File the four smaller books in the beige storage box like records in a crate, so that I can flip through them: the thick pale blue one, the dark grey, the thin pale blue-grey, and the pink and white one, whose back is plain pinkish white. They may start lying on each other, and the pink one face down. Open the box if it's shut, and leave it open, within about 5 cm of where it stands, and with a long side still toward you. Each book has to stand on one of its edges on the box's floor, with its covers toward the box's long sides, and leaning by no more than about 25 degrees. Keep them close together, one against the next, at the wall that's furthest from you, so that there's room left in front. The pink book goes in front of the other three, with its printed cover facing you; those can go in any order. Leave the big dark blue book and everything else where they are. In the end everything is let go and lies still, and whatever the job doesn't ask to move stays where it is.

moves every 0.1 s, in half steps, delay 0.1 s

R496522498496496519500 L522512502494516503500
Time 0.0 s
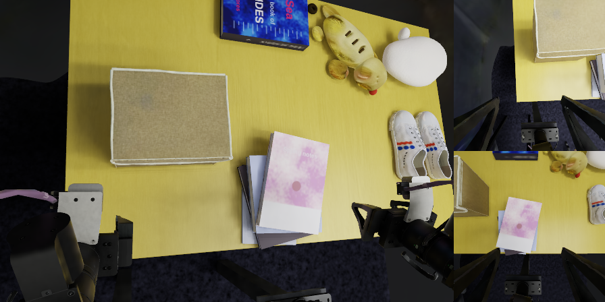C571 R617639252497587550600501504090 L482640244498588547600500504090

R493544495494492537500 L543524503486534503500
R507576489489496562500 L573538506481554506500
R512592485488498576500 L593550506474568505500
R520598484491506587500 L612552508476576505500
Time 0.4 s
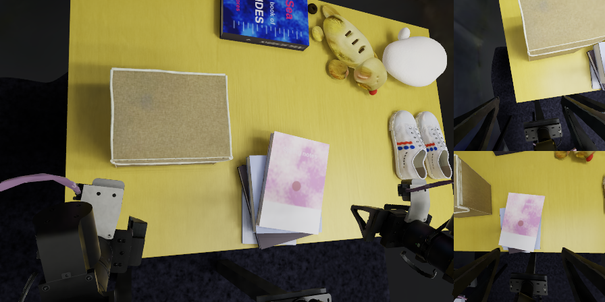C571 R623650249481588544598522497090 L491644246505592540598502482090

R522596482498510591500 L619554507476580503500
R522592478506516592500 L626554511480584502500
R522588478512520589500 L630552512484584502500
R520586476515526587500 L634548516490584501500
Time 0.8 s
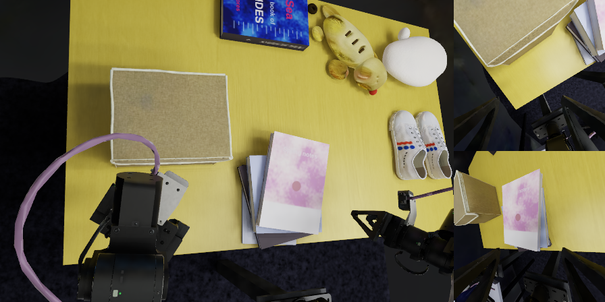C571 R632669244451576543577560481090 L511653248516596523582500443090

R522582476519532584500 L639544521494586499500
R521580474521538580500 L646544527500586496500
R521578474520544576500 L652546528501586494500
R508560479515540565500 L653552520503586494500
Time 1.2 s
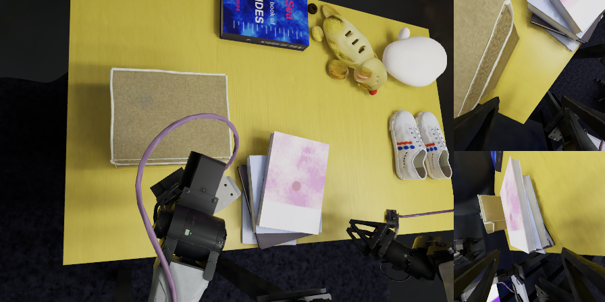C571 R638687237435550557540586470090 L533663251521597509549498413090

R498540484510534555500 L654556514503584494500
R493510495508522535500 L652560510505580491500
R492492501507512523500 L650562508505578491500
R490482505504508516500 L632560510505566489500
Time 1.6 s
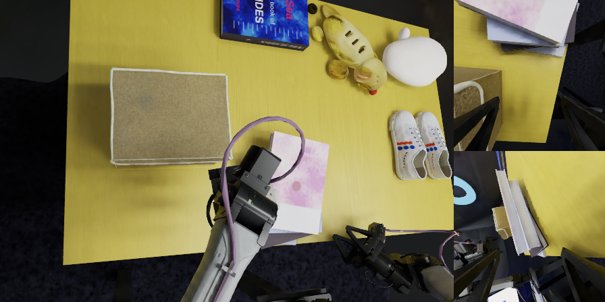C571 R639695234434537566521592468090 L557674253523597500509498400090

R492480505504506516500 L618556511505556489500
R490480503502506516500 L589546508501540490500
R490480503502506516500 L571536508499530490500
R490480503502506516500 L544520501497518492500
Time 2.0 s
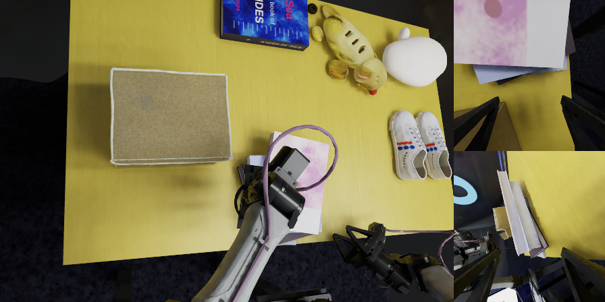C571 R639695234435537566521593469090 L572684255524597496486500401090

R490482503502506516500 L526506497497510494500
R492478503500504514500 L507496491496504496500
R492476503500502514500 L497492490496500498500
R492476503500502514500 L497492490
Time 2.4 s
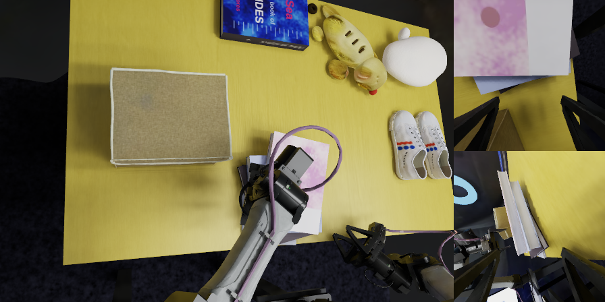C571 R639695234435537566521593469090 L573685255524597496483500401090

R492476503500504514500 L499492490
R492478503500504514500 L499492488
R492478503500504514500 L499492488
R492478503500504514500 L499492490
R492478503500504514500 L499492490
R492478503500504514500 L499492490
R492478501500504514500 L499492490
R494480501499504512500 L499492490
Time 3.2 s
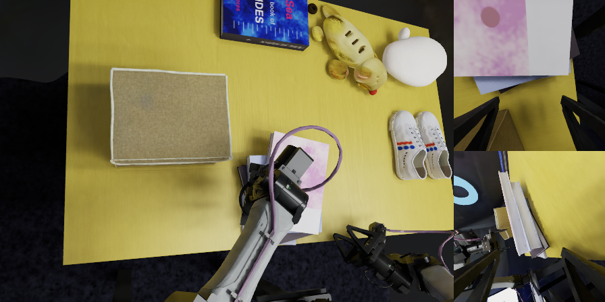C571 R639694235435536567519593469090 L573685255524597496483500401090

R494486501499502508500 L499492490
R496488500499500506500 L501492490
R496490500 L501492494
R498490500 L501492494
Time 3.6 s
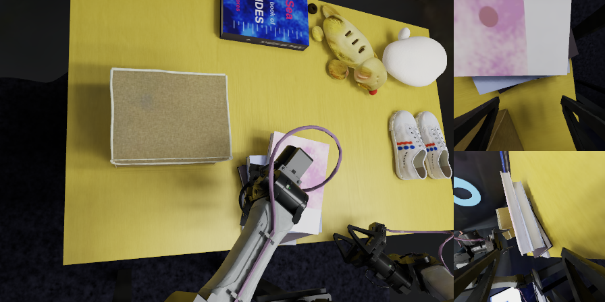C571 R639693235434535567517593469090 L573685255524597495483499401090

R496492500 L502492496
R496492500 L502492496
R496492500 L502492496
R496492498 L502492496
R496492500 L502492496
R498492500 L502492496
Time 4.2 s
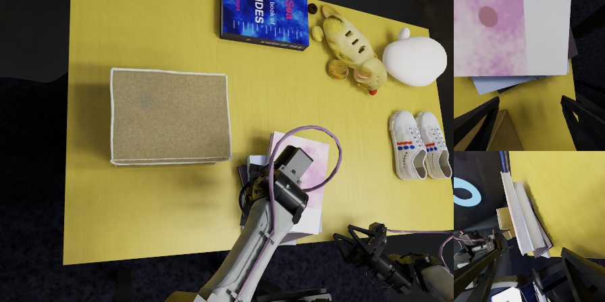C571 R638693235434534567517593468090 L573685255524597495483499401090

R498494500 L502492496
R498494500 L502492496
R498494500 L502492498
R498494500 L502492498
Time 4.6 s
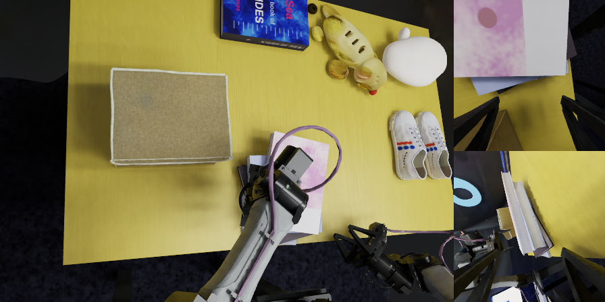C571 R638693235434534567516593468090 L573685254525597494483498401090

R498494500 L502494500
R498496500 L500496500
R498496500 L500496500
R498496500 L500496500
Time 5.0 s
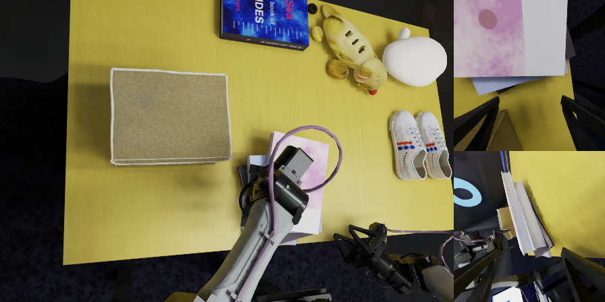C571 R638692235434534567516593468090 L573685254525597494483498401090

R498496500
R498496500 L506524503
L515550506
L517564504
L521566504498498498500
L528562501498494498500
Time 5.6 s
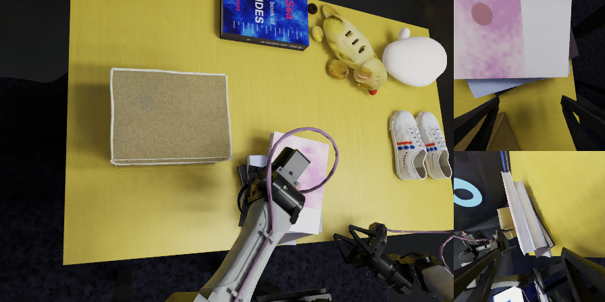C571 R638692235434534567515594468090 L574689254525597495483499402090

L532558499496488498500
L546548495496482496500
L557540492497478494500
L563532491497474494500
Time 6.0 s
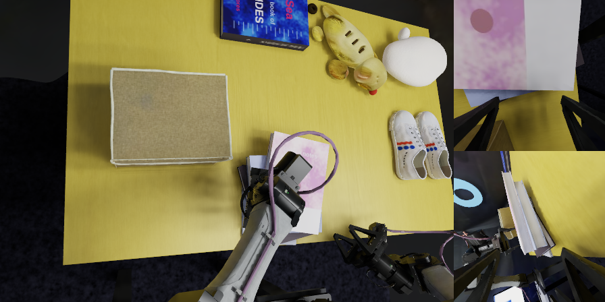C571 R638692235434533567515594468090 L579691253529596497488501401090

L565530491498470496500
L571528490500466496500
L585526487501466494500
L576524492500462496500
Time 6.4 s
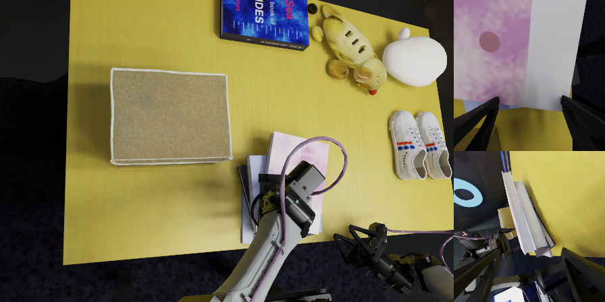C571 R638692235434533567515594468090 L588690249532595500500500400090

L565522503500458498500
L559518508502456500500
L559516508504458500500
L559520502502458502500
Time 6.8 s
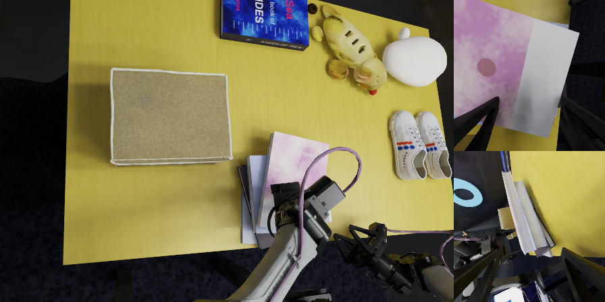C571 R638692235434533567515594468090 L597689246534594504517498401090

L556526498500458502500
L552530498498458504500
L548532497498460504500
L544530497501464506500
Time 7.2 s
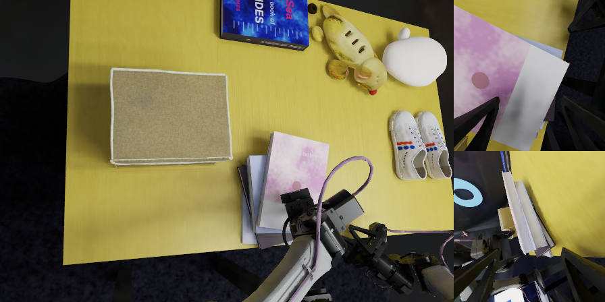C571 R638692235434533567515594468090 L605689243534594508532497405090

L538532494499470508500
L526534499501480508500
L517534504501488508500
L474528505500490516500
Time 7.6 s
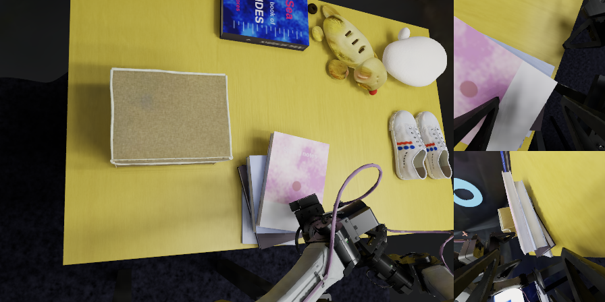C571 R638692235434533567515594468090 L610689240534594510540495409090

L444520502499490524500
L440484506505492524500
L447448510508494519500
L446422542531506509500
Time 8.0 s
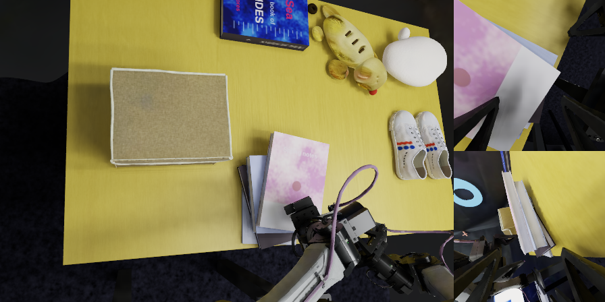C571 R638692235434533567515594468090 L604689238524597507542497409090

L447408572552518500500
L414424598576526500500
L394446616595528502500
L379464614603526505500
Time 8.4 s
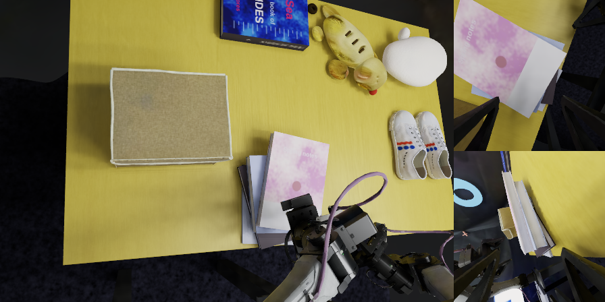C571 R638692235434533567515594468090 L590678244526593528532519407090

L385460611607522505500
L391446604611516504500
L392434598613512504500
L387422591615504504500
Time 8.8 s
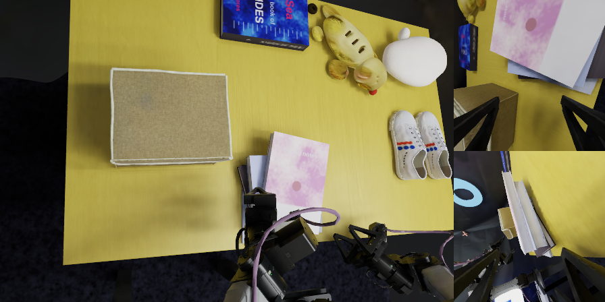C571 R638692235434533567515594468090 L566678252527575561518558420090

L380412581617498503500
L371406572617490503500
L362398561615484504500
L359408551606482509500
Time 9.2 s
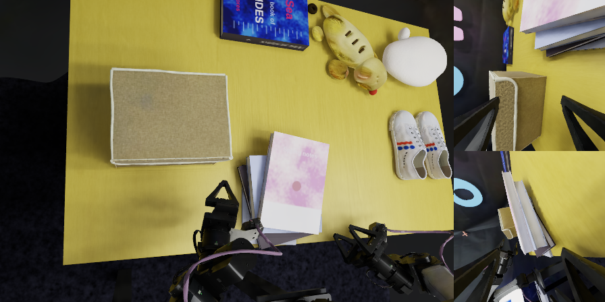C571 R638692235434533567515594468090 L544677258524543587512587453090

L354418542596480512500
L359432531580478516500
L368448524564480519500
L397458519548482517500
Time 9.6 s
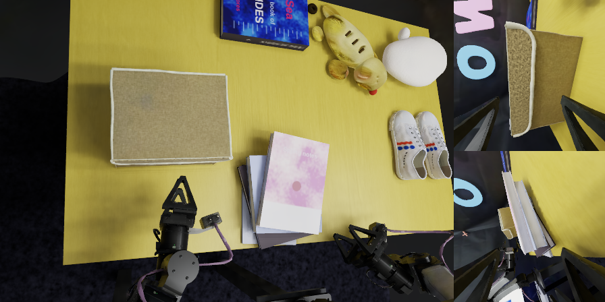C571 R638692235434533567515594468090 L519678263509518598505598481090

L424460518538486512500
L459466512527492505500
L477478507516494502500
L494480503514498498500
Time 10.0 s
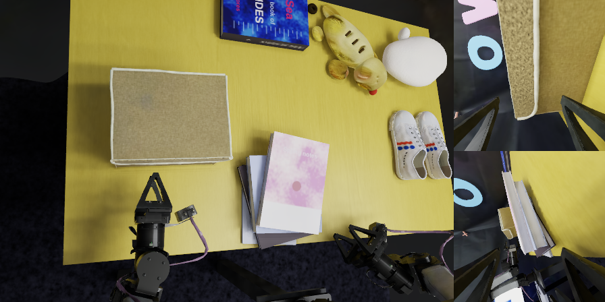C571 R638692235434533567515594468090 L510676265503509600500600491090

L503482506512498497500
L501486506510498497500
L498486504508496497500
L496486504508496497500
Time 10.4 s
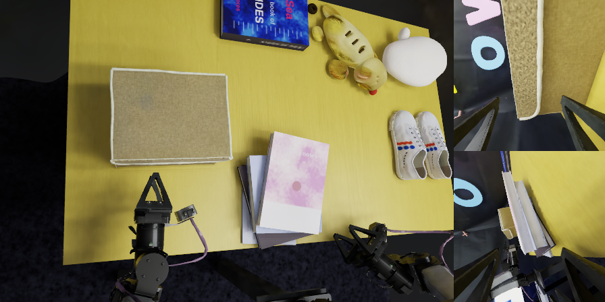C571 R638692235434533567515594468090 L510676265503507600500600493090

L496486504508496497500
L496486504508496497500
L494486505508496497500
L494486505508496497500
L496486504508496497500
L496488504506496497500
L496490504506496497500
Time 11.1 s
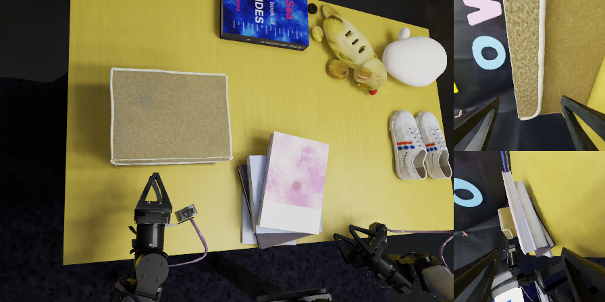C571 R638692235434533567515594468090 L510675265503507600501600493090

L496490504506496497500
L496490504506496497500
L496490504506496497500
L496490504506496497500
L496490504506496497500
L496492504
L496494502
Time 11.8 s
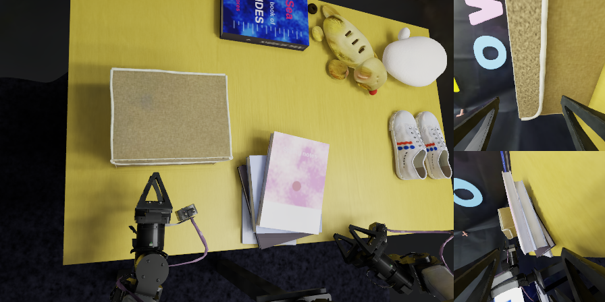C571 R638692235434533567515594468090 L510674265503505600501600495090

L498496502
L498496502
hold
hold
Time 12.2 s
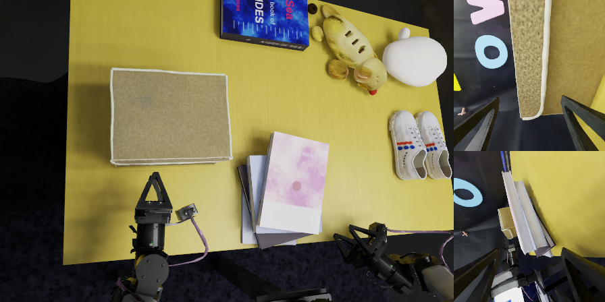C571 R638692235434533567515594468090 L510674265502504600501600496090

hold
L526518497482508498500
L554538494465518496500
L589542486447530496500
L608550476433536497500
L623548469418542505500
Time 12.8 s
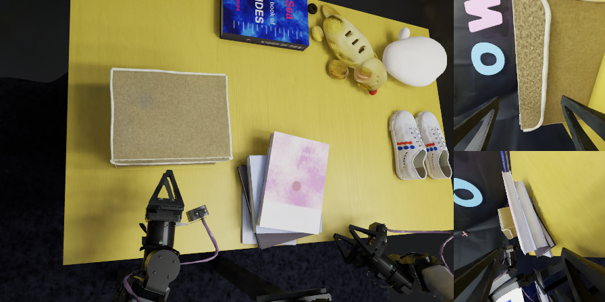C571 R638692235434533567515594468090 L522671266515515598504599485090

L629548462407546512500
L621554449399544519500
L610562434394542522500
L594574421390536524500
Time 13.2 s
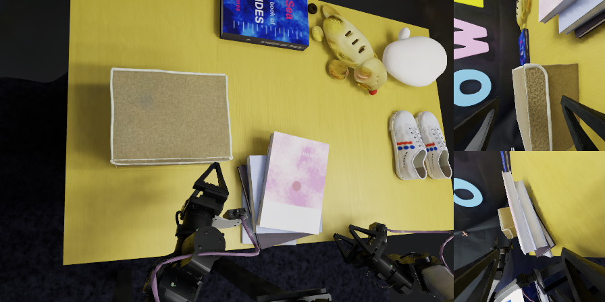C571 R638692235434533567515594468090 L545665266536544582494589455090

L578584417388530524500
L555588416386516522500
L539582417385504518500
L531578414386494522500
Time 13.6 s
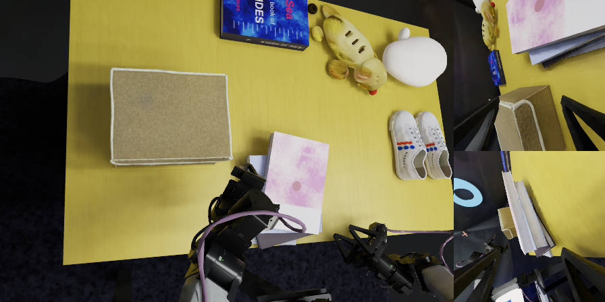C571 R638692235434533567515594468090 L561671263539578549481559422090

L530574408388488524500
L539568411396488525500
L546562419402486525500
L538564440427490516500
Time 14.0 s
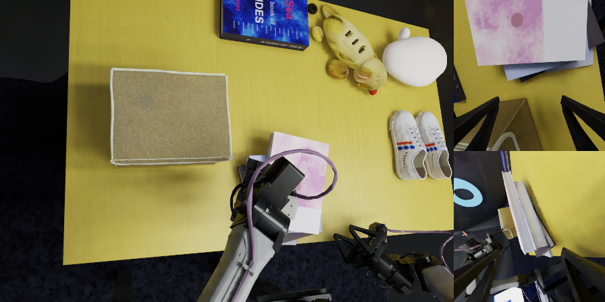C571 R638692235434533567515594468090 L572680260530594513482519404090

L529568455451492509500
L503572455467496508500
L500570464478498504500
L494566466482500504500
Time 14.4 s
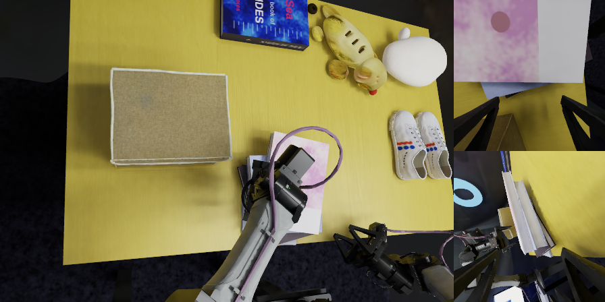C571 R638692235434533567515594468090 L577689258527596501484505401090

L490564465483500506500
L488546467484500504500
L489532469484502504500
L485514473486502503500
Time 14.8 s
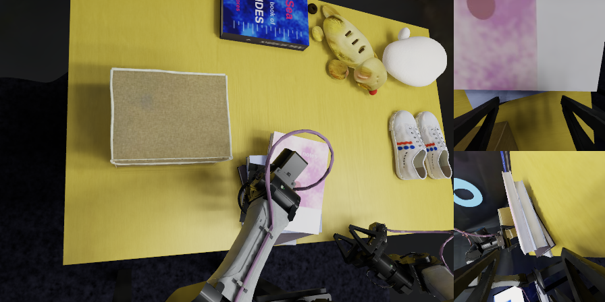C571 R638692235434533567515594468090 L576695257526597499485503401090

L486502479488504503500
L486502479488504503500
L485502477488504503500
L485502477488504503500
L485502477488504503500
L485502477488504503500
L487502477488504503500
L487502477488504503500
L490502479488502501500
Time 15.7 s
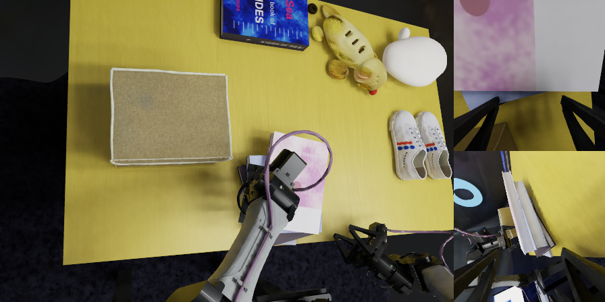C571 R638692235434533567515594468090 L576695257526597499484503401090

L490502479490502501500
L492502481490502501500
L490502481490502501500
L490502481490502501500
L490502481490502503500
L490502481490502503500
L490502481490502503500
L490502483490502503500
L490502483492502501500
L490502483492502501500
L492502483492502501500
L492502483492502501500
L492502483492502501500
L490502483492502501500
L490502483492502501500
L490502483492502503500
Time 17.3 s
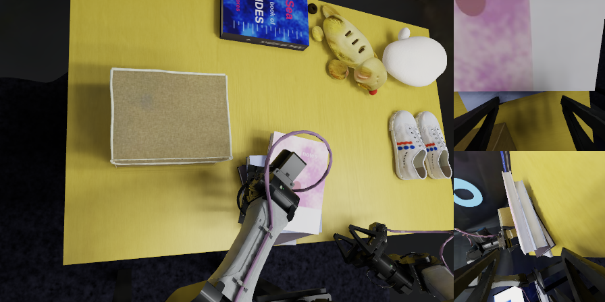C571 R638692235434533567515594468090 L576695256526597497483502401090

L490502485492500503500
L498506478490494503500
L503508474488488503500
L507512471486486503500
L511516469487484505500
L517516470488484503500
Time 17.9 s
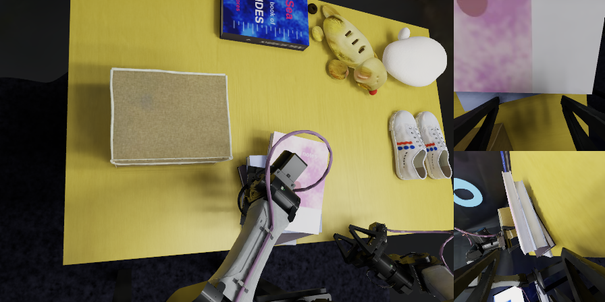C571 R638692235434533567515594468090 L577695255526597497488500401090

L521516474488482503500
L528514479492480503500
L540512480494478499500
L554508480498478496500
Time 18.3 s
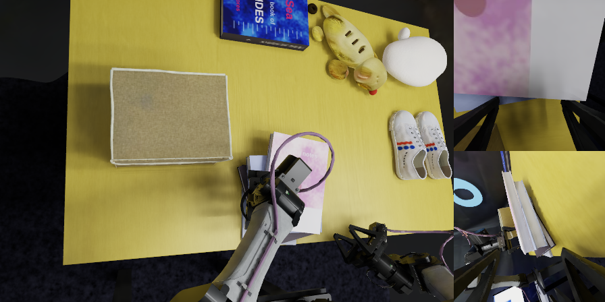C571 R638692235434533567515594468090 L579696252524597497496498400090

L563504485499476494500
L565498491501474492500
L568494497503470490500
L568494499503468490500
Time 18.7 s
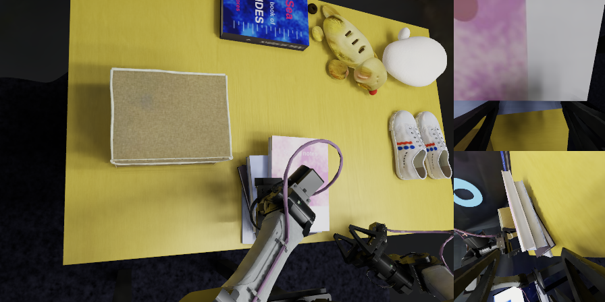C571 R638692235434533567515594468090 L585696249524597498505497400090

L570494500505466489500
L568496501505466491500
L566498499503466492500
L564500497503464492500
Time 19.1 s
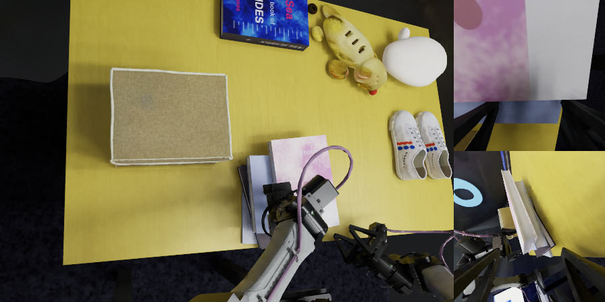C571 R638692235434533567515594468090 L592695246525597502518497402090

L562500497503464494500
L560502496503464494500
L560502496503466494500
L558504494504468496500
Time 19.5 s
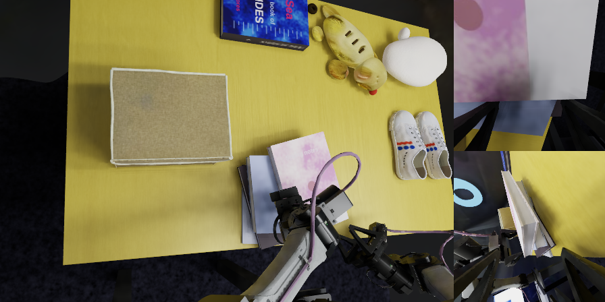C571 R638692235434533567515594468090 L598695243524597505532497405090

L556504494502468496500
L550504495502474496500
L544504495504478496500
L534504498504486498500
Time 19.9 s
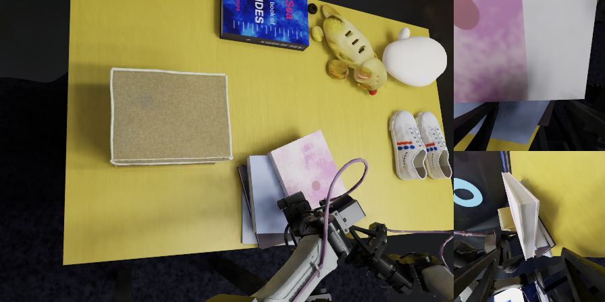C571 R638692235434533567515594468090 L604695241523597508543497410090

L528504503504490498500
L498494498502494502500
L471482493501494506500
L463448490501496506500
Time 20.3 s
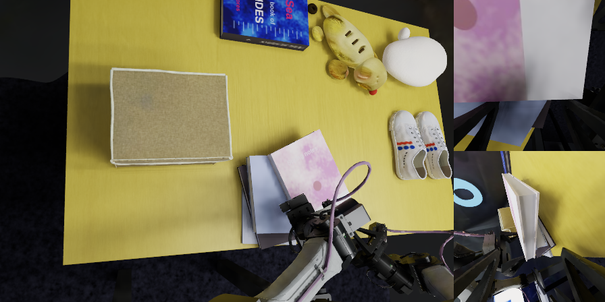C571 R638692235434533567515594468090 L605696240522597508545497411090

L459410488503496508500
L446370504504500502500
L436348519
L408370524502502500500
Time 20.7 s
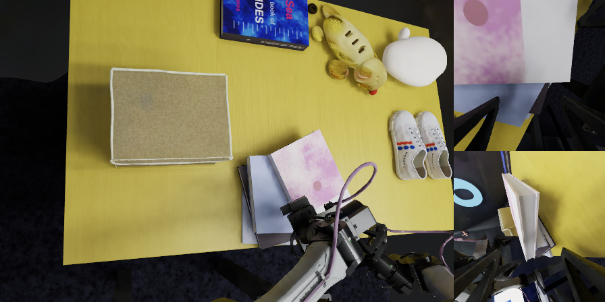C571 R638692235434533567515594468090 L601683239522597508545497411090

L385402533
L388438522497502506500
L405460512495502507500
L443478498494502505500
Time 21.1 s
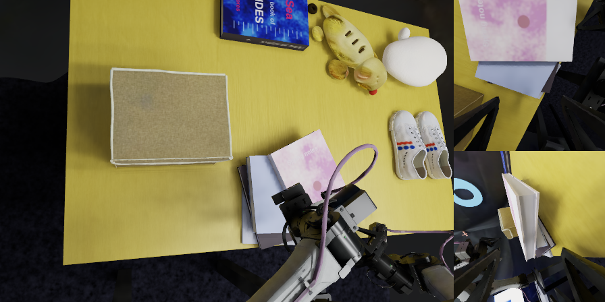C571 R638692235434533567515594468090 L587670246522597511548499412090

L467488491496502504500
L497498494500502500500
L515504504504500498500
L513504505
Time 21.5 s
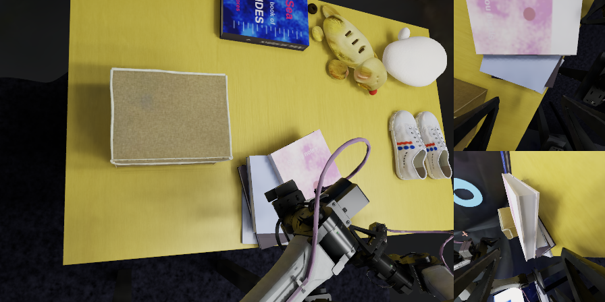C571 R638692235434533567515594468090 L585669247522597510547498412090

L509504505
L504506502
L500506500
L500508498
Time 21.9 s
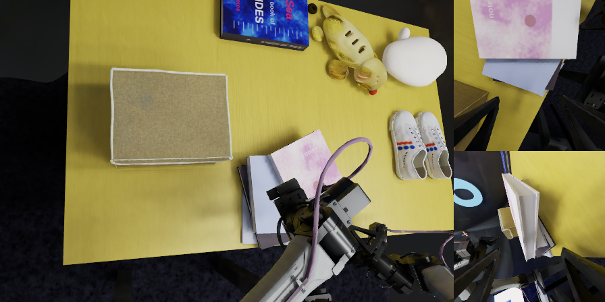C571 R638692235434533567515594468090 L586669248524596512547499412090

L498508498
L498508498
L498508498
L498508496
L498508496
L498508498
L498508498
L498508498
L498508498
L498508496
L498508496
L498508498
L496508498
L496508498
L496508498
L496508498
L496508498
L496508498
L496508498
L496508498
L498506500
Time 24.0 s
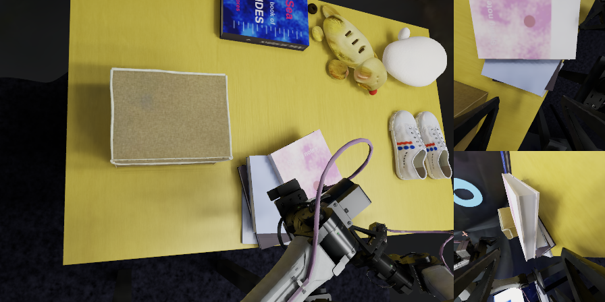C571 R638692235434533567515594468090 L586669247524596511547499412090

hold
hold
hold
hold
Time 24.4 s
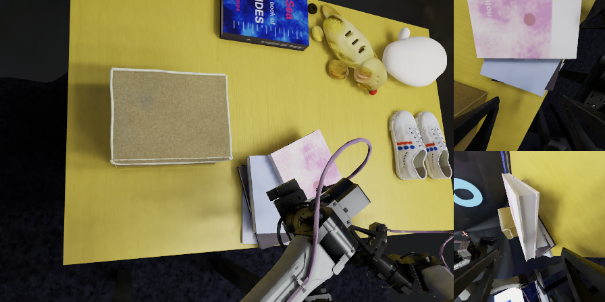C571 R638692235434533567515594468090 L586670247523597511547499412090

hold
R499500528502508498500 L493486533525508493500
R498502559502516498500 L489474568551518486500
R488498578504518498500 L461460585575524484500
R487496586506520499500 L444426599594528478500
R486496580506520501500 L425404603608524474500
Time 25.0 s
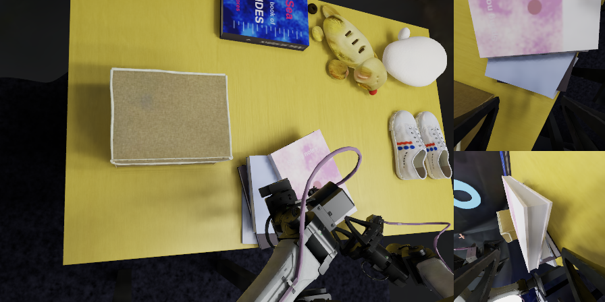C571 R634692243436536569517593468090 L579676251524593526538516409090

R486494574506518503500 L421398603614520474500
R490494557504514504500 L421402591616514477500
R493492543504510504500 L421402585616508479500
R499490526504506504500 L413396574619500481500
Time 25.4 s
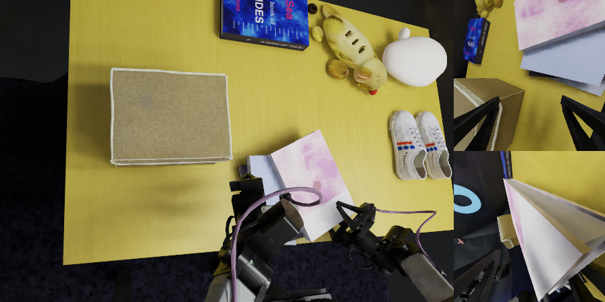C571 R630692251440536571516593466090 L561673259532572561533552421090

R495486513505504506500 L405386569622494479500
R499464508507502507475 L387386554623486487500
R499444506509502509475 L374388540624482493500
R501428510513500509469 L358412523612476514500
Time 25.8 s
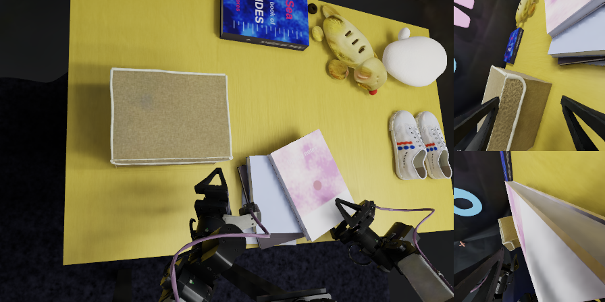C571 R629690252440536571514593465066 L543674264530540587535580451090

R508414517519500506481 L344432511602472531500
R508412517519500506472 L348450506582468550500
R506414515521500506482 L360458505565468563500
R503416514521502504475 L392446510552474555500
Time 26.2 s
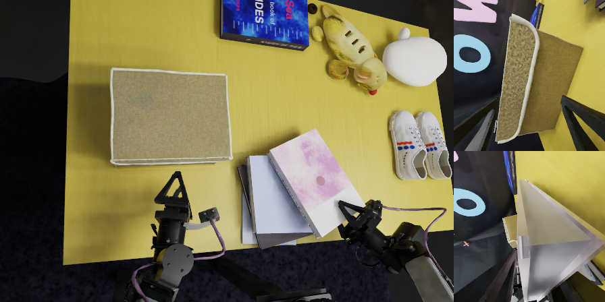C571 R629682253439535571512593465031 L519681264511520597517596478090

R501418512521502504483 L421442513543480544500
R501414512520500502473 L457444509533490525500
R503402514521500504474 L478456502521494510500
R500362514529500509475 L490458501518498502500
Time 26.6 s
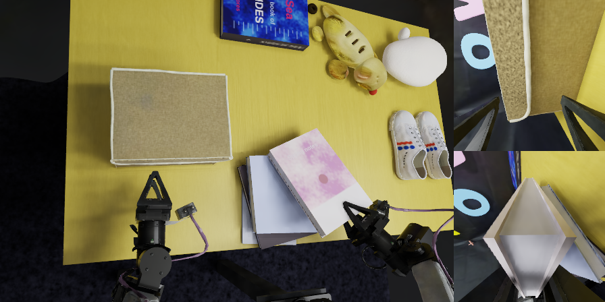C571 R629676252439535571510592463026 L510680265501512599501599488090

R496326517539500512475 L494462501516498500500
R494304521554500512490 L498456500516500498500
R495292525564498513490 L502454498518504496500
R492328523560498516490 L502454498516504496500
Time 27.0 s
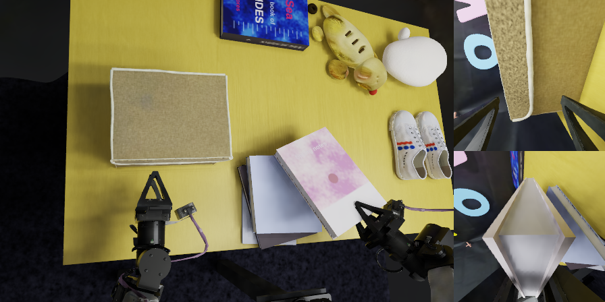C571 R630663252441538571516592464026 L510679266501511599500599489090

R490360519555496522490 L502458498516502496500
R488384517553496522490 L500460498514502497500
R490390517551496523490 L500466498512502497500
R494392523554498518490 L498468498512502497500
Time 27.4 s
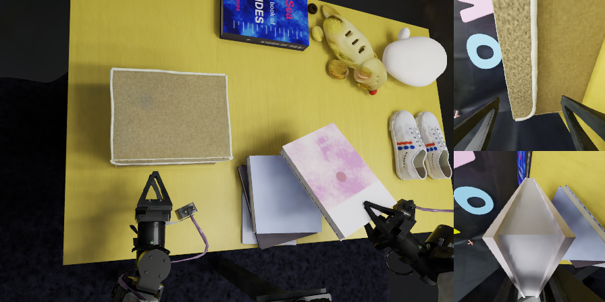C571 R629659252441537571514592464026 L510678265501510600501600490090

R496392523554498518490 L500468498512502497500
R497392525554498518490 L500470498512502497500
R496392523554498518490 L500470498512502497500
R496392523554498518490 L500470498512502499500
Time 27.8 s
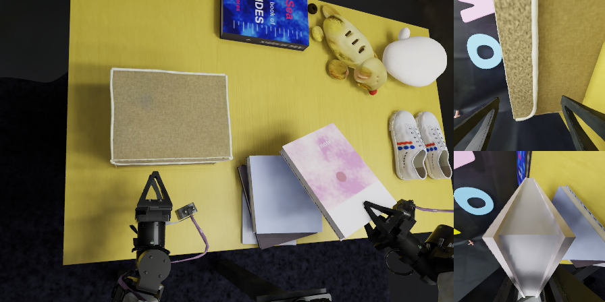C571 R629659252441537572514592464026 L510678265501509600501600491090

R496392523556498516490 L500470498512502497500
R496392523556496516490 L500470498512502497500
R494392521556496516490 L500470498512502497500
R494392521556496518490 L500470498512502497500
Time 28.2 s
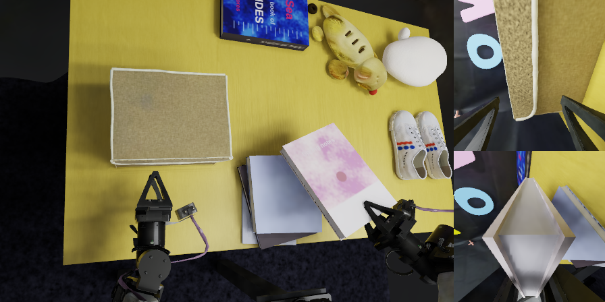C571 R629659252441537571514592464026 L510678265501509600501600491090

R496392523554498518490 L500470498512502497500
R499392524554498518490 L500470498512502497500
R499392524554498518490 L498472500512500499500
R499392524554498518490 L498482500508500499500
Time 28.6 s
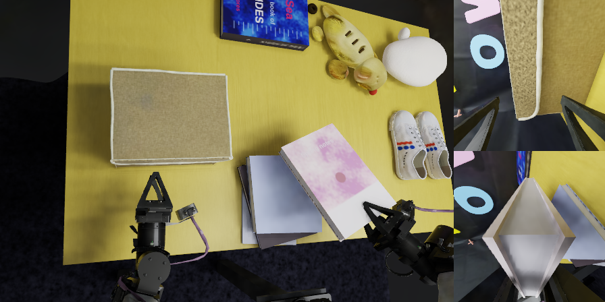C571 R629659252440537571514592464026 L511675265502506600502600494090

R499392524554498518490 L498490500
R499392526556498518490 L498494500
R501392526556500518490 L498496500
R501392526554500518490 L498496500
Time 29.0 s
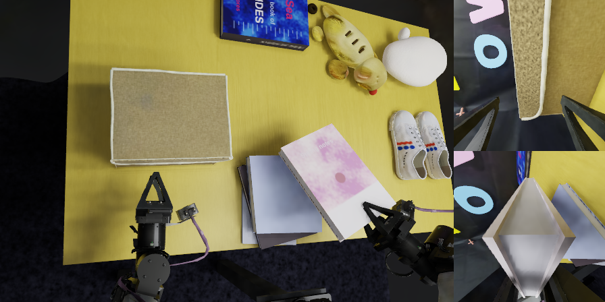C571 R629659252440537571514592464026 L511674265502505600502600495090

R499392526554498518490 L498496500
R496392523554498518490 L498496500
R496392523554498518490
R496392523554498518490
R496392523554498518490 L498498500
R519400512554506514490
R544406499551516511490
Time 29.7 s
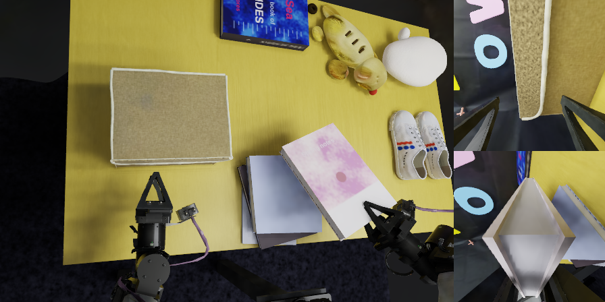C571 R629659252441537571514592464026 L511674265502504600502600496090

R583412487554530512490
R616418479558542514490
R645434468558554516490
R662446458558562518490
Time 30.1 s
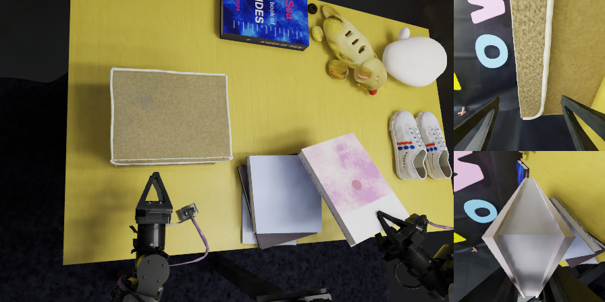C571 R644661244454536581507593463026 L511673265502504600502600496090

R665460448553560510490
R665472444546554501490
R649480448539544492490
R631490450531536485490
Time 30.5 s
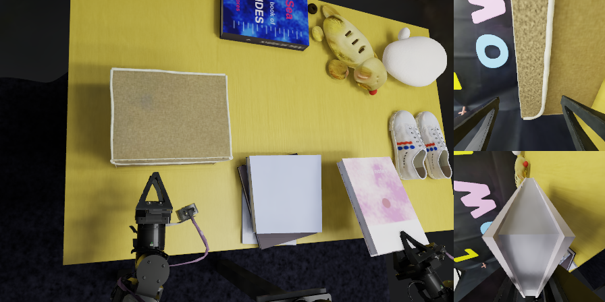C571 R668670231473532591497594466026 L511673265502503600502600497090

R595506468527524485490
R569524483521516486490
R536532500519512494490
R519530506518510498490
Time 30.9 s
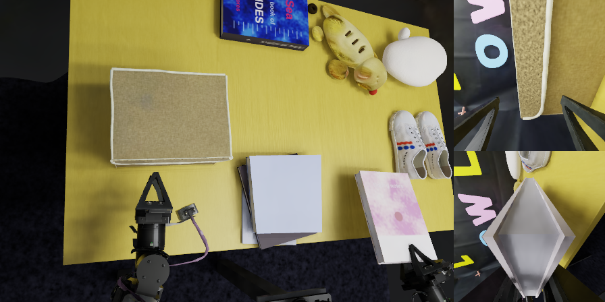C571 R678680225480535592501594465026 L511674265502504600502600496090

R511524509520510502490
R509522509521510504490
R509520509521510504490
R509520509518510502490
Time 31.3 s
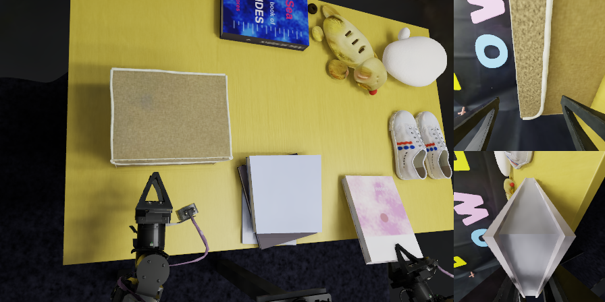C571 R677689224478536591500593463026 L511674265502504600502600496090

R511526509516510498514
R509534507512508499500
R509540505508506499520
R506536503508506501507
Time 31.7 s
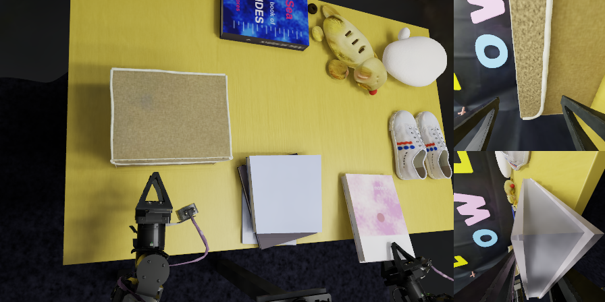C571 R677694224480534592501594465042 L511674265502504600502600496090

R504534504506504503520
R502534502506504503516
R500536502504504504520
R498538500504502504512
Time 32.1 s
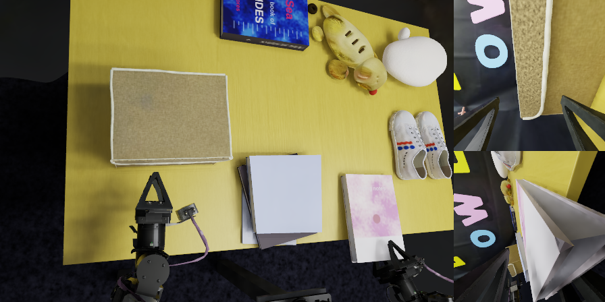C571 R677699224480534592502594465067 L511674265502504600502600496090

R498538500502502504514
R498540498502502504507
R496538498500502502510
R492540497500500504506
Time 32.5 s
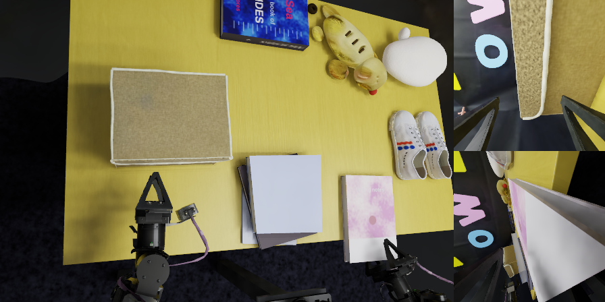C571 R677705224479535591502594465083 L511674265502504600502600496090

R489532495500500504506
R489532491
R488520483501498506500
R487510475501496508500
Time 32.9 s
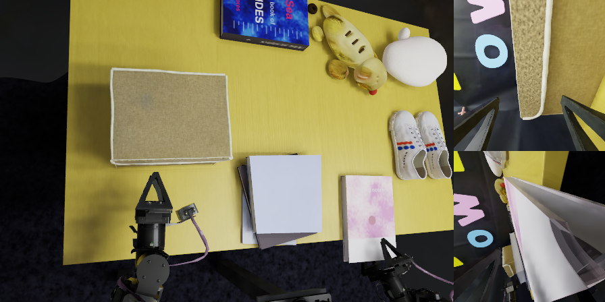C571 R676707224478534591502594465088 L511674265502504600502600496090

R493506452501494508500
R497502436501494506500
R496502424501494506500
R489502421501494508500
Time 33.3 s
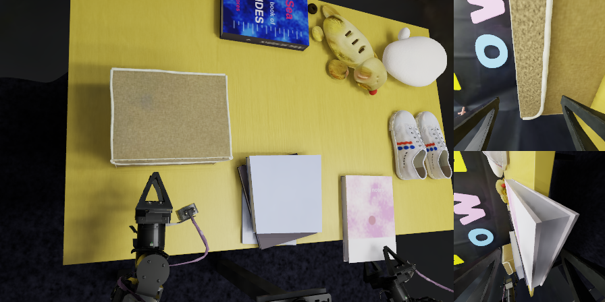C571 R679707216479534592502594466088 L511674265502504600502600496090

R490500423501496512500
R492500424502498514500
R493452451504512518500
R492406479504526520500
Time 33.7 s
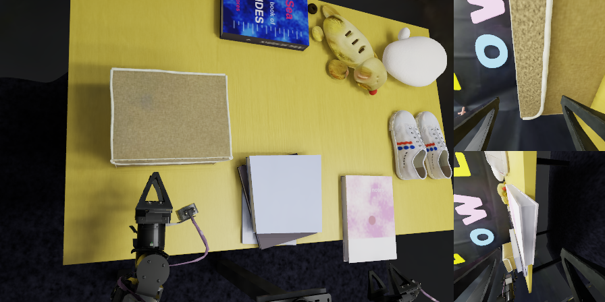C571 R681706203483533593500594466088 L511674265502504600502600496090

R486370502504530516500
R491346511503532508500
R471374551504508500492
R446410592504482500492
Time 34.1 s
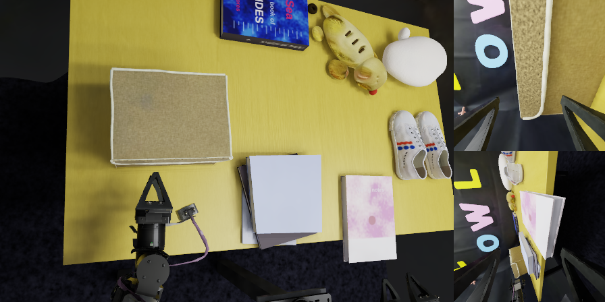C571 R680685204495535593499594465086 L511674265502504600502600496090

R421450627506458495486
R413468640505446489491
R412472636510446483486
R418474632514448476490
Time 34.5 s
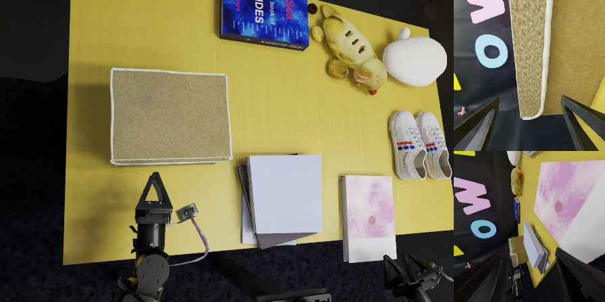C571 R665678227468535588516594468068 L511674265502504600502600496090

R420470631519448474486
R420466633523448471491
R420460635531450471486
R424452637537452470490
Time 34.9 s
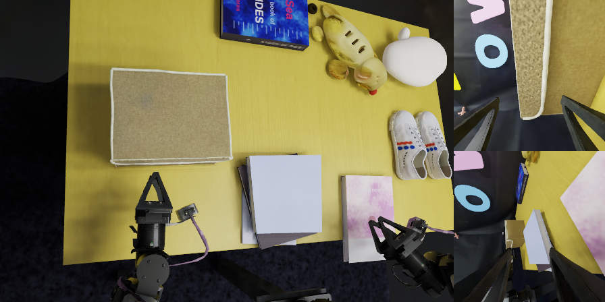C571 R647674248443534575536592485051 L511674265502504600502600496090

R420452637541454473486
R414454636542454477490
R408464635542454481486
R406472637541456486490
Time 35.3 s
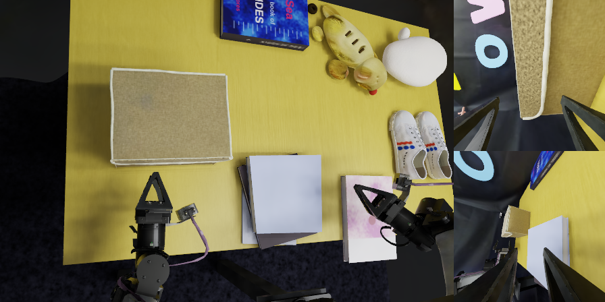C571 R629667268427531560549585516033 L511674265502504600502600496090

R404480635541458490486
R400478634543460489490
R398472632549462489486
R394466632553464490491
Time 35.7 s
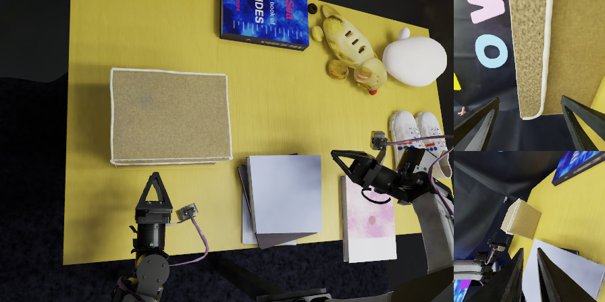C571 R609663287415528545548576544015 L511674265502504600502600496090

R391466630555468492493
R389468631555470492500
R387468629558474494500
R385466631560476494500
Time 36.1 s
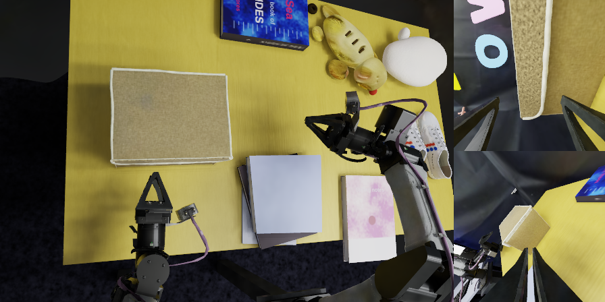C571 R589658304409522534540559570006 L511674265502504600502600496090

R383468629562484493500
R381470631566490493500
R379472628568498497500
R379470626570502500500
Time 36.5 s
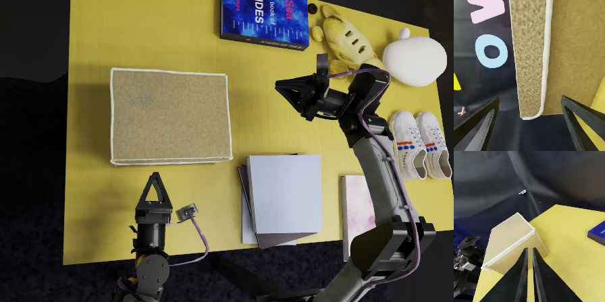C571 R567654321405516528532535588006 L511674265502504600502600496090

R387474613567508505500
R396476602563514509500
R418484579551514511500
R437488565543514509500
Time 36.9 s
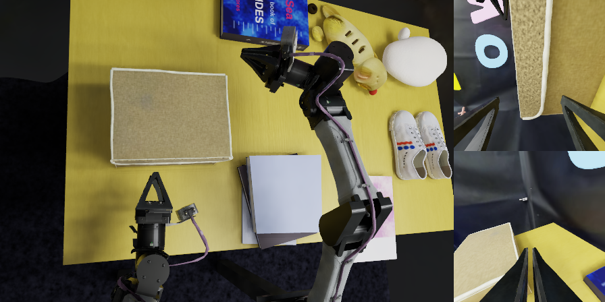C571 R547652334405506530530510595006 L511674265502504600502600496090

R469494546529512507500
R491498531519510504500
R504486516511508505500
R505472510507506505500
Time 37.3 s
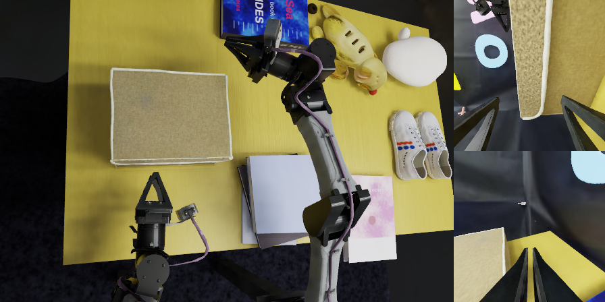C571 R542651336405502531531502595006 L511674265502504600502600496090

R507474509507506505500
R507476509508506503500
R507476509508506503500
R507476509510506503500
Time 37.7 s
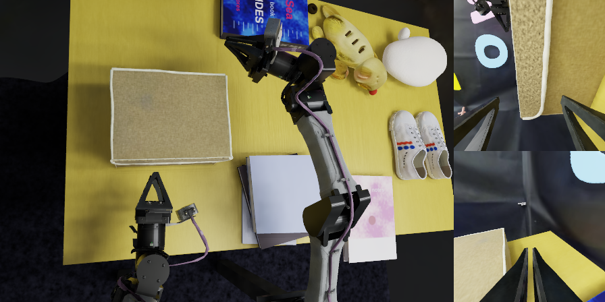C571 R542651337405502531531504595006 L511674265502504600502600496090

R507474509510506503500
R507474511511506505500
R507474511511506505500
R507474511511506505500
R507474511512508503500
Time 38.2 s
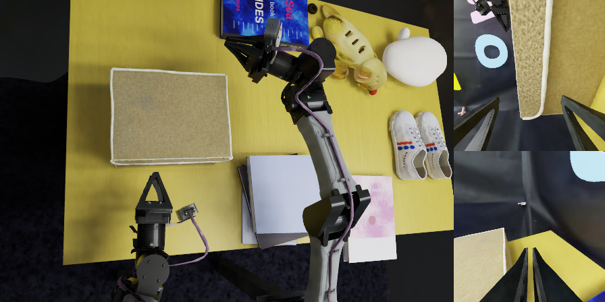C571 R542651336405502531531505595006 L511674265502504600502600496090

R507474511512508503500
R507474509512506503500
R505474508512506503500
R505474508512504503500
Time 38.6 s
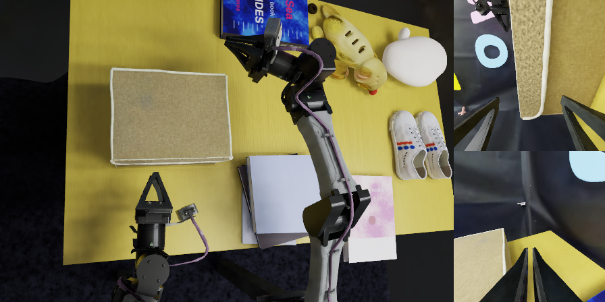C571 R542651337405502531531505595006 L511674265502504600502600496090

R505474508512504503500
R505474508512504503500
R507480507510504503500
R505484508510504503500
R505486508508504503500
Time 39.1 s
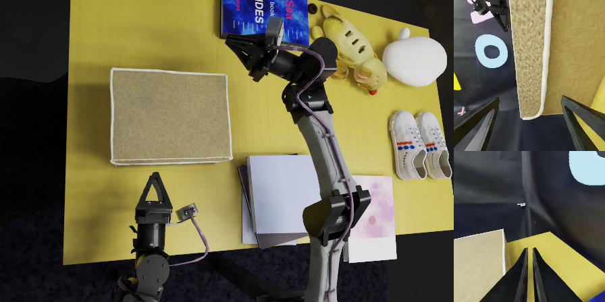C571 R542650337405501531531503595006 L511674265502504600502600496090

R505488508508504503500
R505490508506504501500
R505490508506504501500
R505492508506504501500
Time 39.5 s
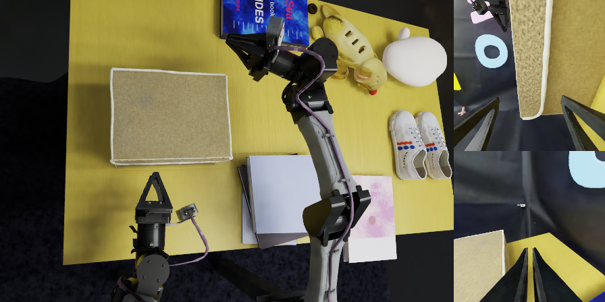C571 R542649337405501531531502595006 L511674265502504600502600496090

R505492508504504502500
R505494508504504502500
R505494508504504502500
R491492511508508501500 L502494522500502500500
R476490517510512503500 L505490546502504502500
R477492515510510503500 L504490556
R479494508510504503500 L504492554500504502500
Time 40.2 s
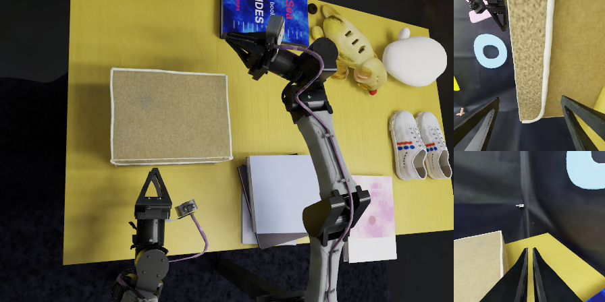C571 R541647338406500534534500594006 L510674270502504600502600496090

R489504507506502501500 L504500536
R499512510 L503502530496504502500
R501520512 L502488520
R501524512 L501470512500502502500
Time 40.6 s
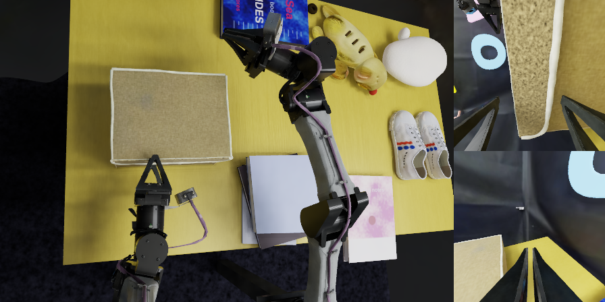C571 R539645337406498533533498594006 L510675275503506600501600493090

R501524512 L503456506
R501524512 L504448504
R501524512 L504444504
R501524512 L504440502
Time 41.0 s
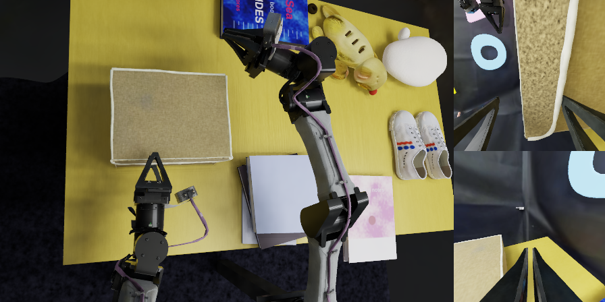C571 R539645337406498534534498594006 L510670275503506600501600494090

R501522512 L504428500506500499500
R501516508 L504416500510500499500
R500506504 L504410502512500499500
R500494502 L506404501512500499500
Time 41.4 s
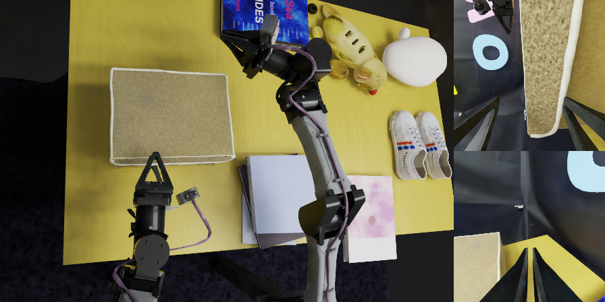C571 R539649339406499535535499594006 L509663274503507600501600493090

R500494500 L505396512512502499500
R500494500 L504388522512502499500
R500496500 L501392544508502499500
R500496500 L500404558504502502500
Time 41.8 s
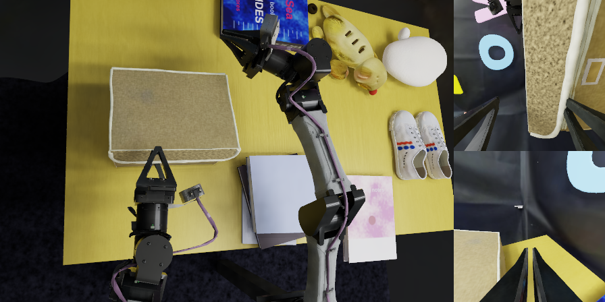C571 R539648339406499535535499594006 L510651277503506600501600494090

R500496500 L498406561500502502500
R500496500 L498414559494502503500
R500496500 L500414556492502501500
R500496500 L498410559494502501500
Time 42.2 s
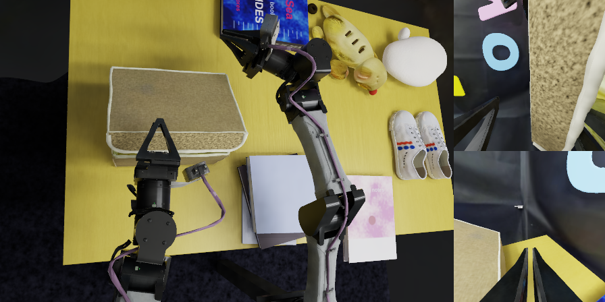C571 R539648339406499535535499594006 L509638286503507600501600493090

L499416564494502501500
L498424571494502501500
L496434577492502501500
L497440581492502501500
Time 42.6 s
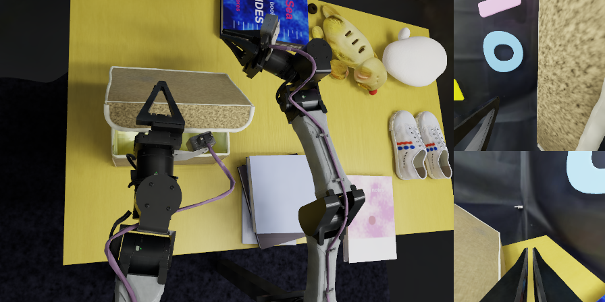C571 R539648339406498535535498594006 L508626298503510599501599490090

L495450585494502501500
L495456585494502501500
L496468579
L496476573
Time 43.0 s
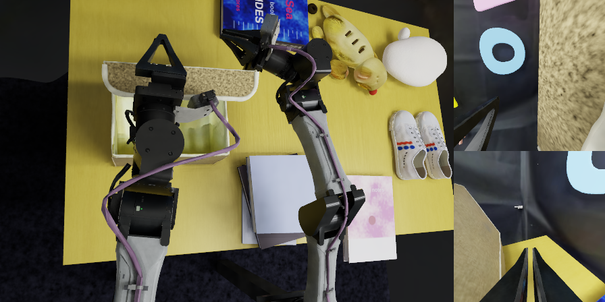C571 R539648339406498535535498594006 L507620313503514599501599486090

L497486563496502500500
L496488557
L496492555496502500500
L498494553
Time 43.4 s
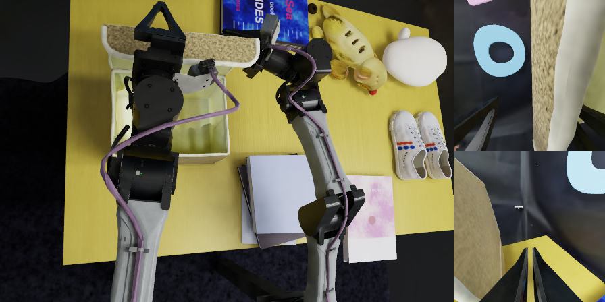C571 R539648339406498535535498594006 L506619323503516599501599484090

L496494553
L496496553
L498492536
L500488518
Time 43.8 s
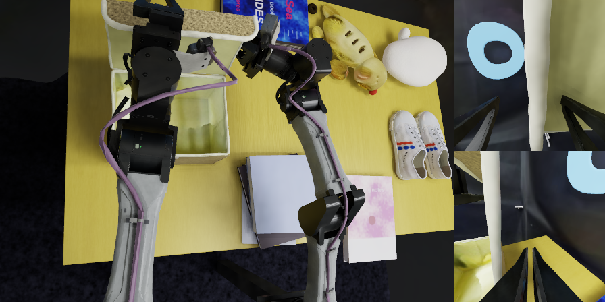C571 R539648339406498535535498594006 L505620332503517599501599483090

R502498504500502500500 L500486504
R503496506500504500500 L502482500
R502498522504516502500 L503482468500500500500
R504502536508526503500 L503484435496498500500
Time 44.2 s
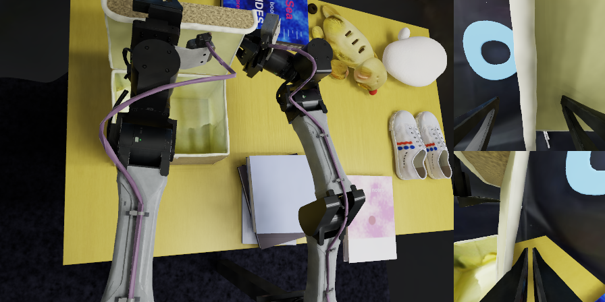C571 R540647340407498537537497593006 L505621332503519598501598481090

R503510542511530505500 L509500392486498500500
R496524541509528505500 L511492364484498500500
R494546535507524505500 L515490339482496498500
R491564531502520504500 L522502329478496498500
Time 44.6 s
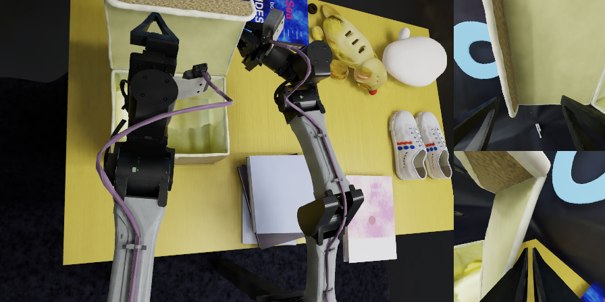C571 R540645345413492549550491586006 L505627314503531595500595469090

R491572525500514502500 L521514337475496497500
R488572519500508502500 L514522350475496497500
R487572509502502502500 L507520381482496498500
R486570503502496500500 L506516403486496500500
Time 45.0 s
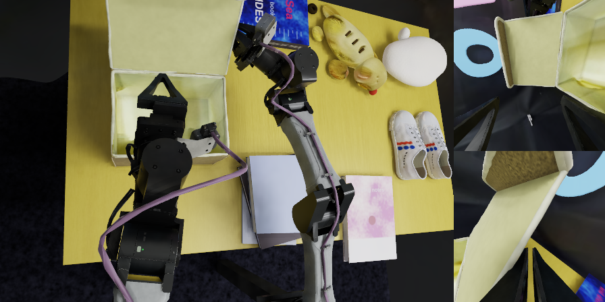C571 R541656350417491555556492583006 L509629290503541591501591459090

R483570494502490500500 L504504443492498499500
R482568484504484500500 L503496472498498498500
R483570474504480498500 L501492488
R484568465504474498500 L501490490
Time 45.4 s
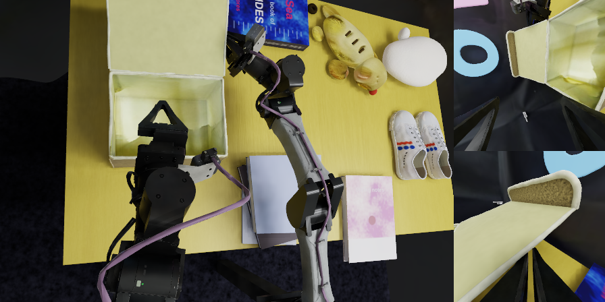C571 R540670350416493554555494584006 L509630284503545589501589455090

R490566459504470498500 L501490492
R495568456504468498500 L501490492
R501568452504466498500 L501490492
R502568447504466498500 L501490492
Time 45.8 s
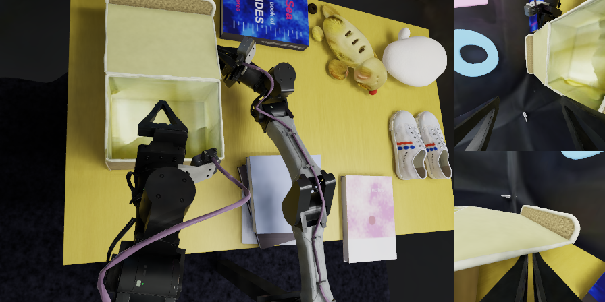C571 R539682345410496544544495590006 L509630284503545589501589455090

R504562443504468498500 L501490492
R506560439502470498500 L501490492
R520536442502478498500 L501490492
R532512446504486500500 L503490492
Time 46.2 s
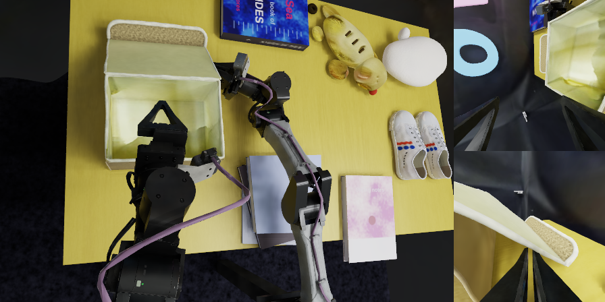C571 R539693337405497531531496595006 L509630284502545589502589455090

R557488466504492500500 L503490492
R573448484510494501500 L501492494
R588418497516494502500 L500496496
R596416494516494500500
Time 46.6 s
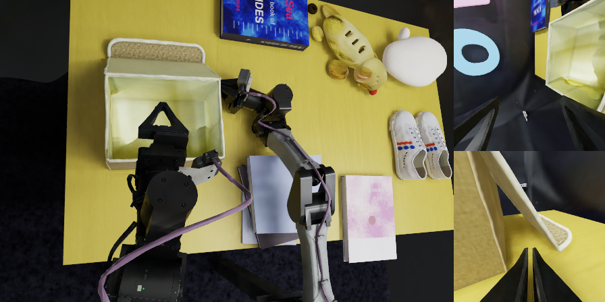C571 R549700333405499530530500595006 L509629283502544590502590456090

R591400464512494501500
R584386437506494499500
R570370420506492499500
R560354421510492499500
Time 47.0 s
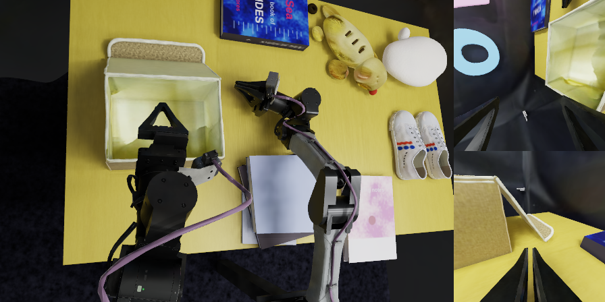C571 R565690328405500532532501595006 L509629283502544590502590456090

R545370433510494499500
R536402442506494499500
R522444461
R513476474
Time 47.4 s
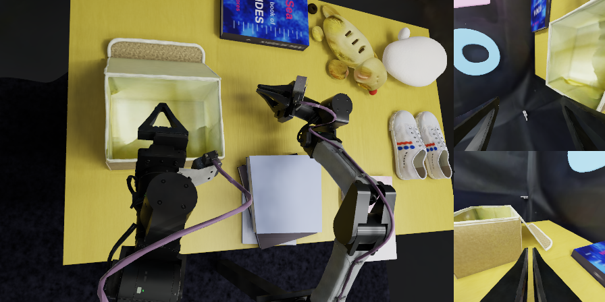C571 R571673320405498530530496595006 L509629283502544590502590456090

R498504484494496501500 L501500508502500502500
R487518487490494501500 L500498514
R489516489490496501500 L500498514
R493514491490496501500 L499498512
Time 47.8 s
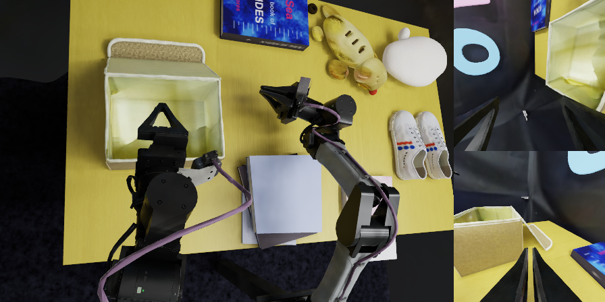C571 R571673320405498530530497595006 L509629283502544590502590456090

R493514491492496501500 L499498512
R493514491492496501500 L499498512
R493514491492496499500 L499498512
R493514491492496499500 L499498512
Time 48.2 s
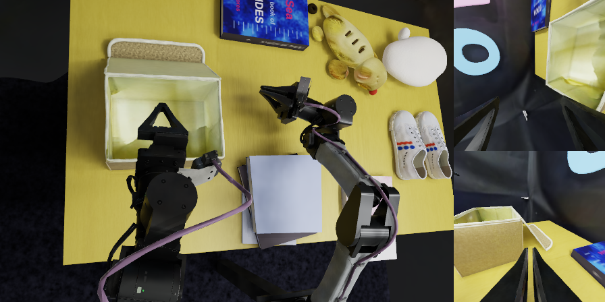C571 R571673320405498530530497595006 L509629283502544590502590456090

R493514491492496499500 L499498512
R493512491494496501500 L501498510
R493510491494496501500 L501494508
R493510491494496501500 L500492504
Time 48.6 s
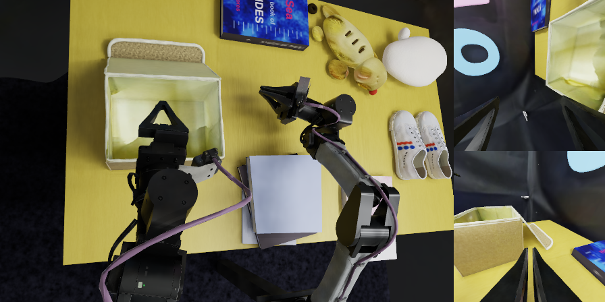C571 R571674320405499530530498595006 L509630284502544590502590456090

R493510491494496501500 L500490502
R493510491494496501500 L500490502
R493510491494496501500 L502490502
R493510491494496501500 L500490502
R493512491494496501500 L500490502
R495512490494496501500 L500490502
R497510492 L500490502
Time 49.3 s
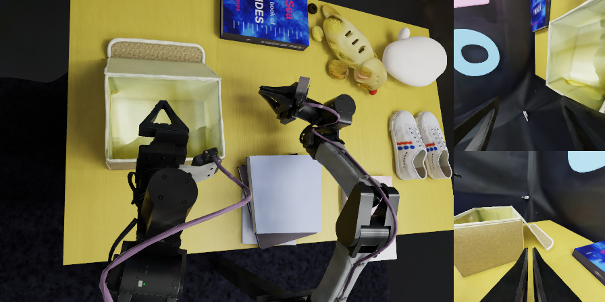C571 R571674320404498530530498595006 L509630284502544590501590456090

R499512492 L500490502
R499510494 L500492502
R499512494 L500492500
R499512494 L500492500
R499512494 L500492500
R499512494 L500492500
R499512494 L500492500
R499512494 L500492500
R500510496 L500494500
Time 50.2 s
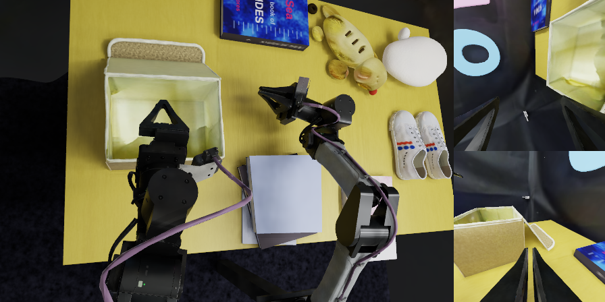C571 R570674319404499529529499596006 L509629284502543590501590457090

R500508498
R500506498
R500506498
R512514495472506501500 L525504493504516500500
R523524491446510504500 L551508486508532501500
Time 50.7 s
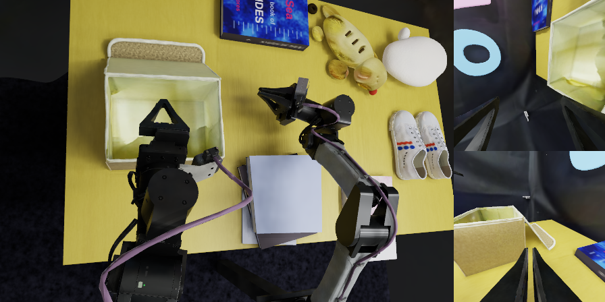C571 R570675319404499529529501596006 L510629285503543590501590457090

R539526486420520507512 L573532468510548501500
R550504482412526507512 L589554448508560501500
R566478481412534505517 L605570428510570501500
R572466478414536503511 L616574419512578501500
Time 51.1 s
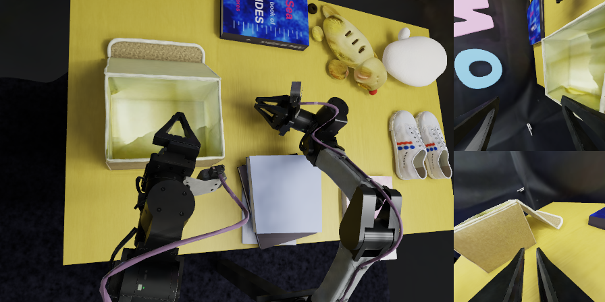C571 R575684315407510535535543583022 L519637279523541588490591460090

R569474468412540503515 L619582411516582498500
R566488461410540504510 L617584407518584498500
R565500451408544502516 L614586403522584496500
R569502448407546500511 L612584399524584495500
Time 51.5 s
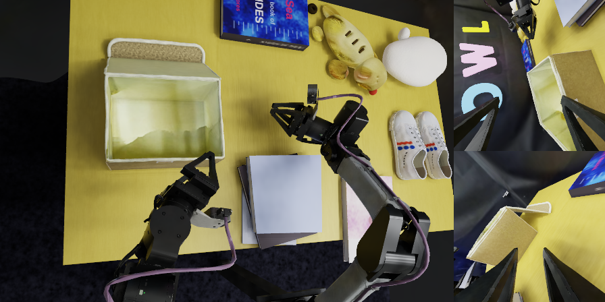C571 R585682312414526544547573549041 L535655266554539575476592469090

R572498440409548498516 L605584392523582493500
R574494436413550495510 L601586389523582491500
R573492432415552495516 L590590386519578492500
R573490428415554493511 L582590381519574492500
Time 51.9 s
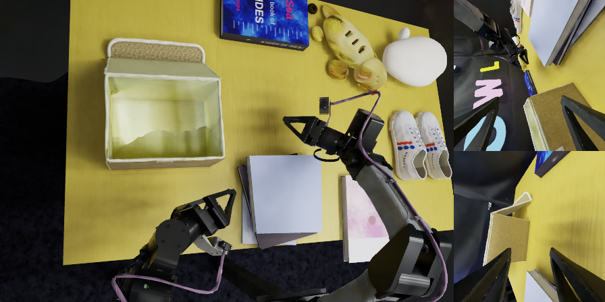C571 R595684305425546547554584502061 L549672251579534551469594485090

R574486426419556491517 L563578395517560492500
R576480425420556488511 L549570412513548493500
R581470427426558486515 L528560443509530493500
R583464427430560485509 L514554464508518495500
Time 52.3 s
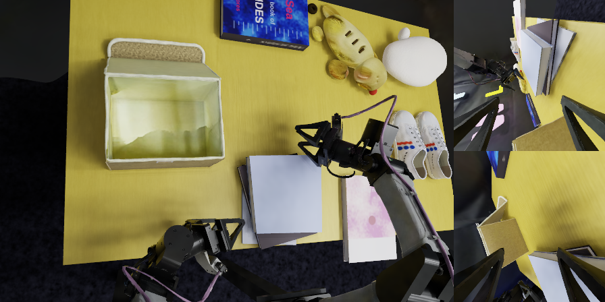C571 R606686296439568542551573455082 L557686239590531532468595496090

R582472419430562483508 L503554474502510496500
R579480411428562484500 L499556474498508498500
R578490407428564482500 L499544472494506499500
R580496403426564482500 L497528470492506501500
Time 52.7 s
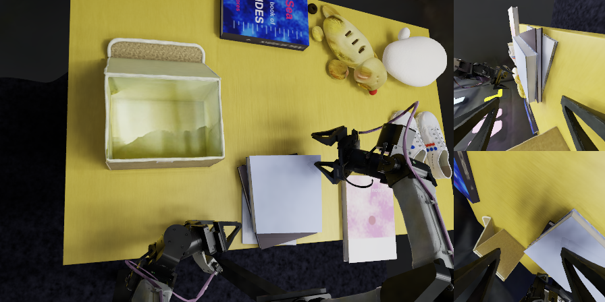C571 R618687287455584531536548420088 L558695238590532530468595496090

R580504403425564480500 L497512474494506499500
R582510405425564478500 L497512474492506501500
R577530413429560479500 L497512472492506501500
R574550418434556481500 L497514472490506501500
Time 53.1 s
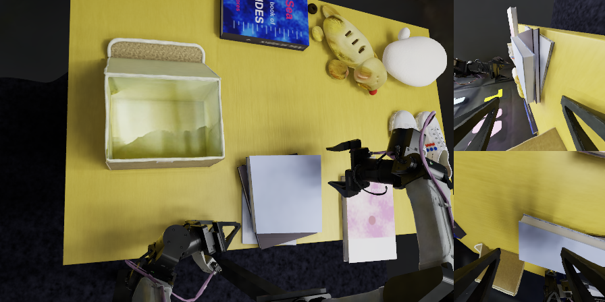C571 R630689277470595513511517402088 L558695238590531530469595497090

R547568437452538487500 L497514472490506501500
R524574457473520491500 L497514472490506501500
R505566471485508496500 L497514472490506501500
R500556480492502497500 L497514472490506501500
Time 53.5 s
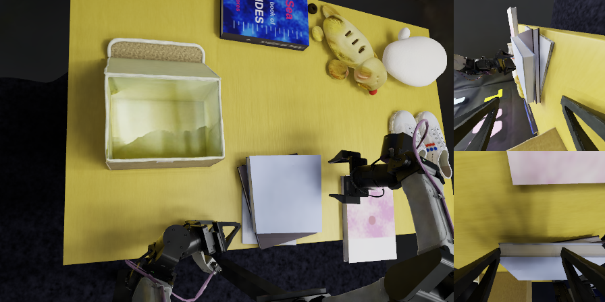C571 R634702269474597500495499400088 L558695238590531530469595497090

R501542488494500497500 L497514476492504501500
R499536488494500497500 L498510482494504501500
R498522484494500499500 L499506490
R498512480492498499500 L499504494
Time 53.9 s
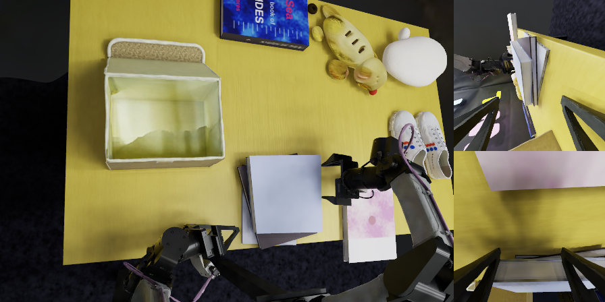C571 R634709269474597500495498400088 L558696235591532527468595496090

R499488488496498498500 L498502500496498500500
R498470496502498500500 L495502507492494503500
R498470496 L497502506494494503500
R499472494 L497500506494494501500
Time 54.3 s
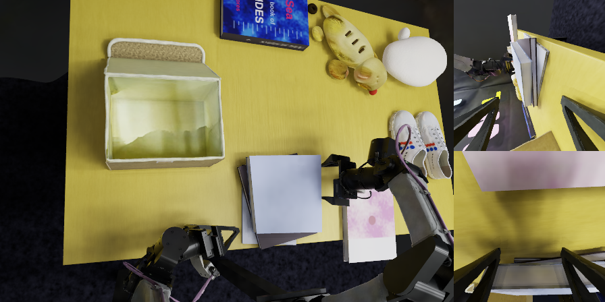C571 R634709269474597500495498400088 L557696235591532527468595494090

R499472494 L497502508496494500500
R499472494 L497502508496494500500
R499472494 L497502508496494500500
R499472494 L497502508496494502500
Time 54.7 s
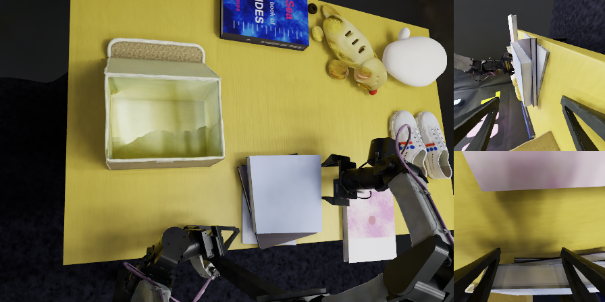C571 R634709269474597500495498400088 L557696235591532527468595494090

R499472494 L497502508
R500476496 L497502508
R502484498 L497500508
R500496498 L497498510
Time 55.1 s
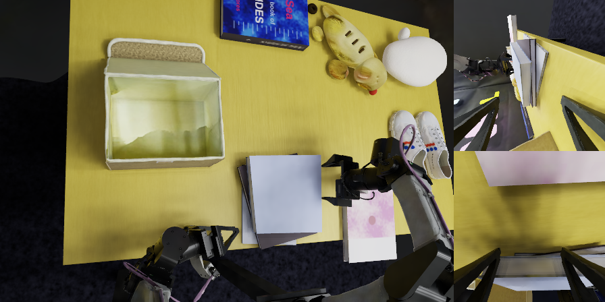C571 R634705269475597501495499400088 L557697235591533527468594493090

L499498508
L499498508
L499500508
L499498508
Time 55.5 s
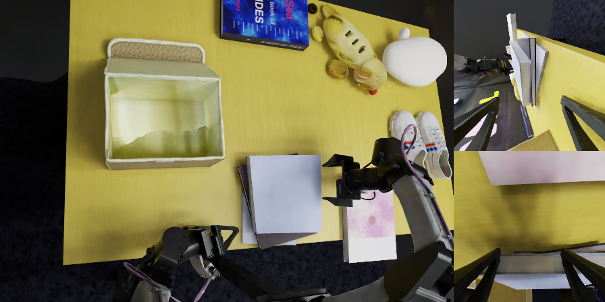C571 R634705269475597500495499400088 L557697235590533527467594492090

L499498508
L499498508
L499498508
L499498508
L499498508
L499498508
L499498508
L499498506
L501498506
L500498504
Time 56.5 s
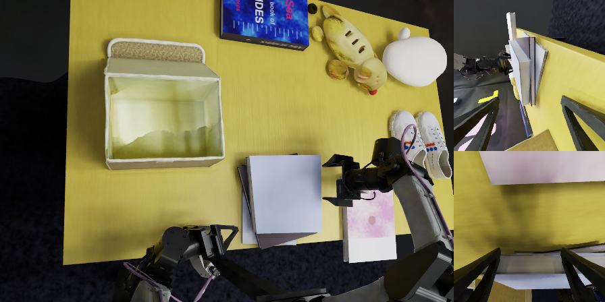C571 R634705269475597500495499400088 L557697236590534528467594491090

L500498504
L500496504
L500496504
R492502499 L500496502
R482500500502500500500 L500498502
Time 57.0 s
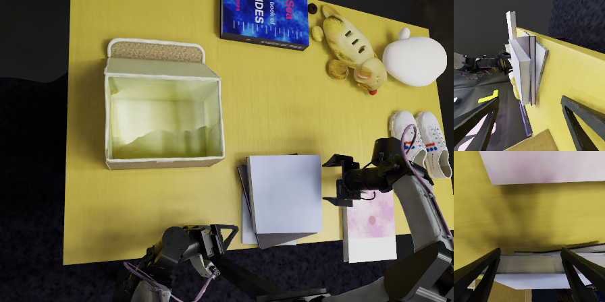C571 R634705269475597500495499400088 L557696236590534528467594491090

R474498499
R472498497502500498500
R472492497504500498500
R466488498506500501500
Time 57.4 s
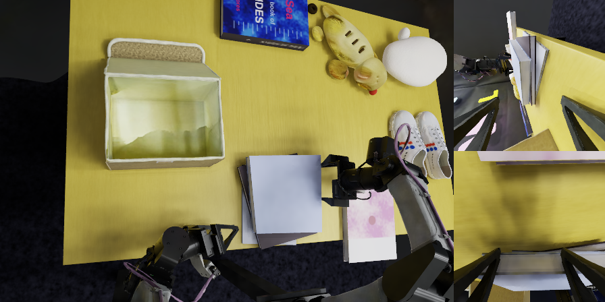C571 R631706268477597499497498400089 L557696236590534528467594491090

R449488491503496506500
R434490487501494512500
R421492480498494516500
R415494475494494521500
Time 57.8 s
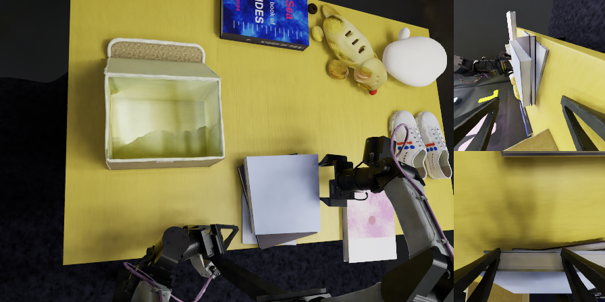C571 R628705269480598502499501400089 L557696236590534528467594491090

R410496471492496521500
R408498472492496521500
R408498472492496521500
R409498474492496521500
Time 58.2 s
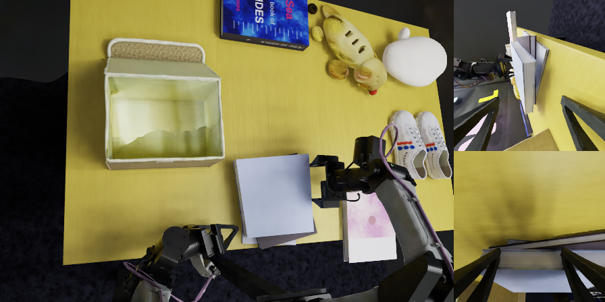C571 R620705267479598500503501400089 L557696236590534528467594492090

R413496475494498521500
R415496475494498519500
R421496474494498519500
R425496476494498519500
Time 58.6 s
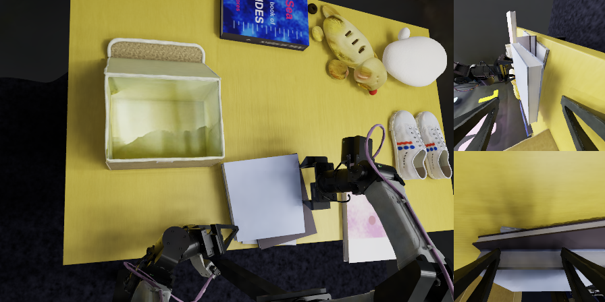C571 R612704266479598499507500400089 L557696236590534528467594492090

R437498477494498519500
R447498476494500519500
R472488479494500515500
R492478483493502511500
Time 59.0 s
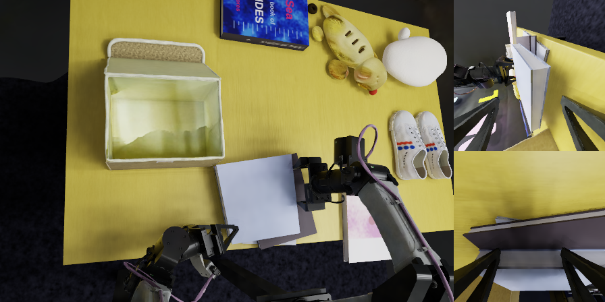C571 R610704266478598499508500400089 L557696236590534528467594492090

R500452482493500509500
R508426483493500507500
R521402490497498506500
R534388494498498504500
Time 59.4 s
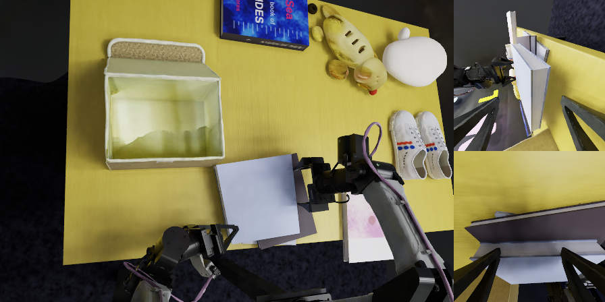C571 R610697265476597496509498400089 L557696236590534528467594492090

R570408511494498505500
R595436524490496505500
R606466531488498505500
R602492527485498506500
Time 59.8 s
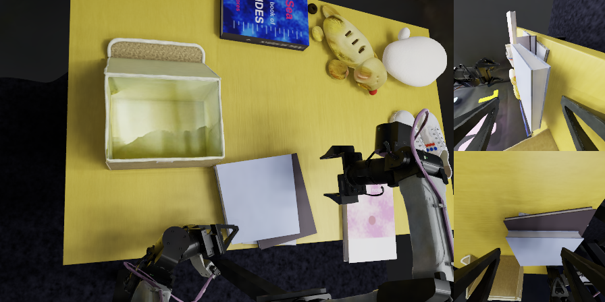C571 R624682273476597500508502400089 L557696236590534528467594492090

R578498518486498503500
R564492519492498503500
R539496508494500503500
R520506502496500502500
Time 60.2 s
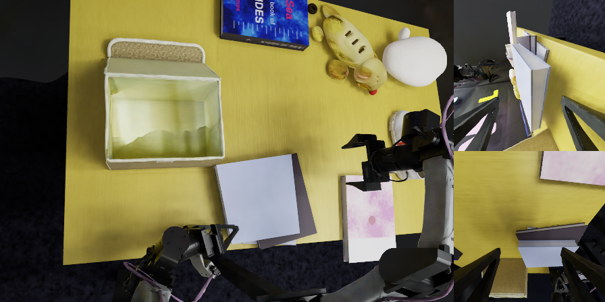C571 R636679279476597499507501400089 L557696236590534528467594492090

R505514493494502503500
R500516496496504502500
R500516496
R502516496
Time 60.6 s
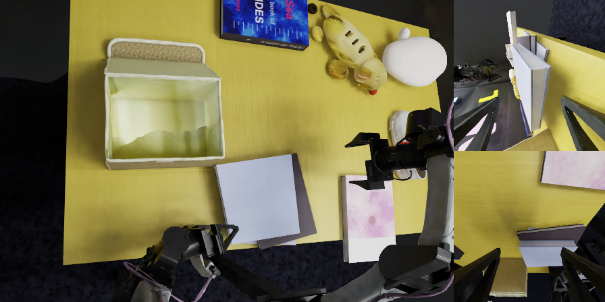C571 R636680278475597498508500400089 L557696236590534528467594492090

R506512499
R506510501
R506510501
R506510501
R506510501
R508510501
R506510501
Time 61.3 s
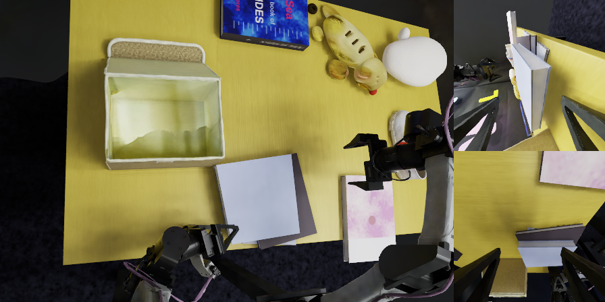C571 R636680278475597498508500400089 L557696236590534528467594492090

R504508502
R504508502
R504508502
R504508502
R504508500
R504508502
R504508502
R504508502
R504508502
R504508502
R502508500
R502508500
R502506500
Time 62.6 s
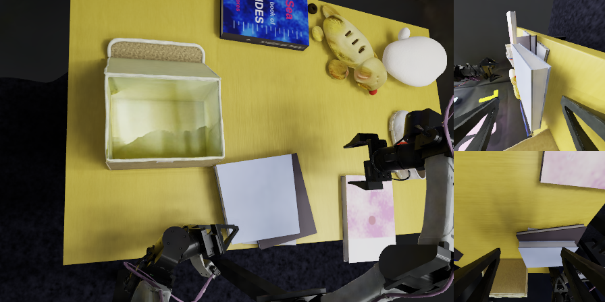C571 R636681278475597498507499400089 L557696236590534528467594492090

R502504500
R502504500
R502504500
L510498515504500498500
L519498530508500497500
L524504536506498497500
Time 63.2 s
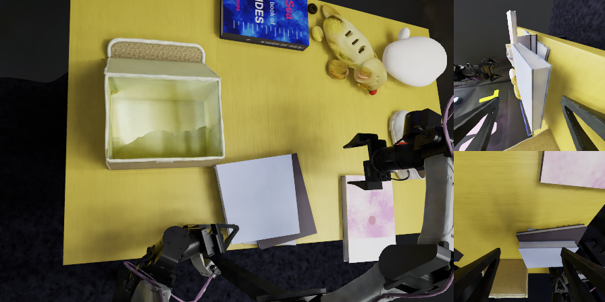C571 R636681278475597498507500400089 L558696238590533529468595493090

L524508532
L523512528
L523514530500498502500
L525514529
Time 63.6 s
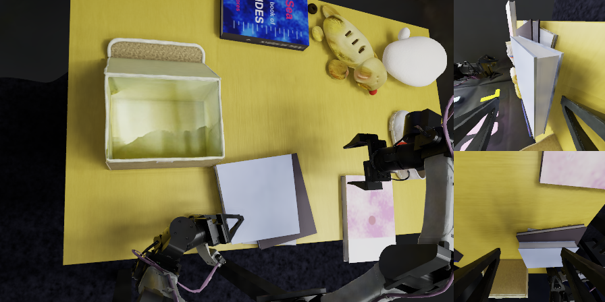C571 R636681278475597498506500400089 L562698244590532530469595494090

L525514529496498502500
L525518527492498505500
L525520527490498505500
L527524525490500505500
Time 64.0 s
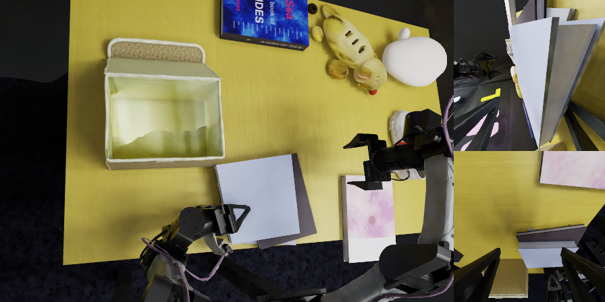C571 R636681278475597498506500400089 L566697250590531531469595496090

L525528523488500505500
L520526516488500505500
L515520512490498505500
L513504513498498504493
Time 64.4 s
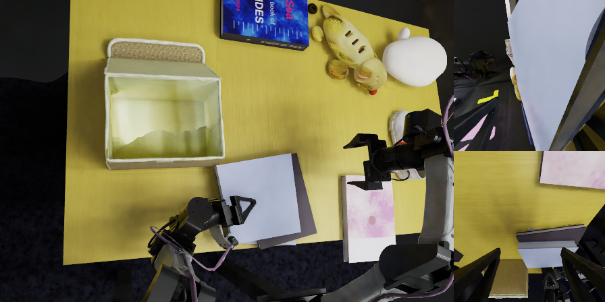C571 R636681278475597498506500400089 L570698252591532528469595493090

L509490513502496502493
L510460515510498499475
L510430517515498494479
L512406519523500491470
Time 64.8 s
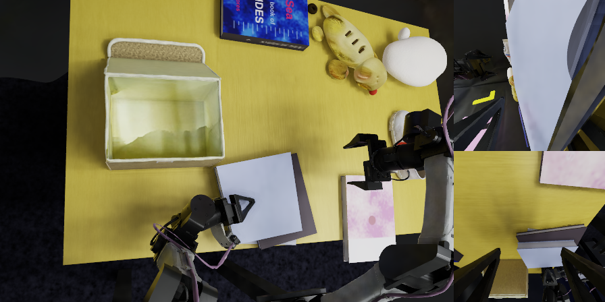C571 R636681278475597498506499400089 L570700252589536528466593488063

L518382520531502485481
L518382520530504483472
L518390518529504485481
L518392516525504485472
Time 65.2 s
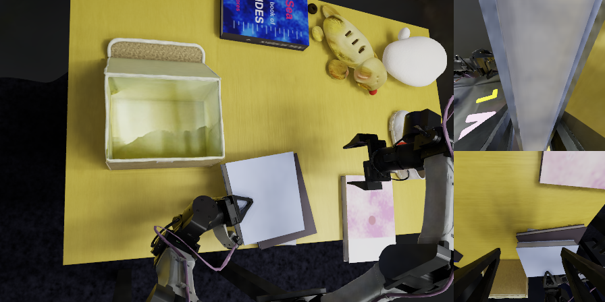C571 R636681278475597498506499400089 L571690253590532530469595494031

L513402511521502490478
L517380506523502485471
L521356504526504481471
L532298495537506472471
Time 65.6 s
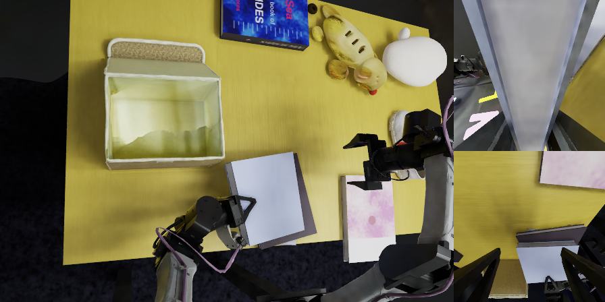C571 R636681278475597498506499400089 L570687252588535530466594492030

L541244490550510462490
L546198481567514451490
L550156479584518439490
L541194490580516441490
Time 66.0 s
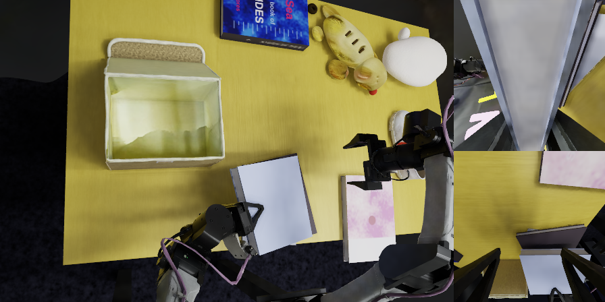C571 R636681278475597498506499400089 L573672248589533531467594494030

L528246495571514448490
L518300498560510457490
L513332495552510462490
L513334495552510462490
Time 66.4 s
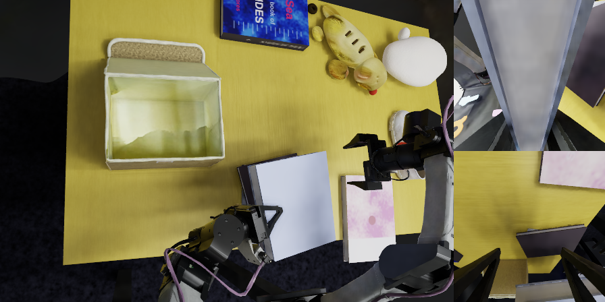C571 R636681278475597498506499400089 L575662248591525532473596501030

L514330497554510462490
L514328497554510460490
L514326498554510460490
L514326498556510460490
L514326498556510460490
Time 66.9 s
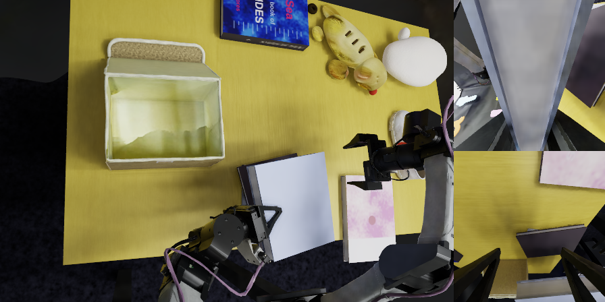C571 R636681278475597498506499400089 L575662248591526531473596500030

L496310502544494457490
L477292507529480455490
L446260524519454452490
L424228538517434448490
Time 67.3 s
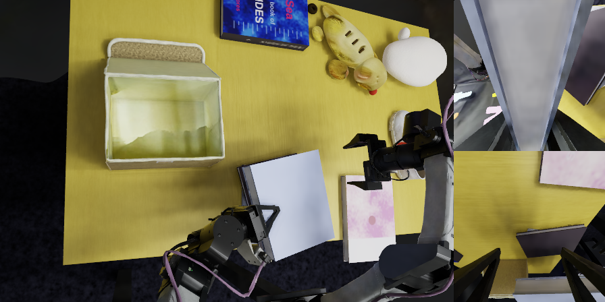C571 R636681278475597498506499400089 L572660248588529538473596489030

L389208556528410457490
L361194569539390468490
L336200566541380473490
L319214558542374475490
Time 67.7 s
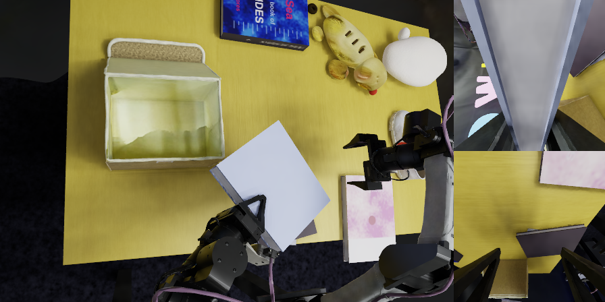C571 R636681278475597498506499400089 L554643256559537572477593470030

L320266550532374476490
L324314545522374480490
L337344536522378478490
L346366531526384477490
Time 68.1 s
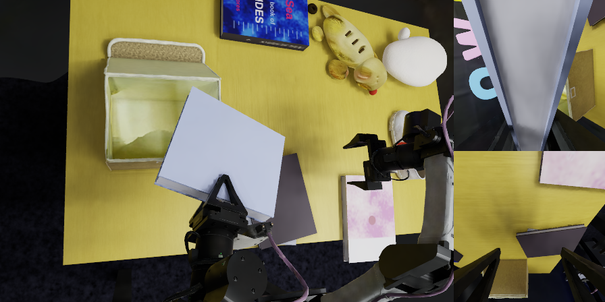C571 R636681278475597498506499400089 L531631262508546588488588455030

L376372525534406476490
L402366521544424475490
L432358519552446476490
L454354517556462476490
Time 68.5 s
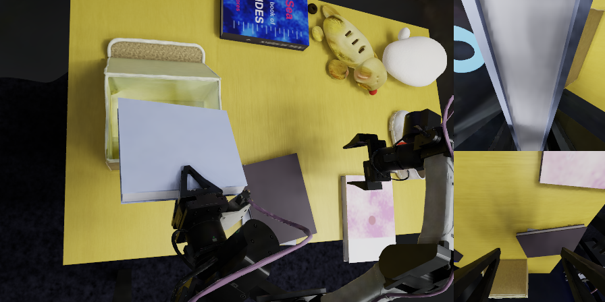C571 R636681278475597498506499400089 L519633264478553582500584445030

L465354516558472478490
L469356515558474478490
L470358517556476480490
L470358517556476480490
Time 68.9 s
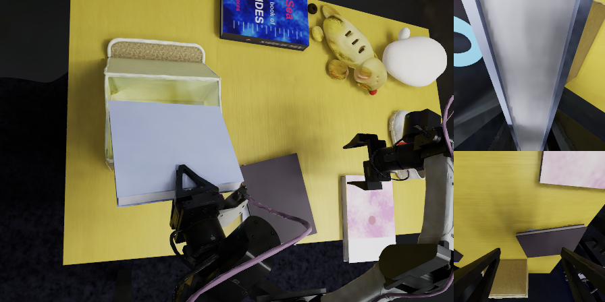C571 R636681278475597498506499400089 L519633263477553581503584446030

L470358517556476482490
L470356517556476482490
L472356517556476482490
L474352537564478475490
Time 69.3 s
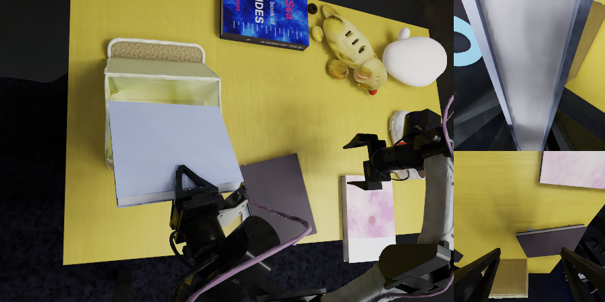C571 R636681278475597498506499400089 L519633263477554581503584445030

L478350557569478468490
L483366584563480467490
L495384603555486468490
L498422609532492476490
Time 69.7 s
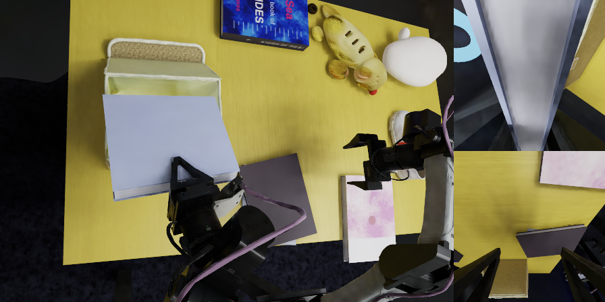C571 R636681278475597498506499400089 L517635270474554580508584446030

L499446607514496482490
L495452601506496485490
L490456598503496490490
L488458590503498492490
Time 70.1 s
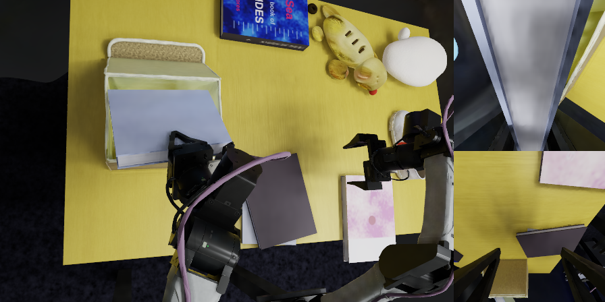C571 R636681278475597498506499400089 L517648283476570567510571430030

L489460588503498494490
L489460582506498495490
L488460580506498497490
L486456574510498499490
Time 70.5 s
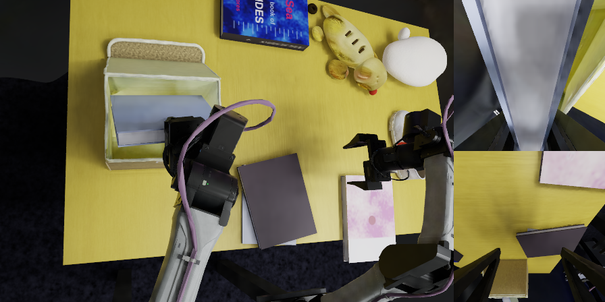C571 R636681278475597498506499400089 L517659291478583552511555417030

L485454570510498501490
L487450564514500500490
L488450560516500500490
L488448556522500502490
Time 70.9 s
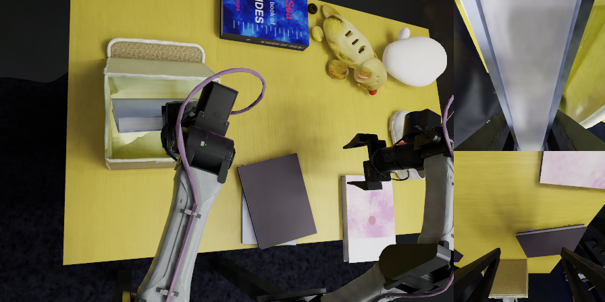C571 R636681278475597498506499400089 L516667297478588542511545411030

L488446556524498501490
L489436562534498502490
L489424570544496501490
L490414559553498502514
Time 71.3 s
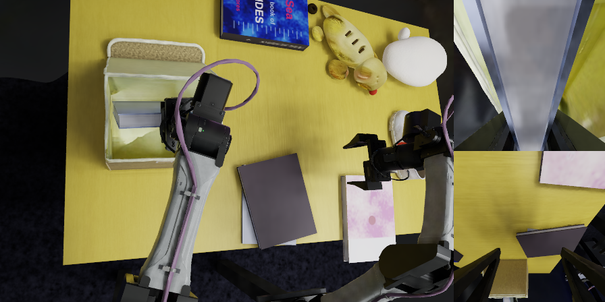C571 R636681278475597498506499400089 L516671299479590539511542410030

L487414548557498504513
L486414542563496507540
L488422536561498509529
L492426541563498509529
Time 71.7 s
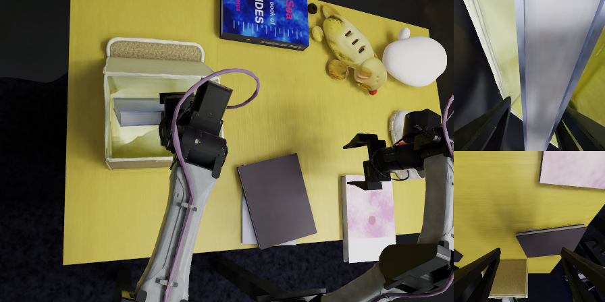C571 R636681278475597498506499400089 L515668302478581555511558419070

L493424551567498509514
L494422553569498509511
L496420555569500507500
L495434551559500506500
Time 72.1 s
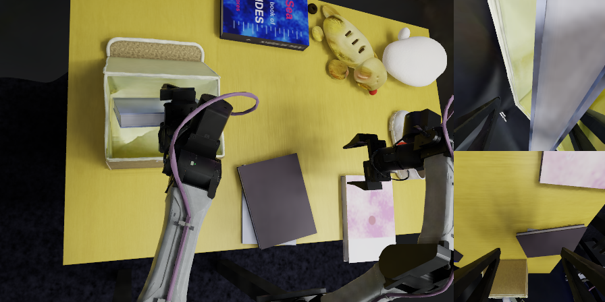C571 R636681278475597498506499400089 L514666305475566571507574433088

L495448549549500505500
L493464547535500504500
L495480545525500503500
L497488545517500504500
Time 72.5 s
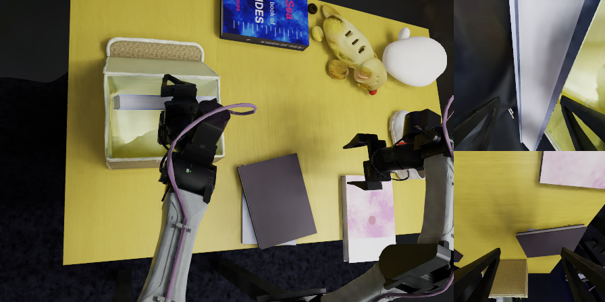C571 R636681278475597498506499400089 L515663310475554580505583445088

L495496547508498503500
L493494529506498503500
L489484509506496503500
L488480483
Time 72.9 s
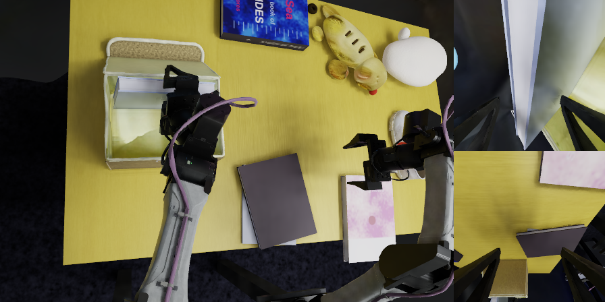C571 R636681278475597498506499400089 L515664314475552582505585448088

L488476467
L492472443496500504500
L496460428492500503500
L499456401484506498500
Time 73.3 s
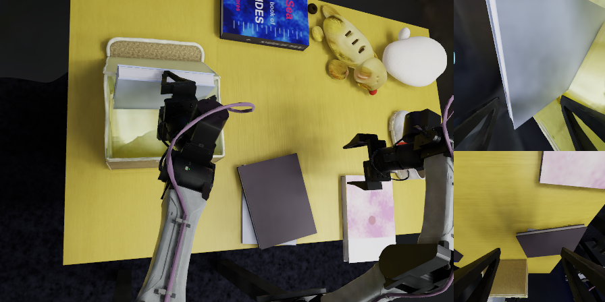C571 R636681278475597498506499400089 L514663309474553580505584446088

L503462377473512491500
L485470345460516484500
L469472326449518479500
L465476321451506477500
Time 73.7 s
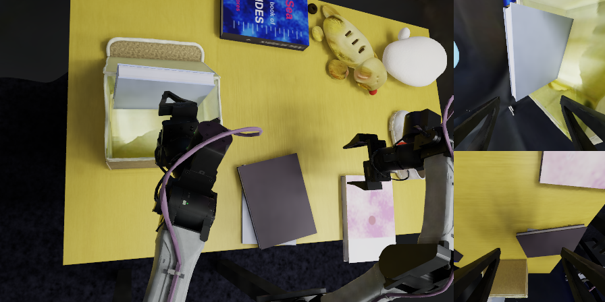C571 R636681278475597498506499400089 L513653290483563576506577437088

L459484321456494481500
L491522342471476493500
L521554363483462506500
L545586372489458513500
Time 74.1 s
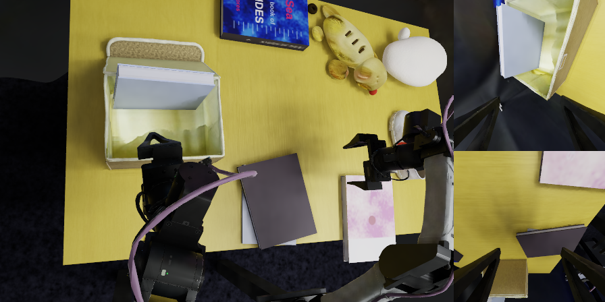C571 R636681278475597498506499400089 L511649267484573567515569429088

L541592381498456516500
R502500504 L524584385510458519500
R503500506502498498500 L520574391520462520500
R496510504506492495500 L521570395528470519500
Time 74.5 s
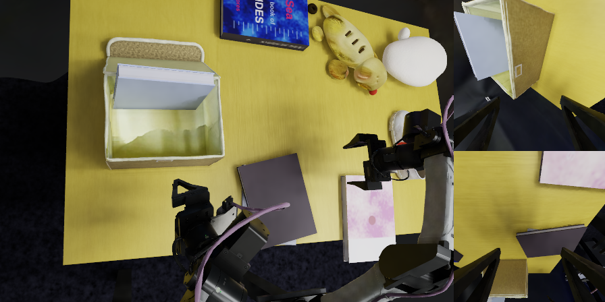C571 R636682278475597498506499400089 L524666249471573562517568429088

R490520501512488495500 L521570399532476519500
R477544490511480493500 L519574399538484516500
R466546486517474490500 L519572399541490512500
R458544482521470490500 L520566401549500505500
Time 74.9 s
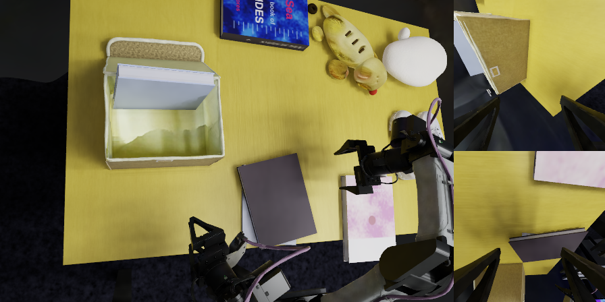C571 R633692273473596492511495401089 L534680231465562570514577438088

R458548480523470489500 L518562404550508499500
R470548485521476490500 L516560404552516494500
R479548494519484492500 L516558406551524490500
R491540509515490492500 L513550414547528489500
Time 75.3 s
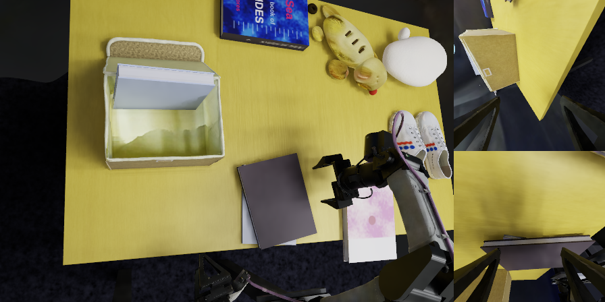C571 R625704265474596490522496402089 L542695212475547585508588453088

R496534515513492493500 L510542424541530488500
R500528516511494493500 L506526445533526490500
R499532508506494495500 L505514457528524497500
R500524504502496496500 L500498482521516504500
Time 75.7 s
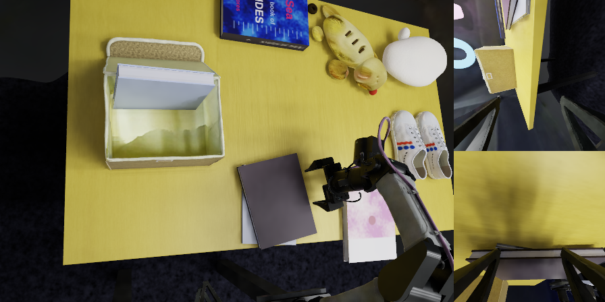C571 R624709265475596493523499403089 L545705199493536593508593465088

R500514502500496496500 L498484496515510508500
R502502504 L508486501508504503500
R505496506502498498500 L522496498502504498500
R505494506 L518494498
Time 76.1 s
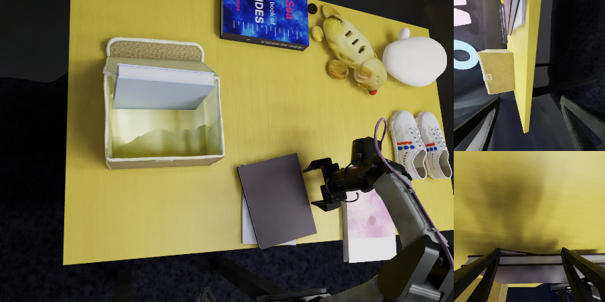C571 R624711265475596493523499403089 L548706197497536593513593465088

R505496506 L504492504505504506500
R503496506 L493488509507504513500
R503496506 L489486509508504515500
R503496506 L489484509508504515500
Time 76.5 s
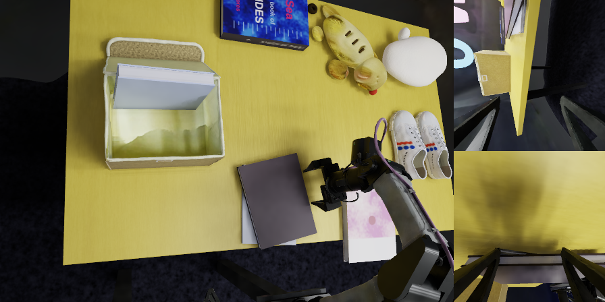C571 R624711265475596493523499403089 L550707196499538593518591463088

R505496506 L487484509510504517500
R505496506 L487484509510504517500
R505496506 L487482509510504517500
R503496506 L487482509510504517500
R503496506 L487482511510504517500
R503496506 L487482509510504517500
R503496506 L487482509510504517500
R503496506 L487484509510504517500
R502496504 L487482509510504517500
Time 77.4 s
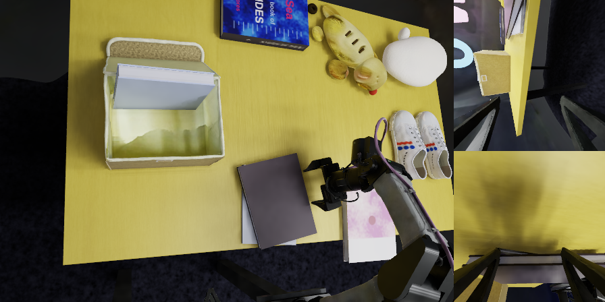C571 R624710266475597493523499403089 L550708196499538593518591463088

L487482509510504517500
L487482511510504517500
L487482509510504517500
L487482509510504517500
L487482511510504517500
L487484509510504517500
L487482509510504517500
L487484509510504517500
L487482509510504517500
L487482509510504517500
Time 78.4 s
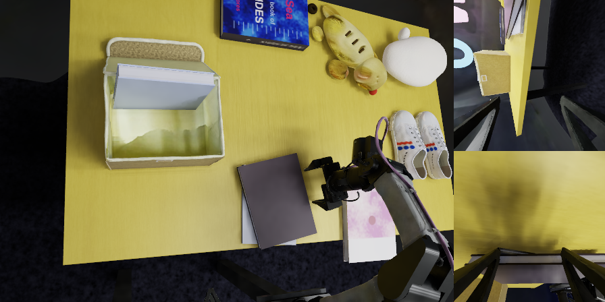C571 R624710266475597493524499403089 L550708196499538593518591463088

L487482511510504517500
R492498499 L487482509510504517500
R484498498504502500500 L487484509510504517500
R477496496 L487484509510504517500
R475494493504504500500 L487482509510504517500
R475490491506506499500 L487482509510504517500
R473488489506506501500 L487482509510504517500
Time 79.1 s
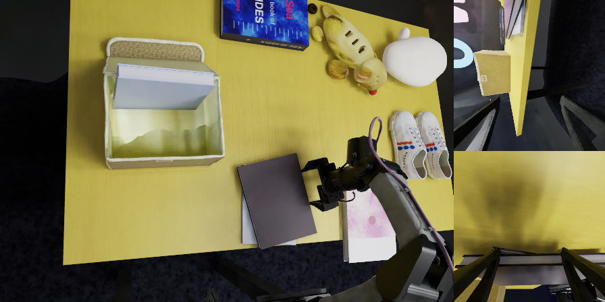C571 R622711265477597493524498403089 L550708196499538593518591463088

R462488484504504504500 L487482509510504517500
R453490477501504506500 L487482509510504517500
R447490474499504508500 L487484509510504517500
R442490470499506510500 L489486509508504515500
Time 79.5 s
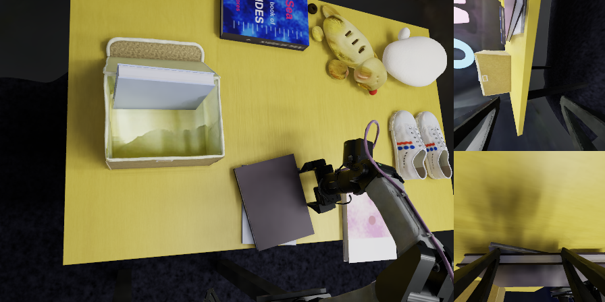C571 R618711263479597494524499403089 L549707196498536593515592464088

R434490469499506512500 L491490507505502512500
R428490466499508512500 L493490507505502510500
R420490462499508512500 L492492505505502510500
R415490461499508512500 L492492505503502508500
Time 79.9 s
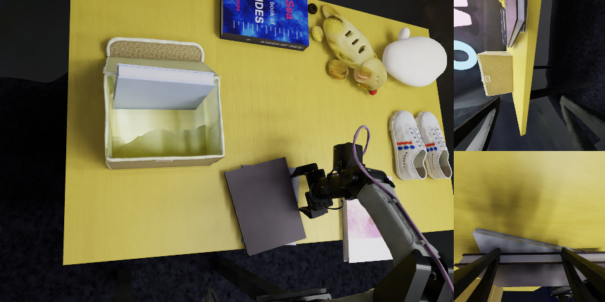C571 R611711260478597493524499403089 L549706196498535594514593465088

R415490461499508512500 L492492505503502508500
R416490463499508512500 L494492505503502508500
R418492465499510512500 L492492505503502508500
R420492462499510512500 L492492505503500506500
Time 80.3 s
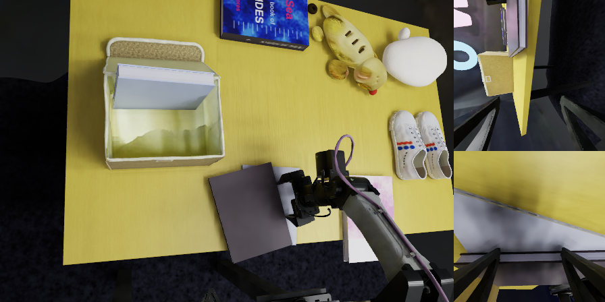C571 R600710254478597493524498403089 L549706196498535594513593465088

R420492462499510512500 L494492505503500506500
R420492462501510512500 L494492505503500506500
R420492462499508512500 L494492505503500506500
R420494462499510512500 L494494505503500506500
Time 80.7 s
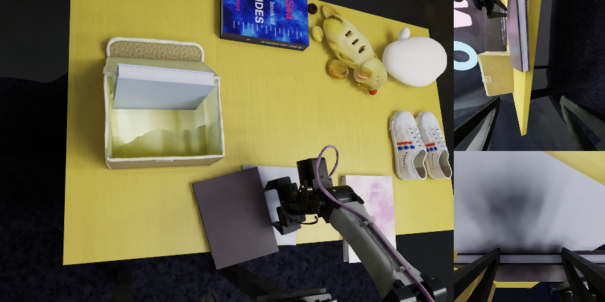C571 R589710249477597493524499403089 L549706196498535594513593465088

R422494464499510512500 L494494505503500506500
R424492464501510512500 L494494505503500506500
R424492464501508512500 L494494505
R424490466501508512500 L494494505
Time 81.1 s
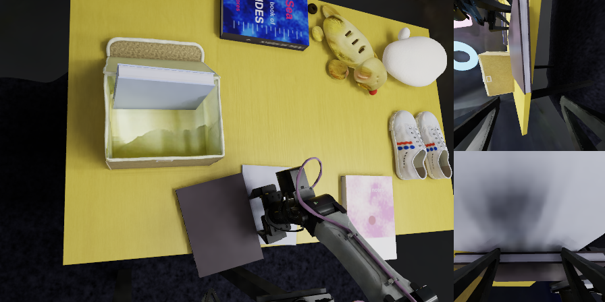C571 R578710244477597493524498403089 L549706196498535594512593466088

R426492468501508512500 L496496504
R428492468501508510500 L496496504
R439492472501506510500 L496496504
R449490477501504512500 L496496504
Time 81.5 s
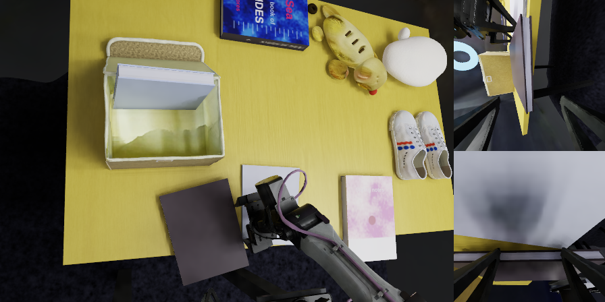C571 R569710239477597493524498403089 L549706196498535594512593466088

R466492484501502512500 L496496504
R474492485499502510500 L496496502
R494488485497500506500 L496496502
R512482483494500503500
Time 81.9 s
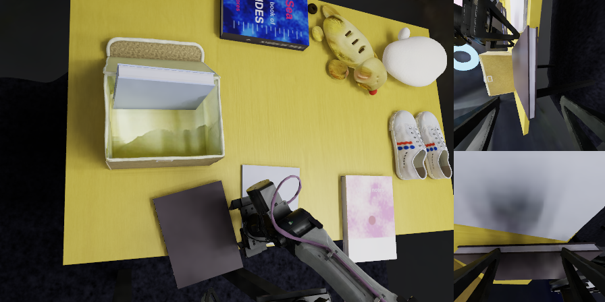C571 R567710238477597493523499403089 L549706197497534594511593466088

R519454486494498503500
R523428493496498502500
R536414520504494500500
R550414535510490495500
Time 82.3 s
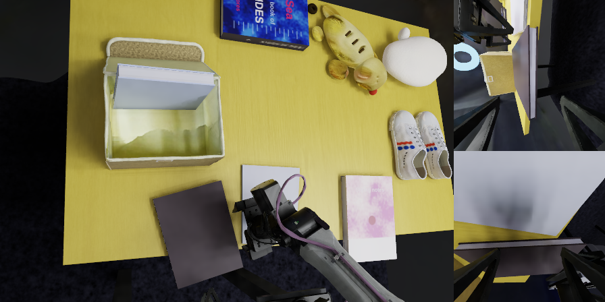C571 R569702238478597491525497403089 L549705197497534594511594466088

R588454553506488485500
R618490566503484475500
R637512576501484474500
R639520580501482472500
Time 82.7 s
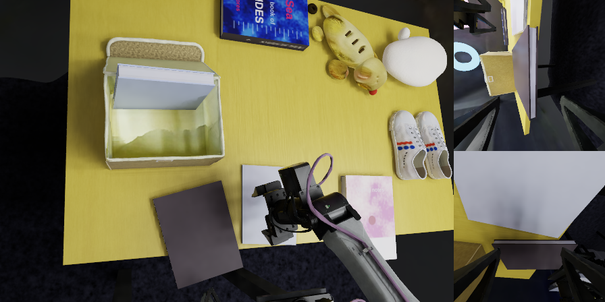C571 R584697250485599494527499404089 L548705197497534594510594467088

R635512578503480475500
R633504580508480479500
R620504572508482481500
R609506561506484483500
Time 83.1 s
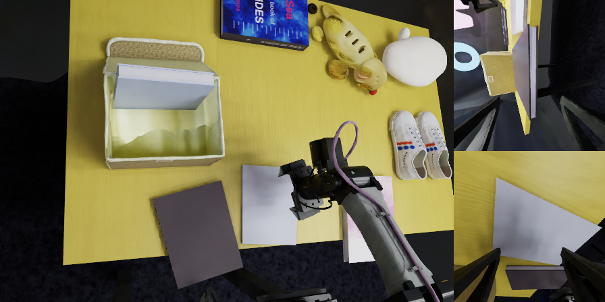C571 R605698264495600497532498405089 L548705197497534594510594467088

R585506545503486488500
R568504537503490492500
R541502522501494494500
R523502508
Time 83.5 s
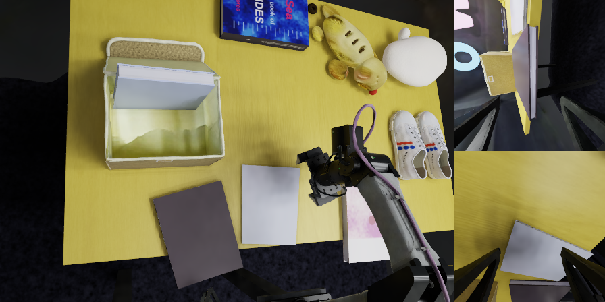C571 R616699271500600498536498407089 L548705197497534594510594467088

R506502501502500498500
R500504498
hold
hold
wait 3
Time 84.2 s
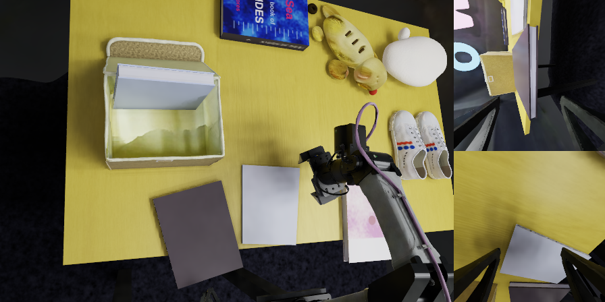C571 R616700271500600498537498407089 L548705197497534594510594467088

hold
R502496504
R502494504
R500494502
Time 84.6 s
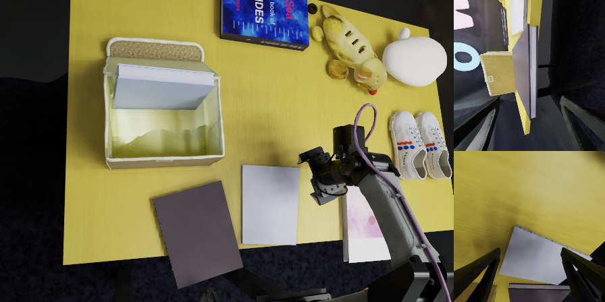C571 R616700271501600498536498407089 L548705197497534594510594467088

R500494502
R500494502
R500494502 L506500521500504500500
R500494502 L513500545500508500500
R502494502 L511500565502508500500
R500494502 L516500571502510500500
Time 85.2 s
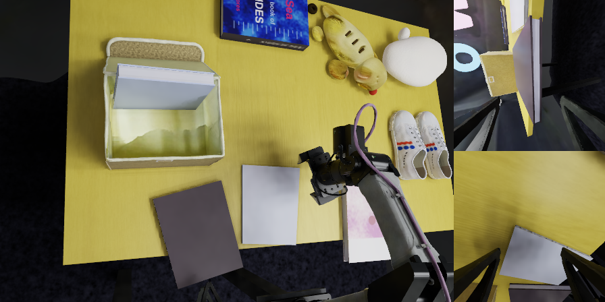C571 R616700271501600498536498407089 L546705204495533594507594467088

R500494502 L515500569504508500500
R500494502 L513498569506508501500
R500494502 L514496555506506499500
R500494502 L513494545504504498500
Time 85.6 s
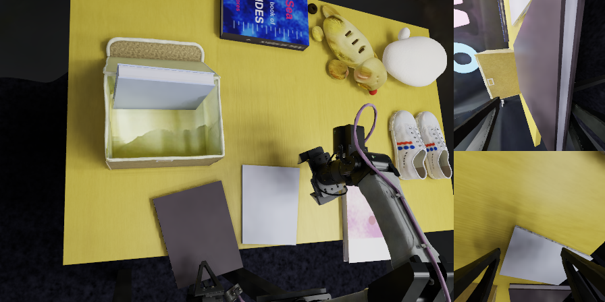C571 R616700271501600498536498407089 L542705215492532594502595468088

R500496502 L517492524504504496500
R502496502 L512486517506502495500
R500496502 L513472509508504497479
R500496502 L511456505510502499479
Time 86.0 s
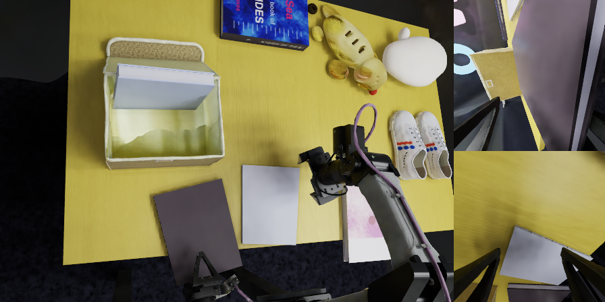C571 R616700271501600498536498407089 L541705218491534594500594466079

R500496500 L515444504512502497468
R500496500 L519440504513502495479
R500496500 L523438504513504493471
R500496500 L525438503513504489481
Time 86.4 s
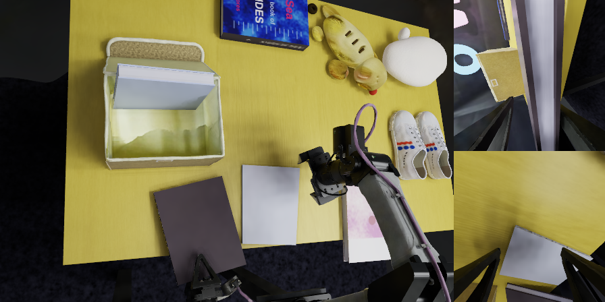C571 R616700271501600498536498407089 L541699218491533594499594467039

R500496502 L526438503513504491475
R500496502 L526438501513504491484
L522430502513504495478
L514424500512504499483
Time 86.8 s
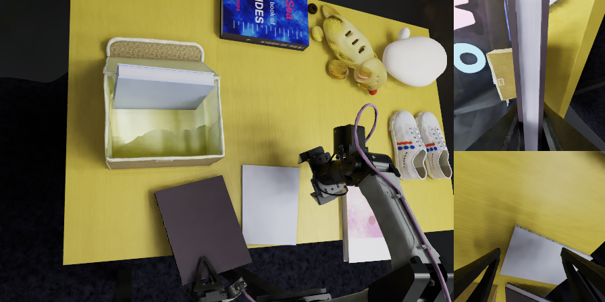C571 R616700271501600499536498407089 L542693218491531595501595469017

L515398504518504498484
L519370508524506495484
L529356511531508487490
L533354510534508480490
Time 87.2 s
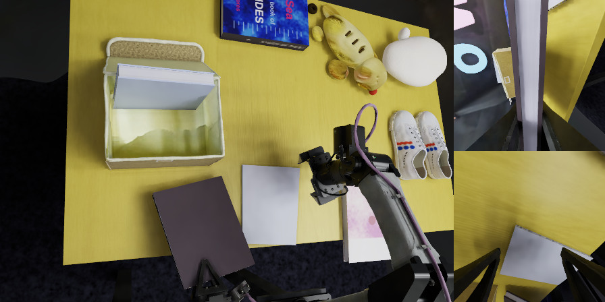C571 R616700271501600499536498407089 L542682218491533594500594466018

L531384511533508484490
L527410511533508488490
L523430510531506491490
L525438509531506491490
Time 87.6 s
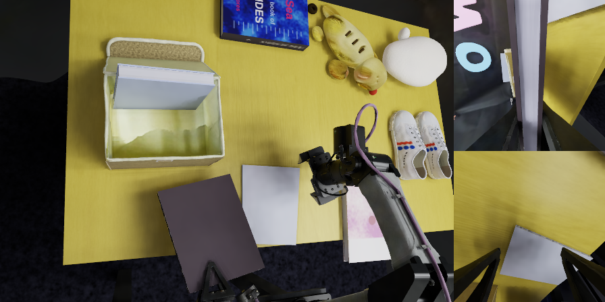C571 R616700271501600499536498407089 L542676218492533594501594467018

L527438509531506487490
L531438511531506485490
L531440511531506485490
L531440511530506483490
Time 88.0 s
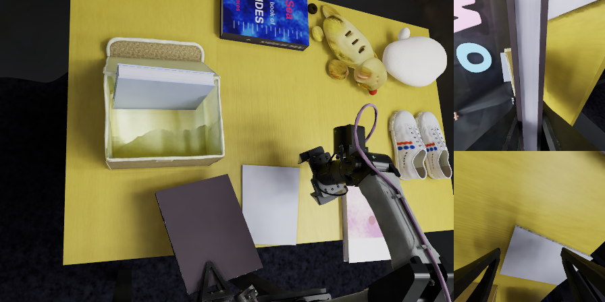C571 R616700271501600499536498407089 L542676218491533594500594467018

L523430508509506489490
L513420505485506494490
L506382501468510483490
L498358502461512474490
L488326503471522469490
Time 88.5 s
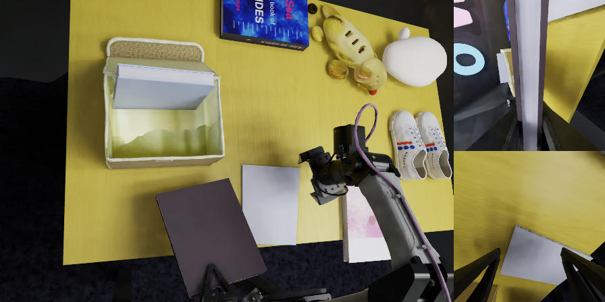C571 R616700271501600499536498407089 L541664218495550587505587450018

L482308502480530468490
L481290512510538477490
L488278523533542484490
L497276565554532478490
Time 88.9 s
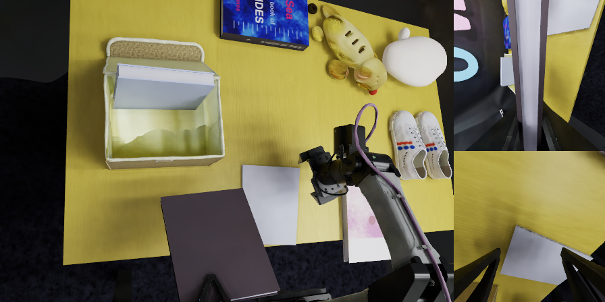C571 R616700271501600499536499407089 L534638218514557581505581442017

L503272602562522463490
L495300641562510457490
L495312659564510459490
L495336655563516467490
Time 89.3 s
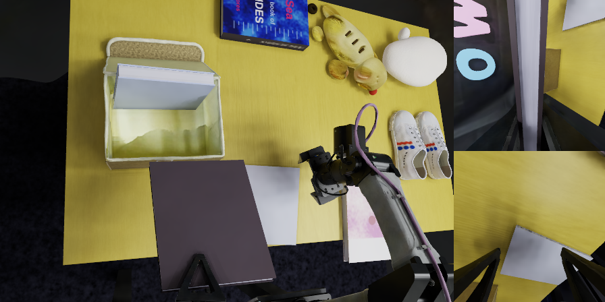C571 R616700271501600499536499407089 L522625235510549586507586450017

L498354647562522477490
L499366621560522481490
L497370599559516484490
L513360567560516481490
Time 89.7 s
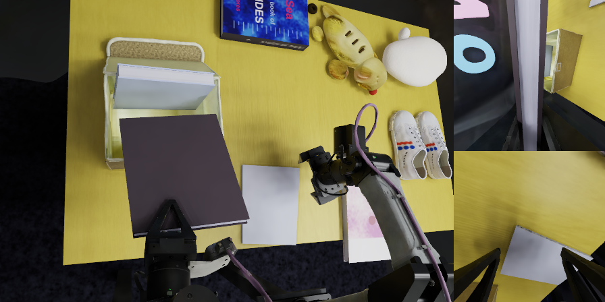C571 R616700271501600499536499407089 L513628252506551586506585448018

L527350547564516479490
L536344536566516477490
L536344534564514477490
L530346533564510477490
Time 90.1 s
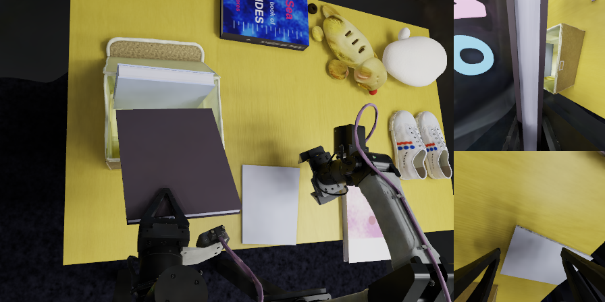C571 R616700271501600499536499407089 L513628254508551586505586448018

L528348531562508477490
L528348531562508477490
L528348531562508477490
L529358541564512475490
L530368551564516475490
L530398575556516476490
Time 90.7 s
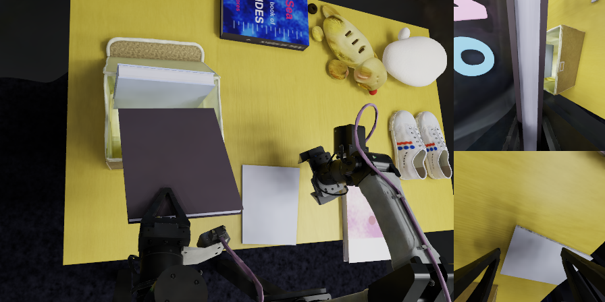C571 R616700271501600499536499407089 L513629255510551586505586449018

L530420595546516477490
L530434613528514479490
L529438622516514480490
L530438626510514481490
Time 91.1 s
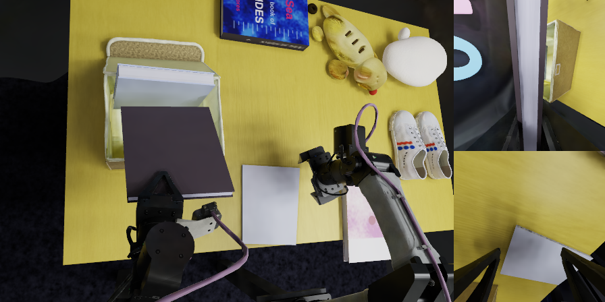C571 R616700271501600499536499407089 L512643265511564576506576435018

L530432628510514479490
L529436622514514478490
L531450617512512481490
L530458609512512481490
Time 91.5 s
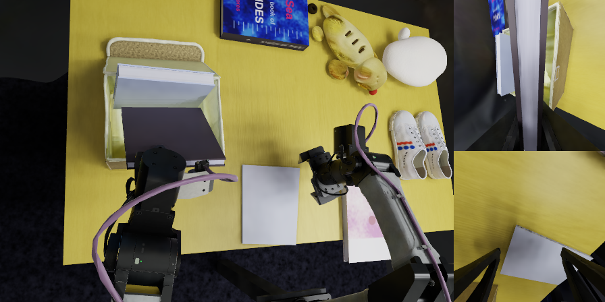C571 R616700271501600499536499407089 L511652278512578561508561421018

L530462607512512483490
L529456603516512482490
L529452599518512482490
L530448593524510481490
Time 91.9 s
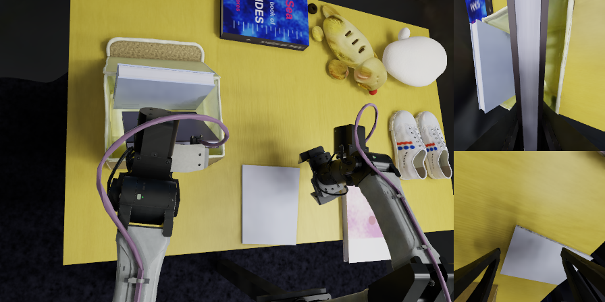C571 R616700271501600499536499407089 L510661286513587547508547412018

L530448589526510481490
L530442589535510484490
L530436595540510484490
L526416588557508488519
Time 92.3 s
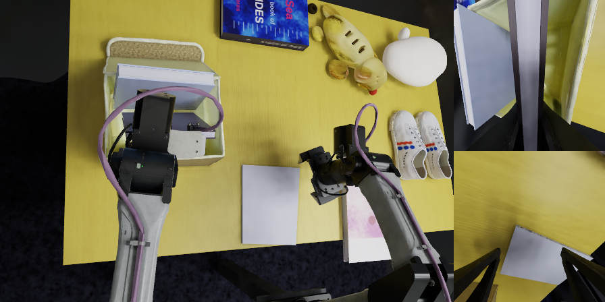C571 R616700271501600499536499407089 L510666289513590542509541409018

L523400584571506490519
L519392586582506493540
L514392577582506497530
L513384585587506501534
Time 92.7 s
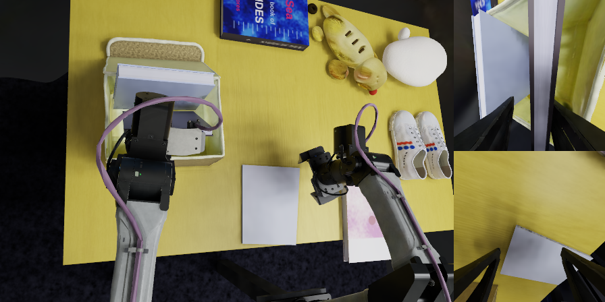C571 R616700271501600499536499407089 L510662293514581558509557418062

L514376589591504500520
L514376589591504500515
L513378585589504501507
L513402583574506500505
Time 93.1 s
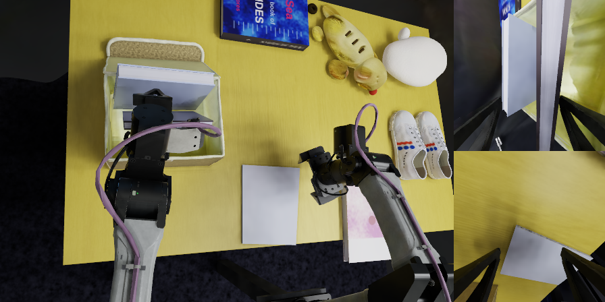C571 R616700271501600499536499407089 L509658300511563577507576436087

L513424579562506499500
L515434579550506499500
L517452581538506498500
L516458575530508497500
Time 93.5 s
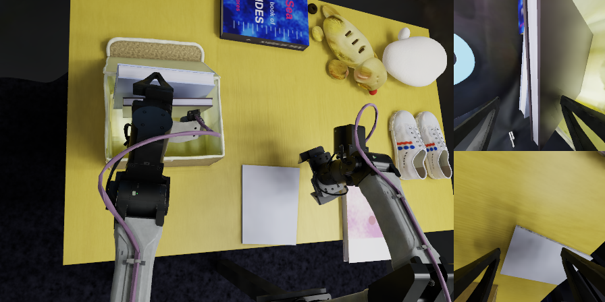C571 R616700271501600499536499407089 L508656307510552585506585448088

L515444569528508497500
L515430547530508497500
L515428527530506495500
L517434504526506495500
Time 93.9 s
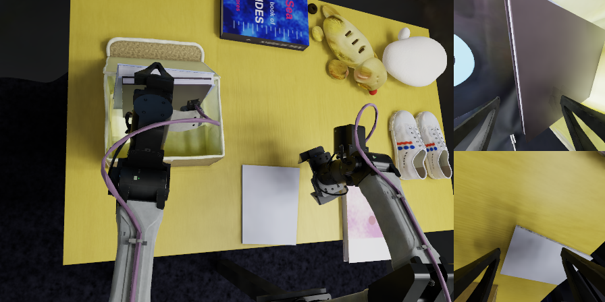C571 R616700271501600499536499407089 L508656311510551586505586449088

L517432488522506496500
L516432462514504497500
L516434444508502497500
L514440408492494499500
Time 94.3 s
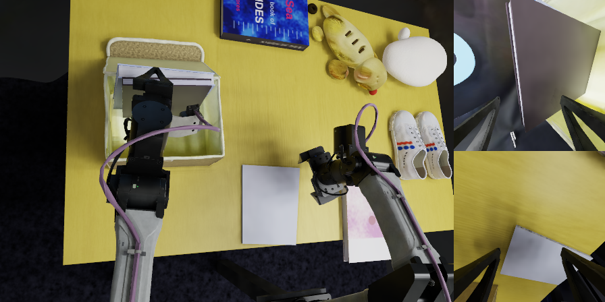C571 R616700271501600499536499407089 L507653305508552585505585448088

L513450380478488500500
L513438360472476503500
L506428349470466503500
L521464363478458502500
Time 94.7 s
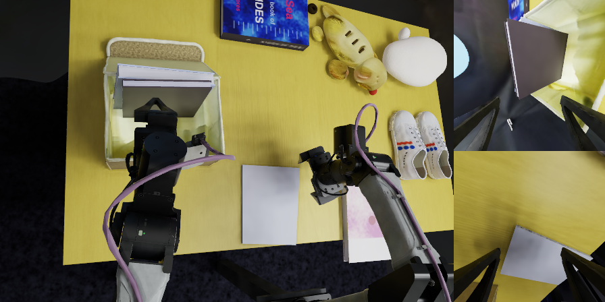C571 R616700271501600499536499407089 L509647284498565576506576435088

L539506379486454500500
L558558389494456499500
L565584398500458498500
L566584404510460497500
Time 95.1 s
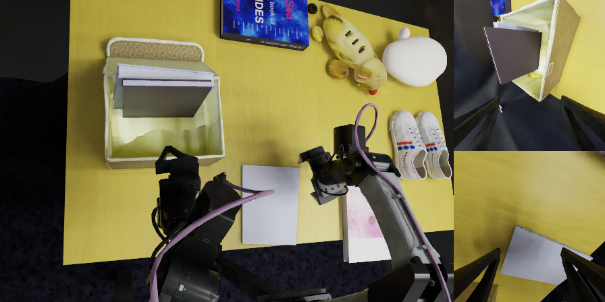C571 R616700271501600499536499407089 L518654262483573566512568427088

L567568410521462494500
L569566410531468493500
L569572408535474492500
L568580404539482492500
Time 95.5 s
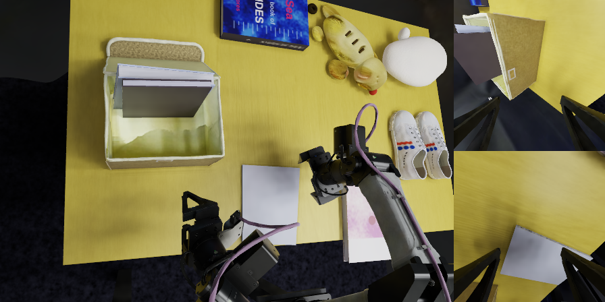C571 R616700271501600499536499407089 L529669243472569566513571431088

L568586404541486490500
L564590399542494483500
L561588397546502477500
L555588392545512471500
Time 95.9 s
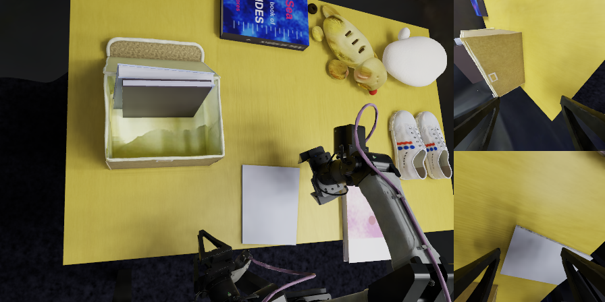C571 R616700271501600499536499407089 L539686224473557577505581442088

L552588388543520467500
L545582395536524464500
L542576403532526462500
L536560424523524467500
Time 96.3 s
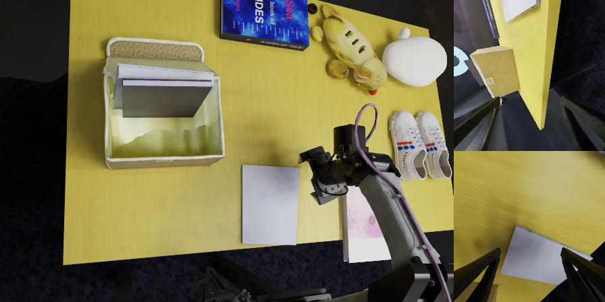C571 R616700271501600499536499407089 L545700205490543590499590457088

L533552436517522472500
L526530463508512477500
L522518480502506484500
L518502496503502490500
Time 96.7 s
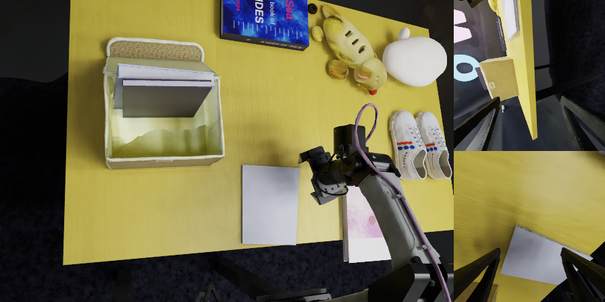C571 R616700271501600499536499407089 L547706198502537593499593463088

L516496502506502495500
L514498502
L512500503
L508502501
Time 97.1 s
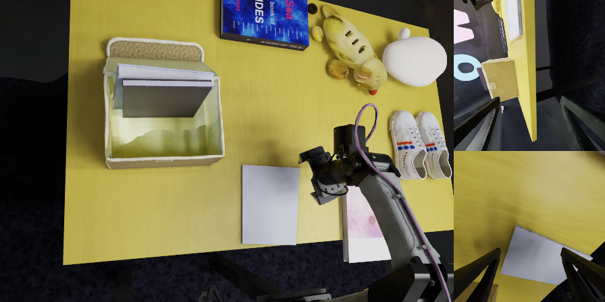C571 R616700271501600499536499407089 L549705198503535594500594465088

L508504499
L508504499
L508504497
L508504497
L508504497
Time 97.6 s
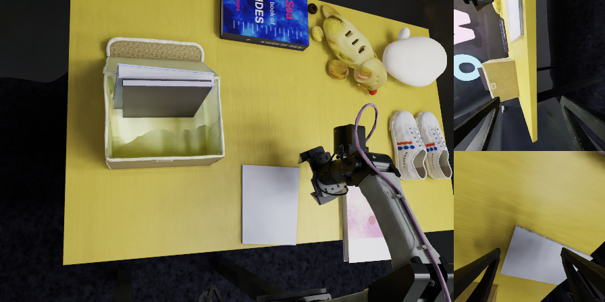C571 R616700271501600499536499407089 L549705198503535594500594465088

L506506497
L506506497
L506504499
L506504497
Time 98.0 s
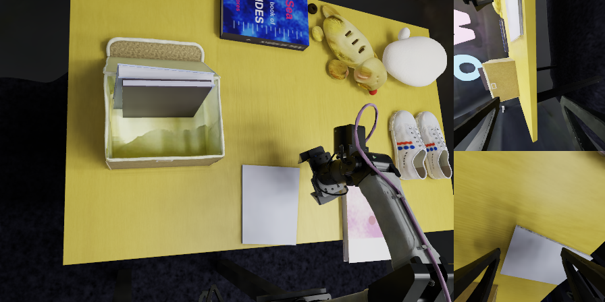C571 R616700271501600499536499407089 L549705198503535594500594465088

L506504497
L506504497
L506504497
L506504497
L504504500
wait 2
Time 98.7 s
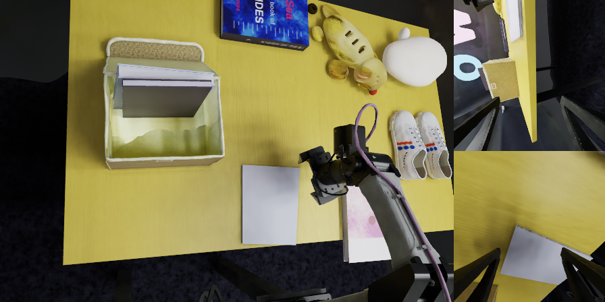C571 R616700271501600499536499407089 L549705198503534594500594466088

hold
R500526504504500500500
R501556510508498501500
R501576506506498501500
R500580500
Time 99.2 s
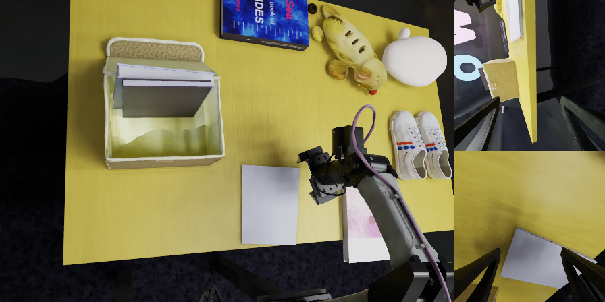C571 R616704271501600501536500407089 L549705198503534594500594466088

R502568502
R502566500498498502500
R502560498
R502560496494500503500
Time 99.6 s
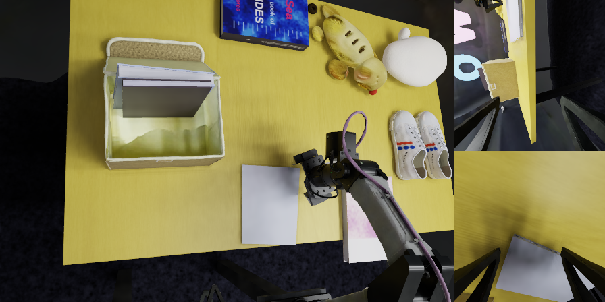C571 R616710272501600504536503407089 L550705198504534594501594466088

R495558487492500503500
R488556481490500505500
R473548473488502505500
R458540466489502507500
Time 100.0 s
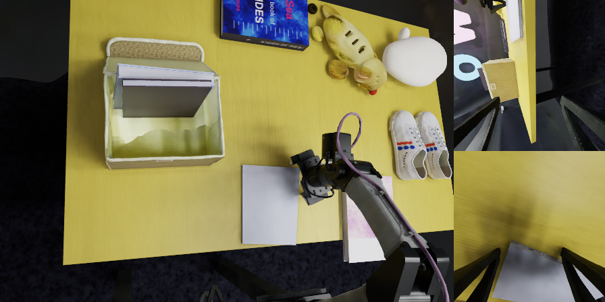C571 R616713272502600503536502407089 L550705198504534594501594466088

R437534458491504509500
R422526448491506513500
R411522443492506515500
R394524435492508517500
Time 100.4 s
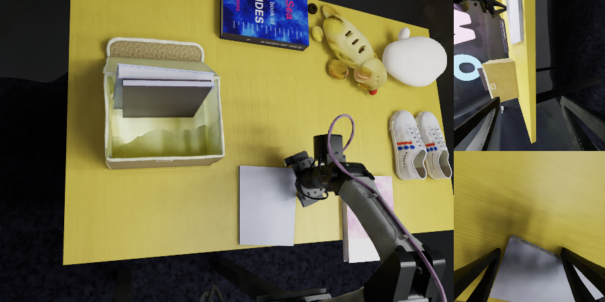C571 R612713271503600504537503407089 L550705198504534594501594466088

R383528422490508515500
R366524418490510517500
R376530411486508516500
R407524438488510515500
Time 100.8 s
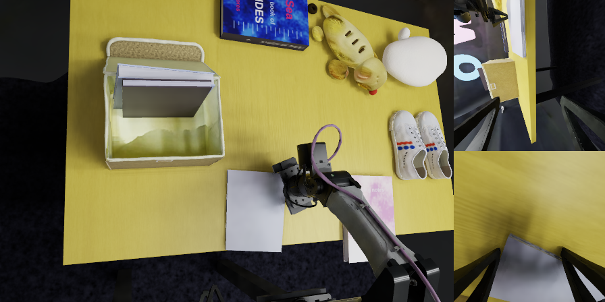C571 R595713262500600503541503409089 L550705198504534594501594466088

R443524458493516511500
R439522452493512507500
R424522446493508507500
R418520445491508509500
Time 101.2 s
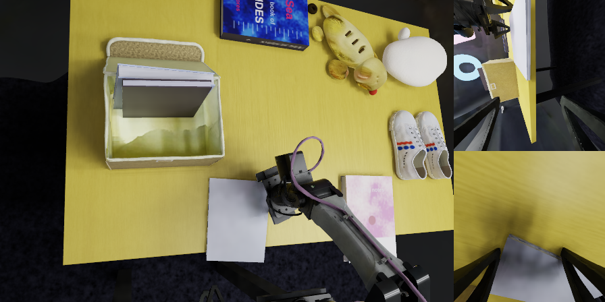C571 R587713258500600504538504407089 L550705198504534594501594466088

R422520444491510509500
R424522444491510509500
R424526444491508507500
R428526443489506507500
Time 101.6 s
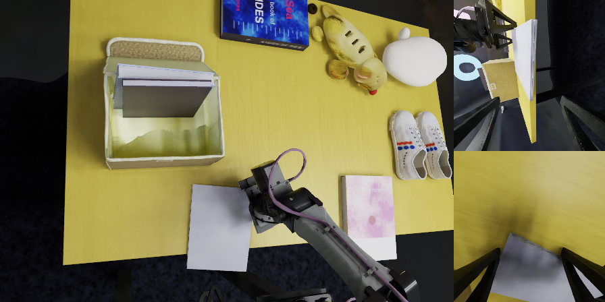C571 R575713253499600505537505407089 L550705198504534594501594466088

R432530445489504507500
R472518463488504501500
R508506481487504495500
R531482491487504493500
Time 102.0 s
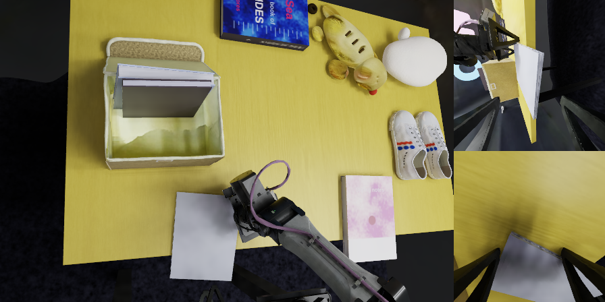C571 R568713249497600504539505408089 L550705198504534594501594466088

R537458492487504491500
R533428492489504493500
R527406491493504495500
R550414501493514495500
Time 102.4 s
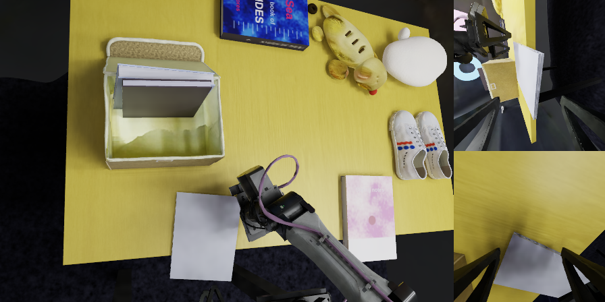C571 R571703250499600502536503407089 L550705198504534594501594466088

R579434508491526495500
R606452511487534493500
R610458510487536493500
R602450511489536495500
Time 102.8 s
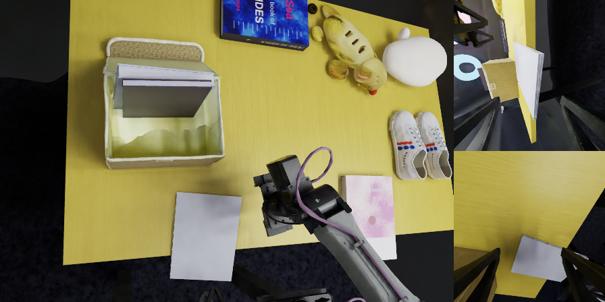C571 R584692255500600501519501402089 L550705198504534594501594466088

R598446514494534497500
R586456511496530498500
R569472503496522498500
R550482497496516498500
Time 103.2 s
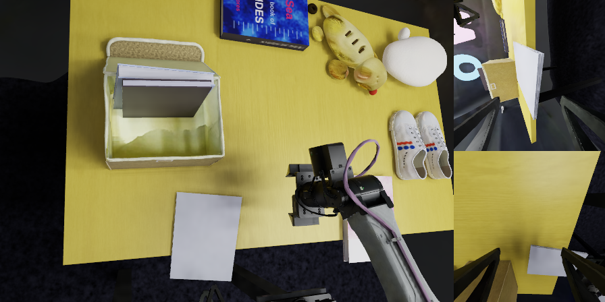C571 R599684259500600502500502400089 L550705198504534594501594466088

R538488498496512498500
R528490501498508498500
R527498505498508498500
R525506505498508498500
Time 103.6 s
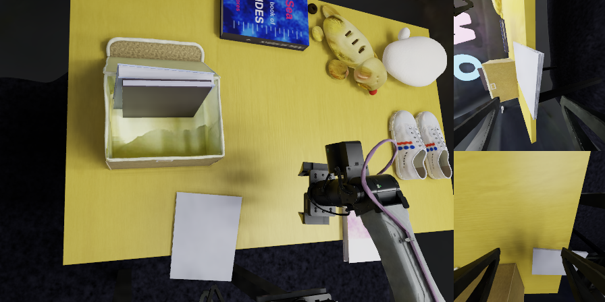C571 R603682259500600501495501400089 L550705198504534594501594466088

R525512505496506498500
R523516508496506498500
R523520510494506499500
R521520512494506499500
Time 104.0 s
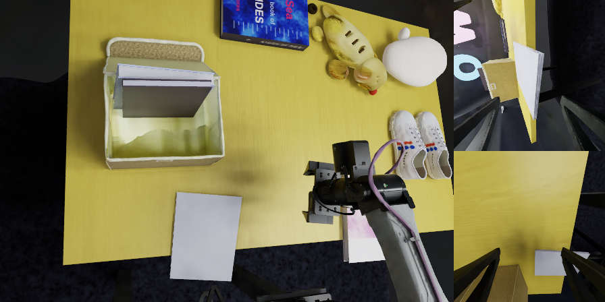C571 R606682260500600502491502400089 L550705198504534594501594466088

R515520510494504499500
R511524507
R506524503
R506528503
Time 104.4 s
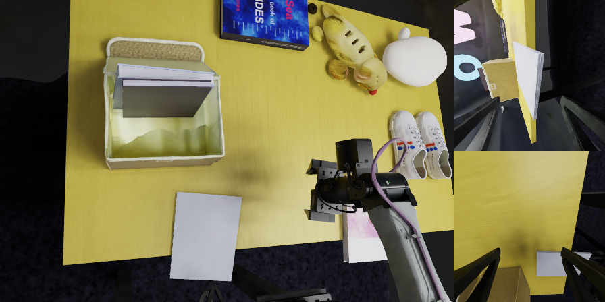C571 R607682260500600501489501401089 L550705198504534594501594466088

R500500500500500500500
R500500500
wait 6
L512500521500506498500
L525502542499512494500
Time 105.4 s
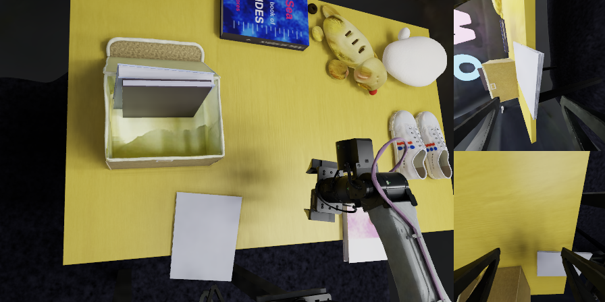C571 R607682261500600502489502401089 L549706199504534594499594466088

L525500562499512492500
L533492565498514486500
L531488561500514486500
L525486560502512486500
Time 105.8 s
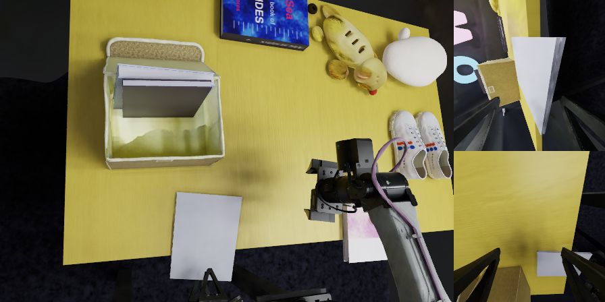C571 R607682261500600501489501401089 L545707211504536593497593465088

L523486544503508488500
L521484530503506488500
L526480513503504488493
L517478506503502490493
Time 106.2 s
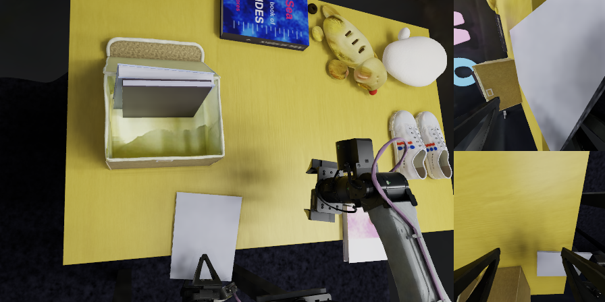C571 R607682261500600502489501401089 L543707217504536593494593465086

L516468500503500490471
L514458498503500490475
L518452498505500487468
L526450497504500483480
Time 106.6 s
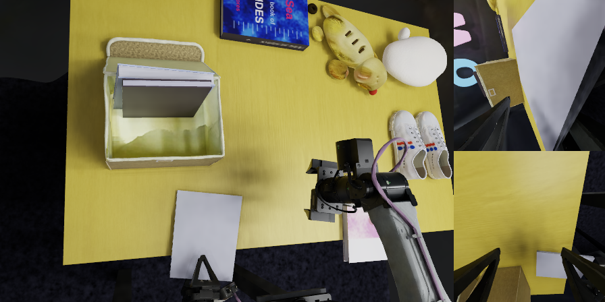C571 R607682261500600502489501401089 L542704217504536593493593465049

L528450497504500483474
L530448497506500481484
L528446495506500481478
L526444495506500483486
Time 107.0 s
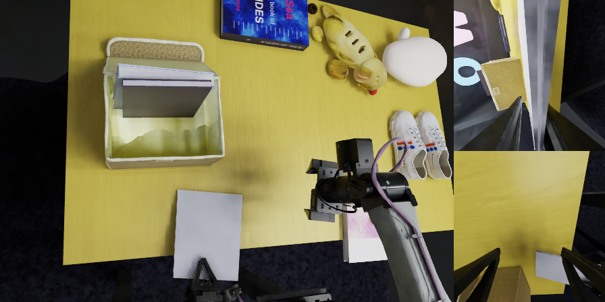C571 R607682261500600502489501401089 L543699216504536593494593465016

L520436498507500487485
L516436496505502491491
L512420497505502493493
L514400498507502491493
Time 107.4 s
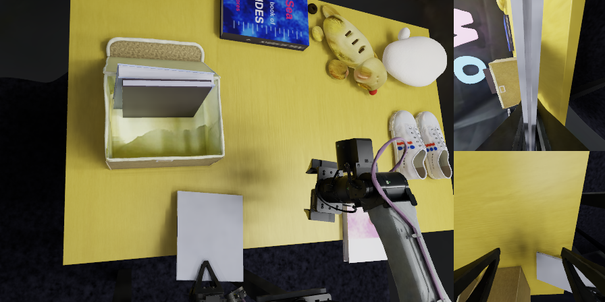C571 R607682261500600501489501401089 L543692216503534594494594466008

L524386501510502481493
L530386501511500473493
L526416501510500477493
L522440502510500483493
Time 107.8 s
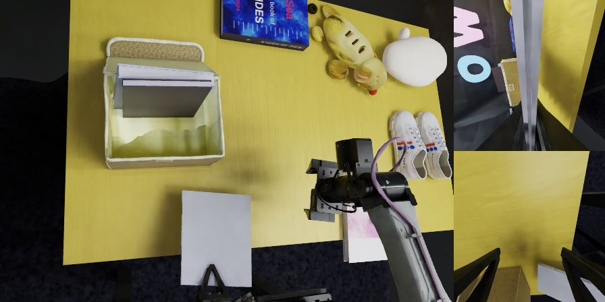C571 R607683261500600501489501401089 L545680216505534594498594466008

L516458502510500485493
L516462502510500483493
L520462502510500479493
L520460502510500479493
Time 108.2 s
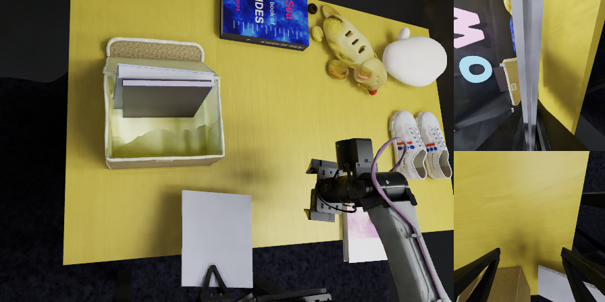C571 R607683261500600501489501401089 L544679216504534594496594466008

L520460502510500479493
L522460502510500479493
L522460502510500477493
L522460502510500477493
L522460502510500477493
L522460502510500477493
L522460502510500477493
L522460502510500477493
L522464502510500479493
L518472502510500485493
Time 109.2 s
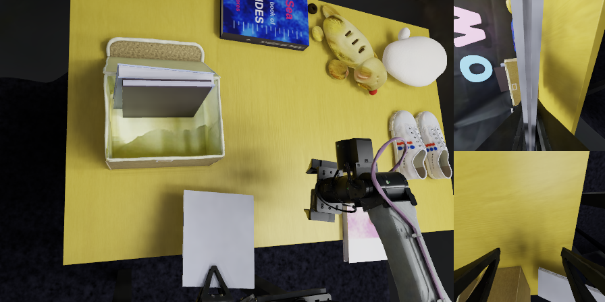C571 R607683261500600501489501401089 L546677216506533594500595467008

L510484501507500491493
L506490501505500493493
L504492502504500496493
L504492502504500496493
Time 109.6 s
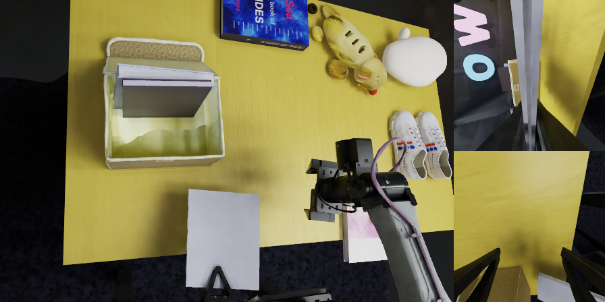C571 R607683261500600501489501401089 L546675216507531595503595469008

L504494502
L504494502
L504494502
L504494502
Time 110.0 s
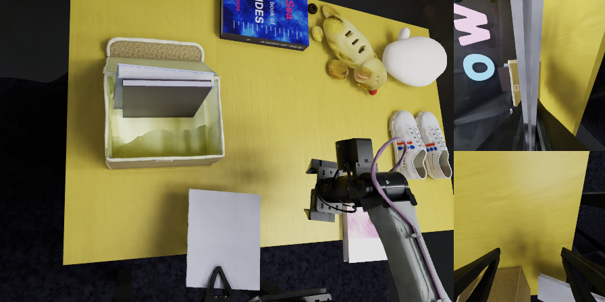C571 R607683261500600501489501401089 L547675216507531595503595469009

L502494502
L495478492494504503493
L488462485485508508493
L486424479479516510493
L483400476475524515493
L481374490491528525493
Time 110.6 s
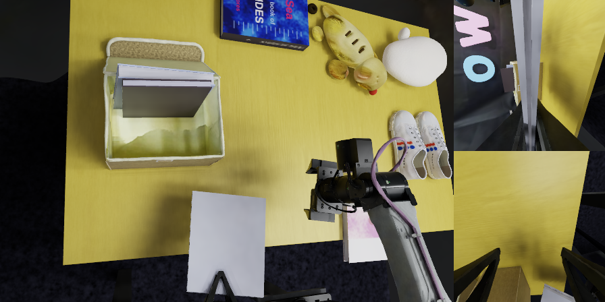C571 R607683261500600501489501401089 L546663214513536593504593464008

L478360504506530536493
L478368541509520523493
L481378570502508504493
L471396602493494487493
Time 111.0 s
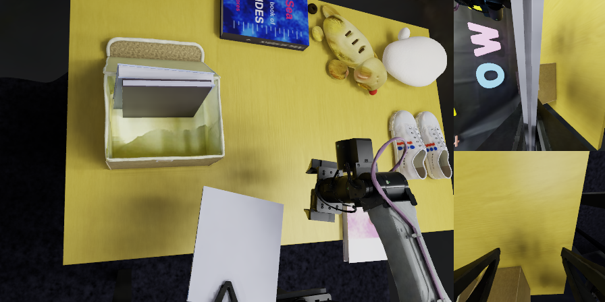C571 R607683261500600501489501401089 L539640220516534593498594466008

L476406613487494471493
L474428628486498479493
L473444638487504489493
L478466631488512499493
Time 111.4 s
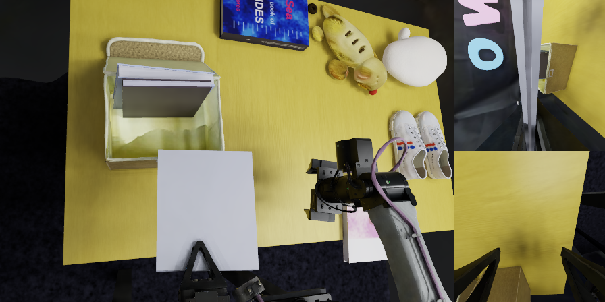C571 R607683261500600501489501401089 L522628240497540592512591461008

L483478627490516503493
L511536585484524498493
L529574549483526490493
L541578546468528483493
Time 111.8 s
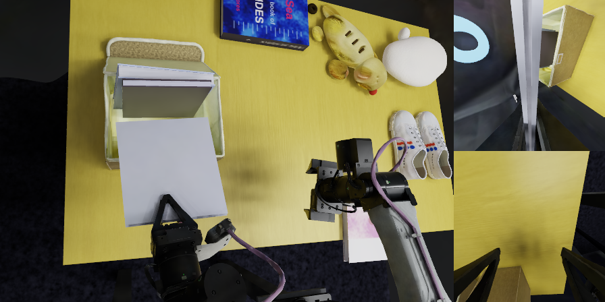C571 R607683261500600501489501401089 L513635253488553584507585448008

L543578562452526483493
L533564585446520482493
L532554587447518478493
L531554579449518475493
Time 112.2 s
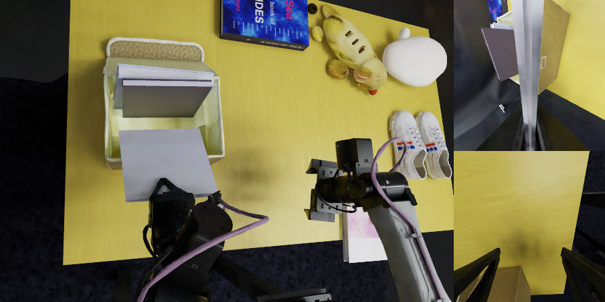C571 R607683261500600501489501401089 L513649264490576565507565425008

L530558571449516477493
L529560563453514477493
L528560555457514478493
L526554554465512478493
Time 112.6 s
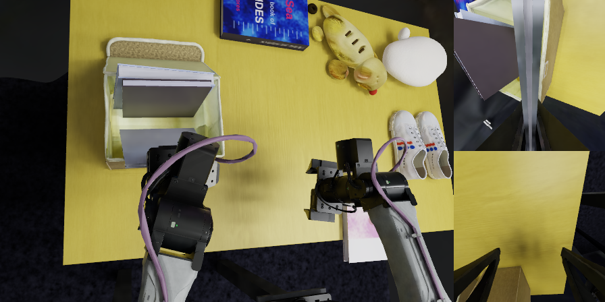C571 R607683261500600501489501401089 L512658276492590544509544411008

L524546558474510479493
L527530541484510480493
L526518521490510481493
L528508503494510481493
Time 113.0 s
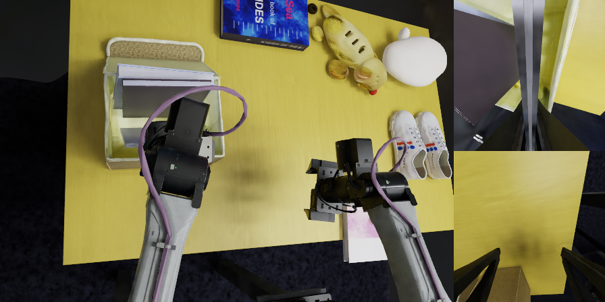C571 R607683261500600501489501401089 L511664283492594534510535407008

L528504503498510480493
L529504507500508480493
L527502509500508480493
L527502509500508480493
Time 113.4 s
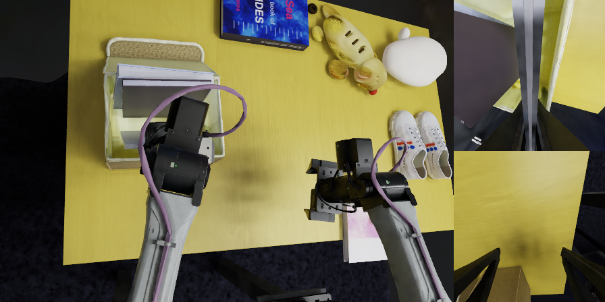C571 R607683261500600501489501401089 L511664282493594532509533406008

L527502509500508480493
L527502511500508480493
L527502511500508482493
L527504511500508482493
L525506509500508484493
L525508507498508484493
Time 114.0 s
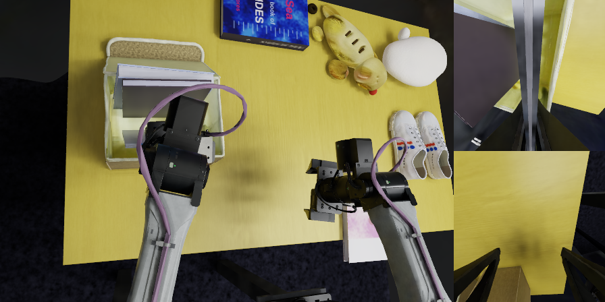C571 R607683261500600501489501401089 L512663283494594533509533406008

L525508507498506484493
L525508507498506484493
L525508507498506484493
L523508508498506484493
L523508508498506484493
L525508507498506484493
L523508508498506484493
L523508508498506484493
L523508508498506484493
L523508508500506484493
L523508508498506486493
L523506508500506486493
L521506508501506488493
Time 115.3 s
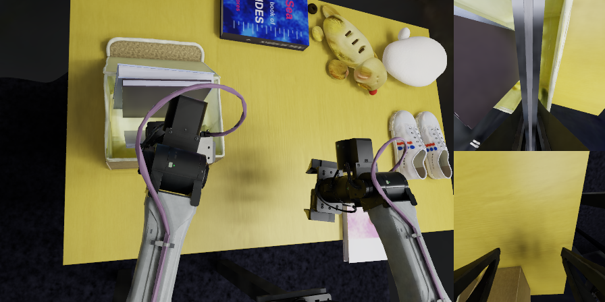C571 R607683261500600501489501401089 L512663283496594533510533406008

L521506508501506488493
L521506508501506488493
L521506508501506488493
L521516510491506487493
L519524510482506486493
L518528516478506486493
L515532510476506486493
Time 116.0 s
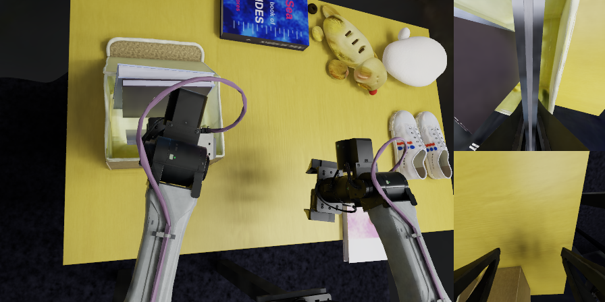C571 R607683261500600501489501401089 L513665286497596529510529405008

L515528510478506486493
L517526512480506486493
L519522510485506488514
L519522504489506487500
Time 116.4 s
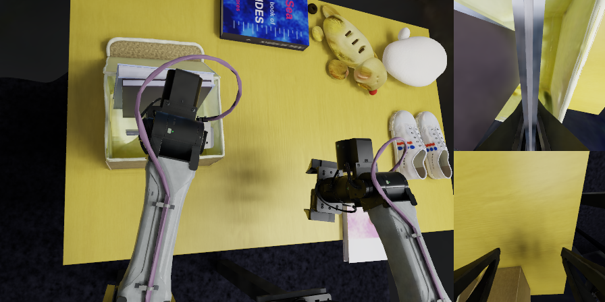C571 R607683261500600501489501401089 L512667290498597523510523403010

L518522496489506489511
L517528494487504489500
L517530504493504489509
L516530514499504490509
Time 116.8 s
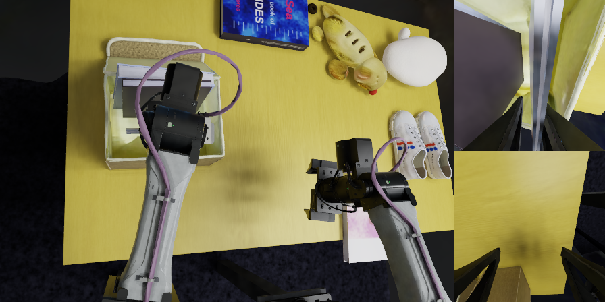C571 R607683261500600501489501401089 L512667291498597524509524403025

L514512521519504492514
L515496525536504494509
L512478519550504497519
L513450527564504499515
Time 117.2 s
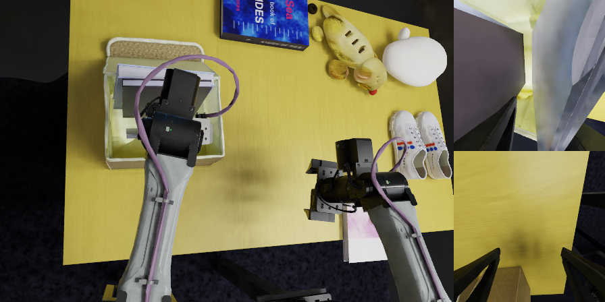C571 R607683261500600501489501401089 L512669292498594533510533406045

L518446532568506501525
L524446538570506500517
L525446544570508498521
L525444546572508498513
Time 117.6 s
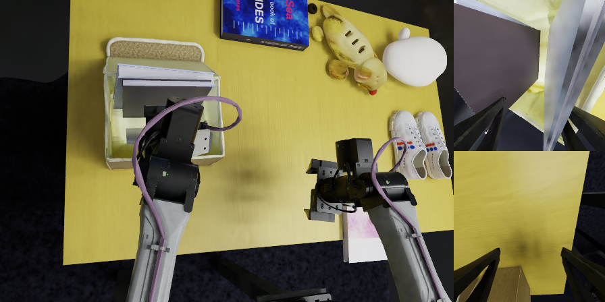C571 R607683261500600501489501401089 L511664292494581558508559419075

L522442552570508498512
L520442554568510499506
L519462560558510498505
L517482561546510499500
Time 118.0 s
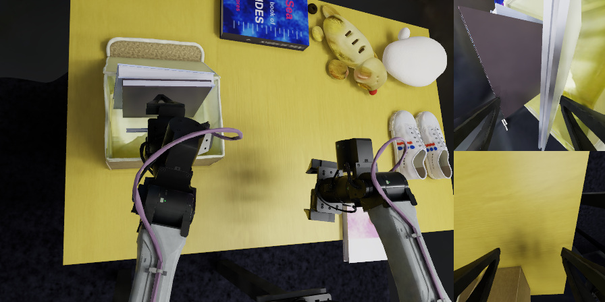C571 R607683261500600501489501401089 L511660298493562578505579439088

L514498559532510499500
L514514557520508498500
L514522551510508497500
L509512545506508497500
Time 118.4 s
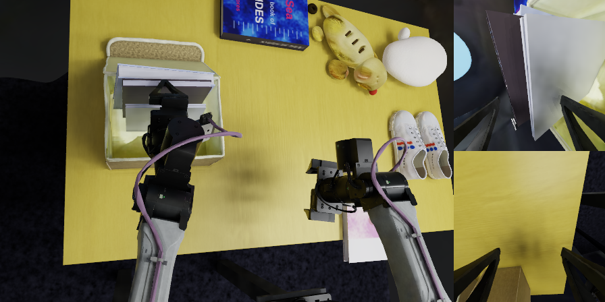C571 R607683261500600501489501401089 L512660305494552585504585448088

L509494525506506495500
L511486507508506495500
L514494482502508496500
L512492464500508496500
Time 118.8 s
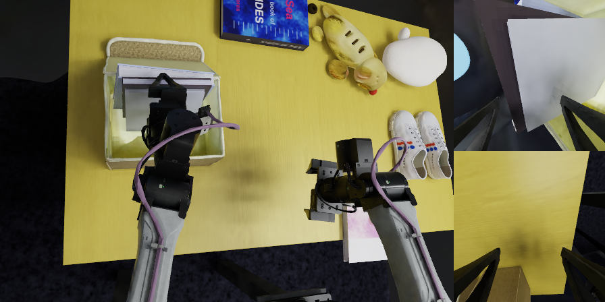C571 R607683261500600501489501401089 L512659307493551586504586449088

R498500502500498502500 L515496434490508497500
R498500502502496502500 L516504410478508498500
R509506487501490510500 L515488378463506494500
R521512472502484518500 L516476353452508487500
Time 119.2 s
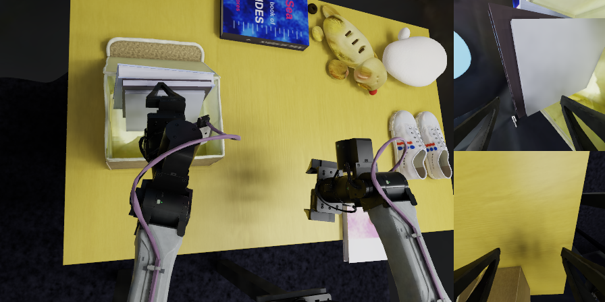C571 R607683261499600501490501400089 L511655298492555583503583445088

R549516450507480523500 L503466339443500474500
R566508439515478527500 L491452338442492462500
R583502427527476527500 L467472365452470445500
R592506420533476529500 L442500388461450434500
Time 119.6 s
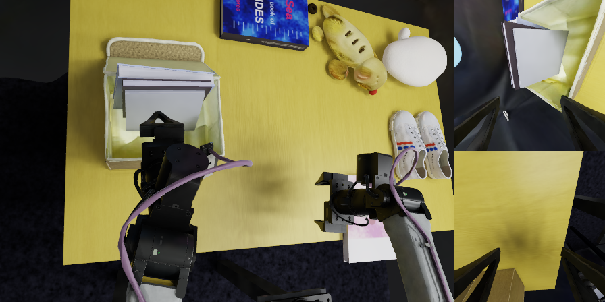C571 R620687250489599502492501400089 L508641278496569572516571432088

R597512409541478522500 L429526401464436431500
R597516409546480517500 L436526408470432429500
R595518409555482506500 L444516411476430430500
R595516411562484497500 L447506415483430431500
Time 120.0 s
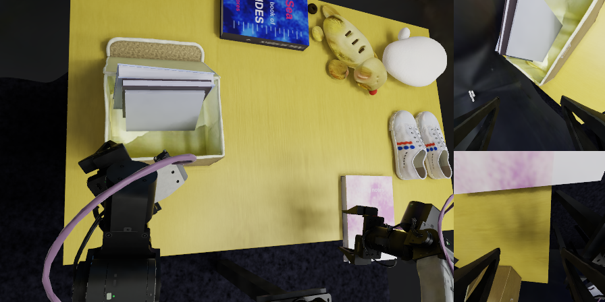C571 R640690231480596518487516402089 L491643265491580559559552439088

R599518413568488481500 L449500417487428433500
R603518414575492468500 L451502421489426435500
R601528431581496453500 L453502423491426439500
R601538445586498442500 L456502426494424440500
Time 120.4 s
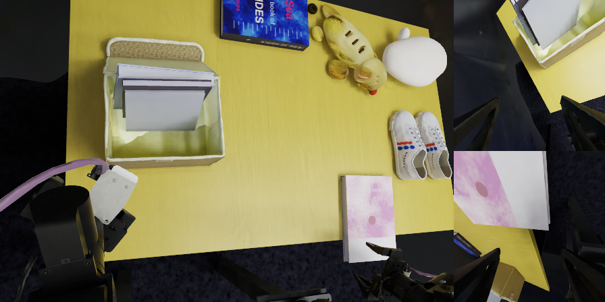C571 R658695211491588546478544413089 L477642252488585552590531470088

R584542473588500438500 L456502428498424442500
R576534494589502432500 L456502430500422444500
R562516513587504428500 L459502434502424447500
R554504520583506429500 L459500438505426451500
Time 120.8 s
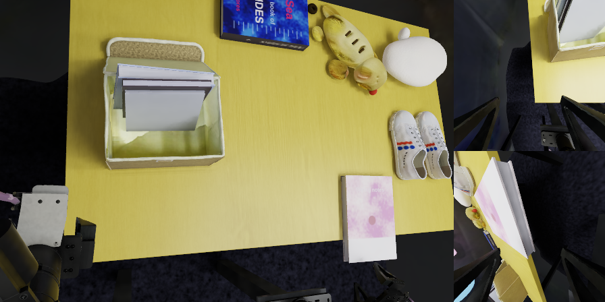C571 R667706204510564576482576438089 L464642240484588545599511513088

R539496524570508440500 L469500451506440459500
R527490523557508454500 L478500462507452467500
R516482518539506468500 L498502482505476475500
R509480513524502479500 L510504497506492483500
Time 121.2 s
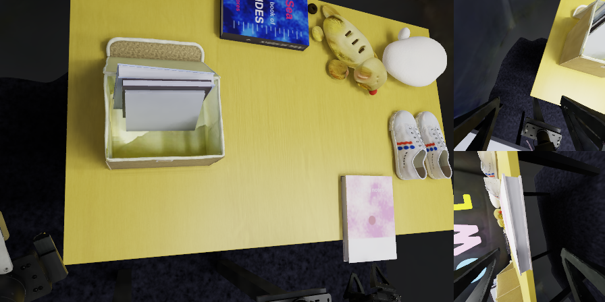C571 R670709206522540589493592460089 L456641232481589541590500543088

R509476507513502487500 L508498503503498494500
R510474503509500489500 L500494500502498504500
R510476503509500491500 L500494500
R508476503509502491500 L504498502
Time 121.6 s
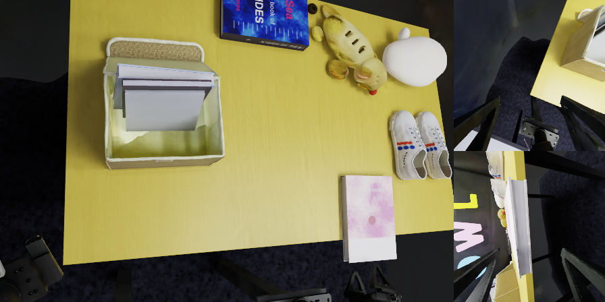C571 R671709206523539589496592461089 L455640231478589540589501545088

R505478506509502493500 L507498505
R501478506509502493500 L509500509506502495500
R501478506509502493500 L511500509506504495500
R501478506509502493500 L511500511506504495500
R501478506509502493500 L511500511506504495500
R501478506509502493500 L511500509506504495500
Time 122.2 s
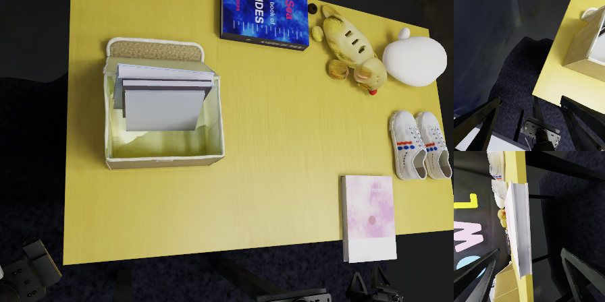C571 R671708206524538589497592461089 L454640231477589540589502546088

R503480506510502495500 L511500509506504495500
R502486504508500495500 L511500509506504495500
R502492502 L511500511506504495500
R500496502 L511500511506504495500
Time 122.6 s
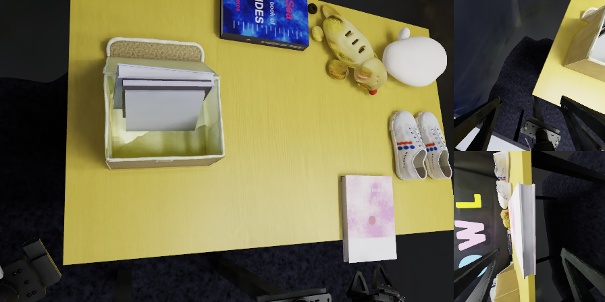C571 R672706206525535590499593464089 L454640231477589540589502546088

L509500509506504495500
L509500509506504495500
L509500509506504495500
L511500509506504495500
L511500509506504495500
L511500509506504495500
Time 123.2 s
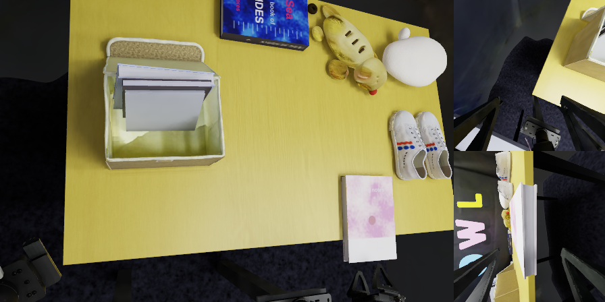C571 R672706206525534590500593464089 L454640231477589540589502546088

L509500509506504495500
L509500509506504495500
L509500509504504496500
L509500507504504496500
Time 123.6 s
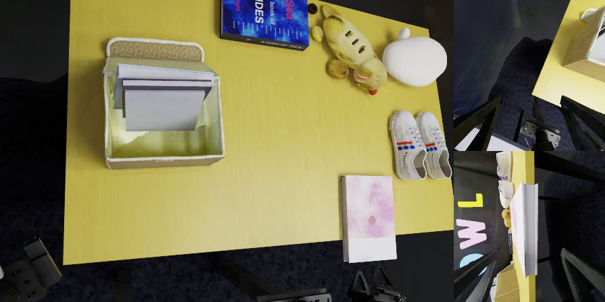C571 R671706207525534591500594465089 L454640231477589540589502546088

L509500507504504496500
L509500507504504496500
L509500507504504496500
L509500507504504496500
L507500505
L504500504
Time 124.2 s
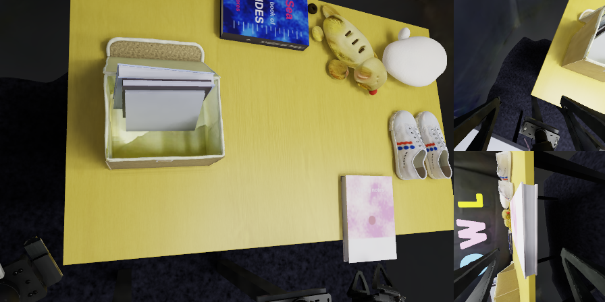C571 R671706207525534591500594465089 L455640231479589541589500545088

hold
hold
hold
hold
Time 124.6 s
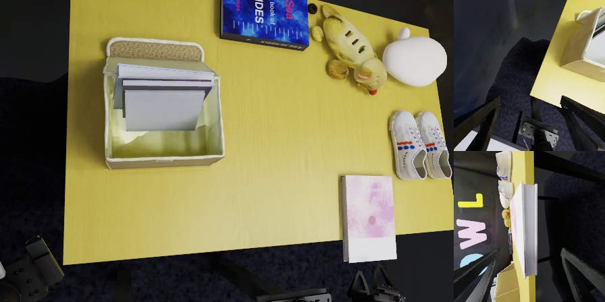C571 R671706207525534591500594465089 L455640232480588542589499545088

R522494520500506498500
R544488537499510494500
R545484560499510492500
R549476567499510488500
R541484564499510492500
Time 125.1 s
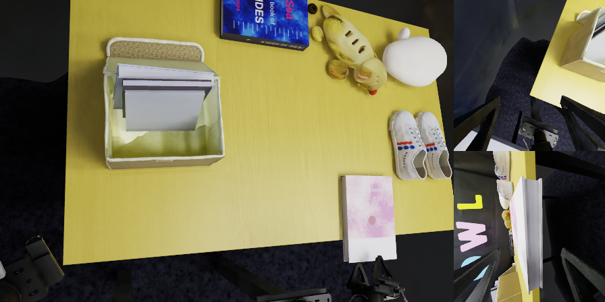C571 R672706215524534591497594466089 L455640232480588542589499545088

R533494561497510494500
R525498544496510496500
R515504531494508499500
R511496513494508499495
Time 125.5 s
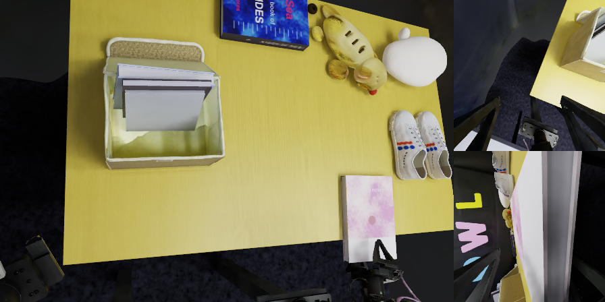C571 R672706224522534591494594467089 L455640232480588542589499545088

R507492505496506498495
R504474502498504498476
R504456502499502494479
R508440501501500490471
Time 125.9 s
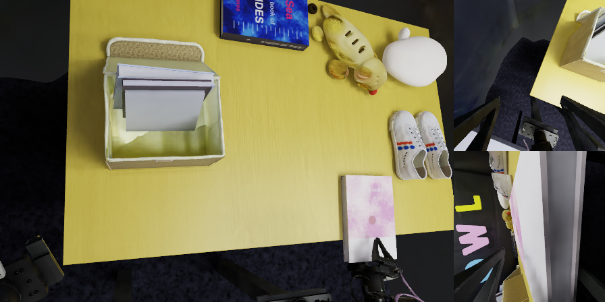C571 R672705225522536591490593466065 L455640232480588542589499545088

R512430503502498486481
R517428504504496483472
R521424506506496481482
R521424506506496481475
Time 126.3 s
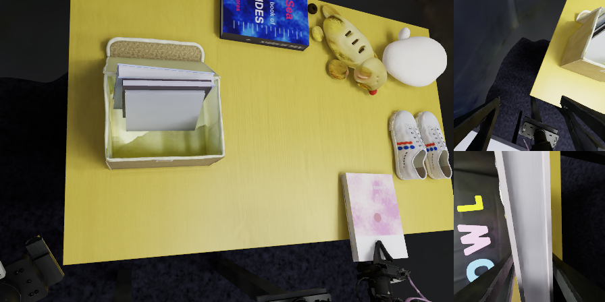C571 R673697225522534592494594467032 L455640232480588542589499545088

R517432504503498488482
R510432503501500494473
R506420503504500496474
R507382507511494487474
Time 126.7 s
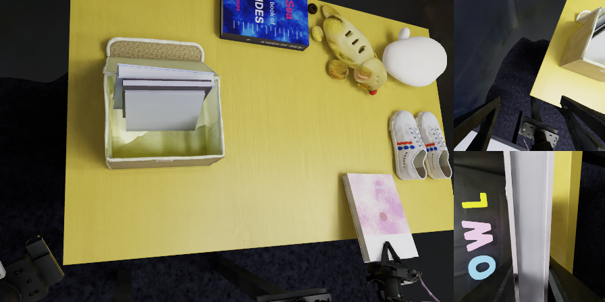C571 R673690225522534591494594466026 L455640232480588542590499545088

R507346511516490478490
R512320515522484461490
R514298521526480447490
R512326521528478447490
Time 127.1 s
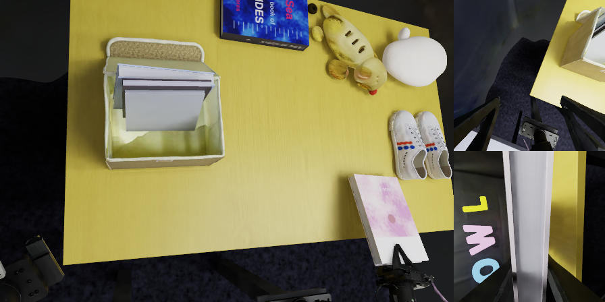C571 R674678225524537590493593464026 L455640232480588542590499545088

R504362520527478455490
R496392521526478463490
R492402519524478465490
R496400519526478461490
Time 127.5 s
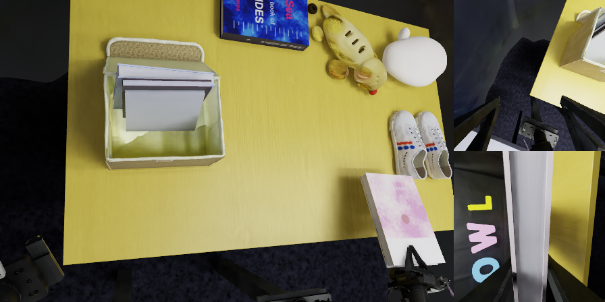C571 R675673225525536590495593464026 L455640232480588542590499545088

R498398520526478459490
R500396520526478457490
R500396520526478457490
R481392532519472448490
R463388544510466441490
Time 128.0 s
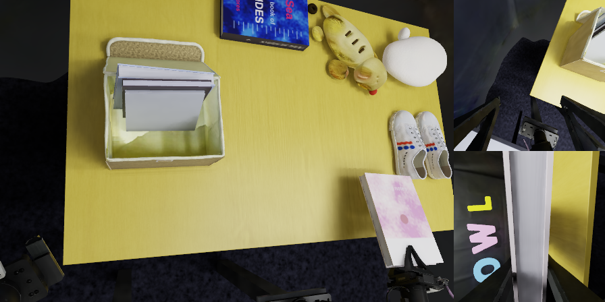C571 R674674225524536590494593464026 L455640232480588542590499545088

R440366563502458421490
R428350578498452408490
R415326588498446390490
R409312588499444375490
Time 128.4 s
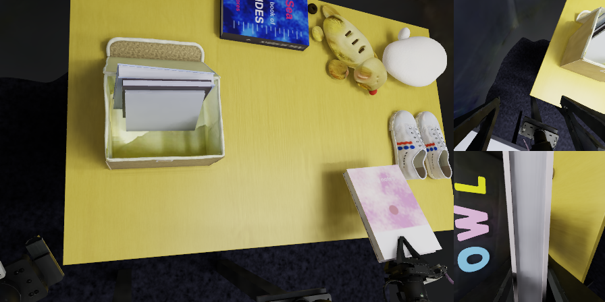C571 R661667234514542590521587456026 L455640232480588542590499545088

R400304583506442365490
R397298575511444362490
R394296564521446363490
R395288556532450364490
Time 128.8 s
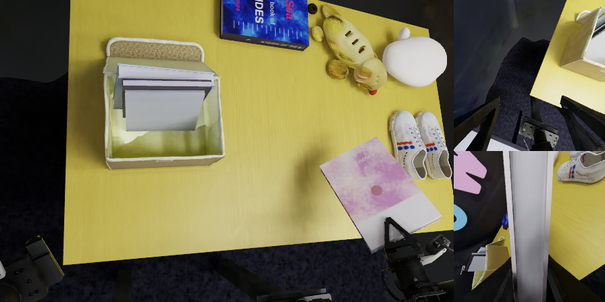C571 R639653245501548588571561465026 L455640232480588542590499545088

R392278544546452370490
R391264536559452375490
R390254528572452386490
R390244524583454394490
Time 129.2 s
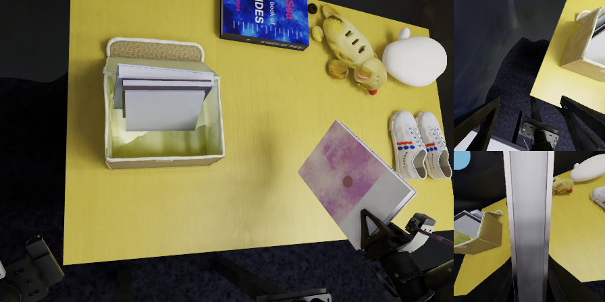C571 R614643249488553584598522500026 L455640232480588542590499545088

R390242522593456408490
R390240522596458419490
R393240518601464433490
R397238513604468442490
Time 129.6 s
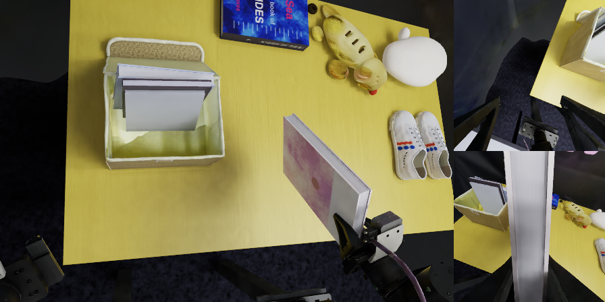C571 R589632247473553580588479543026 L455640232480588542590499545088

R398244509605474450490
R398250509604480457490
R395272513600488459490
R393292520594494460490
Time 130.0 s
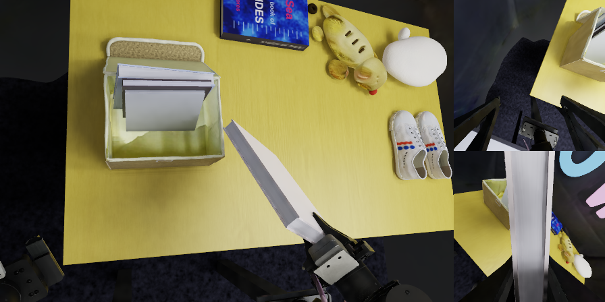C571 R564624243464552577548439563026 L455640232480588542590499545088

R387318518585502469490
R383336519576506480490
R393348518568512497490
R404356520559516510490
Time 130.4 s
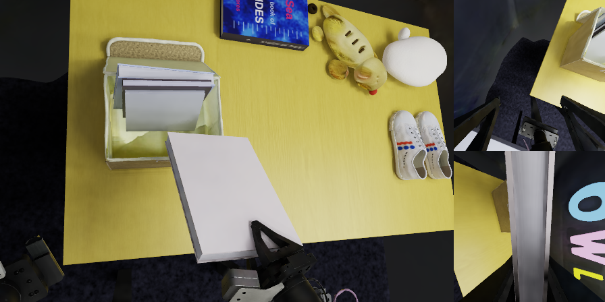C571 R539626240465554577502418558026 L455640232480588542590499545088

R430354524555522526490
R449348528550526537490
R483338530549530547490
R506326536548532555490
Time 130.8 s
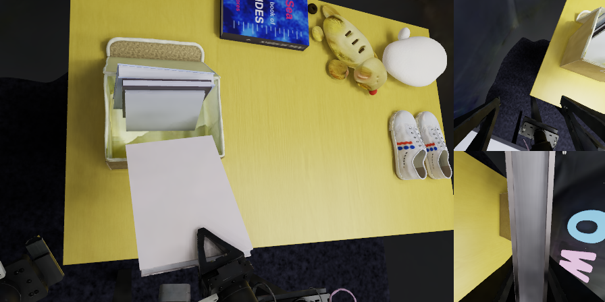C571 R524632238468556576484417554026 L455640232480588542590499545088

R524320536547534559490
R526320537545534562490
R524320536545534562490
R524322534543532562490
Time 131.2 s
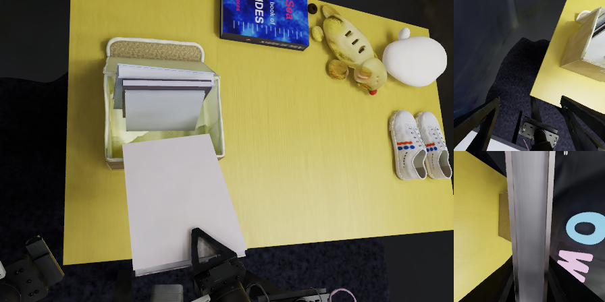C571 R524632238468555577483417553026 L455640232480588542590499545088

R524324534543532562490
R524326534543532562490
R524326534543532562490
R524326534543532562490
R526330554542536574490
R526334572541538586490
R518346593536536589490
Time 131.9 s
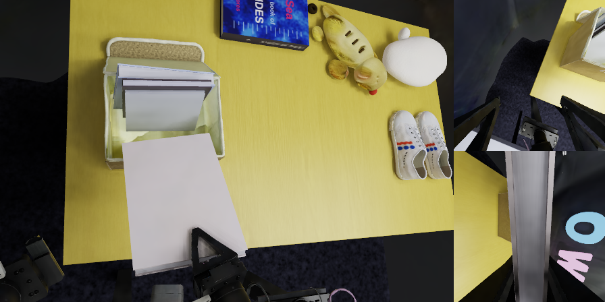C571 R524631240468554578487416552026 L455640232480588542590499545088

R511358603532532587490
R501360604520524576490
R485368604511516567490
R471386606502508556490
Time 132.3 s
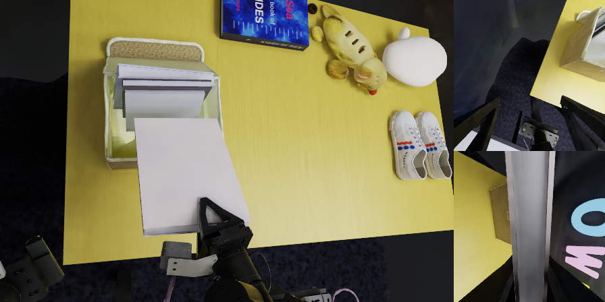C571 R527636254472558576497420560026 L455640232480588542590499545088

R463398607495504549490
R465404602495502543490
R467408602496502539490
R466410598504504538490
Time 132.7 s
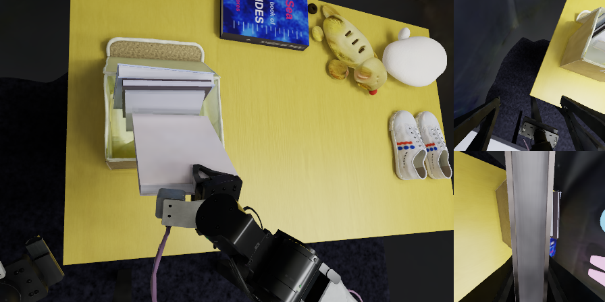C571 R525645267472576559498438579026 L455640232480588542590499545088

R466412594510504535490
R467412588518504534490
R467414590524506534490
R471414586530508533490
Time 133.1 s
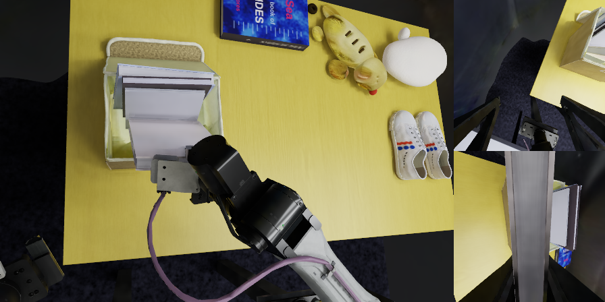C571 R523653275472585544497454589026 L455640232480588542590499545088

R473414583533508531490
R472410579537508530490
R470406578539508530490
R469392582550508533490
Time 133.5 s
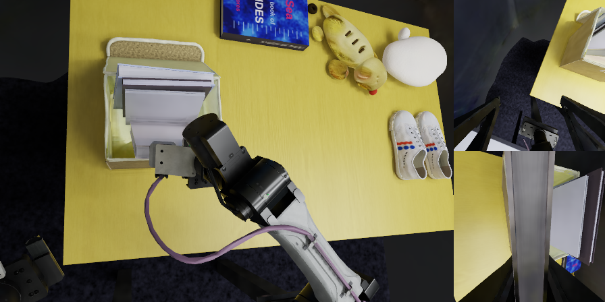C571 R524661279474589538497460592026 L455640232480588542590499545088

R467380584558510534490
R474372579568512531514
R484366576577514524514
R490364577585514521540
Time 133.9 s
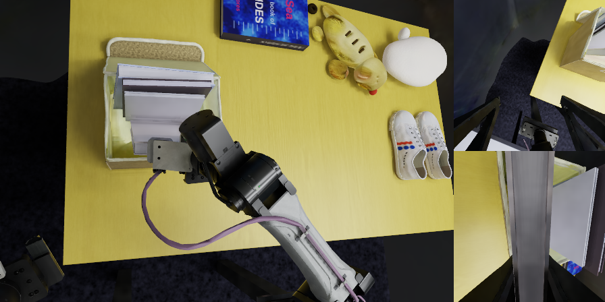C571 R523662283473585544498453588038 L455640232480588542590499545088

R495378569582514515530
R494386561580512516530
R494384561582512515515
R497384563582514517512
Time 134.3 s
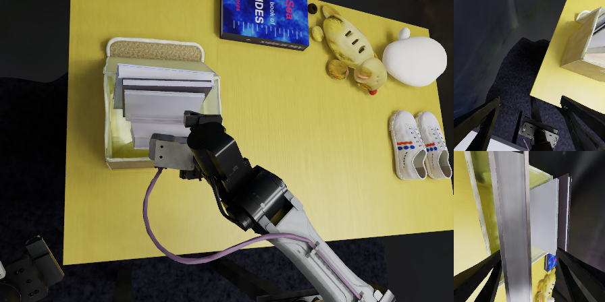C571 R523657288472571564498433574081 L455640232480588542590499545088

R499382563580514517506
R503396564570514517500
R504412560558512514500
R504430560543512511500
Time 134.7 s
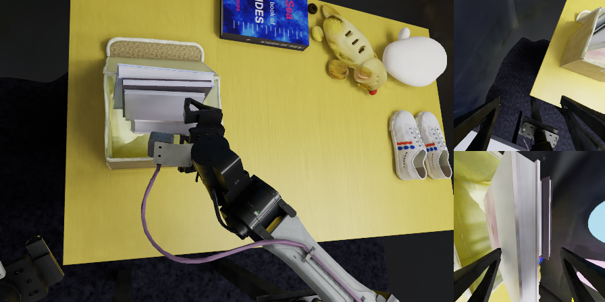C571 R522655295472555579498417556086 L455640232480588542590499545088

R502446558533512510500
R505456562525512509500
R503466562521512508500
R505462542519512508500
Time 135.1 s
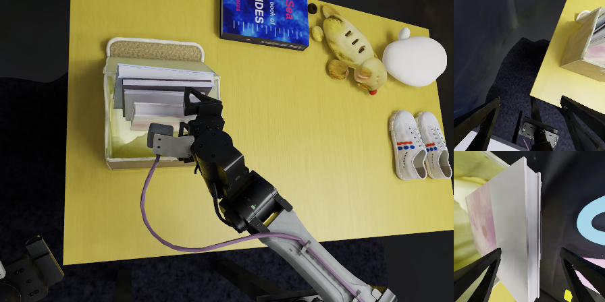C571 R522654301472550582498414551086 L455640232480588542590499545088

R506454517517512510500
R508440495517512512500
R514434484517512512500
R518430460513512509500
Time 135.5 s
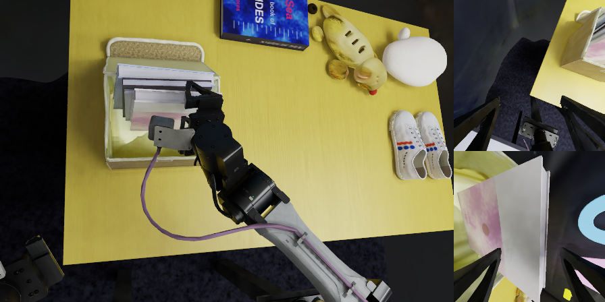C571 R523655302474550582497414551086 L455640232480588542590499545088

R518418440511512509500
R540408423509514507500
R565412413505516508500
R613434413498522502500
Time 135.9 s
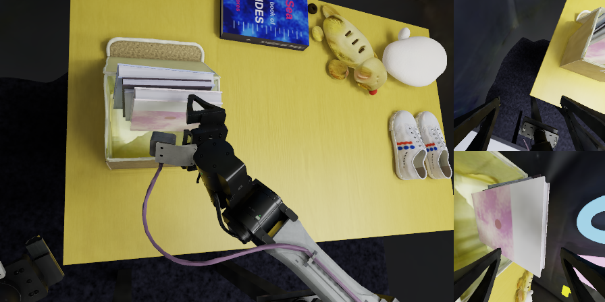C571 R526650291474552581495415553086 L455640232480588542590499545088

R644452418494528497500
R662466420491530493500
R669474423491532491500
R669480421491530491500
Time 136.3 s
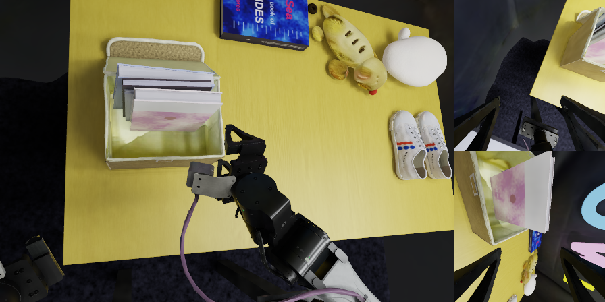C571 R547646276483560578495420560086 L455640232480588542590499545088

R660480418491528489500
R641480426493524491500
R624480434493522493500
R599484451497518494500
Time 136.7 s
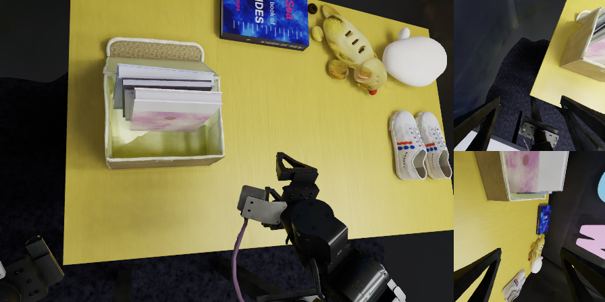C571 R570643264494566574497425566086 L455640232480588542590499545088

R578486461500514496500
R548486479504510500500
R525484493508508501500
R491484509508496503500
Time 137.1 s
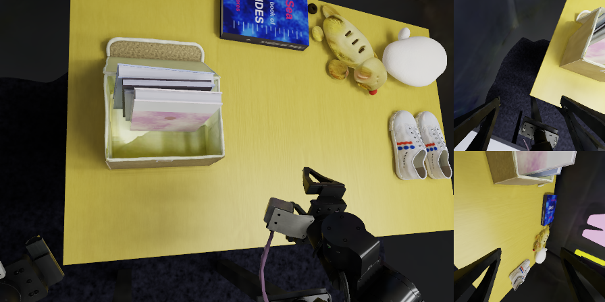C571 R578643259499569572498428569086 L455640232480588542590499545088

R470484519506486501500
R472484521506488503500
R480478520510494503500
R490470517515500504500
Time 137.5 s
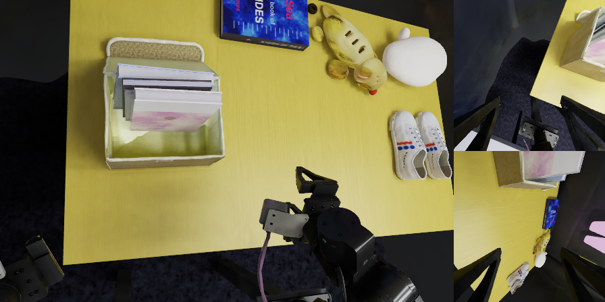C571 R575646259495573568492431572086 L455640232480588542590499545088

R496464517517502506500
R498464516517504506500
R498464516517504506500
R498464516517506506500
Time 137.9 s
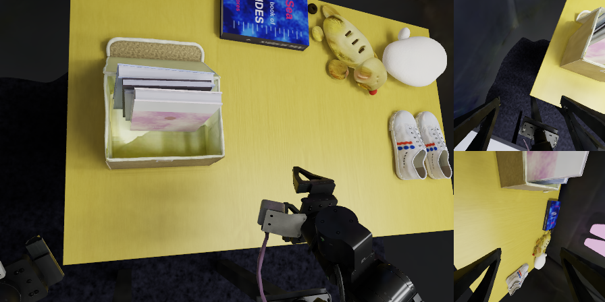C571 R575646259494573568491431572086 L455640232480588542590499545088

R498464516517506506500
R500462516517506506500
R500464518517506506500
R500464516517506506500
R500464516517506506500
R498464516517506506500
R500464516517506506500
R500464516517506506500
R500464516517506506500
R500464516517506506500
R500464516517506506500
R500468516515506506500
R501472512513506505500
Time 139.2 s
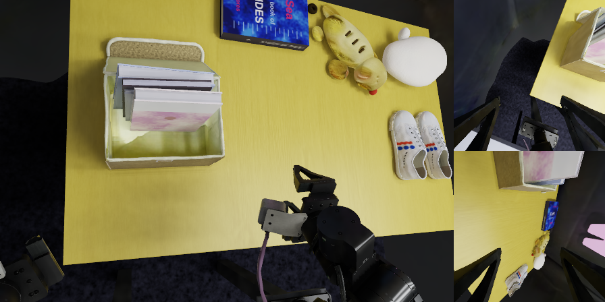C571 R574644261493570571493429570086 L455640232480588542590499545088

R503482508508504503500
R504488504506504503500
R504490502506504501500
R504490502504504502500
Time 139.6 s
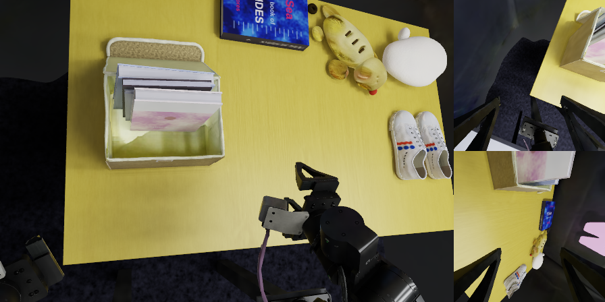C571 R574642262493569572493427569086 L455640232480588542590499545088

R506492499
R506492499
R506492499
R506492499
R506492499
R506492499
R504492500
R504494500
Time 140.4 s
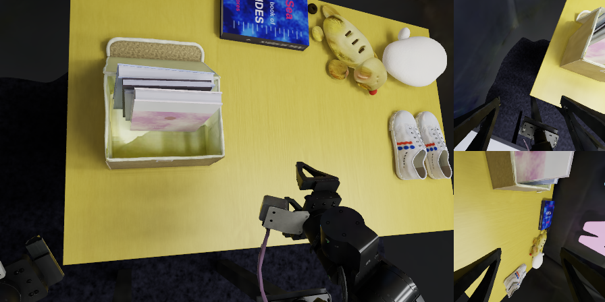C571 R575642262494568573494427568086 L455640232480588542590499545088

R502494500
R502496500
hold
hold
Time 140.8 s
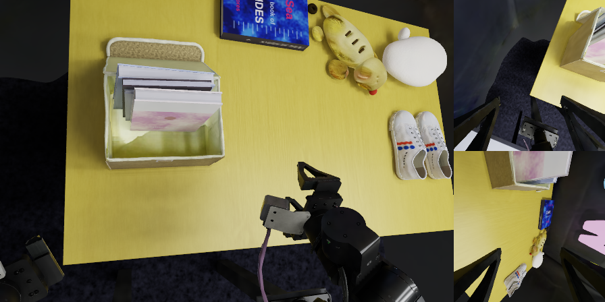C571 R575642262494568573495427568086 L455640232480588542590499545088

done
